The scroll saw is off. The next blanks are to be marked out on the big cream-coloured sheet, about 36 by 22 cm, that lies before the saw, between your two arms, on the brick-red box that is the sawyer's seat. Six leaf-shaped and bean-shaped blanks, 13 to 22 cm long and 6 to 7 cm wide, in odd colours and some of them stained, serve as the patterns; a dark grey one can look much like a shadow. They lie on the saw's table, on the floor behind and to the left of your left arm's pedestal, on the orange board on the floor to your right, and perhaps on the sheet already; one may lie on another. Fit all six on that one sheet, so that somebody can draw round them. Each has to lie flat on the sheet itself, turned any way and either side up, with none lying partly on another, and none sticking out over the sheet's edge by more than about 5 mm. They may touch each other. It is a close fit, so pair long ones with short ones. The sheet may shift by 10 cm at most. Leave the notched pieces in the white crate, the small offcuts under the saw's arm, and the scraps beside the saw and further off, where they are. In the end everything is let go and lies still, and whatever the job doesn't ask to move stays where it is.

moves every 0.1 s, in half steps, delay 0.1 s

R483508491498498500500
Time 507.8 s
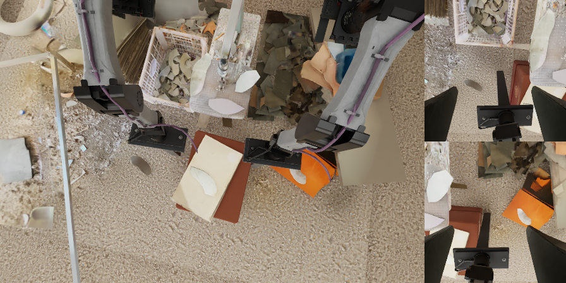C580 R580637344510586550599498483087 L444639366508587548599500484087

R467516484494498500500
R448522471494496500500
R439518462496496498500
R437518456498498498500
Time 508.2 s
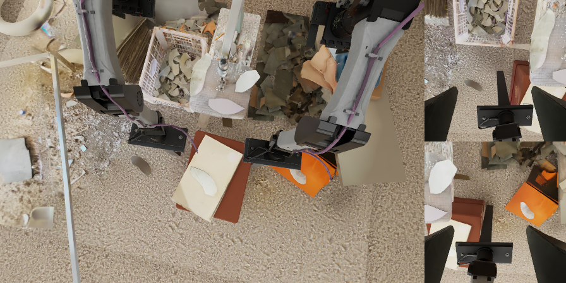C580 R573643341506590544599499488087 L444639366508587548599500484087

R439520456498500498500
R441526458498500498500
R443528460498500498500
R445528461498502498500
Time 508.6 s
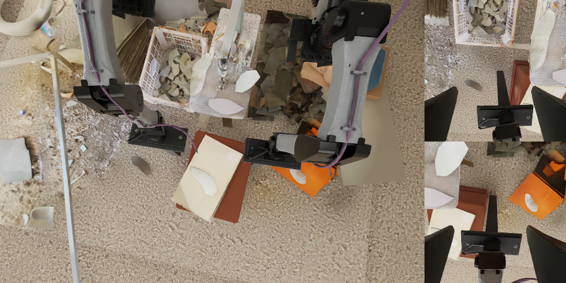C580 R561649333504592539600499493087 L444639366508587548599500484087

R445528461498502498500
R447530461500502498500
R447532461500502500500
R449532461500502500500
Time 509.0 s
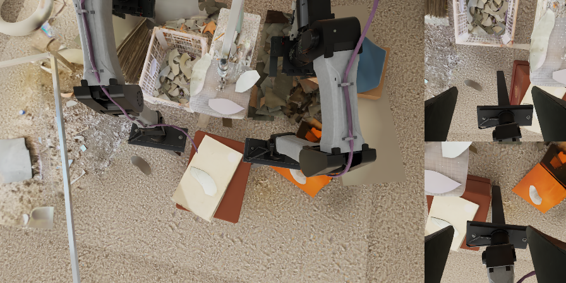C580 R551656326503594534600498498087 L444639366508587548599500484087

R449534461500502500500
R449534461500504500500
R451536461498504502500
R451536461500504502500
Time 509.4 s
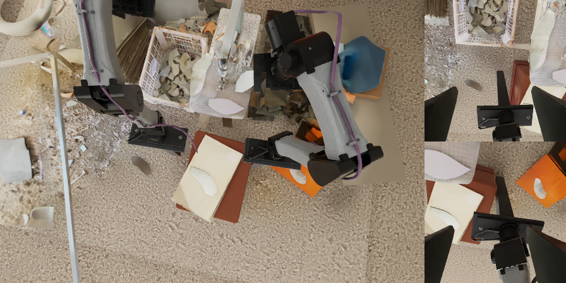C580 R541663318502596529600497503087 L444639366508587548599500484087

R451536461500502502500
R451536459500502502500
R451538461500504504500
R451538459498504504500
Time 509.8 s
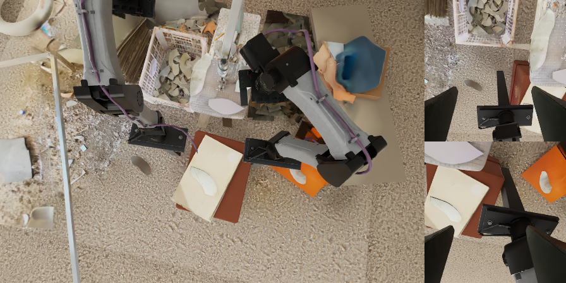C580 R533670310501597524600497508087 L444639366508587548599500484087

R453538459498504504500
R453540457498504504500
R453542457498504502500
R453544455498502502500
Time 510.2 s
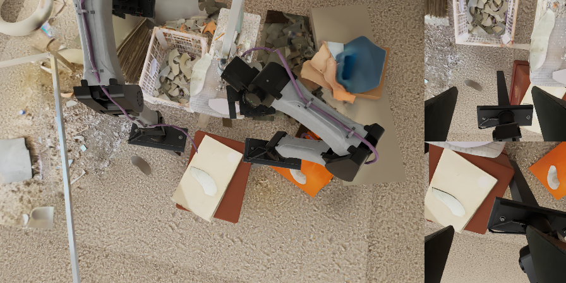C580 R525678302500598521599498511087 L444639366508587548599500484087

R453546455496502502500
R457548455496504500500
R459550453494504500500
R459552451492504501500
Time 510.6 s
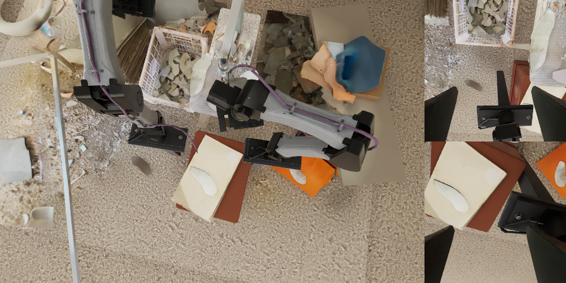C580 R518686294500598518599497514087 L444639366508587548599500484087

R461552448492502503500
R460552444492502503500
R462552444490500501500
R464554444490502501500
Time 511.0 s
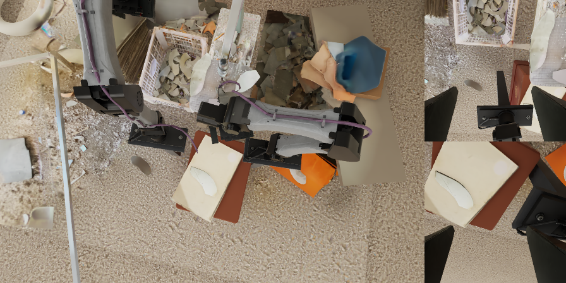C580 R511695286499599514599498517087 L444639366508587548599500484087

R466554442490502501500
R470554440490500501500
R472554440490500499500
R476556439490500499500
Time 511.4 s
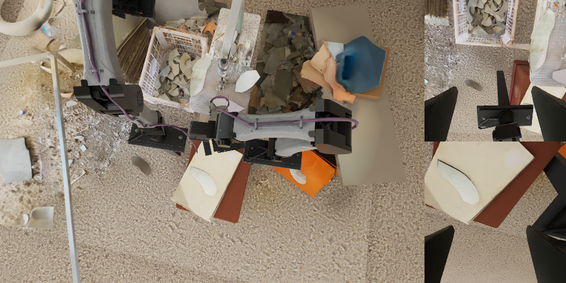C580 R506705277499599510598499520087 L444639366508587548599500484087

R478556439490500499500
R482558441490500499500
R486558441490500499500
R496562442490498499500
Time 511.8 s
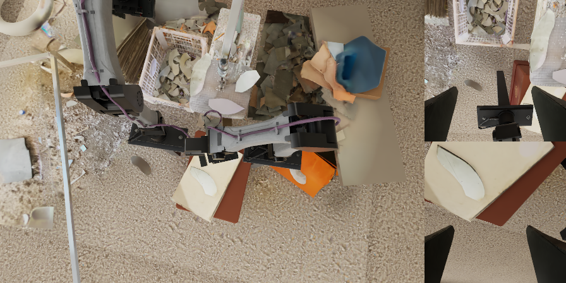C580 R502715267498600505597500522087 L444639366508587548599500484087

R502564444490498497500
R509568451490496497500
R509572457490496497500
R506574468492492495500
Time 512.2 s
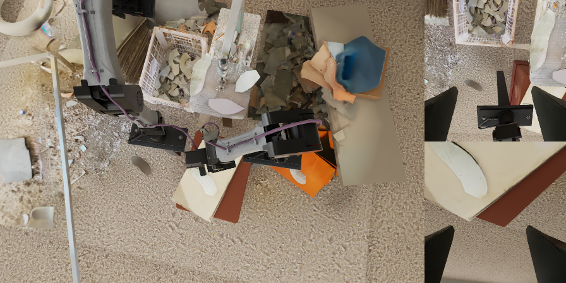C580 R501726260498600501597502525087 L444639366508587548599500484087

R502576474492488495500
R485572485492484497500
R474568494492480497500
R454560499492476499500
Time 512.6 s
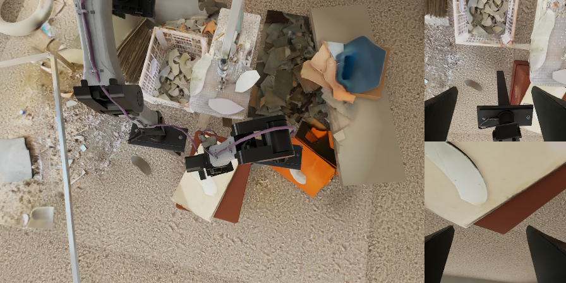C580 R502740257502600497595499530087 L444639366508587548599500484087

R430546500492474505500
R434526500495478508500
R452526495497478508500
R463528490496480506500
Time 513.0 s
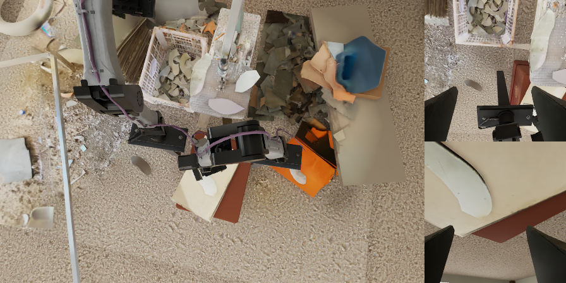C580 R494747257502600495592500539087 L444639366508587548599500484087

R469532488496482506500
R471526488496484506500
R471520488498486506500
R471516486498486506500
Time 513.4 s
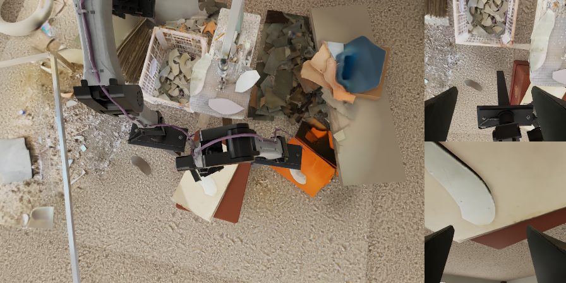C580 R493752257503600494590500544087 L444639366508587548599500484087

R471516486498488506500
R473516488498488506500
R475516488498488506500
R475514488498488506500
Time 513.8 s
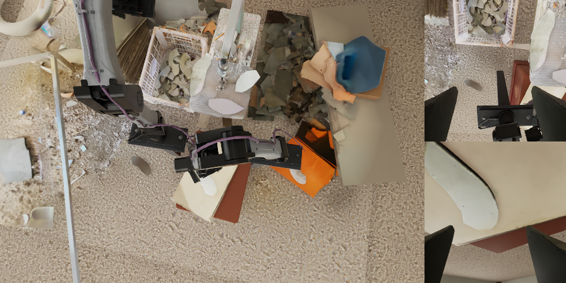C580 R492755256503600494588500547087 L444639366508587548599500484087

R477508489498490506500
R477502491498492506500
R479500491498494504500
R479500491498494504500
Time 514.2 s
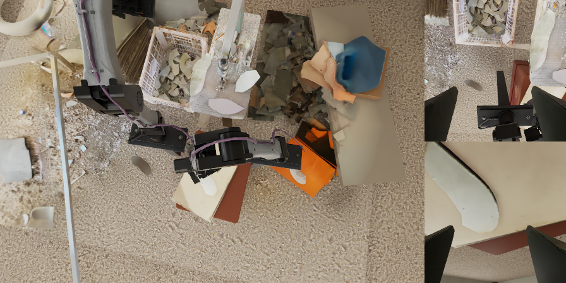C580 R491756256502600494587501549087 L444639366508587548599500484087

R481500491498496504500
R483500491498496504500
R490500493
R492500495
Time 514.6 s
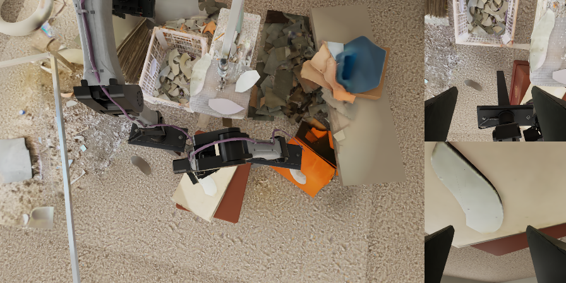C580 R489756255501600494587502550087 L444639366508587548599500484087

R496502498
hold
hold
hold
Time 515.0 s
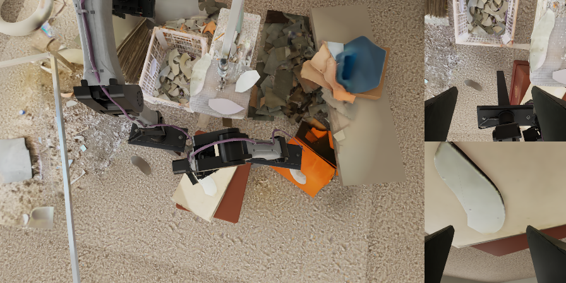C580 R489756255501600494586502551087 L444639366508587548599500484087

hold
R496506494500494500500
R493512486500490500500
R491520479500484500500
R493522478500482500500
R495518484500486500500
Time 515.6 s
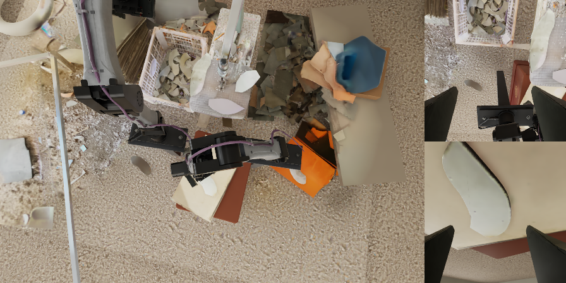C580 R487759252501600494582503557087 L444639366508587548599500484087

R497516490500490502500
R498516494500494502500
R500518496
R502518498500496498500
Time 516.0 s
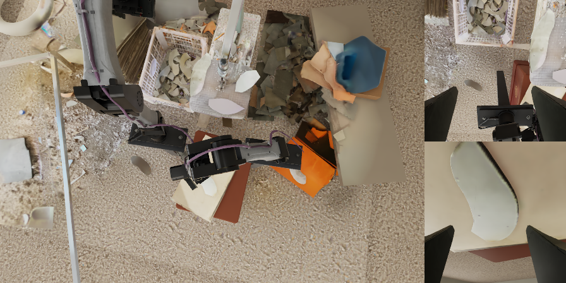C580 R487762250500600493580504560087 L444639366508587548599500484087

R500516498
R498516498500496500500
R498512498
R500506498
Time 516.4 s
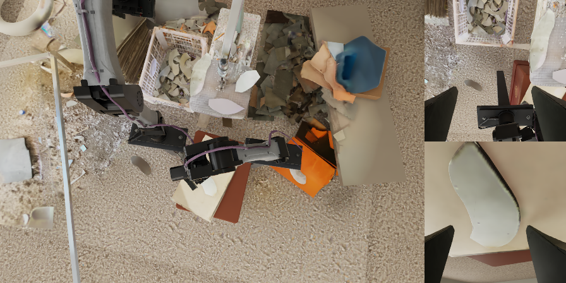C580 R486765250501600494579503561087 L444639366508587548599500484087

hold
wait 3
R502506502
R504512502
R504512502
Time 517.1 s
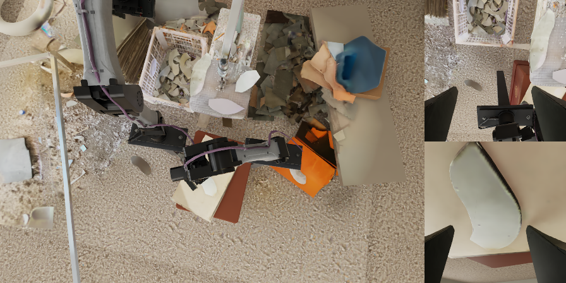C580 R486765250500600493579504562087 L444639366508587548599500484087

R506510502
R502508502
R502508502
R504508502
R502508502
R504508502
R502508502
R502508502
R502508502
R504508502
R502508502
R502508502
R502508502
R502508502
R502508502
R502506502508502495500
R500504504513504491500
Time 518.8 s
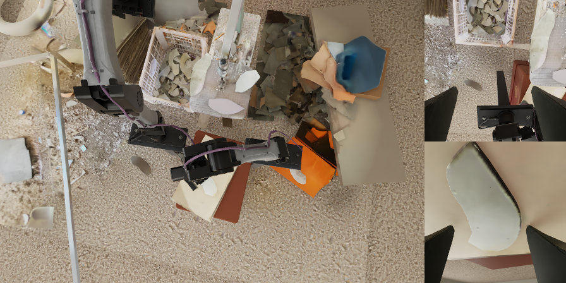C580 R487766250501600494578503562087 L444639366508587548599500484087

R500504504513504491500
R498502506510506495500
R501502508506506500500
R501500510506506500500
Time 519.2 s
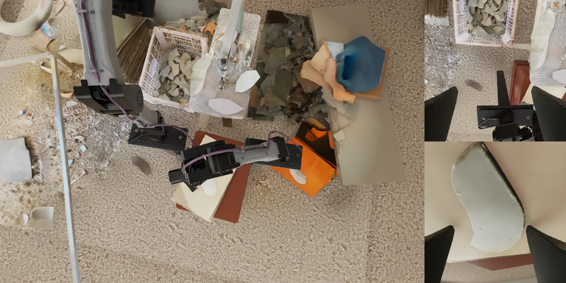C580 R486766249504600496578499563087 L444639366508587548599500484087

R505500510506504498500
R505500510506504498500
R503500510506504500500
R503500508
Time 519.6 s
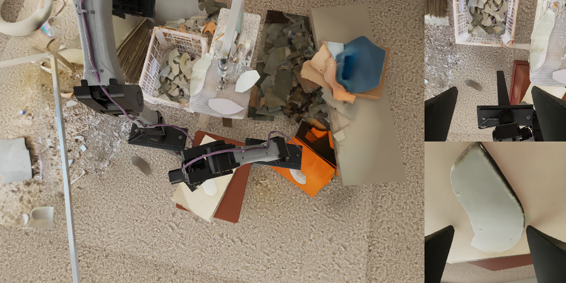C580 R486767249504600497579499561087 L444639366508587548599500484087

R503500508
R503500508
R502500506
R502500506
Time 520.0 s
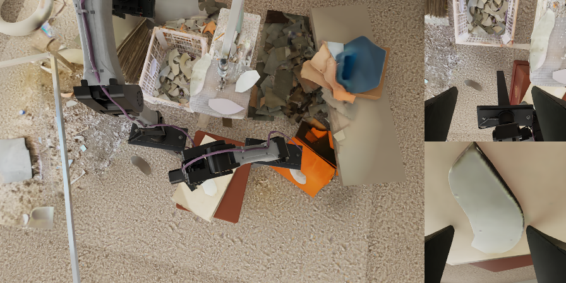C580 R486767250504600498580498560087 L444639366508587548599500484087

R502500504
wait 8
R502502504500500500493 L510518503496500500500
R502504502500498500493 L518536505492502501500
R502504502500500498466 L529556508486502503500
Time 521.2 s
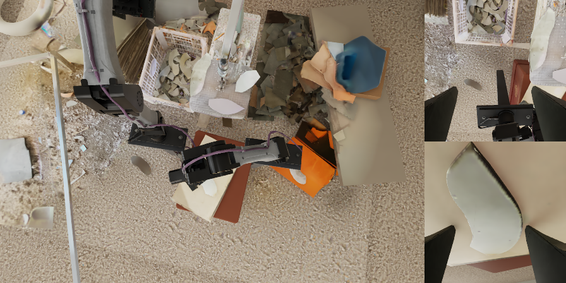C580 R487767250504600499579497561081 L445642366508588546599499483087

R500504500500500500469 L537566510484502503500
R500504498498502500482 L539572510484500503500
R500504498498502498483 L539576510482498503500
R500504498498502498483 L539576508484498505500
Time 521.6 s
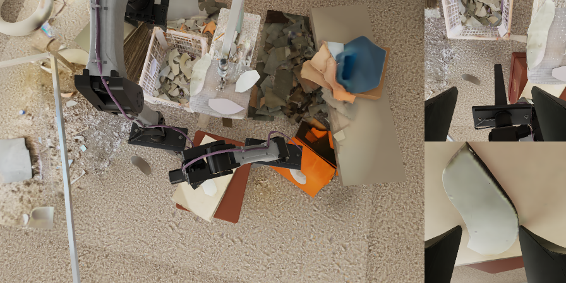C580 R487767251504600500579497561068 L451653367509592537598499480087

L539576508484498505500
R498490498 L538576504484498505500
R498474496 L536576504484498505500
R502470498498490500490 L538578504484498505500
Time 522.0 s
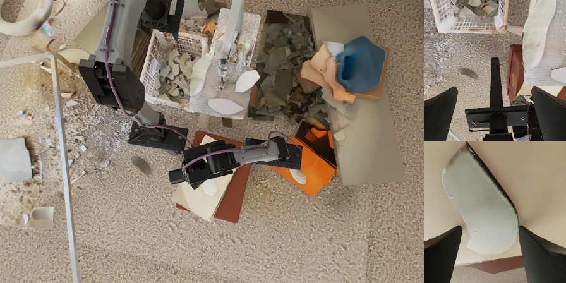C580 R487767251505600501579496561068 L458666368507596529598499478087

R502468496496478502490 L538578502484498505500
R499462490492466505490 L538578500486498505500
R501458486488456505490 L538578498486498505500
R505454486488450505490 L538578496486498505500
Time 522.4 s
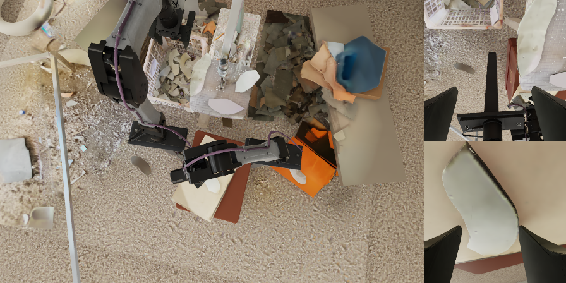C580 R491764254506600505570492571068 L464679369505598520597499477087

R509454487488446505490 L538578496486498505500
R515454489488444503490 L538578494486498505500
R517454491486444501490 L538578494486500505500
R513458491486450501490 L538580492486500507500
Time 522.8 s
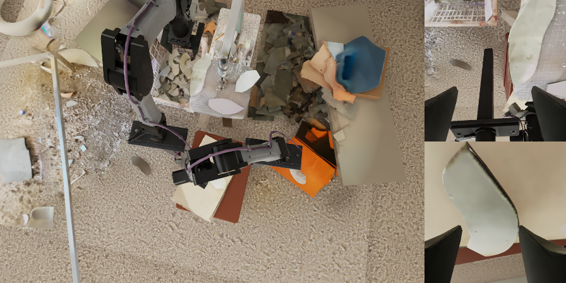C580 R495760256506600506547492588068 L471691368504599513597500476087

R509462491486456503490 L539582489486500507500
R509464489486460503490 L539580487488500507500
R513462491488456503490 L525554490492498505500
R516460493488450503490 L512526493496496504500
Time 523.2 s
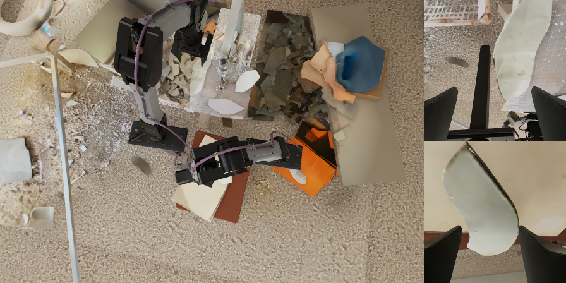C580 R500756259506600507527492596068 L477704366501600505597500474087

R518460495488448501490 L504508500
R518460497486446501490 L502504502
R520462499486446501490 L502504502
R522464499486444499490 L502504502
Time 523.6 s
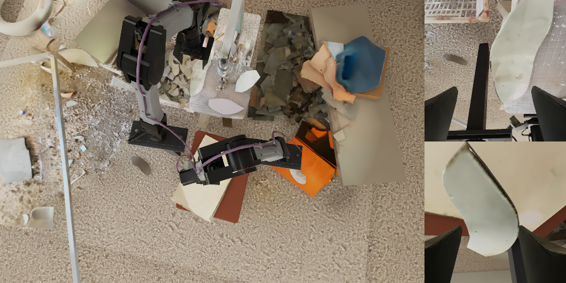C580 R505752262506599508501492600068 L477704366500600505597501476087

R520466499488444499490 L502504500
R520468497488444499490 L502504500
R520470497488444499490
R520472497486444499490
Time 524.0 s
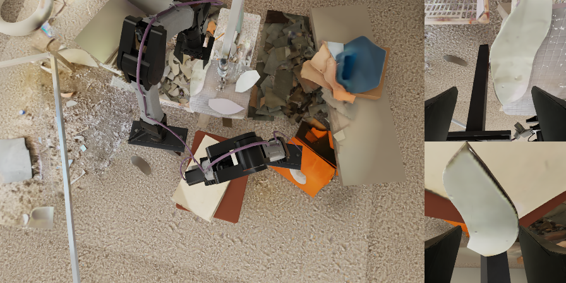C580 R510748265506599510472492596068 L477705366500600506597502476087

R520478497486444499490
R518482495486444499490
R516488493488444499490
R509494489486446499490
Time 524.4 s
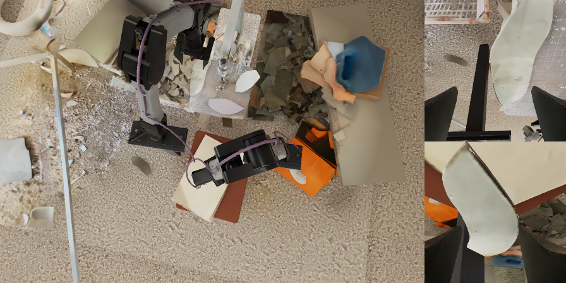C580 R516746269507599512446494584068 L477705366500600506597502476087

R503508484486446501490
R499518478486446501490
R496526472486456499490
R500534474488468495490
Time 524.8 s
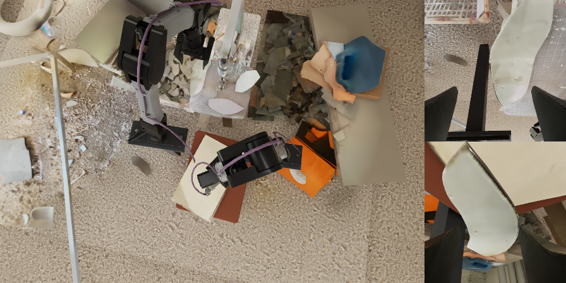C580 R516747269502599511425494566068 L477705366500600506597502476087

R504536476490478493490
R504530476490484495490
R498524472488488497490
R496522472488490497490
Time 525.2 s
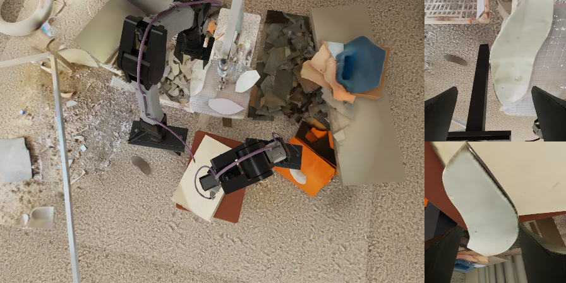C580 R516752269503599512419495558068 L477705366500600506597502476087

R498522472488492495490
R496524470488492497490
R490522469486492499490
R488516469486496499490
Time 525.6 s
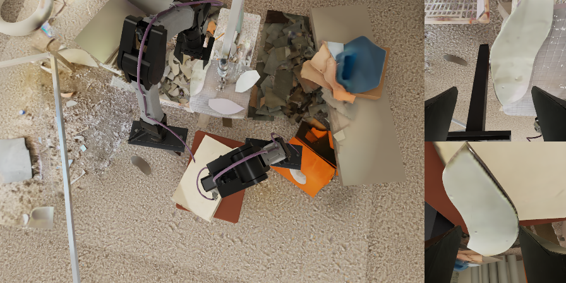C580 R517755269504599513416496554068 L477705366500600506597502476087

R488510471486498499490
R488508469486500499490
R488508469486502499490
R488508469486502499490
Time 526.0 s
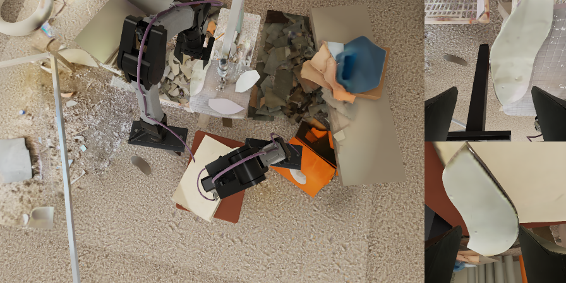C580 R517755269504599513415496552068 L477705366500600506597502476087

R490508471486502499490
R496506474488502499490
R501504480490502499490
R501504486492502499490
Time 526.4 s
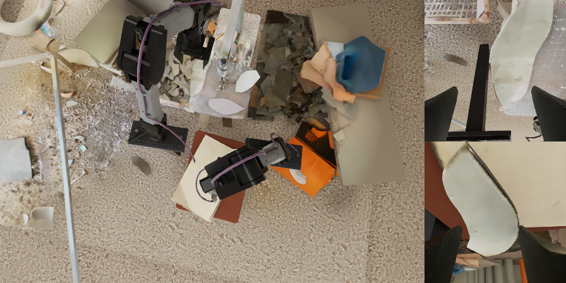C580 R516756267503599510415498552068 L477705366500600506597502476087

R499502492
R500500496
hold
hold
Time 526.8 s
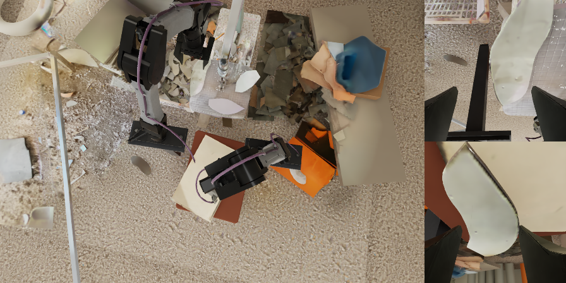C580 R516756265504600507415500552068 L477705366500600506597502476087

hold
R498514496500492500490 L515512487500502500500
R499528492500486500490 L529522478500504498500
R501532492502482498490 L532524472
R506526496502484498490 L523526481498502500500
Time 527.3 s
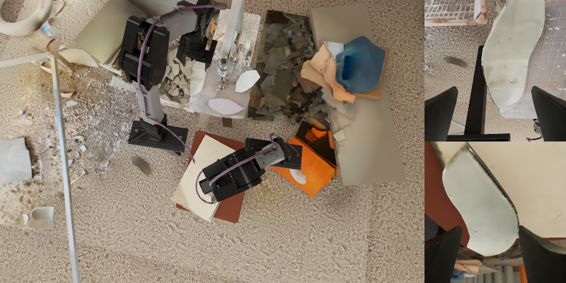C580 R516760264503600507413499550068 L481708364500600506596502472087

R502518498502486498490 L511526491
R500514498502490500490 L506526494
R502512498502490500490 L502522496
R502510500502492500490 L504516496
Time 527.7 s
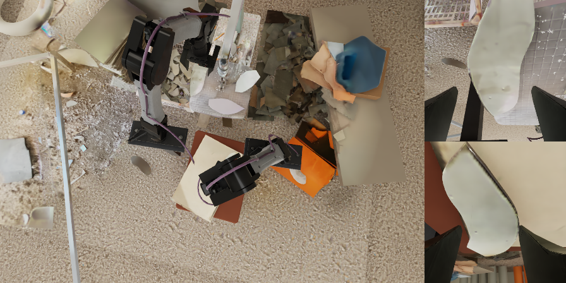C580 R516763263503600507412499547068 L482712363500600506596502472087

R502510502502492498490 L502514498
R500512502502494498490 L502514498
R500510502502494500490 L500512498
R502506502 L500510498
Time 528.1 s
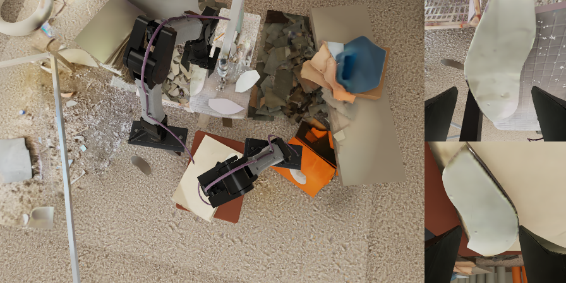C580 R515764263503600507411500546068 L482715363500600506596502472087

R502502504 L500508498
R504500504 L502506500
R504500504
R504500504
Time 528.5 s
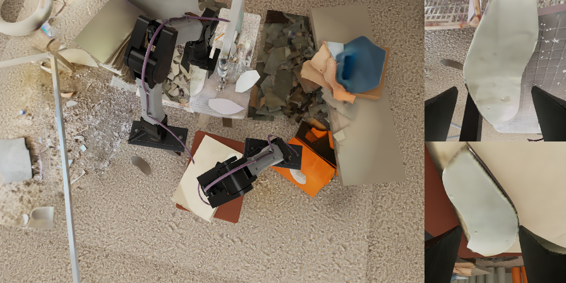C580 R515765263503600507411500546068 L482716362500600506596502472087

R502500504
R502500506
R502500504
R502500504
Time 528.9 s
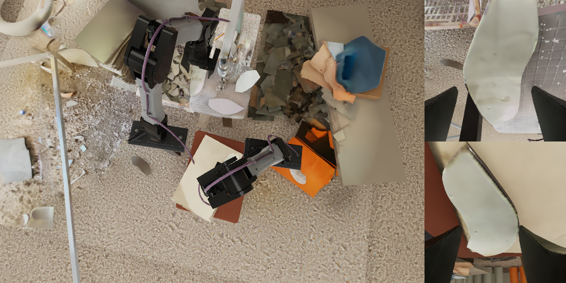C580 R515765263503600507410500544068 L482716362500600506596502472087

R502500502
hold
hold
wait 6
R502500502500500500515 L500504500500500498489
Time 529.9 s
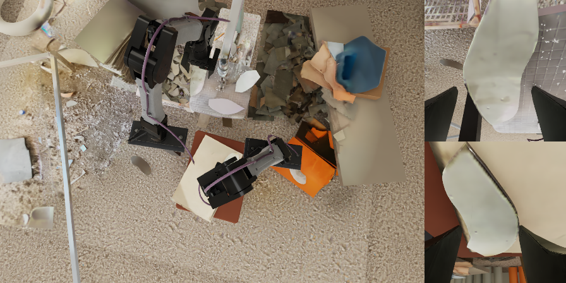C580 R516765263503600507410500544068 L482716362500600506596502473087

R502500502500500500515 L500506500500500498489
R502500502500500500512 L498506498500500500463
L494504498500500502469
L490504499500500504482
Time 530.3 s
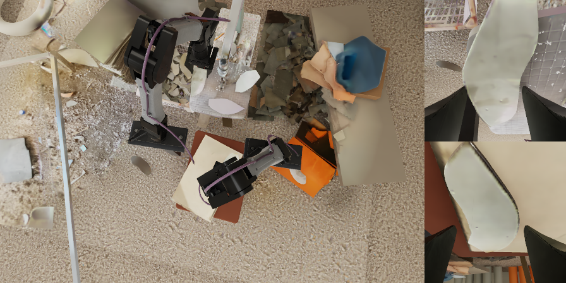C580 R516765263504600508410500544082 L484716363503600506596499473064

L490504499500502504483
L490504499500500504482
R500484500 L490504499
R500468500 L490504499
R494450500498512502505 L490504499
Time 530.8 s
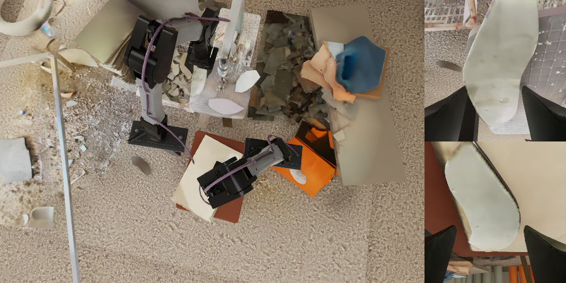C580 R518764264505599509410501544082 L484716363503600506596499473064

R482436495496524506505 L490504499
R474426496495538508500 L490504499
R476420502495550508500 L490504497
R478414505495556508500 L490504499
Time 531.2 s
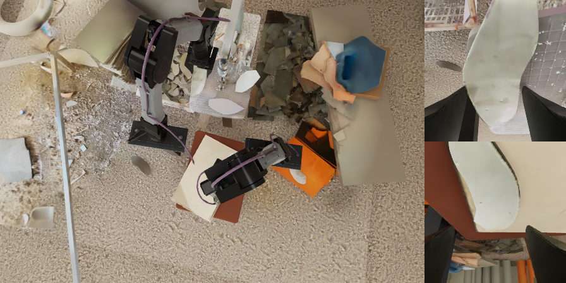C580 R517753265507599509416501555086 L484716363503600506596499473064

R478414507495556510500 L490504499
R481414509493558510500 L490504499
R481414509493558510500 L490504499
R483414509493558510500 L490504499
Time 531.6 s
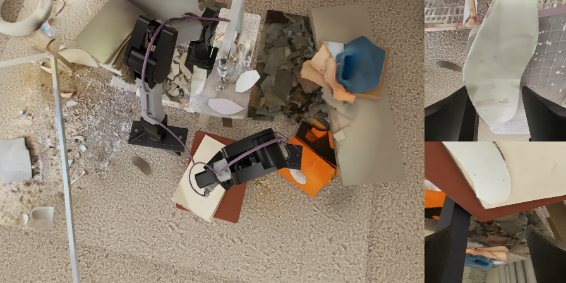C580 R517740269507599508435499576086 L484716363503600506596499473064

R478414507491558513500 L490504499
R472414508491558515500 L490504499
R468412508491558517500 L490504499
R469414512491558517500 L490504499
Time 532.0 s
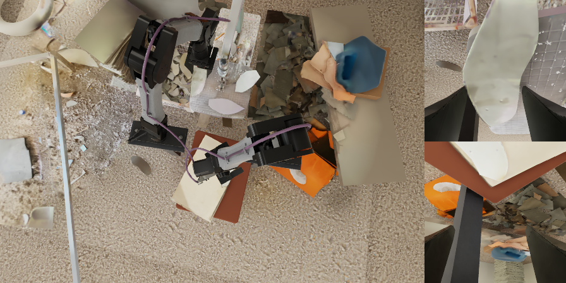C580 R518727273509599506458499591086 L484716363503600506596499473064

R471414516493558516500 L490504499
R473418522493558514500 L490504499
R477420523493558514500 L490504499
R482424527495556514500 L490504499
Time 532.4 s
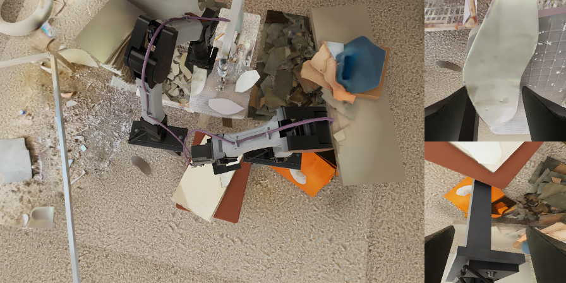C580 R518716278508600503486498599086 L484716363503600506596499473064

R486426531495556514500 L490504499
R490430533497556514500 L490490499
R494430534497556514500 L490476499
R502434534497554514500 L474464498500496502490
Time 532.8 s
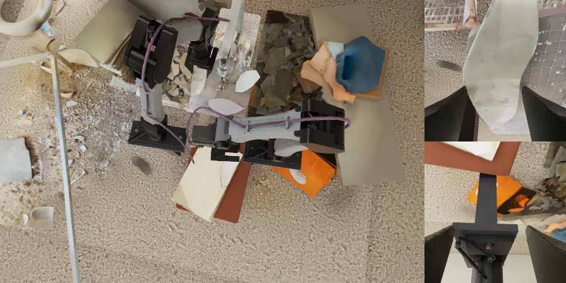C580 R521707284508600500515499599086 L484716362502600506596499473064

R506436536497554514500 L460456501502492498490
R508444532499550514500 L457436493505488492490
R506450528499544514500 L451416483509486489490
R503456522499538512500 L461408480511488487490
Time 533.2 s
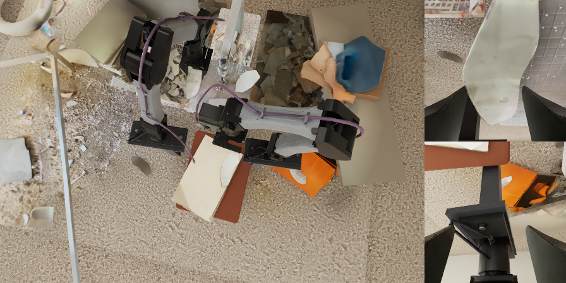C580 R526700290507600498541499591086 L476712358499600502598501479064

R505458520501536512500 L476406473513490487490
R507458520501536512500 L487412461511490487490
R509458521501536512500 L493412450511490487490
R499464516503528512500 L498430466509492489490
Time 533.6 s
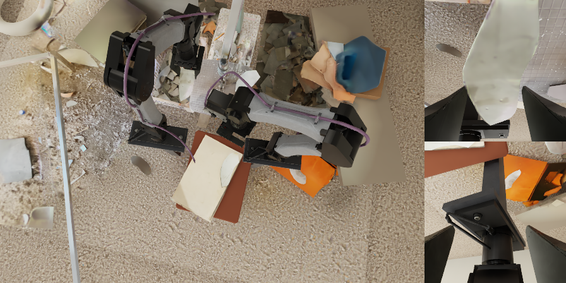C580 R530696293506600496557500582086 L471700351500600505599500484064

R501466516503528512500 L506432464509492489490
R507464518503530510500 L509432453507492490490
R511460521503536510500 L512422439509492487490
R501466518503526512500 L513436459511494487490
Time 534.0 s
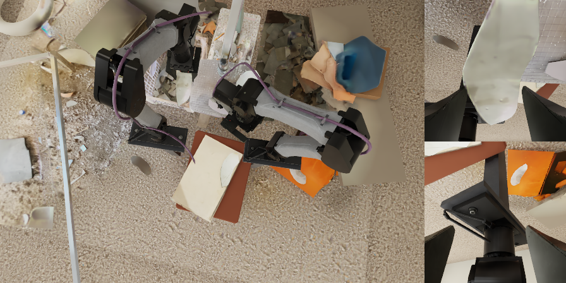C580 R533694295506600495568500573086 L470692343501600506599500488064

R507466520505532512500 L517442459509494487490
R518462523503540510500 L519446447505496490490
R522458533505548510500 L524440432507498490490
R521460539505550510500 L528438430511498489490
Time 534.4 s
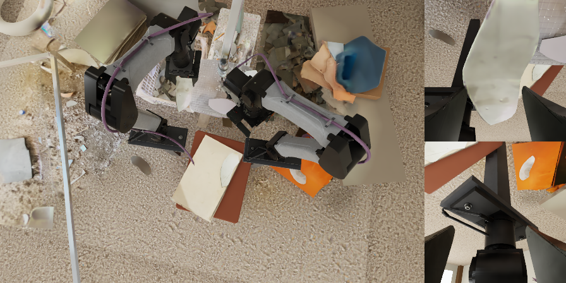C580 R538691298505600493581500558086 L472685335503600508599498488064

R517464545505550508500 L530446430509498491490
R513466551505550508500 L530454430507498492490
R508468560502550506500 L532460430508498494490
R504472564500552504500 L533464428508498494490
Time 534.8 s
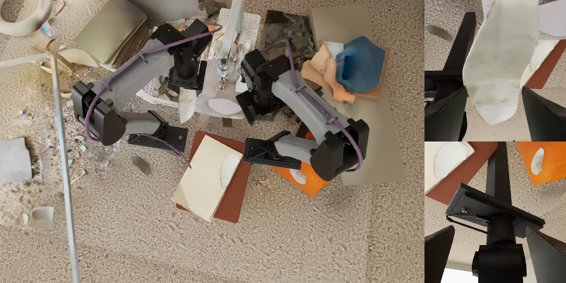C580 R542687306502600494594500534086 L477680323503599510599498483064

R502474570500552506500 L533472428508500494490
R501476572500554506500 L533476428506500494490
R501476578500554506500 L529486428506500494490
R499478582500554506500 L527496426504500494490
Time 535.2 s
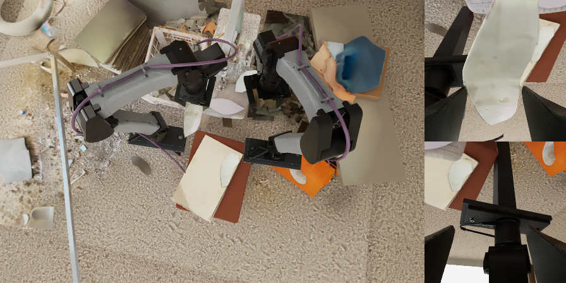C580 R544686317501600491600500508086 L483679310503599511597500475064

R500482586500556506500 L523510428502500494490
R500482586502556506500 L522518432502500496490
R500486588502558506500 L524526436500500496490
R500486590502558506500 L524534438500500498490
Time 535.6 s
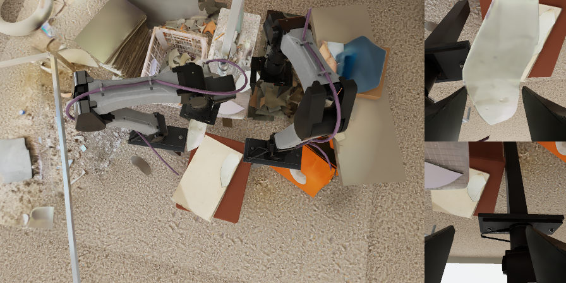C580 R545686330498599489598500481086 L487684298503599512595501469064

R500492590502558506500 L520542441498500500490
R500496590502558506500 L518544443498502500490
R496506588500558506500 L519544445496502498490
R492514587500558506500 L518544443496504500490
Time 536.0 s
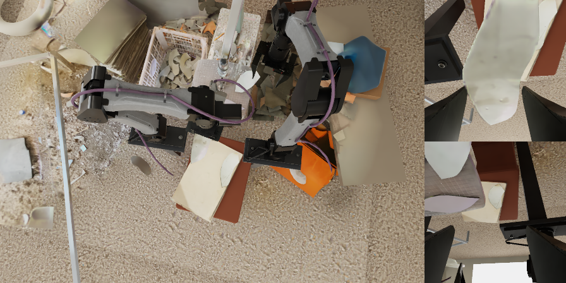C580 R546688343494599488590500456086 L490693288502599512593502465064

R483530577500550506500 L514544443496504500490
R478540570502546506500 L512546441496504500490
R471550550502534504500 L509540447496504500490
R466556536502526502500 L507534451496504500490
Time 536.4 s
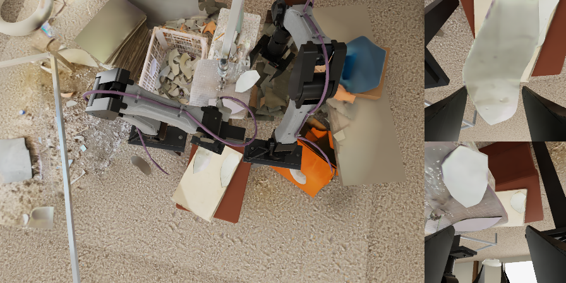C580 R544697353491599489578500438086 L492703279501599512591504459064

R463562520500518502500 L507528457
R470544500494512502500 L507534451496504498490
R482520493494510502500 L505542446496506500490
R492500499498508502500 L500548442496506502490
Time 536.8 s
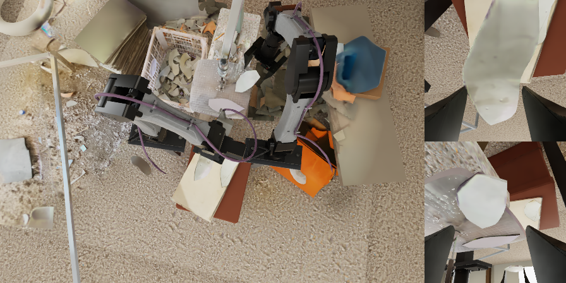C580 R540705356491599489575499434086 L494711272502599512589504455064

R494496502500506504500 L496550444496506502490
R494496500 L494552444494506500490
R494496500 L491554446494506500490
R496496500 L489554449494506502490
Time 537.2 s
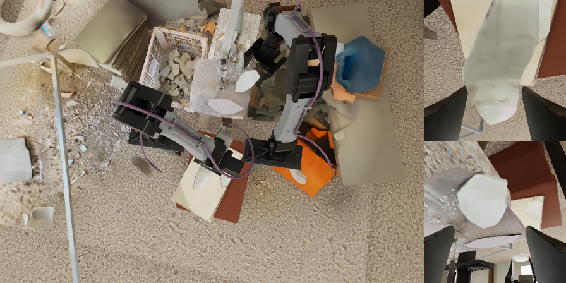C580 R540705356490599489574500433086 L493722264502599512587504450064

R496496500 L487554449494504502490
L489556447494504502490
L489558449494504502490
L489560451494504504490
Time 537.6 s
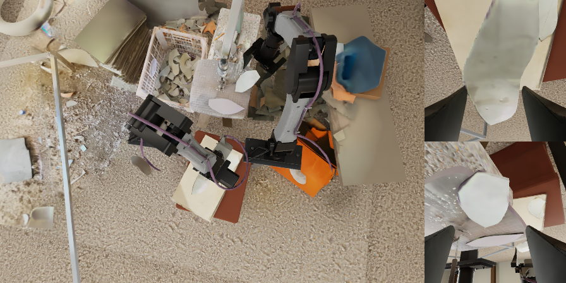C580 R539705356489599489573500432086 L491734257503599512584504446064

L489560451494502504490
L489560451494502504490
L495554450492500503490
L503532456492498501490
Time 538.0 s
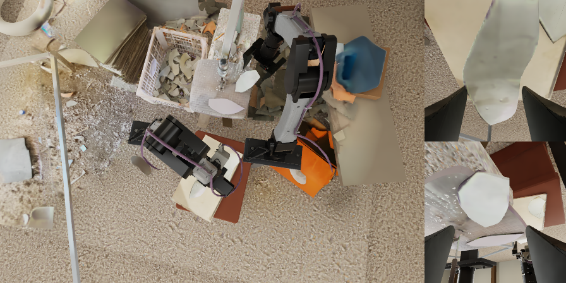C580 R539705356489599489573500432086 L488747253501599514583507444064

L509524455490498499490
L517520451488496495490
L517520451490496497490
L513516457490496499490
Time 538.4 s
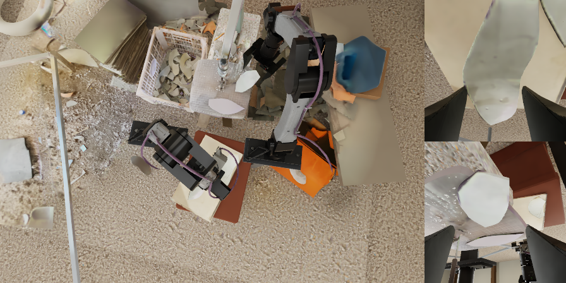C580 R539705356489599489573500432086 L486753251501599514583507445064

L517512457490498497490
L517508459490498497490
L517504459490498499490
L518504461490498499490
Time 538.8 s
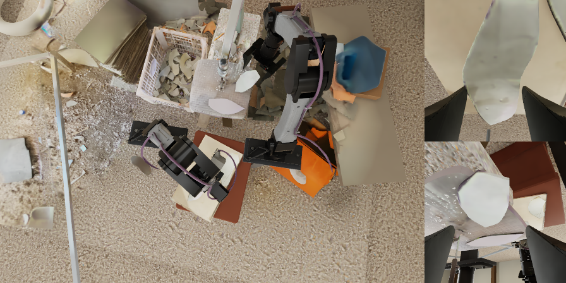C580 R539705356489599489573500432086 L485757249501599514584507446064

L519504459490498497490
L517504459490500497490
L518500463490500497490
L518494465490500499490
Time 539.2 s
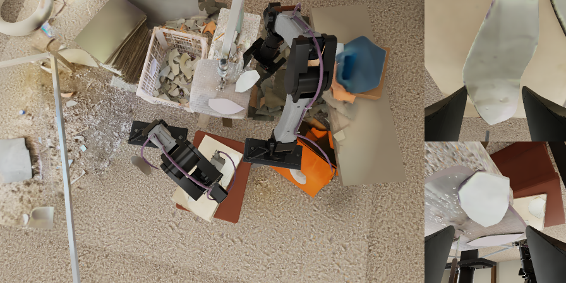C580 R539705356489599489573501432086 L485759248501599514584506446064

L520490467490500499490
L520490467490500499490
L518490467490500499490
L518490469490500499490
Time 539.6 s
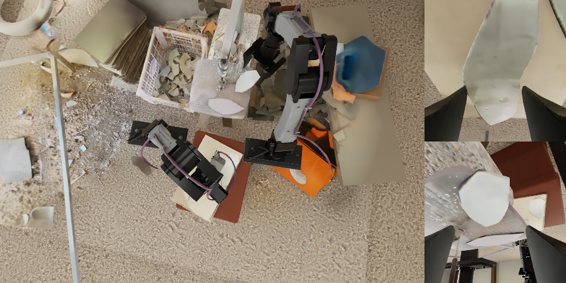C580 R539705356489599489573501432086 L486759247502599513584505446064

L512492473492500499490
L505494484
L503494490
L504496494
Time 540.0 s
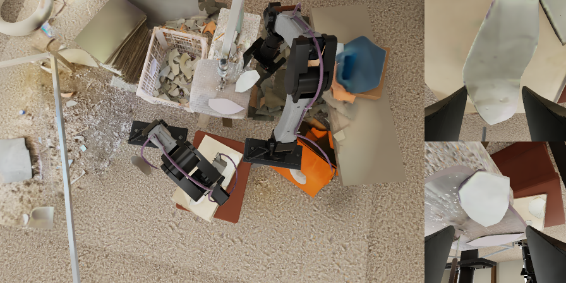C580 R539705356489599489573501432086 L487759244502599510584504446064

L504496496
L504496498
L502496498
L502496498
L504496498
L502496498
L502498498
L502496498
L502496500
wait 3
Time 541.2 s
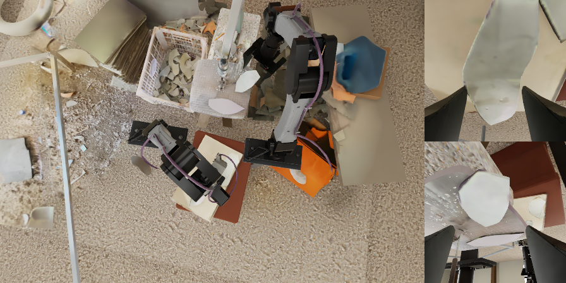C580 R539705356489599489573501432086 L488758244503600509584503446064

hold
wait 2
R488514499 L492518497500498500490
R480524497498502498500 L486532493500496500490
R478524493 L480538495
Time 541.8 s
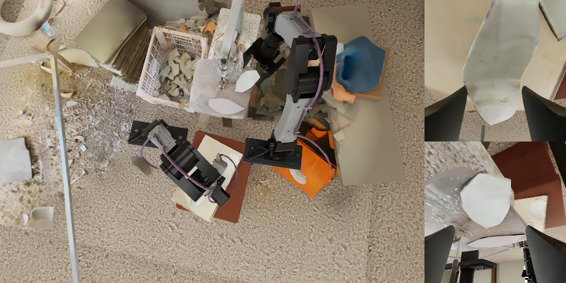C580 R538706356489599491573502432086 L489758241505600507584499446064

R480530493 L474544508506496506490
R486534495 L477542514506496506490
R490538493494502500500 L483538511504496506490
R491538491492502499500 L485534509504496504490
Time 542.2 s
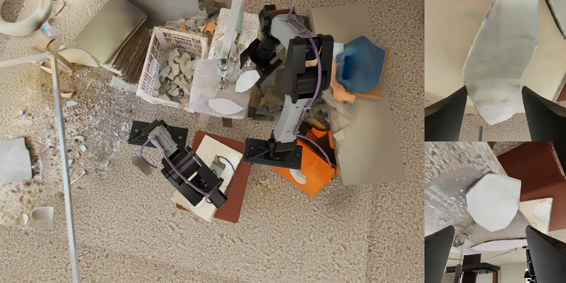C580 R536708357489599493572503431086 L487762241505600507585500447064

R493536488490500499500 L485532509504498506490
R493536488490500499500 L487530509504498504490
R495542488490500499500 L489532509504500504490
R497542488490500499500 L489530509504500504490
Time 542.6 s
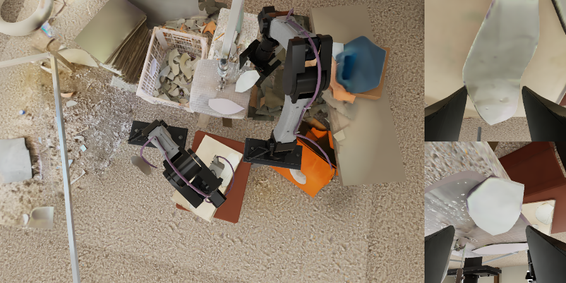C580 R535710357489599494572504431086 L486764241504600507585500448064

R497540486490498499500 L489526509504500504490
R497536488490498499500 L489522509504500504490
R497532488490498499500 L490522507
R497530488488498499500 L491522509
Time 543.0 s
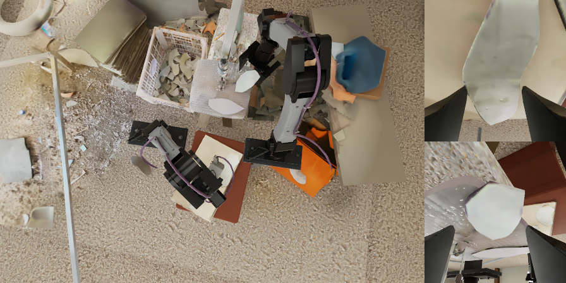C580 R535711357489599494572504430086 L486764241504600507585500448064

R497530488488498499500 L491522509504500504490
R495528488490500499500 L491516509
R495526490490500499500 L496508504
R497520492492500499500
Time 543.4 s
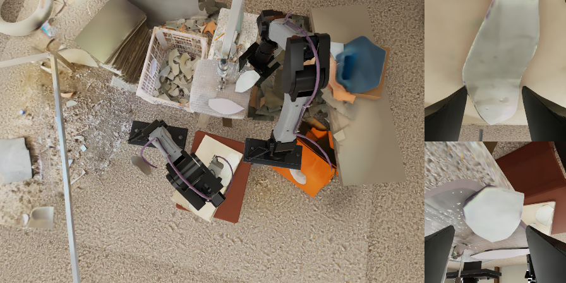C580 R535713356489599491572501431086 L485767242502600509585503448064

R498512494
hold
hold
hold
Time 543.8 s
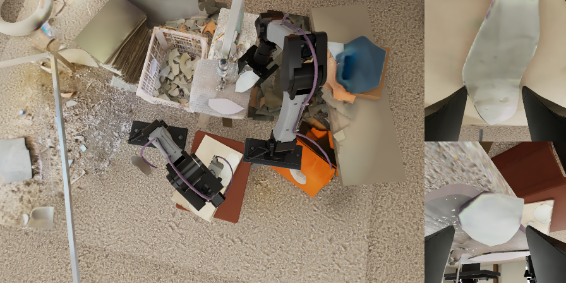C580 R535715355490599489572500431086 L485767242503600509585503448064

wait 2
L500500500500500500515
L500500500500500500515
L500500500500500500512
hold
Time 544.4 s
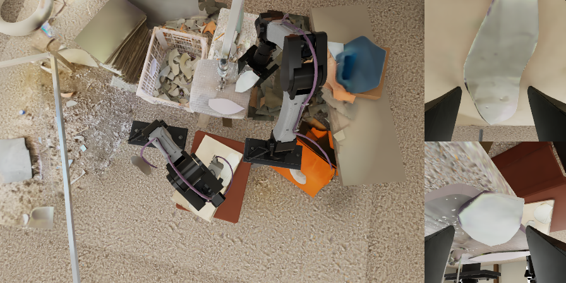C580 R535715355490599489572500431086 L485767242503600509585503448078

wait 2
L500484500
L500468500
L507438512500492500509
L519410519496486500509
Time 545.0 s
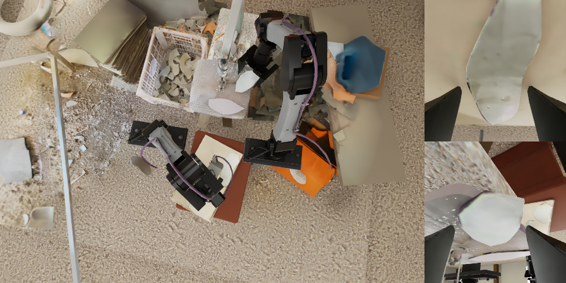C580 R535715355490599489572500431086 L484765243501599511585505448081

L532386536494478498506
L540378558494470498500
L537378576496470498500
L535384580496472496500
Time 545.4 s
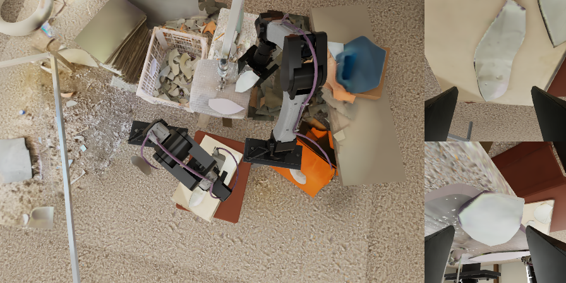C580 R535715355490599489572500431086 L490746251500600510592504462086

L532388586496474496500
L526392591496476496500
L520394595496478496500
L514398597496480494500
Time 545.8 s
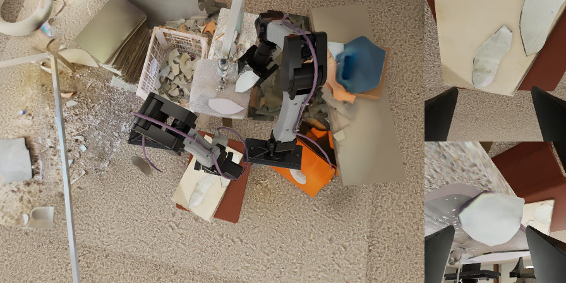C580 R535715355490599489572500431086 L496728265499600509598503479086

L506400598494480492500
L504398598493480490500
L500410586495484488500
L501422574495488486500
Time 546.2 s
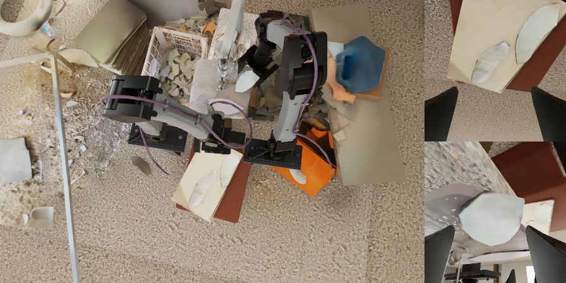C580 R535715355490599489572500431086 L496713283498600508600502496086

L494434567495490488500
L488440565495490490500
L484444565497490490500
L480448567497492490500
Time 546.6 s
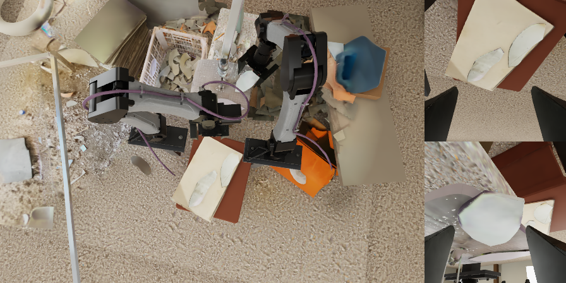C580 R535715355490599489572500431086 L493705294500600506600500507086

L476454570499492490500
L472460570499494490500
L468466570499496490500
L464472570499498490500
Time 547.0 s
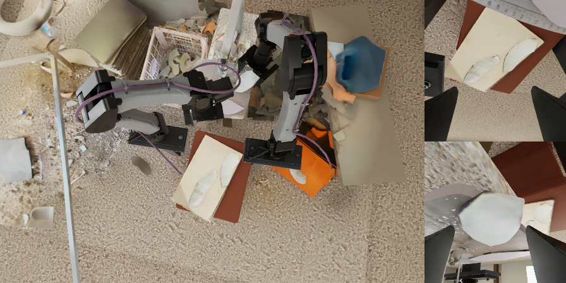C580 R535715355490599489572500431086 L488700307501600506598498517086

L458478567499498492500
L454484565500500494500
L448490559500500494500
L443494556500502494500
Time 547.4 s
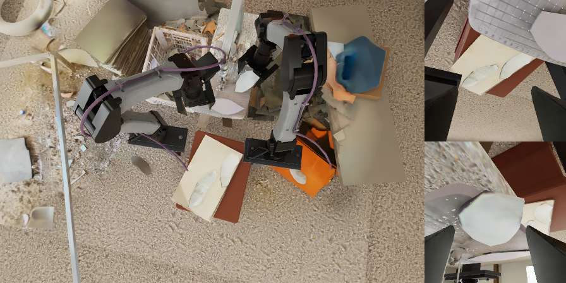C580 R535715355490599489572500431086 L480699319502600504597497526086

L437504546498502494500
L432512540498502496500
L428522531496502496500
L423532519494502498500
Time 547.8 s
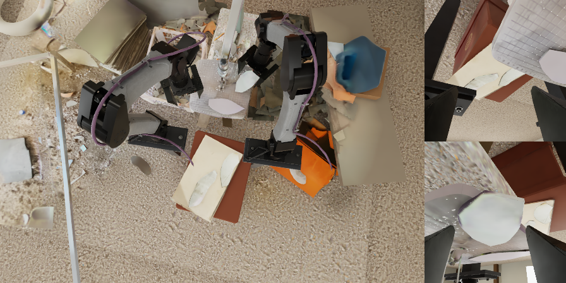C580 R535715355490599489572500431086 L470700329503600506594495533086

L422540509490502501500
L424542507492502499500
L424546501492502499500
L426550495492500499500
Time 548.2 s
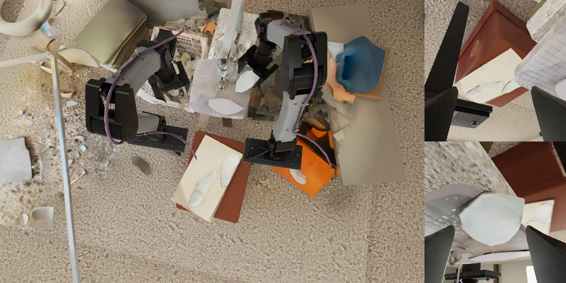C580 R535715355490599489572500431086 L457706334503600503592496539086

L429554490490502499500
L433556488490500499500
L437558482490500497500
L439560480492500497500
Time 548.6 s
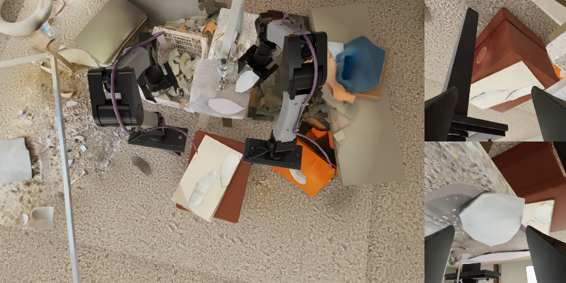C580 R535715355490599489572500431086 L445715336502600501590498544086

L442562476492500497500
L444562474492500497500
L446562467492498495500
L448562465492498495500
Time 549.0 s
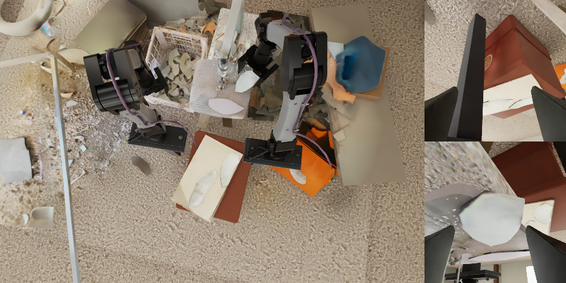C580 R535715355490599489572500431086 L435725335502600499587498549086

L449562461492498495500
L453562461492498495500
L455562457494498496500
L455562455494496496500
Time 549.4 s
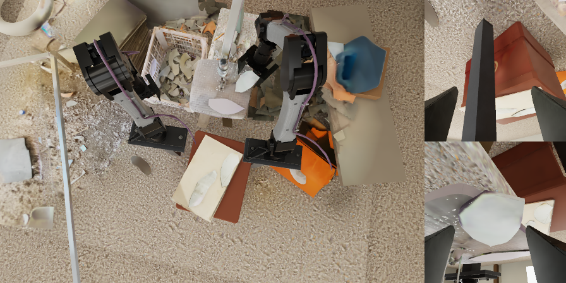C580 R535715355490599489572500431086 L425736333503600498584498554086

L459560449494496496500
L461560448494496494500
L462560446494496496500
L462560446494496496500
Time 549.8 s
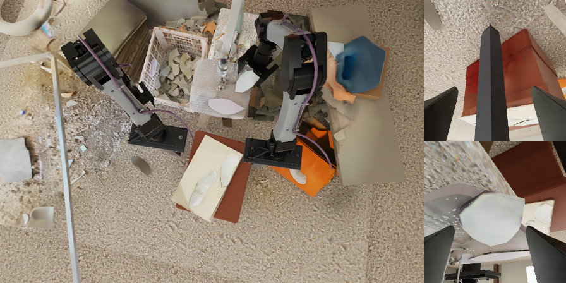C580 R535715355490599489572500431086 L417747328505600498580497559086

L461558450496496498500
L457556455498496498500
L451556459500496500500
L451558461500496502500
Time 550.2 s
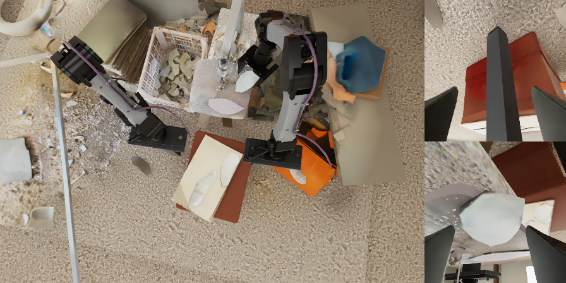C580 R535715355490599489572500431086 L411758321507600497576497565086

L455560457500498502500
L461560454500498502500
L463560452500496502500
L465560450500496502500
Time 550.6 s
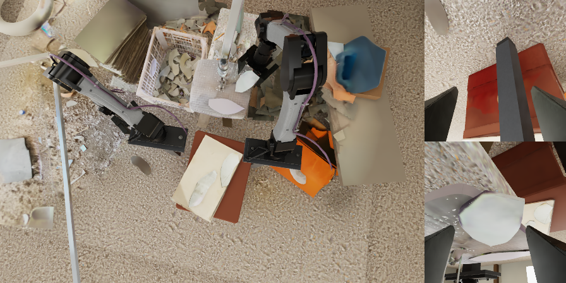C580 R535715355490599489572500431086 L404769315505600498573497569086

L467560450500496502500
L469560450500496502500
L471562450500496502500
L473562450500496502500
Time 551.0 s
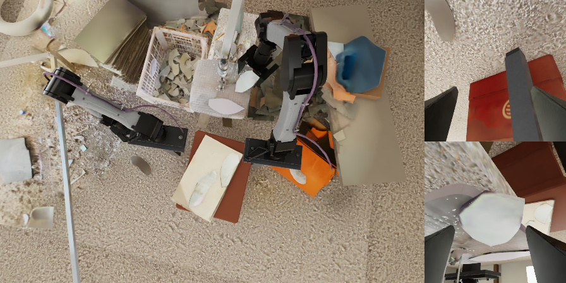C580 R535715355490599489572500431086 L398780308503600500568498573086

L475562448500496502500
L477562447500498502500
L477564449500498504500
L479564449500498504500
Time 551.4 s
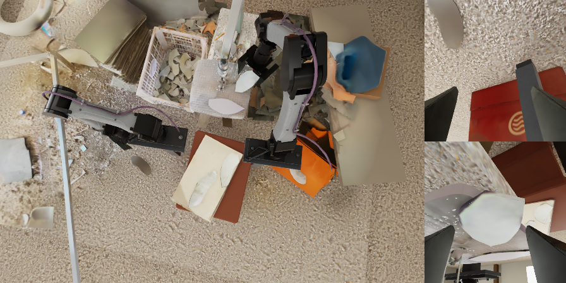C580 R535715355490599489572500431086 L394791300501600501565499576086

L483564449502498504500
L483564449502496504500
L485566451
L485566453502498504500
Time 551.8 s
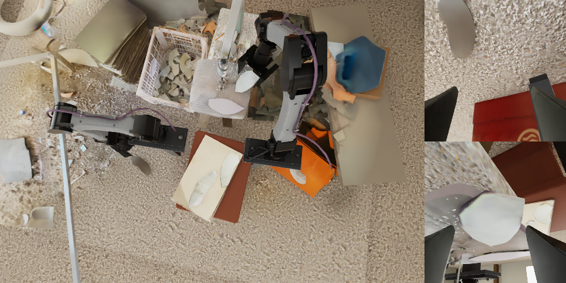C580 R535715355490599489572500431086 L390803292499600501561500579086

L485568455
L487568457502500504500
L489570461
L494566466
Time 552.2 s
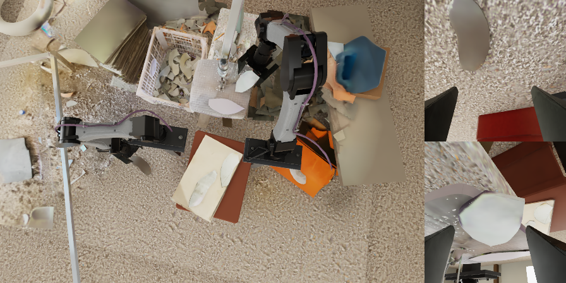C580 R535715355490599489572500431086 L387816285495600501559502581086

L500546476
L503538482
L503534486
L503536486
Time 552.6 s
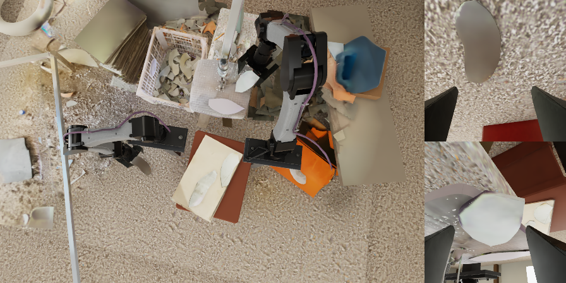C580 R535715355490599489572500431086 L385824282495600500560503580086

L507530490504504498500
L509524491
L510520493
L508518494
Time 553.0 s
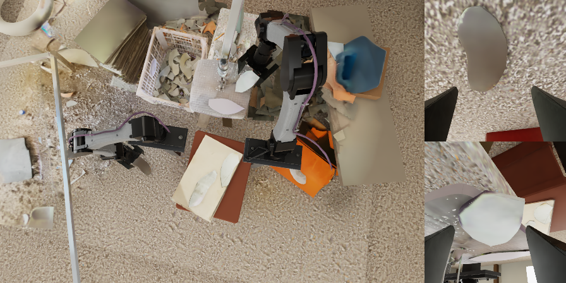C580 R535715355490599489572500431086 L385828280494600500561503580086

L508516494
L508516495
L508516495
L510510497
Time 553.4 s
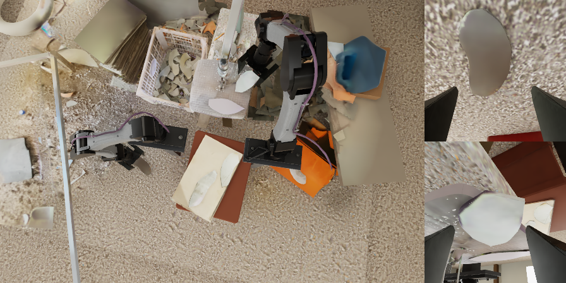C580 R535715355490599489572500431086 L384831279494600500561503579086

L510504499
L510502499
L510502499
L510502501
L510500501
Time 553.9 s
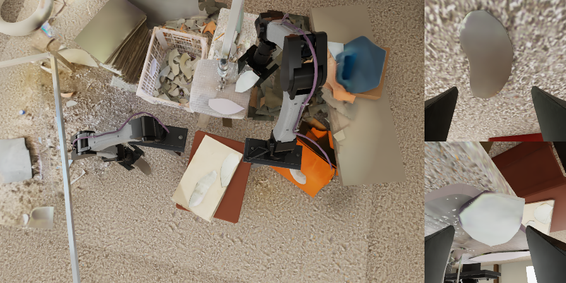C580 R535715355490599489572500431086 L384832279494600500561503579086

L508500501
L504500502
L504500502
hold
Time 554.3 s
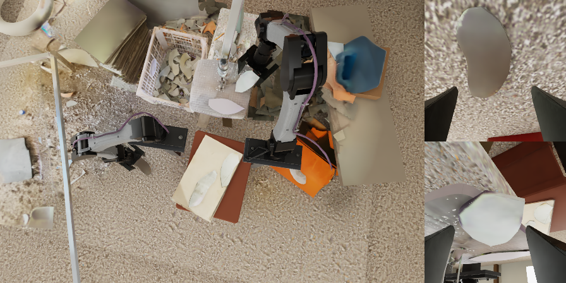C580 R535715355490599489572500431086 L385832279495600502561501579086

hold
hold
L501516492500502500500
L499528484502504500500
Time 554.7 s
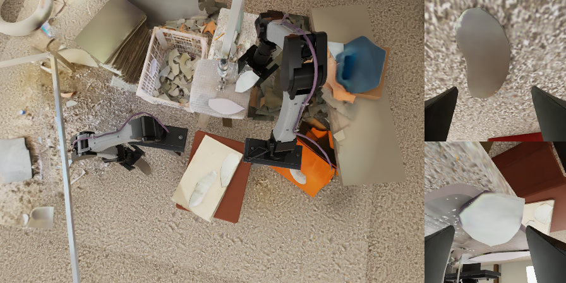C580 R535715355490599489572500431086 L385832279495600503561501579086

L495530482
L493528486
L485524491
L488522493
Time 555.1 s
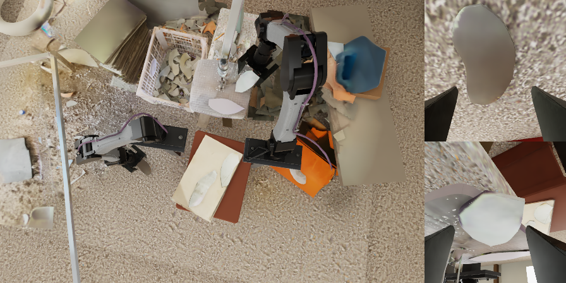C580 R535715355490599489572500431086 L386838276496600503562500578086

L488520495
L492514497
L492514499
L492514497
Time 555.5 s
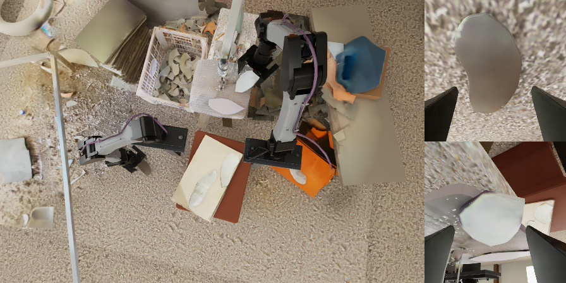C580 R535715355490599489572500431086 L386841276496600504562500578086

L490512497
L492510499
L492508499
L490506499
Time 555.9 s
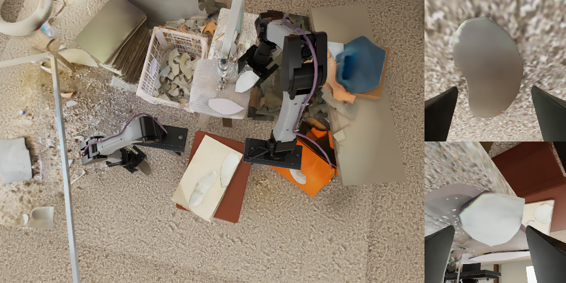C580 R535715355490599489572500431086 L385843276496600504562500578086

L492502499
L490500499
L494500498
L494500498
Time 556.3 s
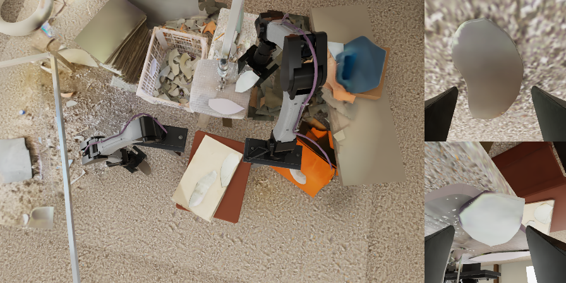C580 R535715355490599489572500431086 L385843276496600504563500578086

L494500498
L494500498
L494500498
L494500498
L494500498
L494500498
L494500498
L496500500
L496500500
hold
R500500500500500500489 L498504500500502500489
R500500500500500500489 L498506500500502500489
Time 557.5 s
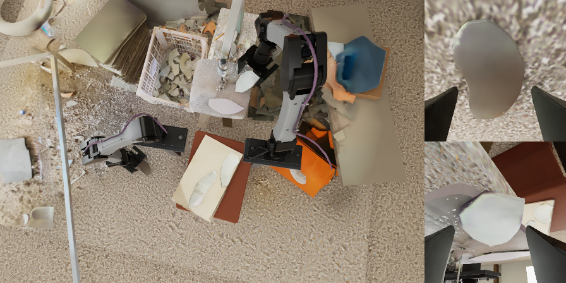C580 R535715355490599489572500431082 L385843275496600503563500578083

R500504500500500500493 L500506502502502500463
R500508500 L504506504502500500469
R500508500 L508504503502500500482
R500508498 L508504503502500500482
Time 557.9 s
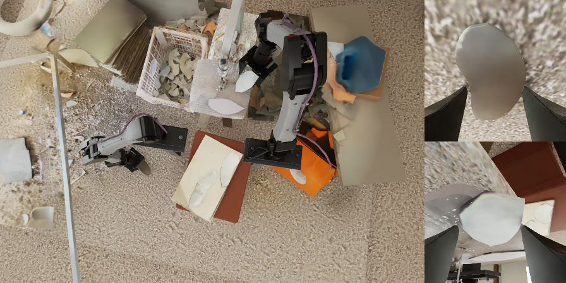C580 R535715355490599489572500431076 L384843275496600503563500578064

R502508498500500500474 L508504503502500500482
R500508498500500500474 L508504503
R502508496498500500483 L508504503
R502508496498500500483 L508504503
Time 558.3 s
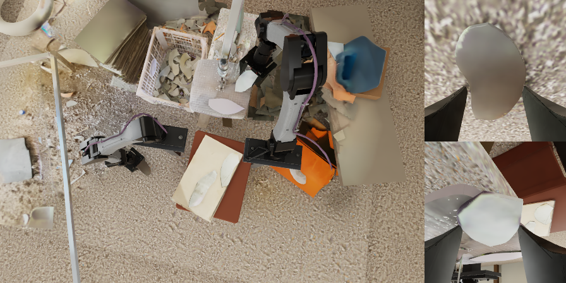C580 R535715356490599489572500431068 L384843275496600503563500578064

R502508496498500500483 L508504503
R502508496 L508490503
R502508496 L508476503
R502492496 L509456511502502498490
R502474496 L505438518500504496490
R505458478500498500490 L477414523498506500490
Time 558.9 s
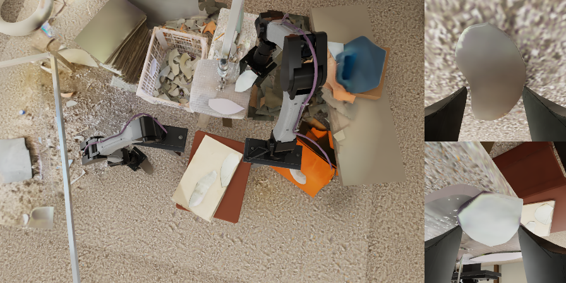C580 R535715355490599489572500431068 L392841277500600505563496578064

R508444463504496502490 L452400529496508504490
R509434445510496501490 L448396535496508506490
R508426431510494501490 L459400541496506504490
R507442449508496501490 L474426530
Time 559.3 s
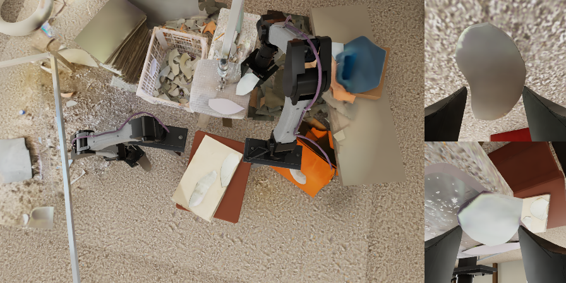C580 R536709348490599490572500431068 L387827283499600505568497573064

R503454446506494502490 L484428533496500500490
R498458432504492502490 L490422537496500500490
R498462444504492500490 L484430531
R492458442506492502490 L474424534496502506490
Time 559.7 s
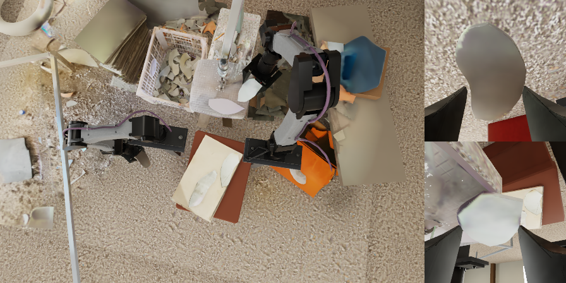C580 R536705339490599491573501432068 L390819288502600505570495571064

R490462435506492500490 L478418537496502506490
R490468441504494500490 L480428531
R486468443506494500490 L482426533496502504490
R482470435504496500490 L490420537496502502490
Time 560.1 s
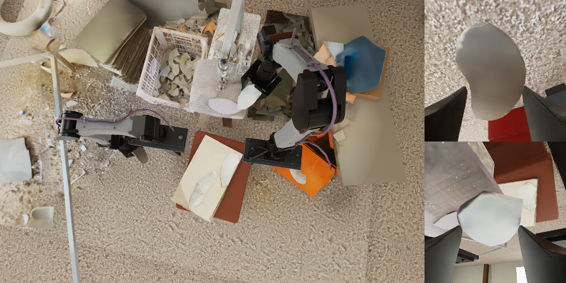C580 R534701331490599492576503435068 L389811293501600505572496570064

R484474443 L490428533
R478474443504498502490 L486426537496502504490
R472478436504496502490 L496418538
R478480443 L498428532
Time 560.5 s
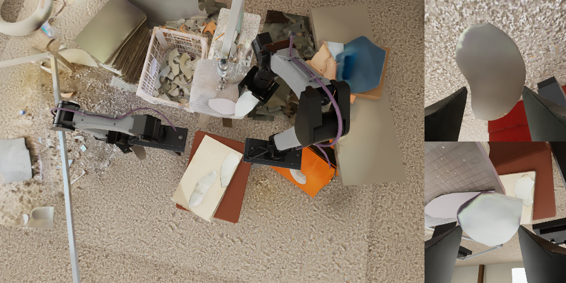C580 R530699322490599493579504439068 L389802299501600505574496567064

R474480446504498502490 L496426534496500502490
R470482438502498500490 L506420538496502502490
R475484448 L502428532
R473488448502500500490 L502426534496502502490
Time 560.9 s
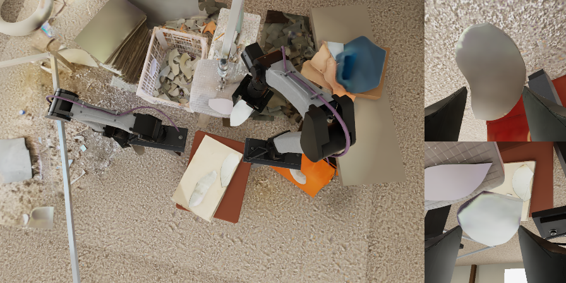C580 R524697313490599494582505443068 L390793305500600505576497564064

R468492440502500500490 L512422535494502500490
R477492449 L506430530
R473496452502502500490 L506426534496502504490
R466504446500498500490 L514422533
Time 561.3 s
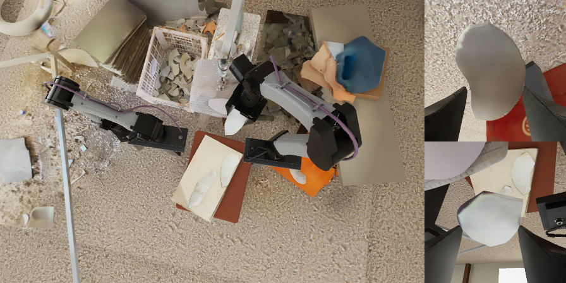C580 R519697306490599493584505446068 L392785310501600505578496562064

R475504454 L510432527496500504490
R473506458502500502490 L510428533496502506490
R465510454504500502490 L518422533496502504490
R473506462 L516432527496500504490
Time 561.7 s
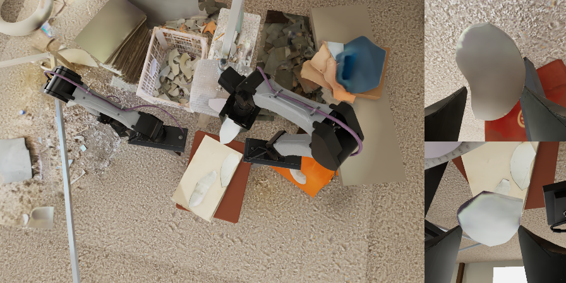C580 R513700297491599492587504451068 L395775315502600504580496560064

R475512459502502500490 L514430529496500506490
R471520454502500500490 L524424531496500504490
R479516461 L521434523494502504490
R481522459500500496490 L518432527496502506490
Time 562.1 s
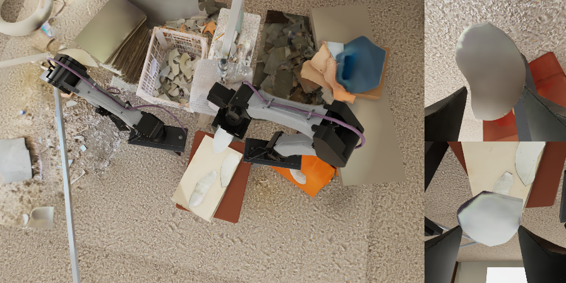C580 R507703290490599492589505455068 L398766321502600504582496557064

R477528455500498496490 L524426527496500504490
R484524463 L523436519496500504490
R487526461500502494490 L522434525499500508490
R479530455500500498490 L532430524496502506490
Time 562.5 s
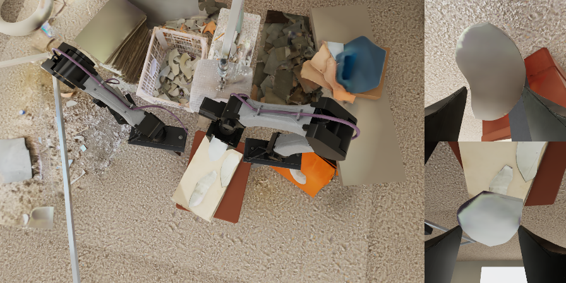C580 R503707283491599492590505458068 L399759326501600505583496555064

R488526463 L529440518496502506490
R492530462500500494490 L525436520497500508490
R485536457502498496490 L531430518496500506490
R490530465 L527440514496500506490
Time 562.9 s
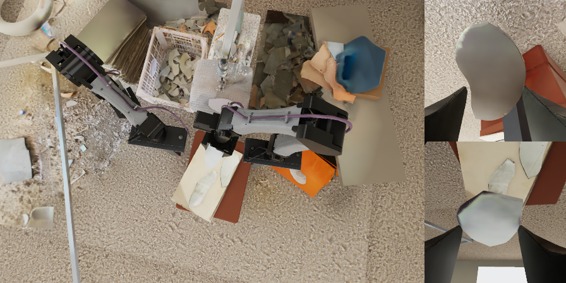C580 R498713276490599491592505462068 L405749330503600503585496552064

R496534464502500496490 L525438518499500508490
R492540462502500498490 L535434516496502506490
R496534470 L527444514499502508490
R504542470502500494490 L523438521501500510490
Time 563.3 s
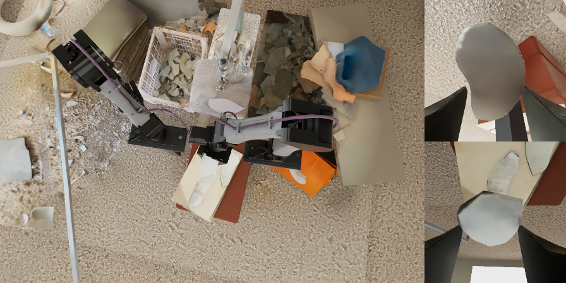C580 R495719269491599490593505465068 L409741335502600504587496549064

R498550468502498498490 L531432516499500508490
R502540476 L523442517499500510490
R515548481502500496490 L516438527505500514490
R511556483502498498490 L522430527503502512490
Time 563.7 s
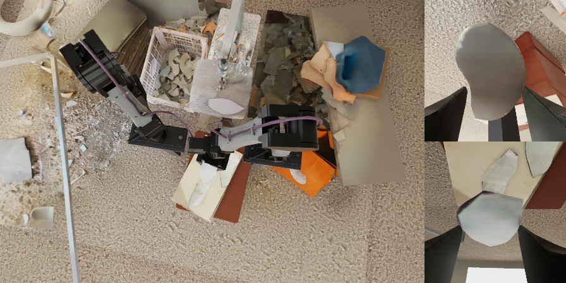C580 R494726264490599490594506466068 L415733337503600503588496547064

R515548487 L516438523503502512490
R528552494502498494490 L514434529507500514490
R524558500 L522426525505500512490
R526548502 L517438519505500512490
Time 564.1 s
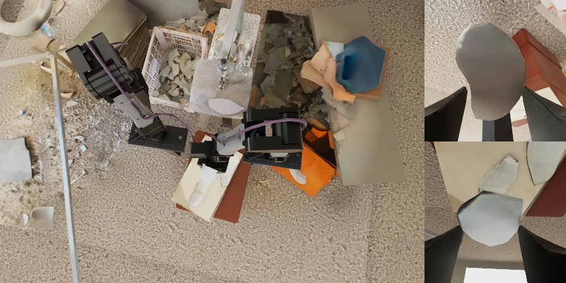C580 R494736262488599489594508468068 L420724339503600502590496544064

R537550512499498490490 L516434523507502514490
R531550520 L523426515505502512490
R527540518 L519436511505502512490
R538540528499494492490 L517432513509502513490
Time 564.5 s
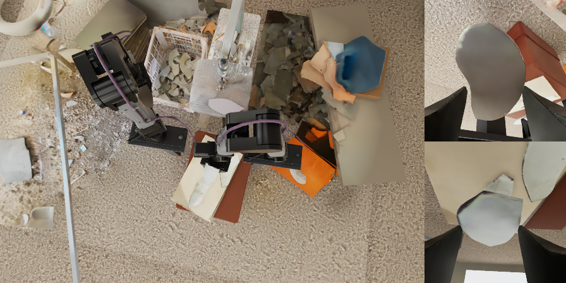C580 R499745264492599490594505467068 L425715341502600503591497540064

R528538536500494494490 L522428505505502512490
R526532534500492494490 L520436503505502512490
R524524533500490494490 L514440505509500511490
R516516531500490496490 L512446497507500512490
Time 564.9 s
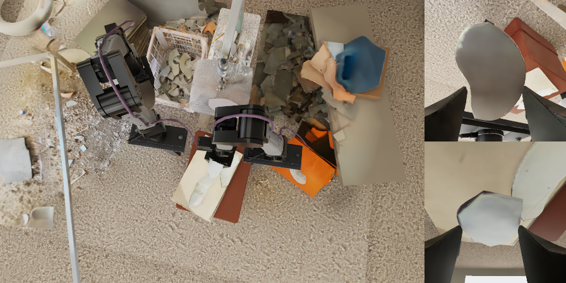C580 R502751270495599490594502467068 L429707342502600504593497538064

R510514533500492498490 L514448493505500512490
R502510530500492500490 L510452497507500512490
R494506526500492502490 L506458500507500512490
R491504523500492502490 L504462498507500512490
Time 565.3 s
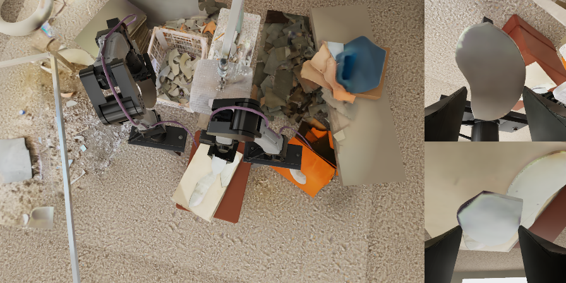C580 R506754275498599489595499468068 L432702341501600504593498536064

R489504521500494502490 L502466498505500510490
R491504519502494502490 L502468496505500510490
R493502518 L502468496505500510490
R493502518 L502468496507500512490
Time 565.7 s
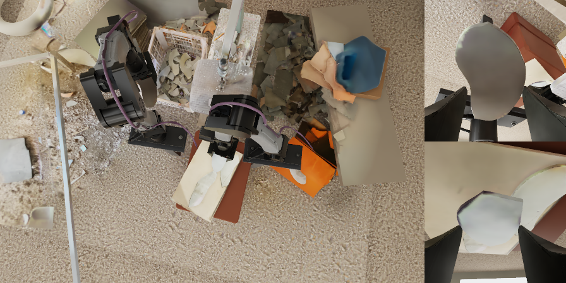C580 R506755277499599489595498470068 L434699340501600503594498535064

R489502517 L500470498507500512490
R489500513 L498476498507498510490
R489498509 L496480498505498510490
R489496509 L494484498505498510490
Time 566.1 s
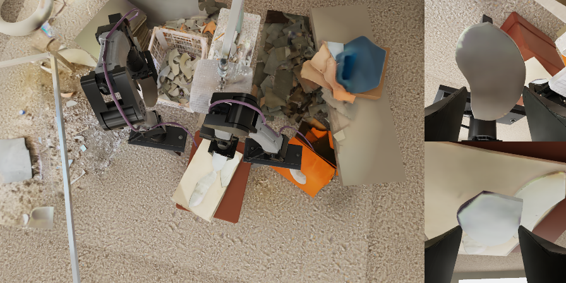C580 R506756278498599489596498471068 L434697340501600503594498535064

R488496507 L494484498505498510490
R488496507 L494484498505498510490
R490496505 L494484496505498510490
R494496504 L494486498505500508490
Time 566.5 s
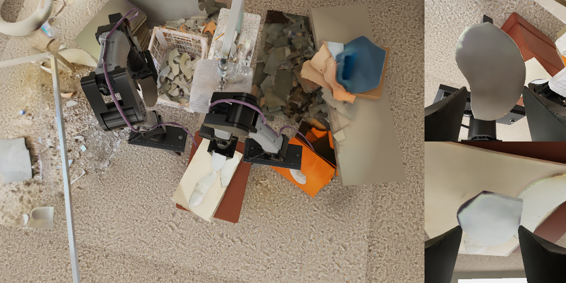C580 R505756278497599489596500471068 L434696340499600504594499535064

R496496502 L496492498502500506490
R496498502 L498496500
hold
hold
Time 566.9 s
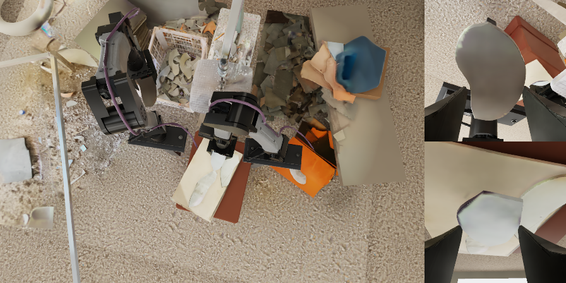C580 R504756279497599490596500472068 L434695339496600505594502535064

hold
hold
R496512506
R495522510
R499530512500498500490
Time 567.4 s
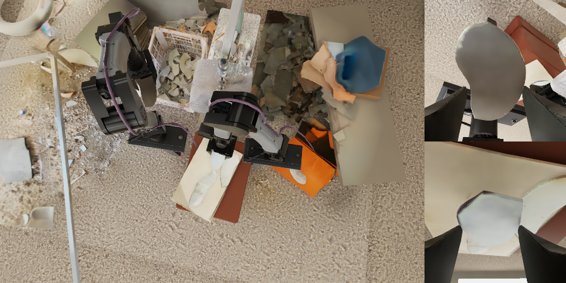C580 R503756280496599490596501471068 L434695339496600505594502535064

R505530508
R506528506
R504526504
R504526502
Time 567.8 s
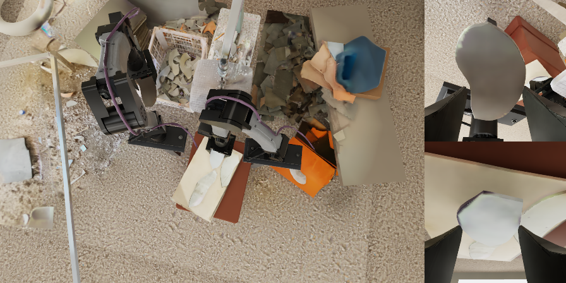C580 R503760282496599490596501472068 L434695339496600505594502535064

R506524500
R508522499
R508522499
R508518497
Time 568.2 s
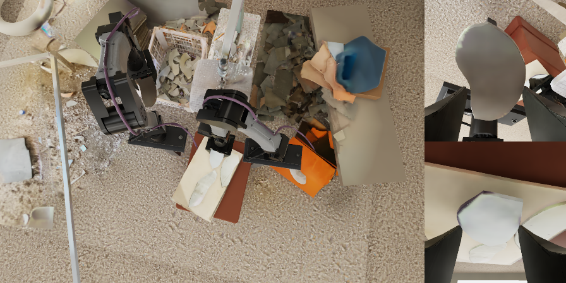C580 R503762282496599490596501472068 L434695340496600505594502535064

R508514497
R506510498
R506510498
R506510498
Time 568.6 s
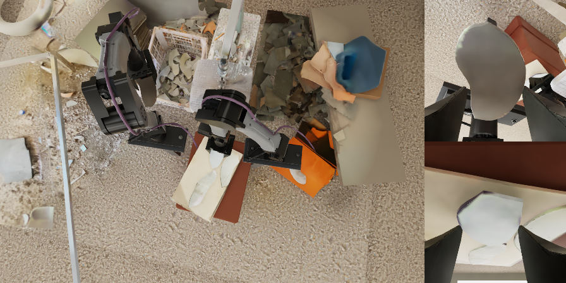C580 R503763282496599490596501472068 L434695340496600505594502535064

R508510495
R508506495
R504502498
hold
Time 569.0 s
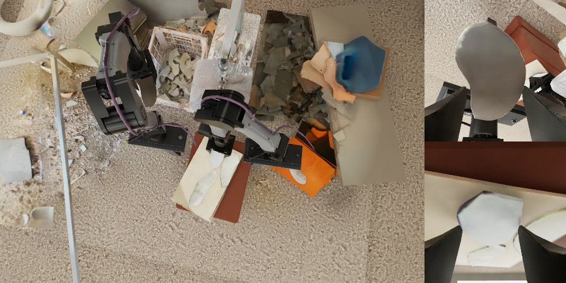C580 R503764282497599490596500472068 L434695340496600505594502535064

R504502498
hold
R504500498
hold
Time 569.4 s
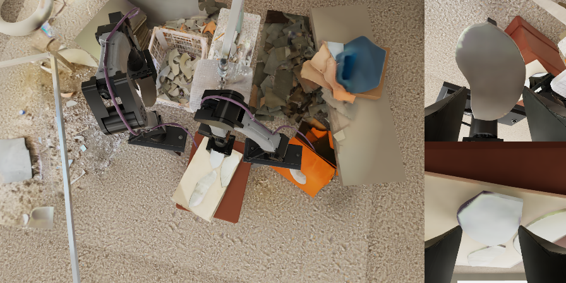C580 R503764282497599490596500472068 L434695340496600505594502535064

hold
R502500500500498500515
R502500500500498500515
R502500500500498500512
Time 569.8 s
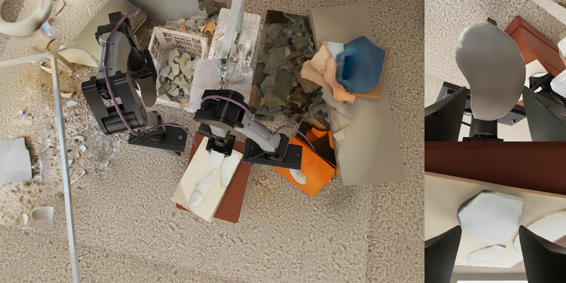C580 R503764282497599490596500472081 L434695340496600505594502535064

hold
hold
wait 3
R502484498
R502468498
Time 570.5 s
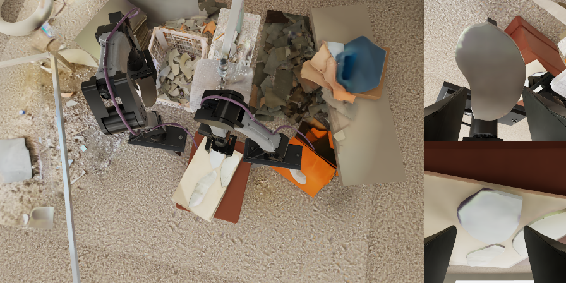C580 R504764282497599489596500473081 L434695340496600505594502535064

R493456486500506502506
R478448475503510508506
R469444456503514510500
R470438444503518510500
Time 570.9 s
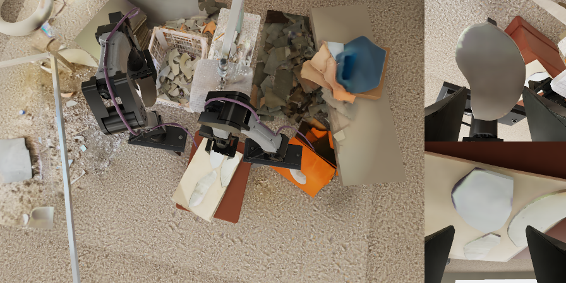C580 R504758277496599490596501473086 L434695340496600505594502535064

R469442450503522508500
R465436460503524508500
R464430466502526506500
R460420468504524506500
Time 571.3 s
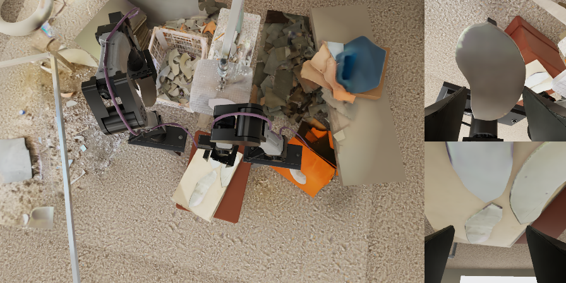C580 R502748268494599490595502468086 L434695340496600505594502535064

R463438480506522508500
R456434499509522509500
R455422511508522507500
R447406515509522509500
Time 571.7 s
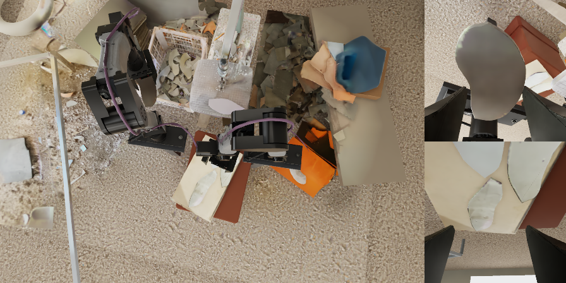C580 R502739265497600491592499460086 L434695340496600505594502535064

R441422514509518513500
R454426527509518513500
R475426542508520507500
R477414554509522509500
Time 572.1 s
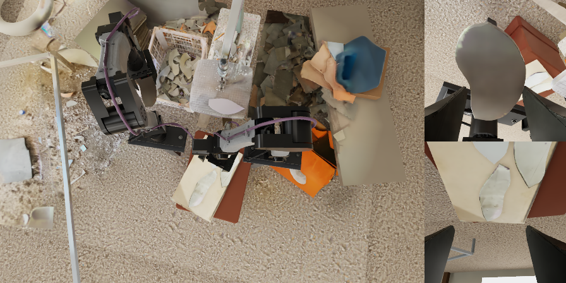C580 R500728268497600494589500454086 L434695340496600505594502535064

R467426546509520513500
R475434554507518514500 L514496501
R492436563506522508500 L530490504502502500490
R499430574506524508500 L541486507
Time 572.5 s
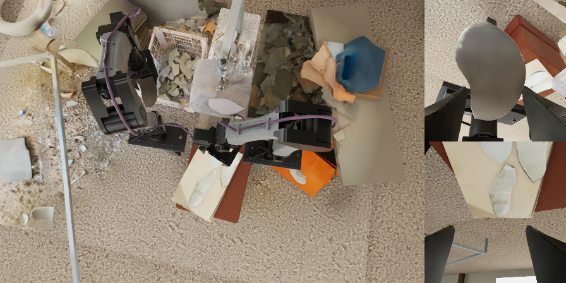C580 R500720275497600495582500443086 L436695339497600505594502533064

R485444553509514511500 L527490508
R494448557509512511500 L534488506502498500490
R510450563508516507500 L546484501
R517442577508520507500 L558480502502500500490
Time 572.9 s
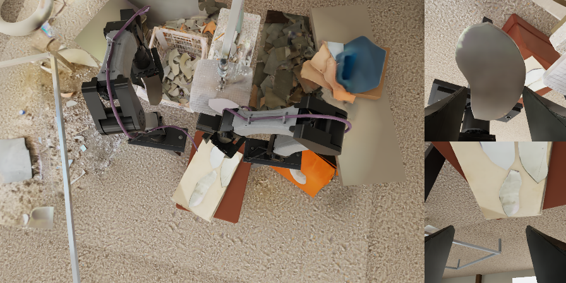C580 R503714284496600496576501435086 L443692340497600506596501529064

R517442579509520509500 L560478502504498500490
R521446579511518509500 L560478498504498500490
R527450576511518509500 L558480494
R535452576510518507500 L557480488502496500490
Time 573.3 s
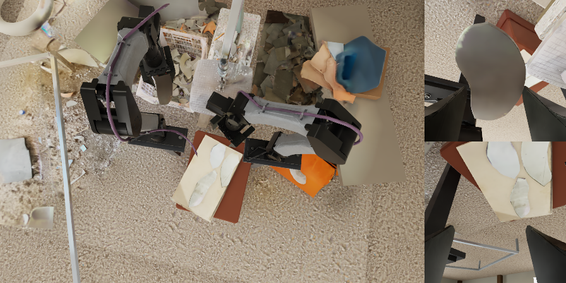C580 R509708295494600498565502424086 L453689339499600507597500525064

R539454576508518507500 L555480484502496502490
R541458574508518507500 L555478484504496502490
R547464569508518507500 L551478481504496502490
R552470565508518505500 L548478475504496502490
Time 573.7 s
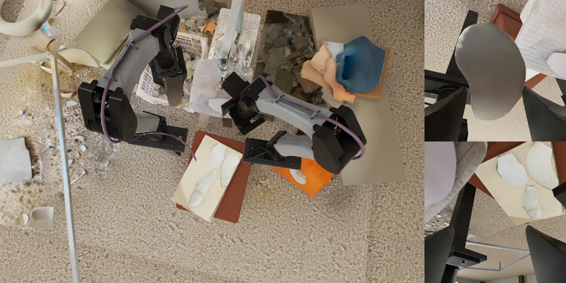C580 R518705306494600500553503415086 L464685336499600508598499520064

R554472561506518506500 L546480473504496502490
R560480554506518504500 L544480469504496502490
R563488550506518504500 L542482465504498502490
R567494546504516502500 L540482461504498502490
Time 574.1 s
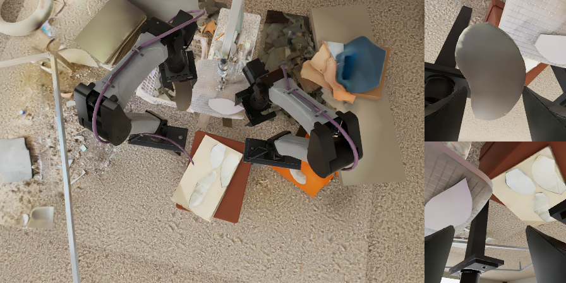C580 R529704315493600501539503408086 L472681329500600509599499516064

R570504534502516500500 L535484458504498500490
R574516525500516500500 L533486456504498500490
R573524519500518500500 L531488454504498502490
R572536505496518498500 L531494454504500502490
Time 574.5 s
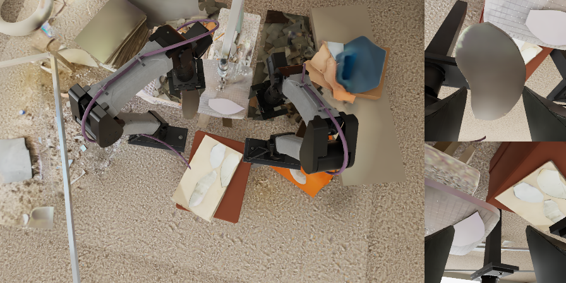C580 R542706321493600502525504403086 L478678320501600509600498510064

R570542498494516498500 L533500454504500502490
R570544496494516498500 L531504454502498504490
R568548492494518498500 L525512450502498504490
R567550488494518498500 L521518449502498504490
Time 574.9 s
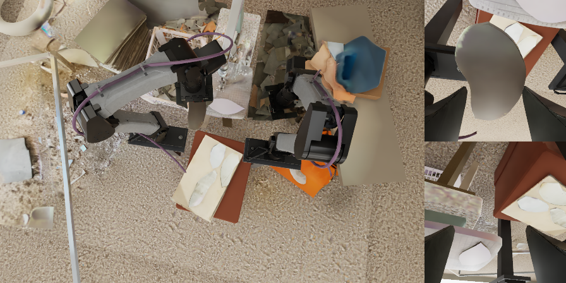C580 R554714321493600500511501401086 L485678311503599510600497503064

R565552484494518498500 L515526447500500506490
R565554482494516498500 L507536447501500508490
R563556478494518498500 L503548448501500510490
R563556476492518497500 L501552450501502510490
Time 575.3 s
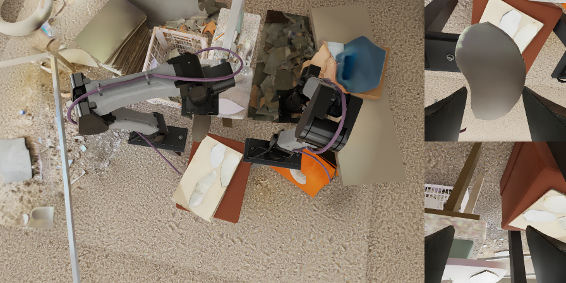C580 R565723320492600500498500400086 L488680301503599509600497496064

R562556472492518497500 L501556452501502510490
R562556470492518497500 L501560454501502510490
R560556468492518497500 L499562454501502512490
R558558464492518497500 L497566454501504514490
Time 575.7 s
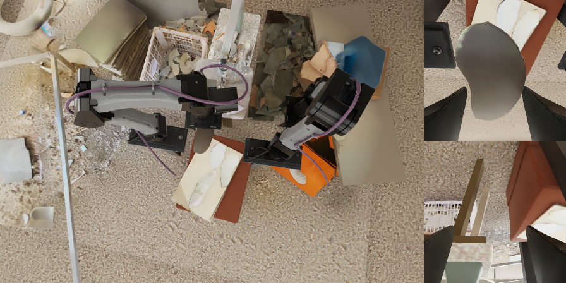C580 R575733317493600499485498401086 L491685292505600509599496489064

R558558464492518497500 L497566454503504514490
R556556460492518497500 L495566454503504514490
R556556460492518497500 L493568456503504514490
R560556462494520496500 L491568456503504514490
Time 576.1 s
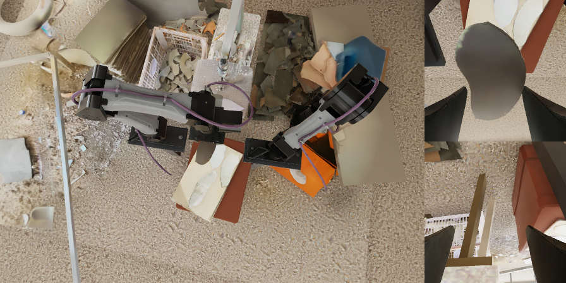C580 R584743312492600497472495404086 L493692282504600508598497482064

R562556466494520494500 L489568459505504514490
R568554470495520492500 L485568459505504514490
R570556469497520492500 L485570459505504514490
R568556468497520492500 L483568459505504512490
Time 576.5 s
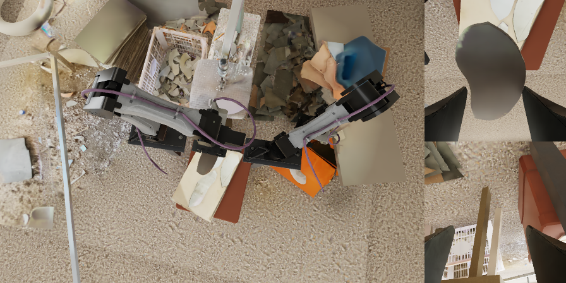C580 R592753306493600497459494409086 L495699273504600507597498475064

R566558464495518492500 L481568459505506512490
R564558464495518492500 L479568461507506512490
R564558462495520492500 L478570463507506514490
R561560458495520492500 L476572463507506512490
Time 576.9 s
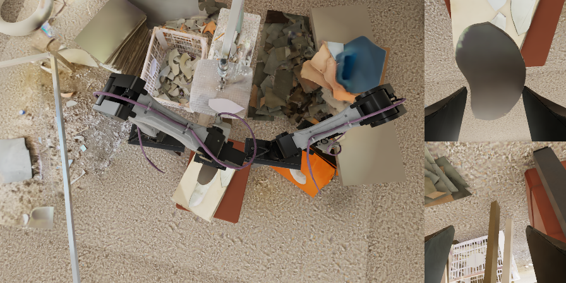C580 R600764301494600498448495415086 L496706264504600507595498469064

R559562456495520492500 L476572465507506512490
R557560456496520494500 L474570468507506512490
R555560454498520494500 L474570468509504511490
R557562454497518492500 L474570468509506511490
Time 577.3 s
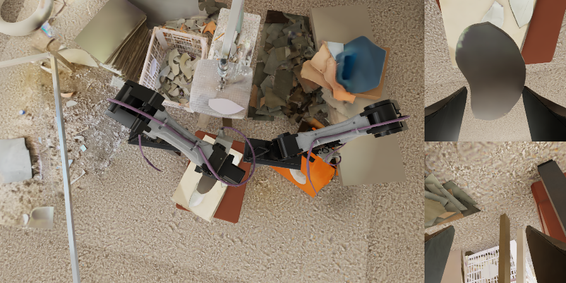C580 R608774294496600498437496422086 L495714255504600507593499462064

R555564454497518492500 L478568467507506510490
R551564455497518492500 L484566467506506508490
R551564453497518492500 L488562465506506506490
R549564451495520492500 L491560460504506504490
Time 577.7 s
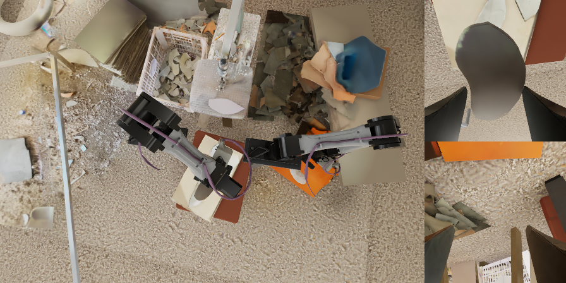C580 R615785287499600499429498430086 L493723248502600509590502456064

R547566451497518492500 L499560460504506502490
R545568451497518492500 L504562462504506502490
R543566451497518492500 L504564466504506504490
R541568451497516492500 L508566471504506504490
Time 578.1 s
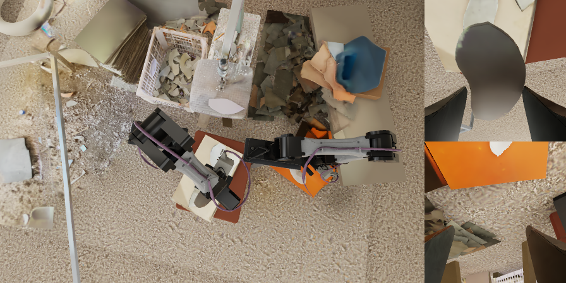C580 R621796280502600499421501438086 L495731240503600508587501451064

R541568453497514492500 L512566475504508504490
R539570453498514494500 L515568477504508504490
R533572454498512494500 L515570483504508504490
R529574454498508496500 L515574487504508504490
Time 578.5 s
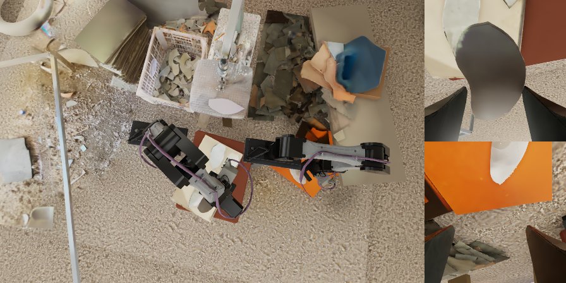C580 R626808273505600498417503445086 L499739234504600507586501449064

R519570459498506498500 L511572491504508504490
R514548471 L504558500504506506490
R509540477 L494554502504504506490
R509536479 L490554501
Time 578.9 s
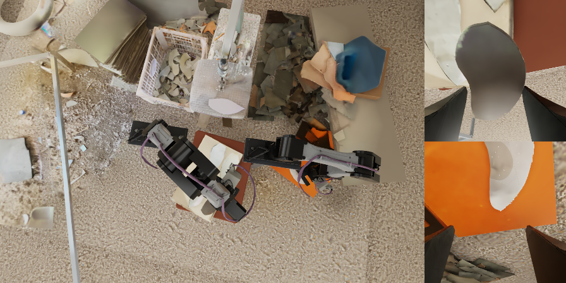C580 R628818268506600498415504447086 L502746231504600507585501447064

R509538479 L486556499
R505534482 L480554501504500506490
R503528486 L482548501
R505522488 L484542503
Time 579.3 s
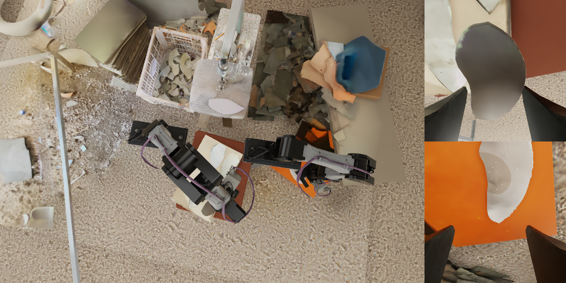C580 R629824266507600498415504447086 L501752229504600507584501445064

R505518488 L484540505
R505518488 L484538505
R505520488498498500500 L482540507504498504490
R503518490 L482538507504496504490
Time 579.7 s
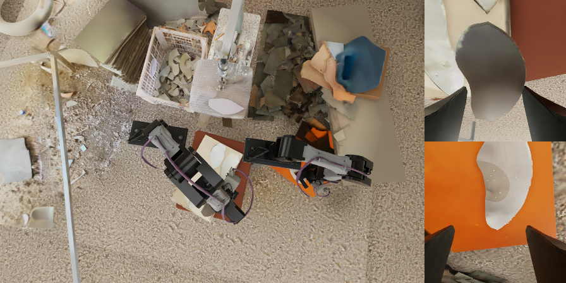C580 R629826265507600497416505447086 L501754228504600507584500445064

R503512492 L485534509504496504490
R501508492 L487528511504496504490
R503504492 L489524513504498504490
R504504494 L487524513504498504490
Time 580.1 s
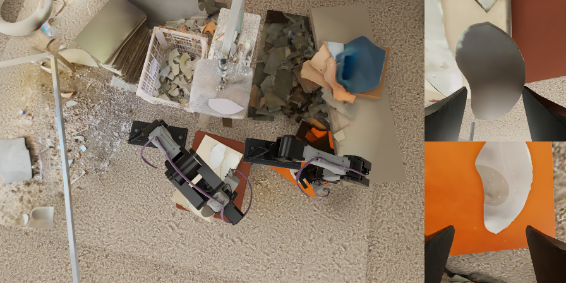C580 R629827264507600497416504446086 L501756227504600507584500446064

R504504494 L487524513504498504490
R504504494 L487524513504498504490
R504502494 L487520515504498506490
R502502496 L491514511
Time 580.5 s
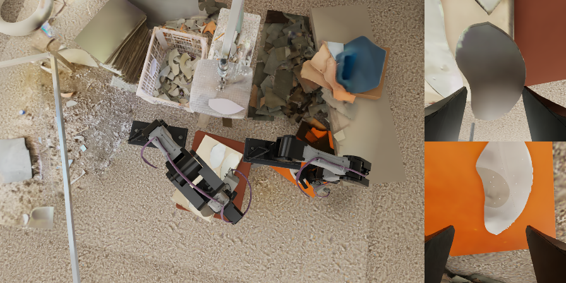C580 R630828264507600497416504446086 L500758228503600508584502446064

L494506506
L496502504
L498502504
L498502504
L498502504
L498502504
L498502504
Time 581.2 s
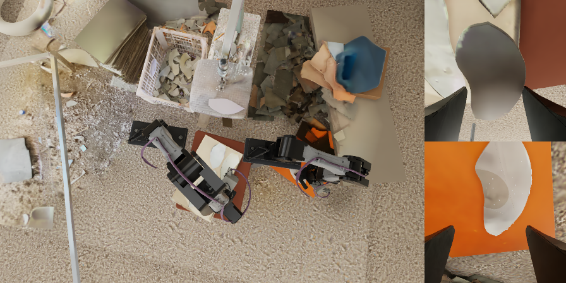C580 R630828264507600497416504446086 L499759228502600508584503446064

L498502502
L496500502
hold
R495514488 L492514495
R490526477 L487526489500498500490
R488528477 L485530489
R487526485500496502500 L487524487
R495524492 L495516484
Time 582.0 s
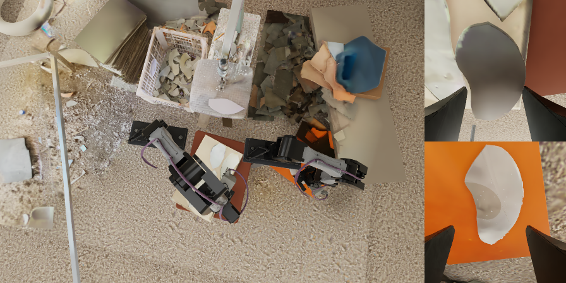C580 R628832260506600497415503447086 L497763228501600510585504447064

R502522494 L501512482
R502520494 L503510482
R500514496 L505506480
R500514498 L507504480
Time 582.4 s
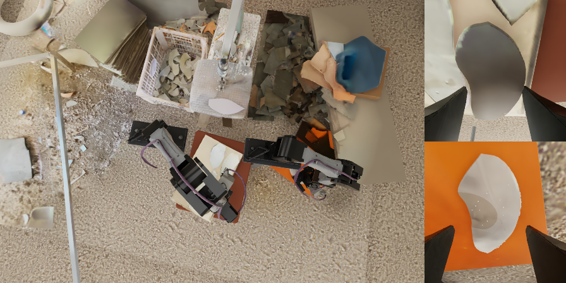C580 R628836260506600496416503446086 L496766229500599510585505448064

R500514498 L509506479
R502512498 L509504481
R500508500 L507502482
R502508500 L507498482
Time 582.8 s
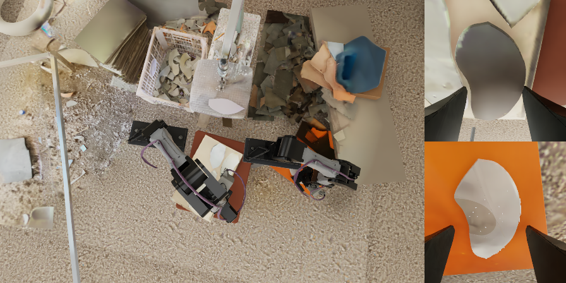C580 R628838259506600496416503446086 L496767228501600510585505448064

R502504500 L507498482
L507498484
L507498484
L505498486
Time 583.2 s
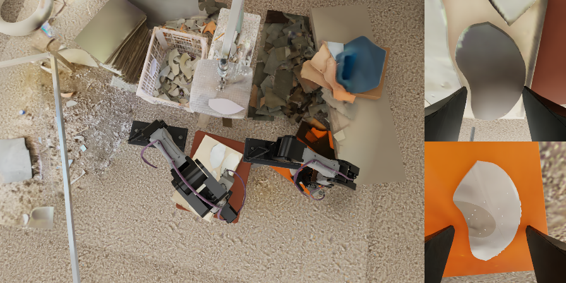C580 R628839259506600496416503446086 L496767227501600509585504447064

L505496492
L504498496
hold
hold
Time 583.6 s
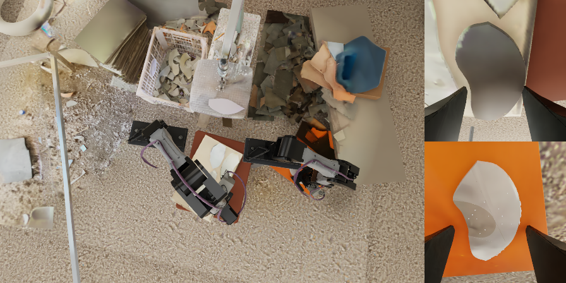C580 R628839259506600496416503445086 L497767226502600508585503447064

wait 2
R500502500500500500489 L500500502500498498515
R500506500500500500489 L500500502500498498515
R502506500500500500463 L498500502500498500513
R500504500500500500469 L498500504
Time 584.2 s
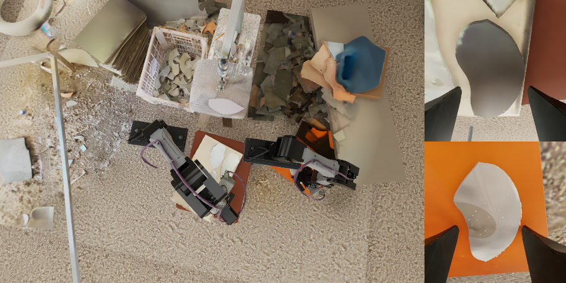C580 R628839259506600496417503445063 L497767226502600508585502448078

R500502500502500500483 L498500504
R500502502502500500485 L498500504
R500502502502500498485 L498500504
R502502502500500498485 L498500504
R498502502 L498484504
L498468504
L493440508502508500508
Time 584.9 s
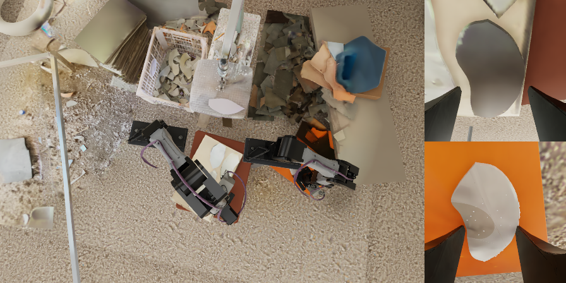C580 R628839259506600496417503445061 L497767226502600509585503448078

L493410508500514498508
L504416498496514494505
R498492502 L502416502496518494500
R498482502 L489418519500522498500
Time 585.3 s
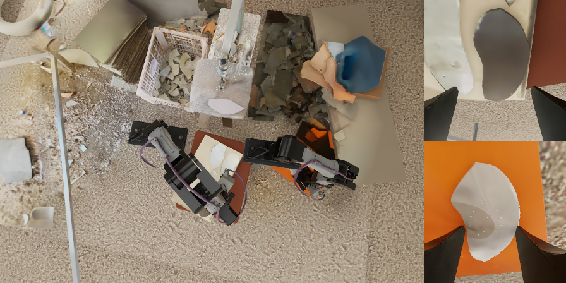C580 R628839259506600496417503445061 L495756228502600509583503445086

R498474502 L480410531502524498500
R498474502 L493426516498520496500
R518446501500492500490 L490414527498524496500
R536418502498482498490 L479398545502528498500
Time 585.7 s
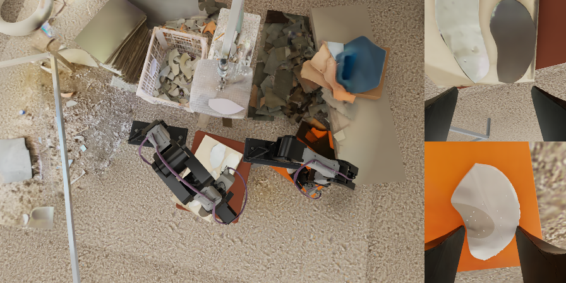C580 R621838262502600498417501445061 L491745232501600510578505437086

R549386511498470496490 L476378566502534498500
R563368518497462492490 L488374565496536494500
R560362530497458492490 L501384584496536496500
R548364537497458492490 L508396600498538498500
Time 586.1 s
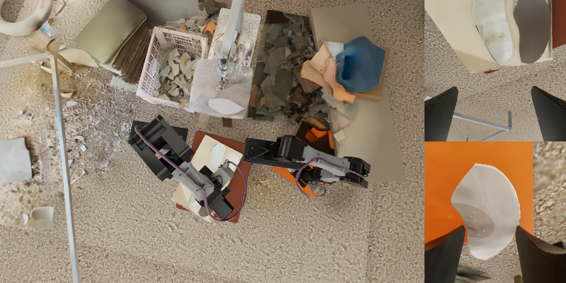C580 R622822265500600499426499432061 L486726243501600510568507427086

R534378538498462494490 L514422587498534500500
R526390536500466496490 L513442571498532500500
R526404530500472494490 L508460556500528500500
R524404531500472494490 L507462554500526500500
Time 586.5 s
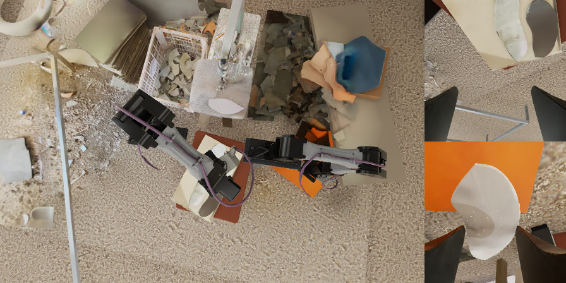C580 R622807271499600499440499420061 L489715255500600509558507419086

R520400533500472496490 L510460556498524500500
R520404533500472496490 L511462553498520500500
R520402533500472494490 L513460551496520500500
R514402535500472494490 L515458551496522498500
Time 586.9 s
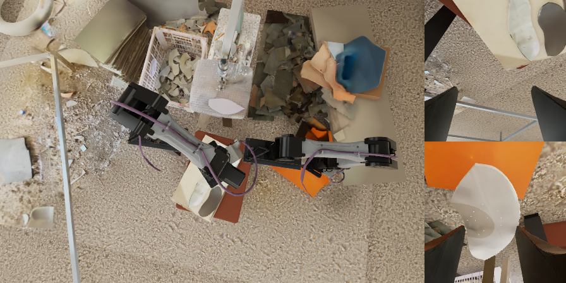C580 R622795276500600499451499413061 L489711263498599510552510415086

R508406536500474496490 L517458545494522498500
R508406536500474496490 L521454543494522496500
R504402538500472496490 L525452543492522495500
R504406536500474496490 L529450540492520493500
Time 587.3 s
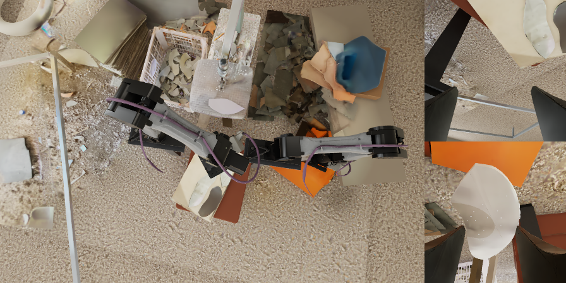C580 R619783281499600499463499407061 L489707272495599510545511412086

R504406536500472494490 L529450542492522493500
R500404536500472494490 L527450544492522495500
R496408536500474494490 L525452543494522492500
R494408536502474494490 L525452545494522492500
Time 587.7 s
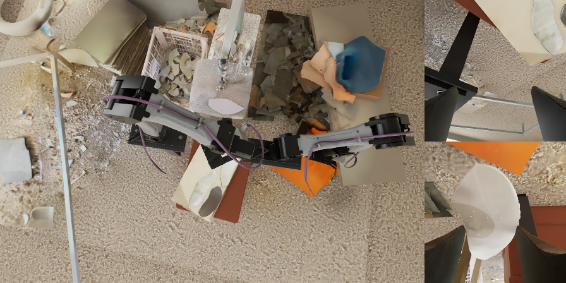C580 R617770287499600499477499403061 L491703279494599509539510409086

R490408537502474494490 L525450548494522492500
R488412535500474496490 L525452546494520492500
R486410537502472494490 L527452546494522492500
R482410537502472494490 L527452550494524492500
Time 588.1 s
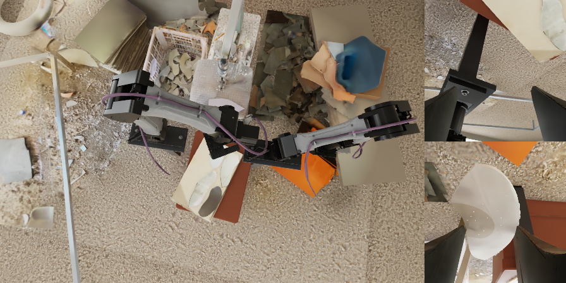C580 R615758292499600499490499400061 L493698287493599508533509406086

R480414533502474494490 L527454548493522490500
R480414535502474494490 L529456548495524492500
R476412534502472494490 L529458548496526494500
R476416532502474494490 L531460548496524494500
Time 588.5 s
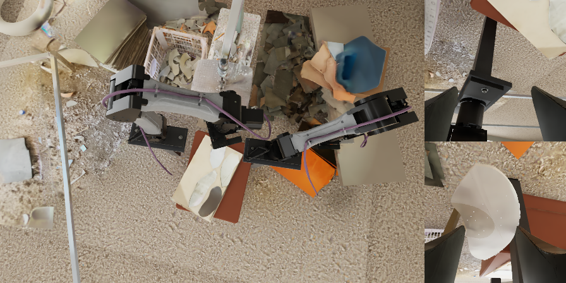C580 R610746297499600499504499400061 L496692295495600507525508403086

R476418532502474494490 L531468550496526498500
R468418532502472496490 L533470550496528500500
R468422530502474494490 L535472548496526500500
R468420528504474494490 L539476548496528498500
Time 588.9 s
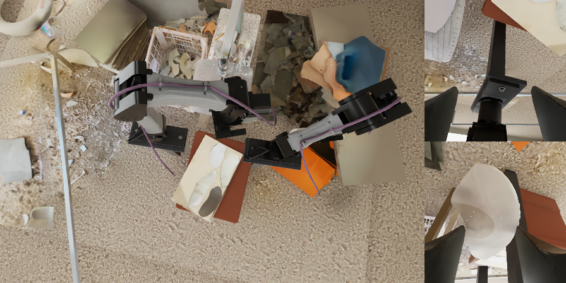C580 R606734302499600499518499402061 L500689302494600506515507401086

R464418526502472494490 L543478549496530500500
R464424526502474494490 L543480547496530500500
R468422528503474492490 L545492545496532500500
R468418528505474492490 L545504543496532500500
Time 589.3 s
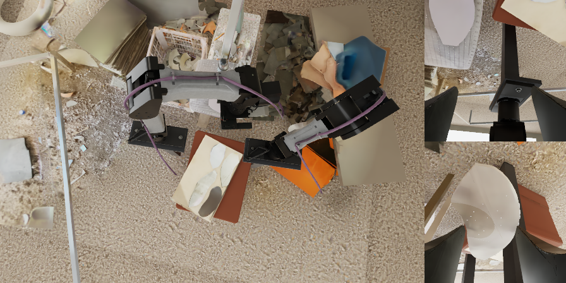C580 R599723306498600498532499405061 L506688309493600505502505400086

R474420530505474492490 L541508541496530502500
R478416533509474489490 L535518540496528502500
R476414534509472489490 L530526538498524500500
R474416530509474489490 L528530536498522498500
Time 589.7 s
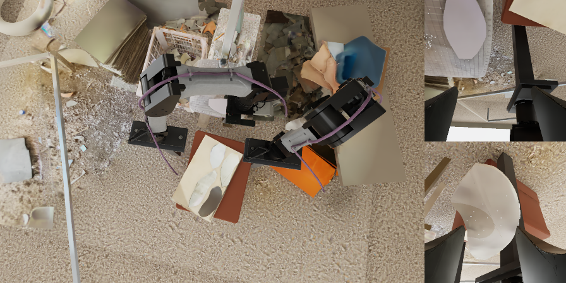C580 R592712308498600497545498411061 L511692314490599504489503401086

R480424529509476489490 L522534535500516498500
R481434523509480489490 L514534531500512498500
R483444519507484492490 L506532528498508500500
R487450515507486492490 L495532522498506502500
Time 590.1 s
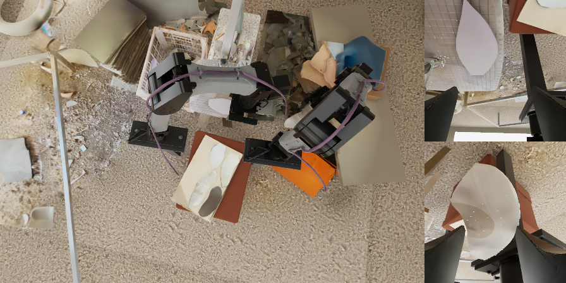C580 R588704311500600498555499417061 L515697318493600505484503401086

R491454515507490492490 L491530521498504504500
R491458513507490492490 L491526517
R493462510507492492490 L491524515
R493464510508492494490 L493522514
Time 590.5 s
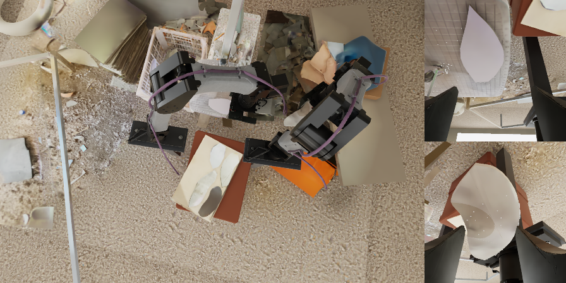C580 R586700312500600499559499419061 L515701320492600504483503402086

R493464510508494494490 L491522515
R493462510510492493490 L493522514498504504500
R495466508509494491490 L491518513
R499470508507496492490 L491514511
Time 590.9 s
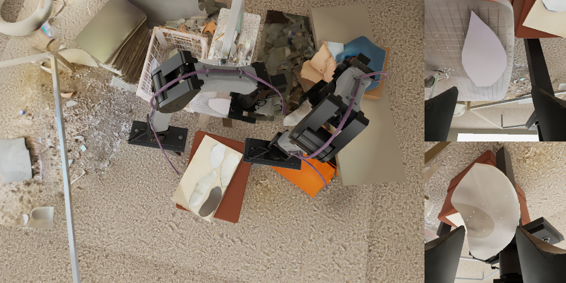C580 R585698312501600499561499421061 L515703321492600504482503402086

R499476508508496494490 L491510509
R500478506506498494490 L493508508
R498478506506498496490 L493506508
R500478506506498494490 L493506508
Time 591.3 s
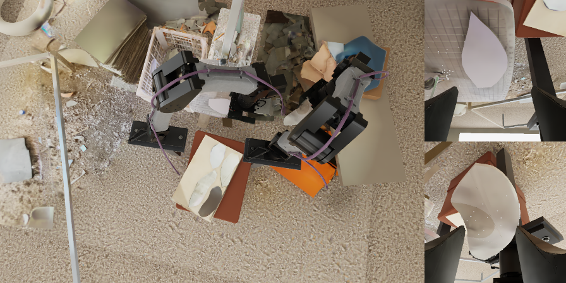C580 R584697313501600500562499422061 L514704321491600504481502402086

R500482506508498494490 L494506506
R500490502 L496504504
hold
hold
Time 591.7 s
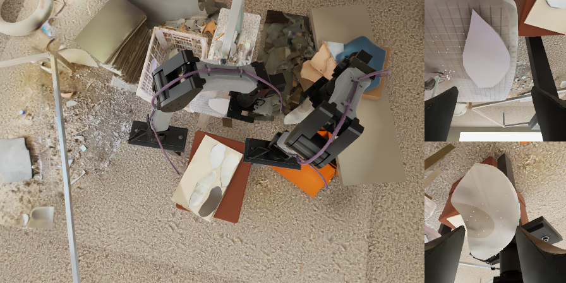C580 R585694314504600503563500422061 L514704322490599504481502402086

hold
hold
L495516510500502498500
L489528519
L485526517
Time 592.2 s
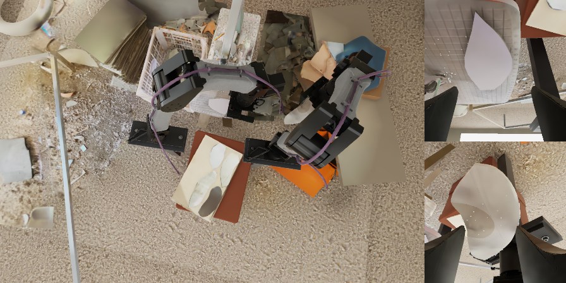C580 R585694314504600503563500422061 L513707323492600504481502402086

L489524511498504502500
L496522506
L496524504
L496520504
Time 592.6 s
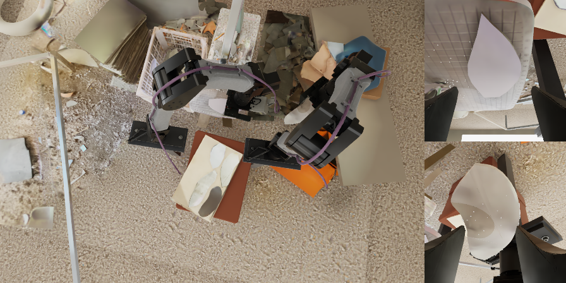C580 R585694314504600503563500422061 L512711325491600503479502402086

L496514502
L498512502
L498514500
L500512500
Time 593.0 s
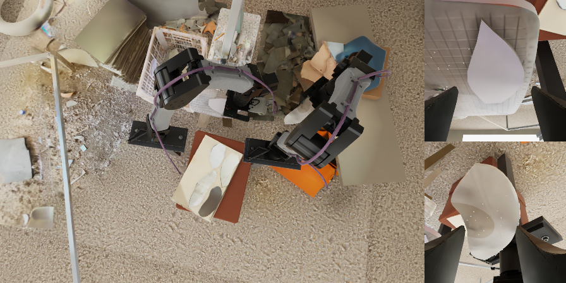C580 R585694314504600503563500422061 L512714325491600503479502402086

L498510500
L500508500
L500506500
hold
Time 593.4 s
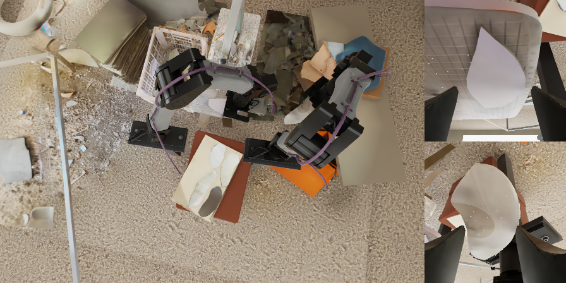C580 R585694314504600503563500422061 L511715325491600503479501402086

hold
hold
hold
L500500500500500500486
L500500500500500500486
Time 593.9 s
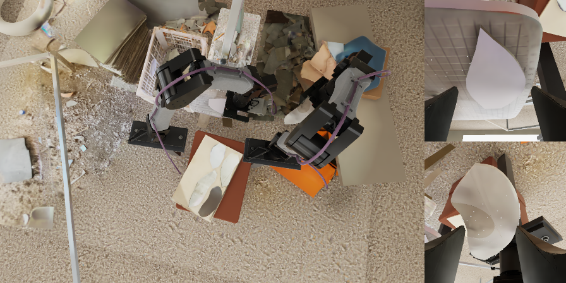C580 R585694314504600503563500422061 L511715325491600503479501402081

L500500500500500500491
hold
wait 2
L500504500
L500508500
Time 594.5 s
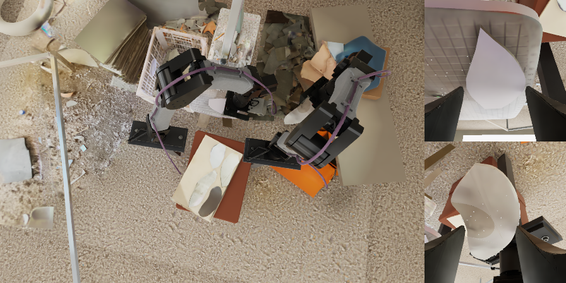C580 R585694314504600503563500422061 L511715325491600503479501402073

L500508500
L498504498
L498502500500500500473
L498502500500500500473
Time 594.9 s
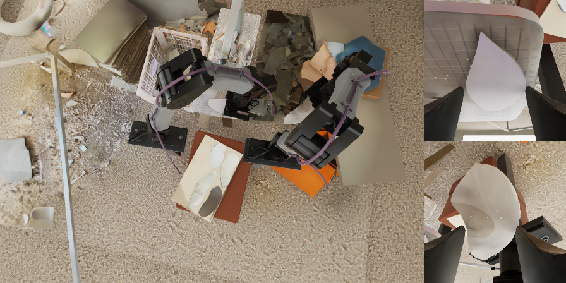C580 R585695313504600503563500422061 L511716325491600503479501402066

L500502500500500500481
L500502500500500500481
L500502500500500500481
L500486500
L500470500
L495462490502512500490
L497456482506522496490
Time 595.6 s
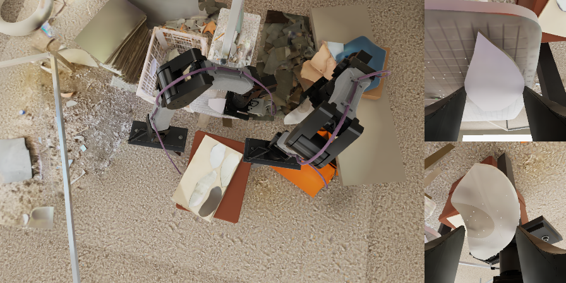C580 R584695313504600503563500422061 L510716325489599502478500402066

L486444469507534492490
L473432456509542489490
L465428448507544488490
L459434447507544490490
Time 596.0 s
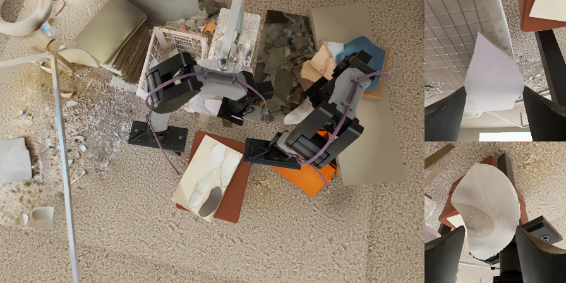C580 R584695313504600503563500422061 L505710319492599506462503408066

L460450438505544492490
L465464430505544492490
L475478423503544492490
L481488421503542490490
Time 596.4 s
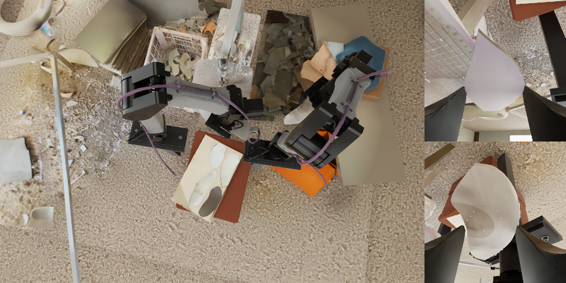C580 R584695313504600503563500422061 L498706308496599510441505420066

L489500423503538492490
L499510424503536490490
L501520426501532492490
L497528428502528494490
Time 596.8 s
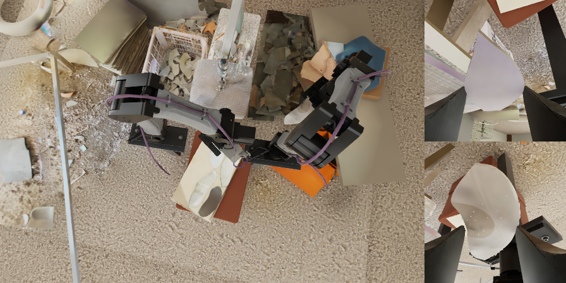C580 R584695313504600503563500422061 L497710295501599511424508436066

L494536432502526498490
L490546437504526502490
L486552443504526504490
L487554447504524502490
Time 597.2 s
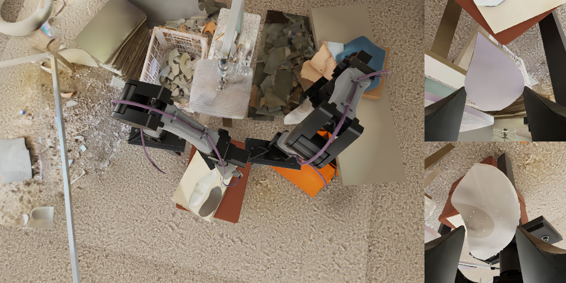C580 R584695313504600503563500422061 L496718284503599511414508450066

L483558453504524502490
L483560459504524502490
L476564469504526504490
L473566478504528504490
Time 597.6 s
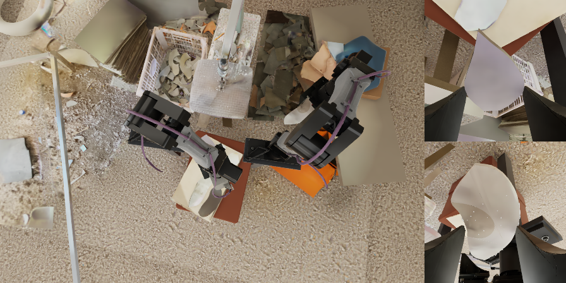C580 R584695313504600503563500422061 L494730277504599512408508463066

L463564490504532506490
L458562501504536506490
L456558509504538506490
L459552511504538506490
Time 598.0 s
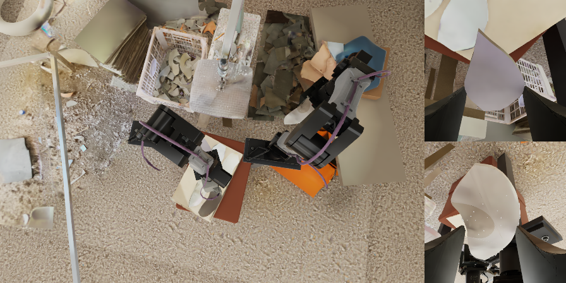C580 R584695313504600503563500422061 L488743277504599512403506478066

L470536508504530506490
L486530499504528504490
L499530488502524502490
L501528484500522500490
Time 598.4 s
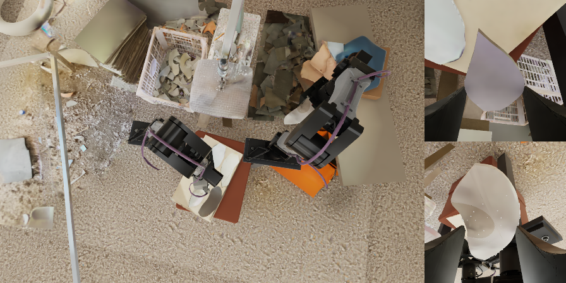C580 R584695313504600503563500422061 L484750279503599513400504492066

L503522486500518500490
L505516486500516500490
L503516488502514500490
L505514484500514500490
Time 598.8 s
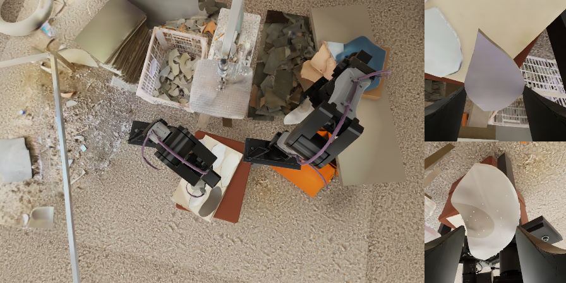C580 R584695313504600503563500422061 L483754278502599514400503498066

L509514481500514498490
L513514479498512498490
L513510479498510498490
L515504479498508496490
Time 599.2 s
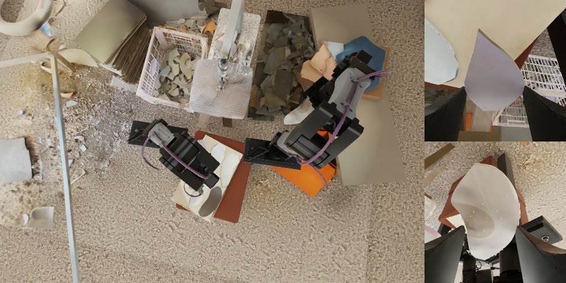C580 R584695313504600503563500422061 L481756279501599515400501503066

L519500477496506496490
L519498477496506496490
L517498479498504496490
L517498479498504496490
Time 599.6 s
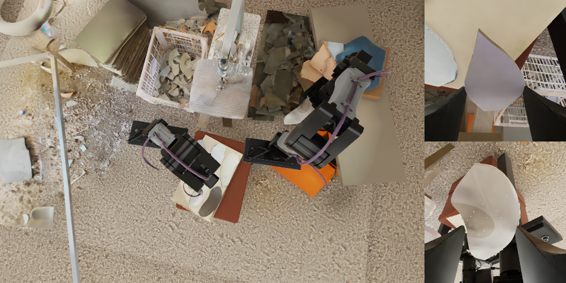C580 R584695313504600503563500422061 L482757278502599514400502504066

L513498483
L507498490
L504498496
hold
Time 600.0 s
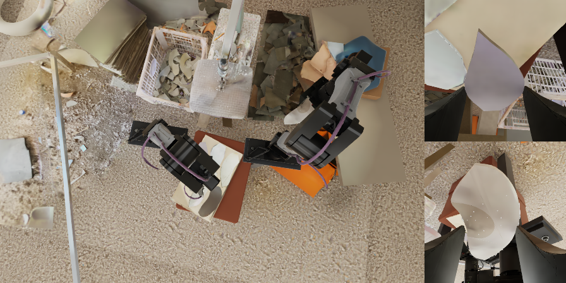C580 R584695313504600503563500422061 L484757276504599513400503506066

hold
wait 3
L500512496498506500490
L500524494498512500490
L496532494500516502490
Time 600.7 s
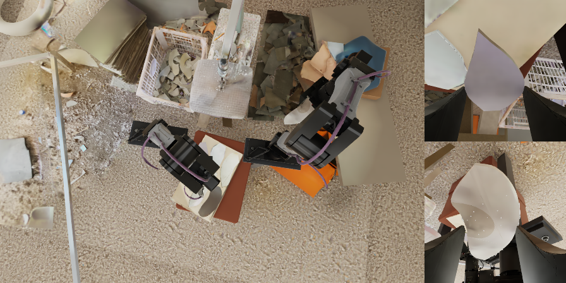C580 R584695313504600503563500422061 L484758275505599512400504508066

L494530498502514502490
L496524498500512502490
L498522498500508500490
L498520498500508502490
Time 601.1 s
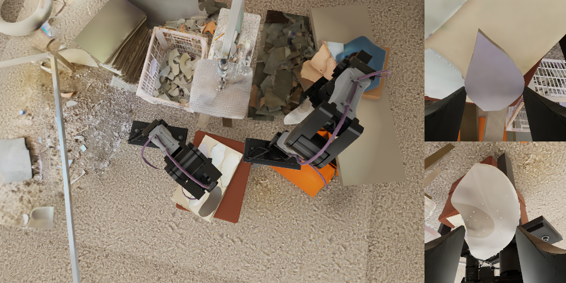C580 R584695313504600503563500422061 L484762275505599513401503514066

L498518500
L498518500
L498518500
L498514502
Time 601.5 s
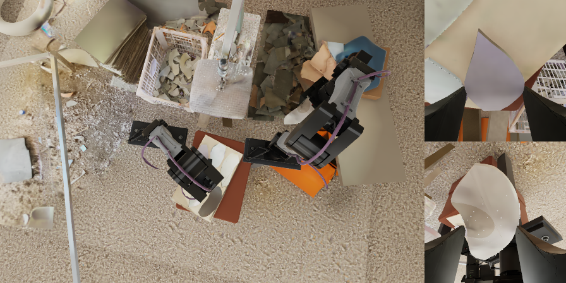C580 R584695313504600503563500422061 L484764274504599513401502515066

L498510502
L498506500
L498506500
L498506502
L498506502
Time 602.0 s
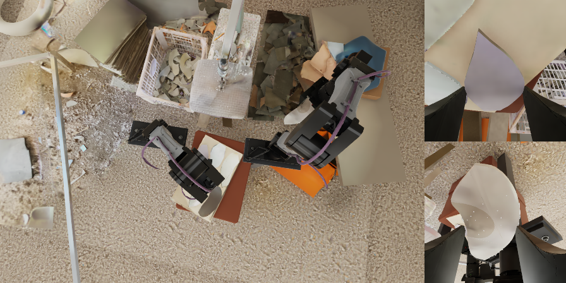C580 R584695313504600503563500422061 L484765274505599513401502516066

L496504502
L496502502
hold
hold
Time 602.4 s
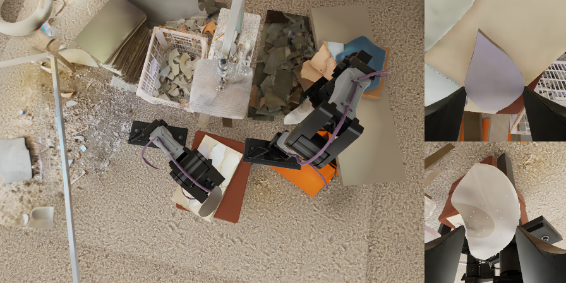C580 R584695313504600503563500422061 L484765274505599513401502516066

hold
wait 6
L498500502500500500515
L498500502500500500515
L496500502500500500512
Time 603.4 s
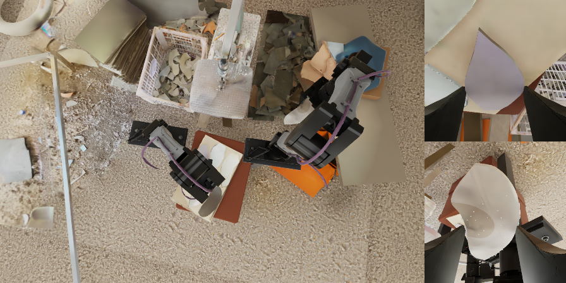C580 R584695313504600503563500422061 L484765274505599513401503516079

L498500502
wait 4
L500484500
L500468500
L518442495500490500508
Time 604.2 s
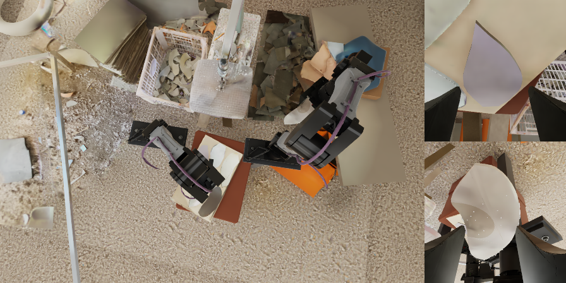C580 R584695313504600503563500422061 L482764276503599514401501516080

L541422483496482496508
L548436475491482491505
L562438472489478489500
L563430478491474491500
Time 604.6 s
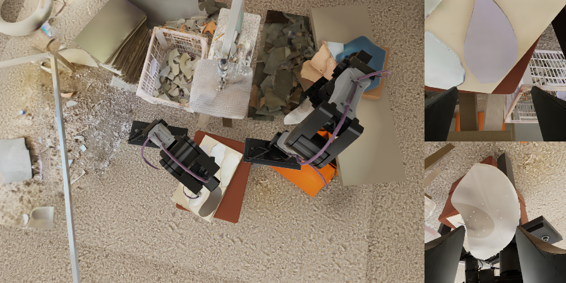C580 R584695313504600503563500422061 L484755277500599517401498511086

L571418479491472491500
L568436472489478487500
L561434480489478487500
L548424495491476491500
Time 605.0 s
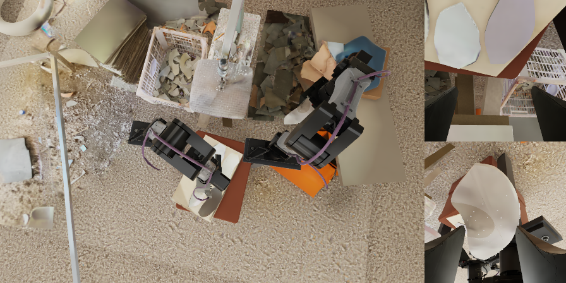C580 R584695313504600503563500422061 L490745277498599517400498500086

L552410499489474489500
L555428486487480485500
L546428495487480485500
L531422510491478491500
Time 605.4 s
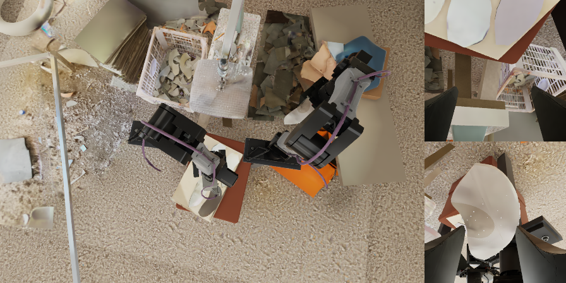C580 R584695313504600503563500422061 L494734279498599516400499490086

L529410520489474491500
L538428506489480487500
L535430512489480487500
L524428527489478491500
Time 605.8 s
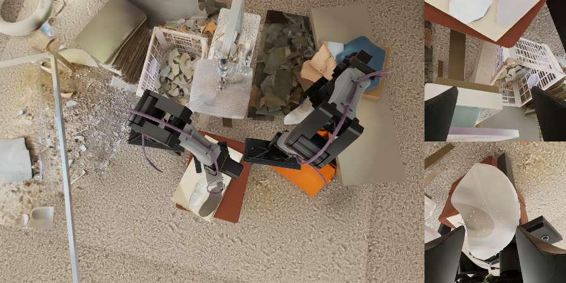C580 R584695313504600503563500422061 L494724284496599515402499480086

L523418539489474489500
L531434522489480485500
L528438526489482487500
L519436539491480491500
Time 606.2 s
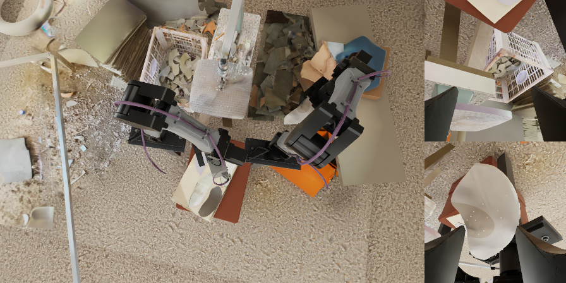C580 R584695313504600503563500422061 L494716292495599514405499468086

L517432545491480491500
L521430547491480487500
L515432551493480486500
R483494509500494502490 L504434556493480488500
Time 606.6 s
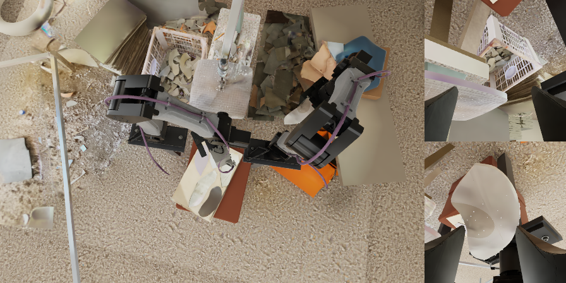C580 R584695313504600503563500422061 L492708302492599512411498455086

R465490518500486502490 L498436558493480488500
R444484530502478502490 L492440559495480488500
R434478538504476500490 L488444559495480486500
R428474539506476500490 L482448559497480486500
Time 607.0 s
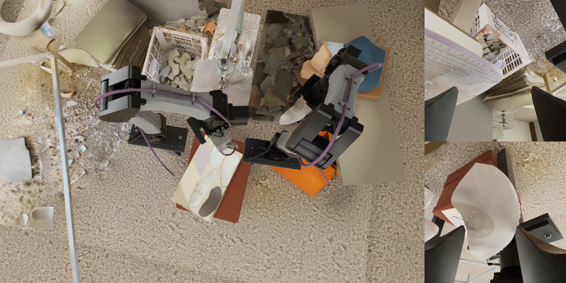C580 R576694316502600501574500432061 L487701312490599509418497443086

R428470541508476499490 L476450560497480488500
R426466541512476499490 L472452560499482488500
R424464539512476499490 L470454560499482488500
R422464527512476501490 L466454560501482488500
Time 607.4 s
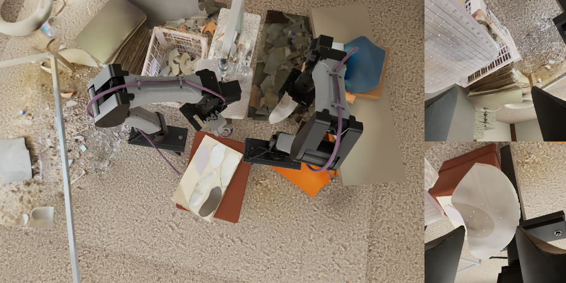C580 R563691319501600502586500448061 L479697322488599507427496432086

R421464521510474501490 L462456559501482488500
R421462511510472501490 L458460557503484488500
R418462505510470503490 L454464557503484490500
R422462495512470503490 L449468555503482492500
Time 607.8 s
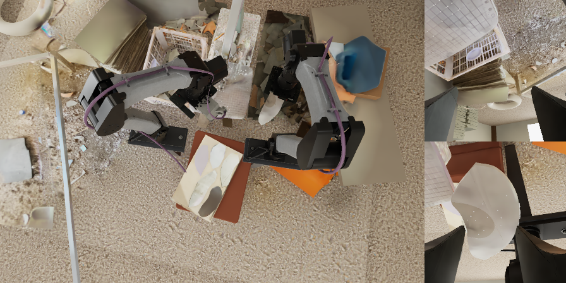C580 R550687318501600503595500467061 L469694331489599504437496422086

R421462489512468503490 L445470554505482492500
R426462479510466503490 L441472550508482494500
R428462473510466503490 L437474548508480494500
R436464464510464503490 L433478542508480495500
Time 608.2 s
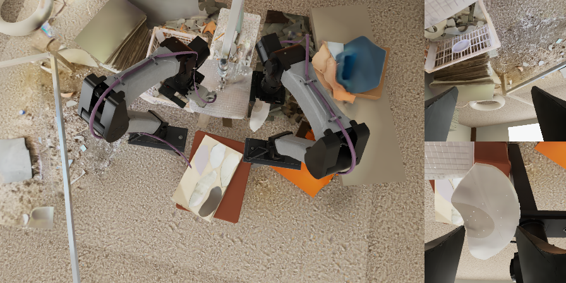C580 R538684312499600505600501491061 L458693338489599502450496414086

R441464458510462503490 L428480539508480497500
R449470453510460503490 L426482535508480497500
R451474453510460503490 L424484533508480499500
R455482453508460503490 L422486531510482499500
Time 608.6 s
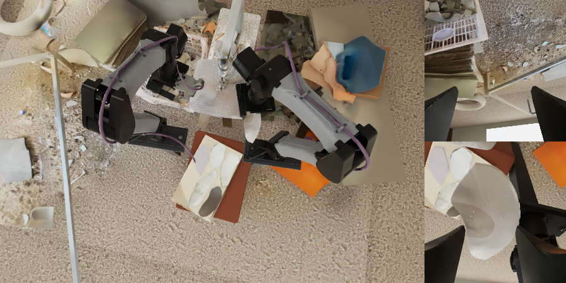C580 R530681302497600507598501519061 L445693342489599499464495407086

R457490453504460502490 L422488527510482501500
R457500455502460502490 L419490523508482501500
R457508455500458500490 L417492519506482502500
R463516458500464498490 L415494517506480502500
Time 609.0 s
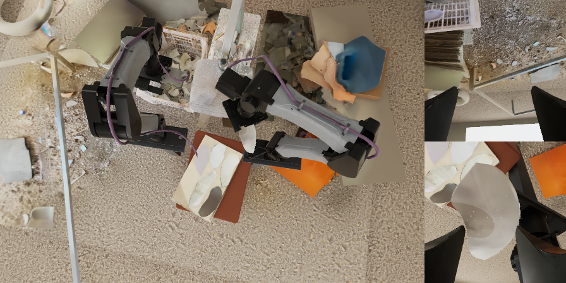C580 R524680293495600507589501545061 L431693344489599500478497402086

R466522464498468496490 L413494520506480502500
R472526468498472496490 L415492519506482502500
R469532460498466494490 L443486520506490502500
R465536452498460494490 L469480520508498503500
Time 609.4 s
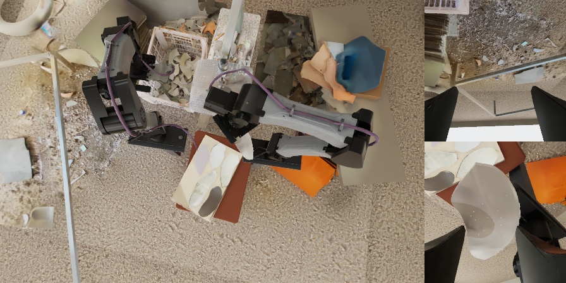C580 R519683287494600506579501562061 L418696344489599497491496400086

R462540446497456492490 L487478521508502503500
R464542446497454492490 L489478519508500503500
R464542444498452494490 L491478519508498503500
R466544444498452494490 L491478519508498501500
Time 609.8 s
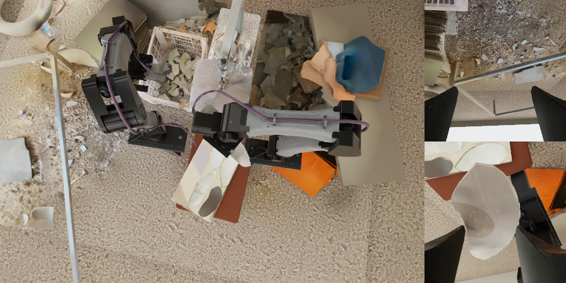C580 R512689278495600504559500580061 L418695345489599498489497401086

R466546442498450494490 L493484512506498502500
R468550442497450492490 L496492504
R466552442497450492490 L498496500
R464554444497450492490
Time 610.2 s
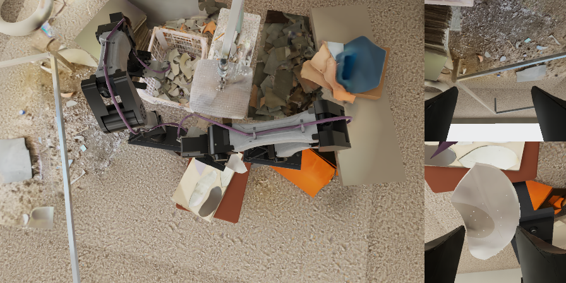C580 R506697269496600503535499594061 L417693347488599500490499400086

R459556449498450494490
R451556451496448496490
R443554456496450498490
R435552456496450500490
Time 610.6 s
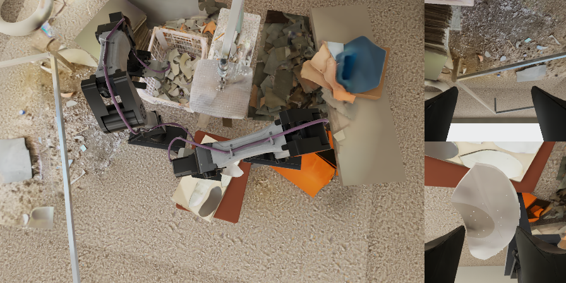C580 R501707262500600503510497599061 L417693347488599501490499400086

R433552458496450500490
R433556460496450500490
R433558462494450500490
R433560462494450500490
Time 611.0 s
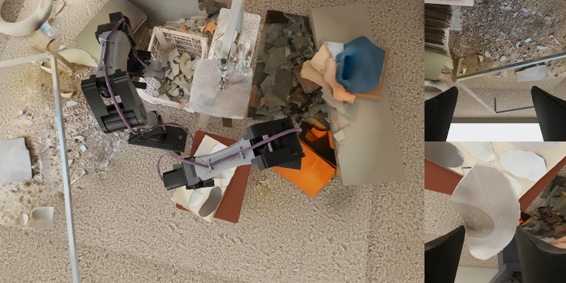C580 R492717257500600503485497599061 L417693347488599501490499400086

R434562464494450500490
R434564464494448500490
R436566466494448500490
R436568466494450500490
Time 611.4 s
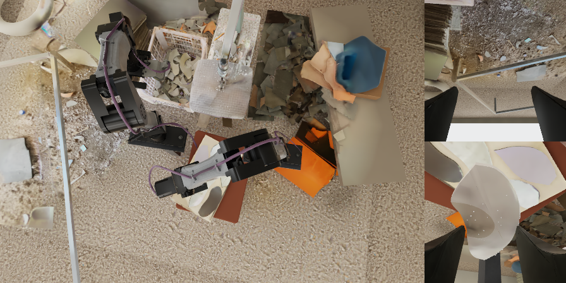C580 R483727254500600503462498592061 L417693347488599501490499400086

R438570468494450500490
R438570468494450500490
R440572468494448500490
R440574468494448500490
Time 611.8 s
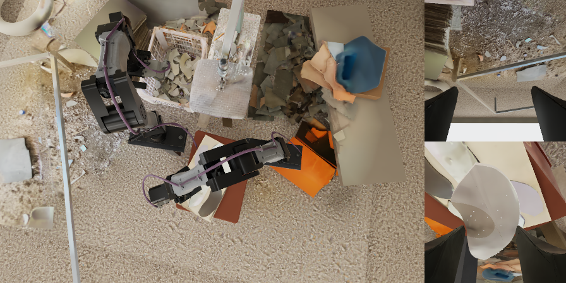C580 R475738251500600502441499581061 L417693347488599501490500400086

R446574469494450500490
R452568473494454500490
R460558474494462500490
R466550476494468500490
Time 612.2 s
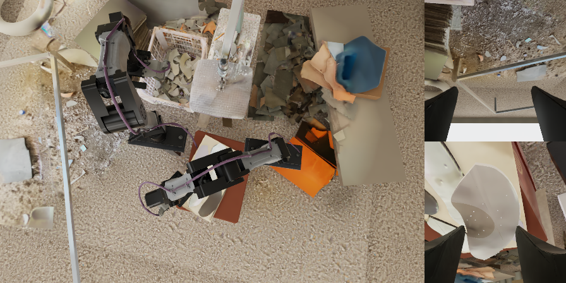C580 R468748248501600502425499566061 L417693347488599501490500400086

R471544478494472500490
R475540480494476500490
R479536481494480500490
R483534481494482500490
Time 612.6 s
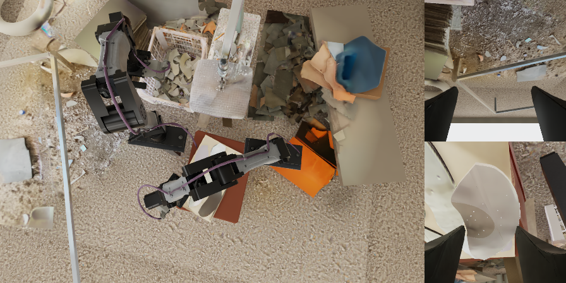C580 R465752248501600502418499557061 L417693347488599501490500400086

R483532481494484500490
R485532479494486500490
R485532481494486500490
R487530481494488500490
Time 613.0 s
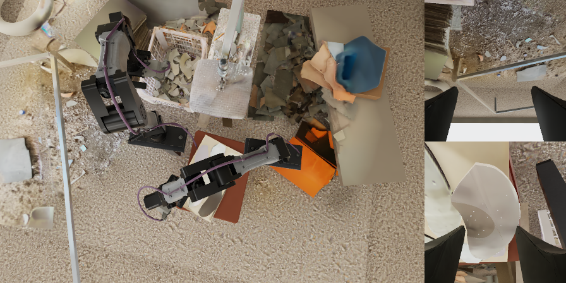C580 R464755247500600502414499551061 L417693347488599501490500400086

R489524483494492500490
R491520483494494500490
R491518483494496500490
R491518483494498500490
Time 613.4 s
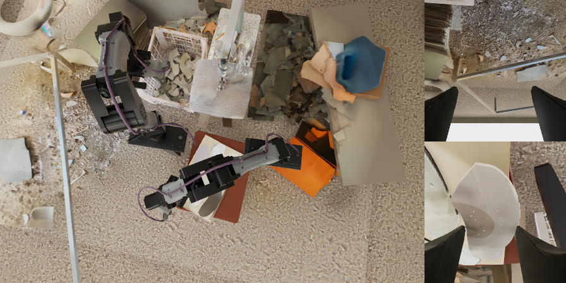C580 R464756247500600502413499549061 L417693347488599501490500400086

R491518483494498500490
R497514488
R499508492
R498502496
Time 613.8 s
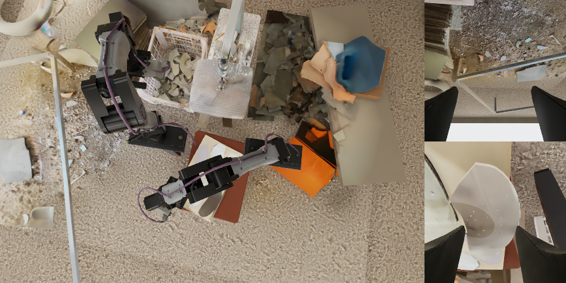C580 R463758245500600500412501548061 L417693347488599501490500400086

hold
hold
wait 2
R503512490500492500490
R505520482500486500490
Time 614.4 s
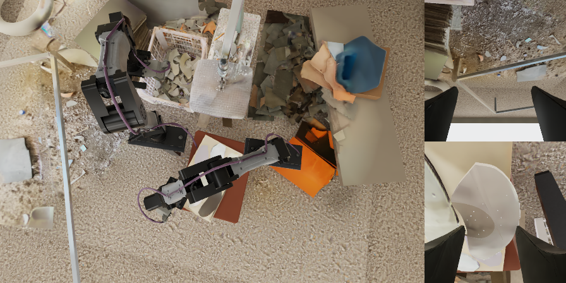C580 R462758245500600499412500548061 L417693347488599501490500400086

R509524477500482498490
R511520483502486498490
R505516492500490500490
R500514496
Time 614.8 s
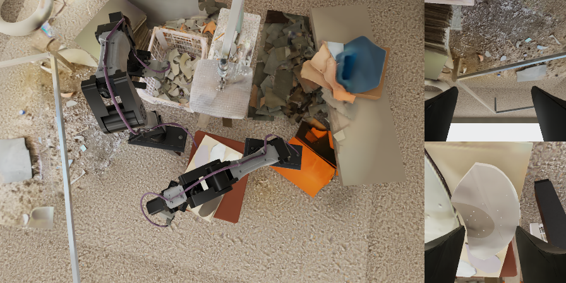C580 R463762241500600499409501540061 L417693347488599501490500400086

R502516498
R506518498502496498490
R506514498
R502512498
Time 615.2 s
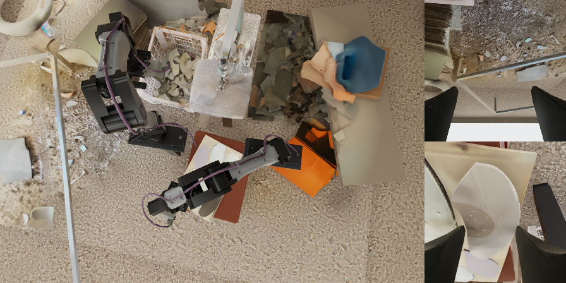C580 R464765241501600499408501539061 L417693347488599501490500400086

R500512500
R500508502
R502504502
hold
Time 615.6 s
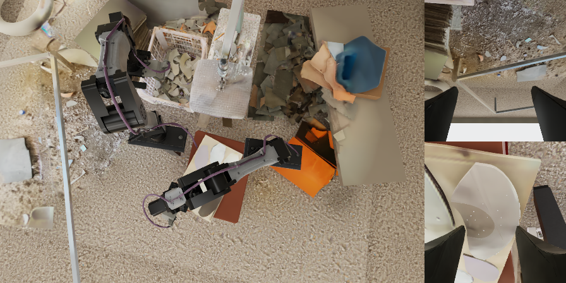C580 R464766240500600499408501538061 L417693347488599501490500400086

hold
hold
hold
R502502502
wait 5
R500500502500500500515
R500500502500500500515
R500498502500500500512
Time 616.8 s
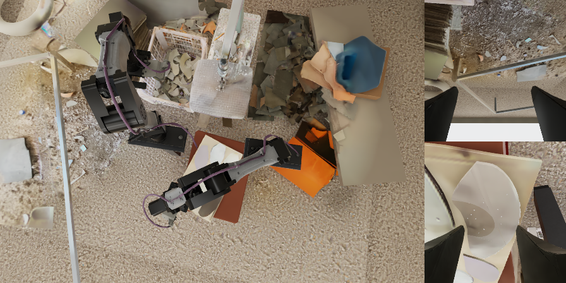C580 R464766240500600499408501538074 L417693347488599501490500400086

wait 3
R500484502
R500468502
R515442511500500500513
R527416520500498500513
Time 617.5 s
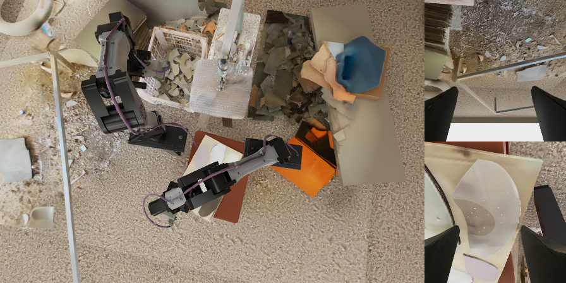C580 R465766241502600499408502538079 L417693347488599501490500400086

R546390537498498502507
R555378547496498504500
R559390548498498502500
R555408549
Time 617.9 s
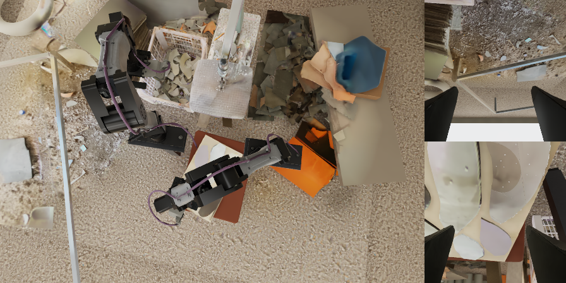C580 R475750247503600500407503536086 L417693347488599501490500400086

R553426547
R555434547498500500500
R553436545
R553436545498498500500
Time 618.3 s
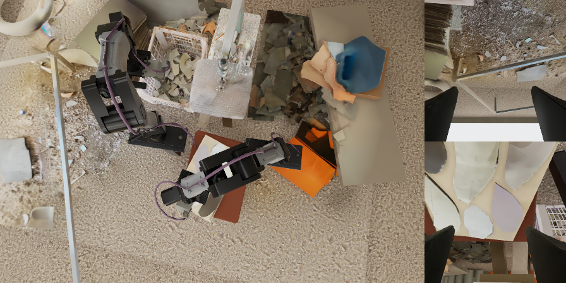C580 R484741254503600500407503536086 L417693347488599501490500400086

R555436545
R555438547
R553442551
R552444555
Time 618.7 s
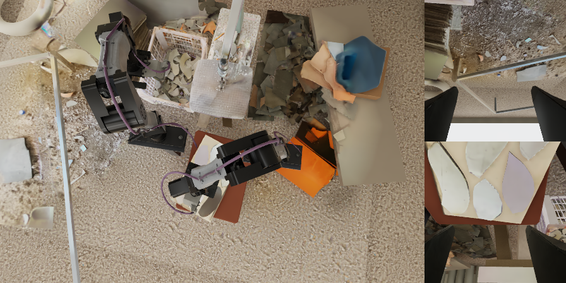C580 R492732261504600500406504535086 L417693347488599501490500400086

R546448561
R542450563
R536452568
R535454570
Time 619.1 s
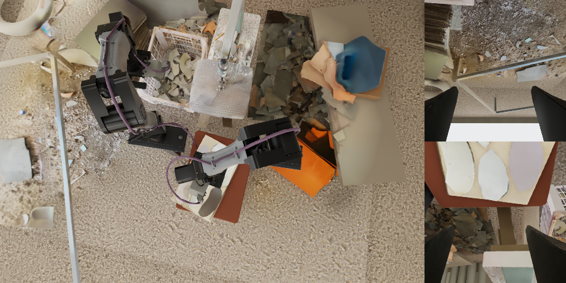C580 R498724271504600499407504536086 L417693347488599501490500400086

R531456570498498502500
R531458570
R531458572
R531460572498496502500
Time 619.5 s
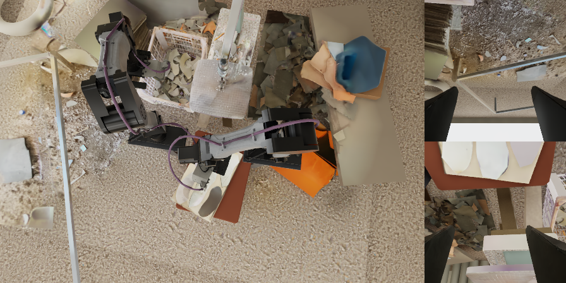C580 R501717283504600499408504538086 L417693347488599501490500400086

R533462570
R533462570
R534462568498496502500
R532462568498496504500
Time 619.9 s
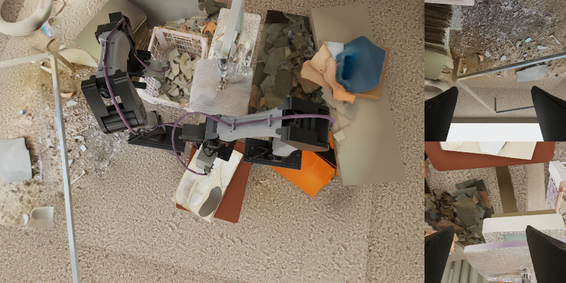C580 R507711295504600498408505540086 L417693347488599501490500400086

R532460566498494506500
R530460564501494508500
R530460564501494510500
R528462562503494510500
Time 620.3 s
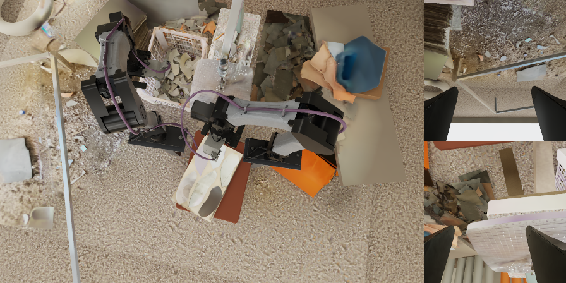C580 R513707306504600496409505541086 L417693347488599501490500400086

R519468545503492508500
R516472537503492508500
R518474533502494506500
R520474533502498506500
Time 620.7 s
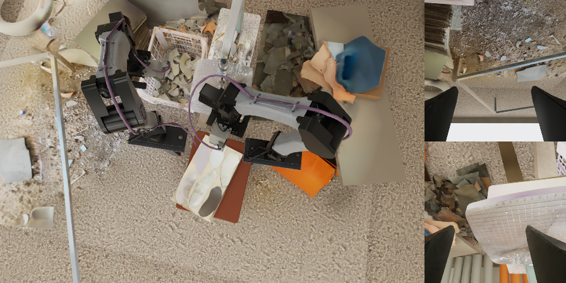C580 R518704313503600496409505540086 L417693347488599501490500400086

R516476529503498508500
R512478525503498508500
R509478519502498506500
R507478516502498506500
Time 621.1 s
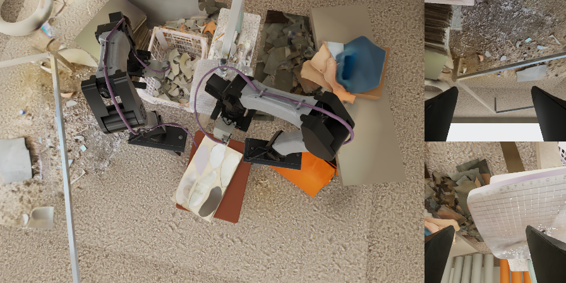C580 R521702317503600496409504540086 L417693347488599501490500400086

R509480515502498506500
R509480515502500506500
R509480515502500506500
R505482512502500506500
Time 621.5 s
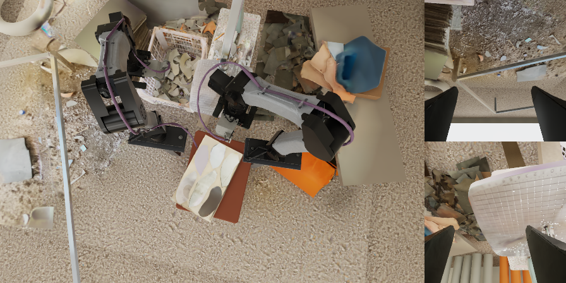C580 R522702319502600496408504540086 L417693347488599501490500400086

R500484506502500506500
R498484502502500506500
R498484502502500506500
R498484502502502506500
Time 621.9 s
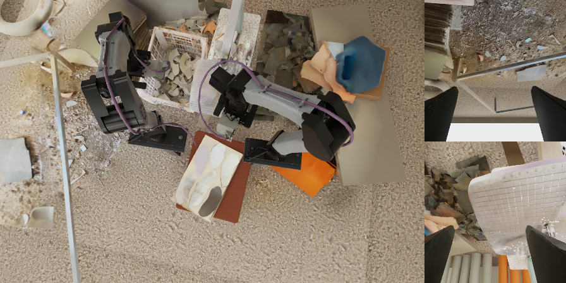C580 R523701320502600496408504539086 L417693347488599501490500400086

R500484502502502506500
R498488502
R500494500
hold
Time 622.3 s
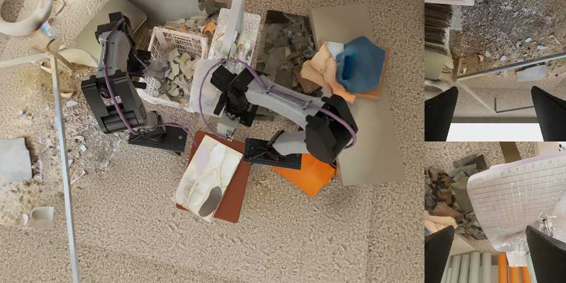C580 R522700320500600497408501540086 L417693347488599501490500400086

hold
hold
hold
hold
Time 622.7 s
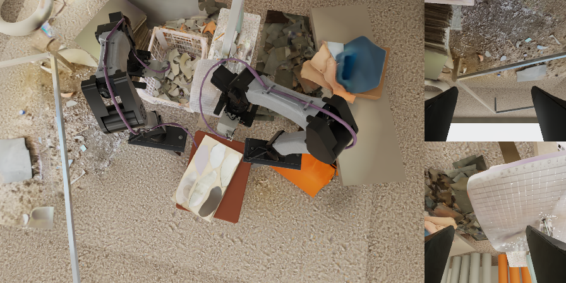C580 R522700320500600497408501540086 L417693347488599501490500400086

hold
hold
hold
hold
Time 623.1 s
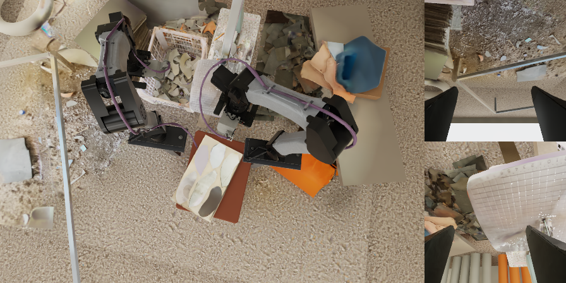C580 R522699320499600497408501540086 L417693347488599501490500400086

hold
hold
hold
hold
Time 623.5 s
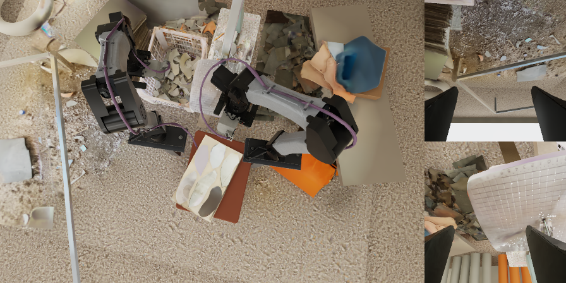C580 R522699320499600497408501540086 L417693347488599501490500400086

hold
hold
hold
hold
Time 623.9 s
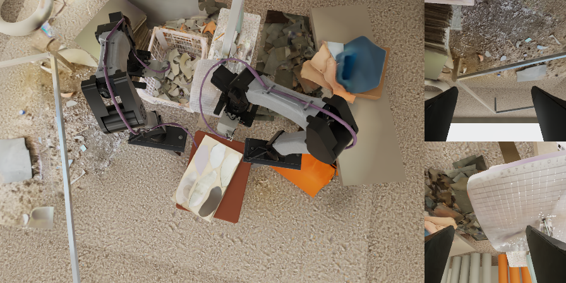C580 R522699320499600497408501540086 L417693347488599501490500400086

done
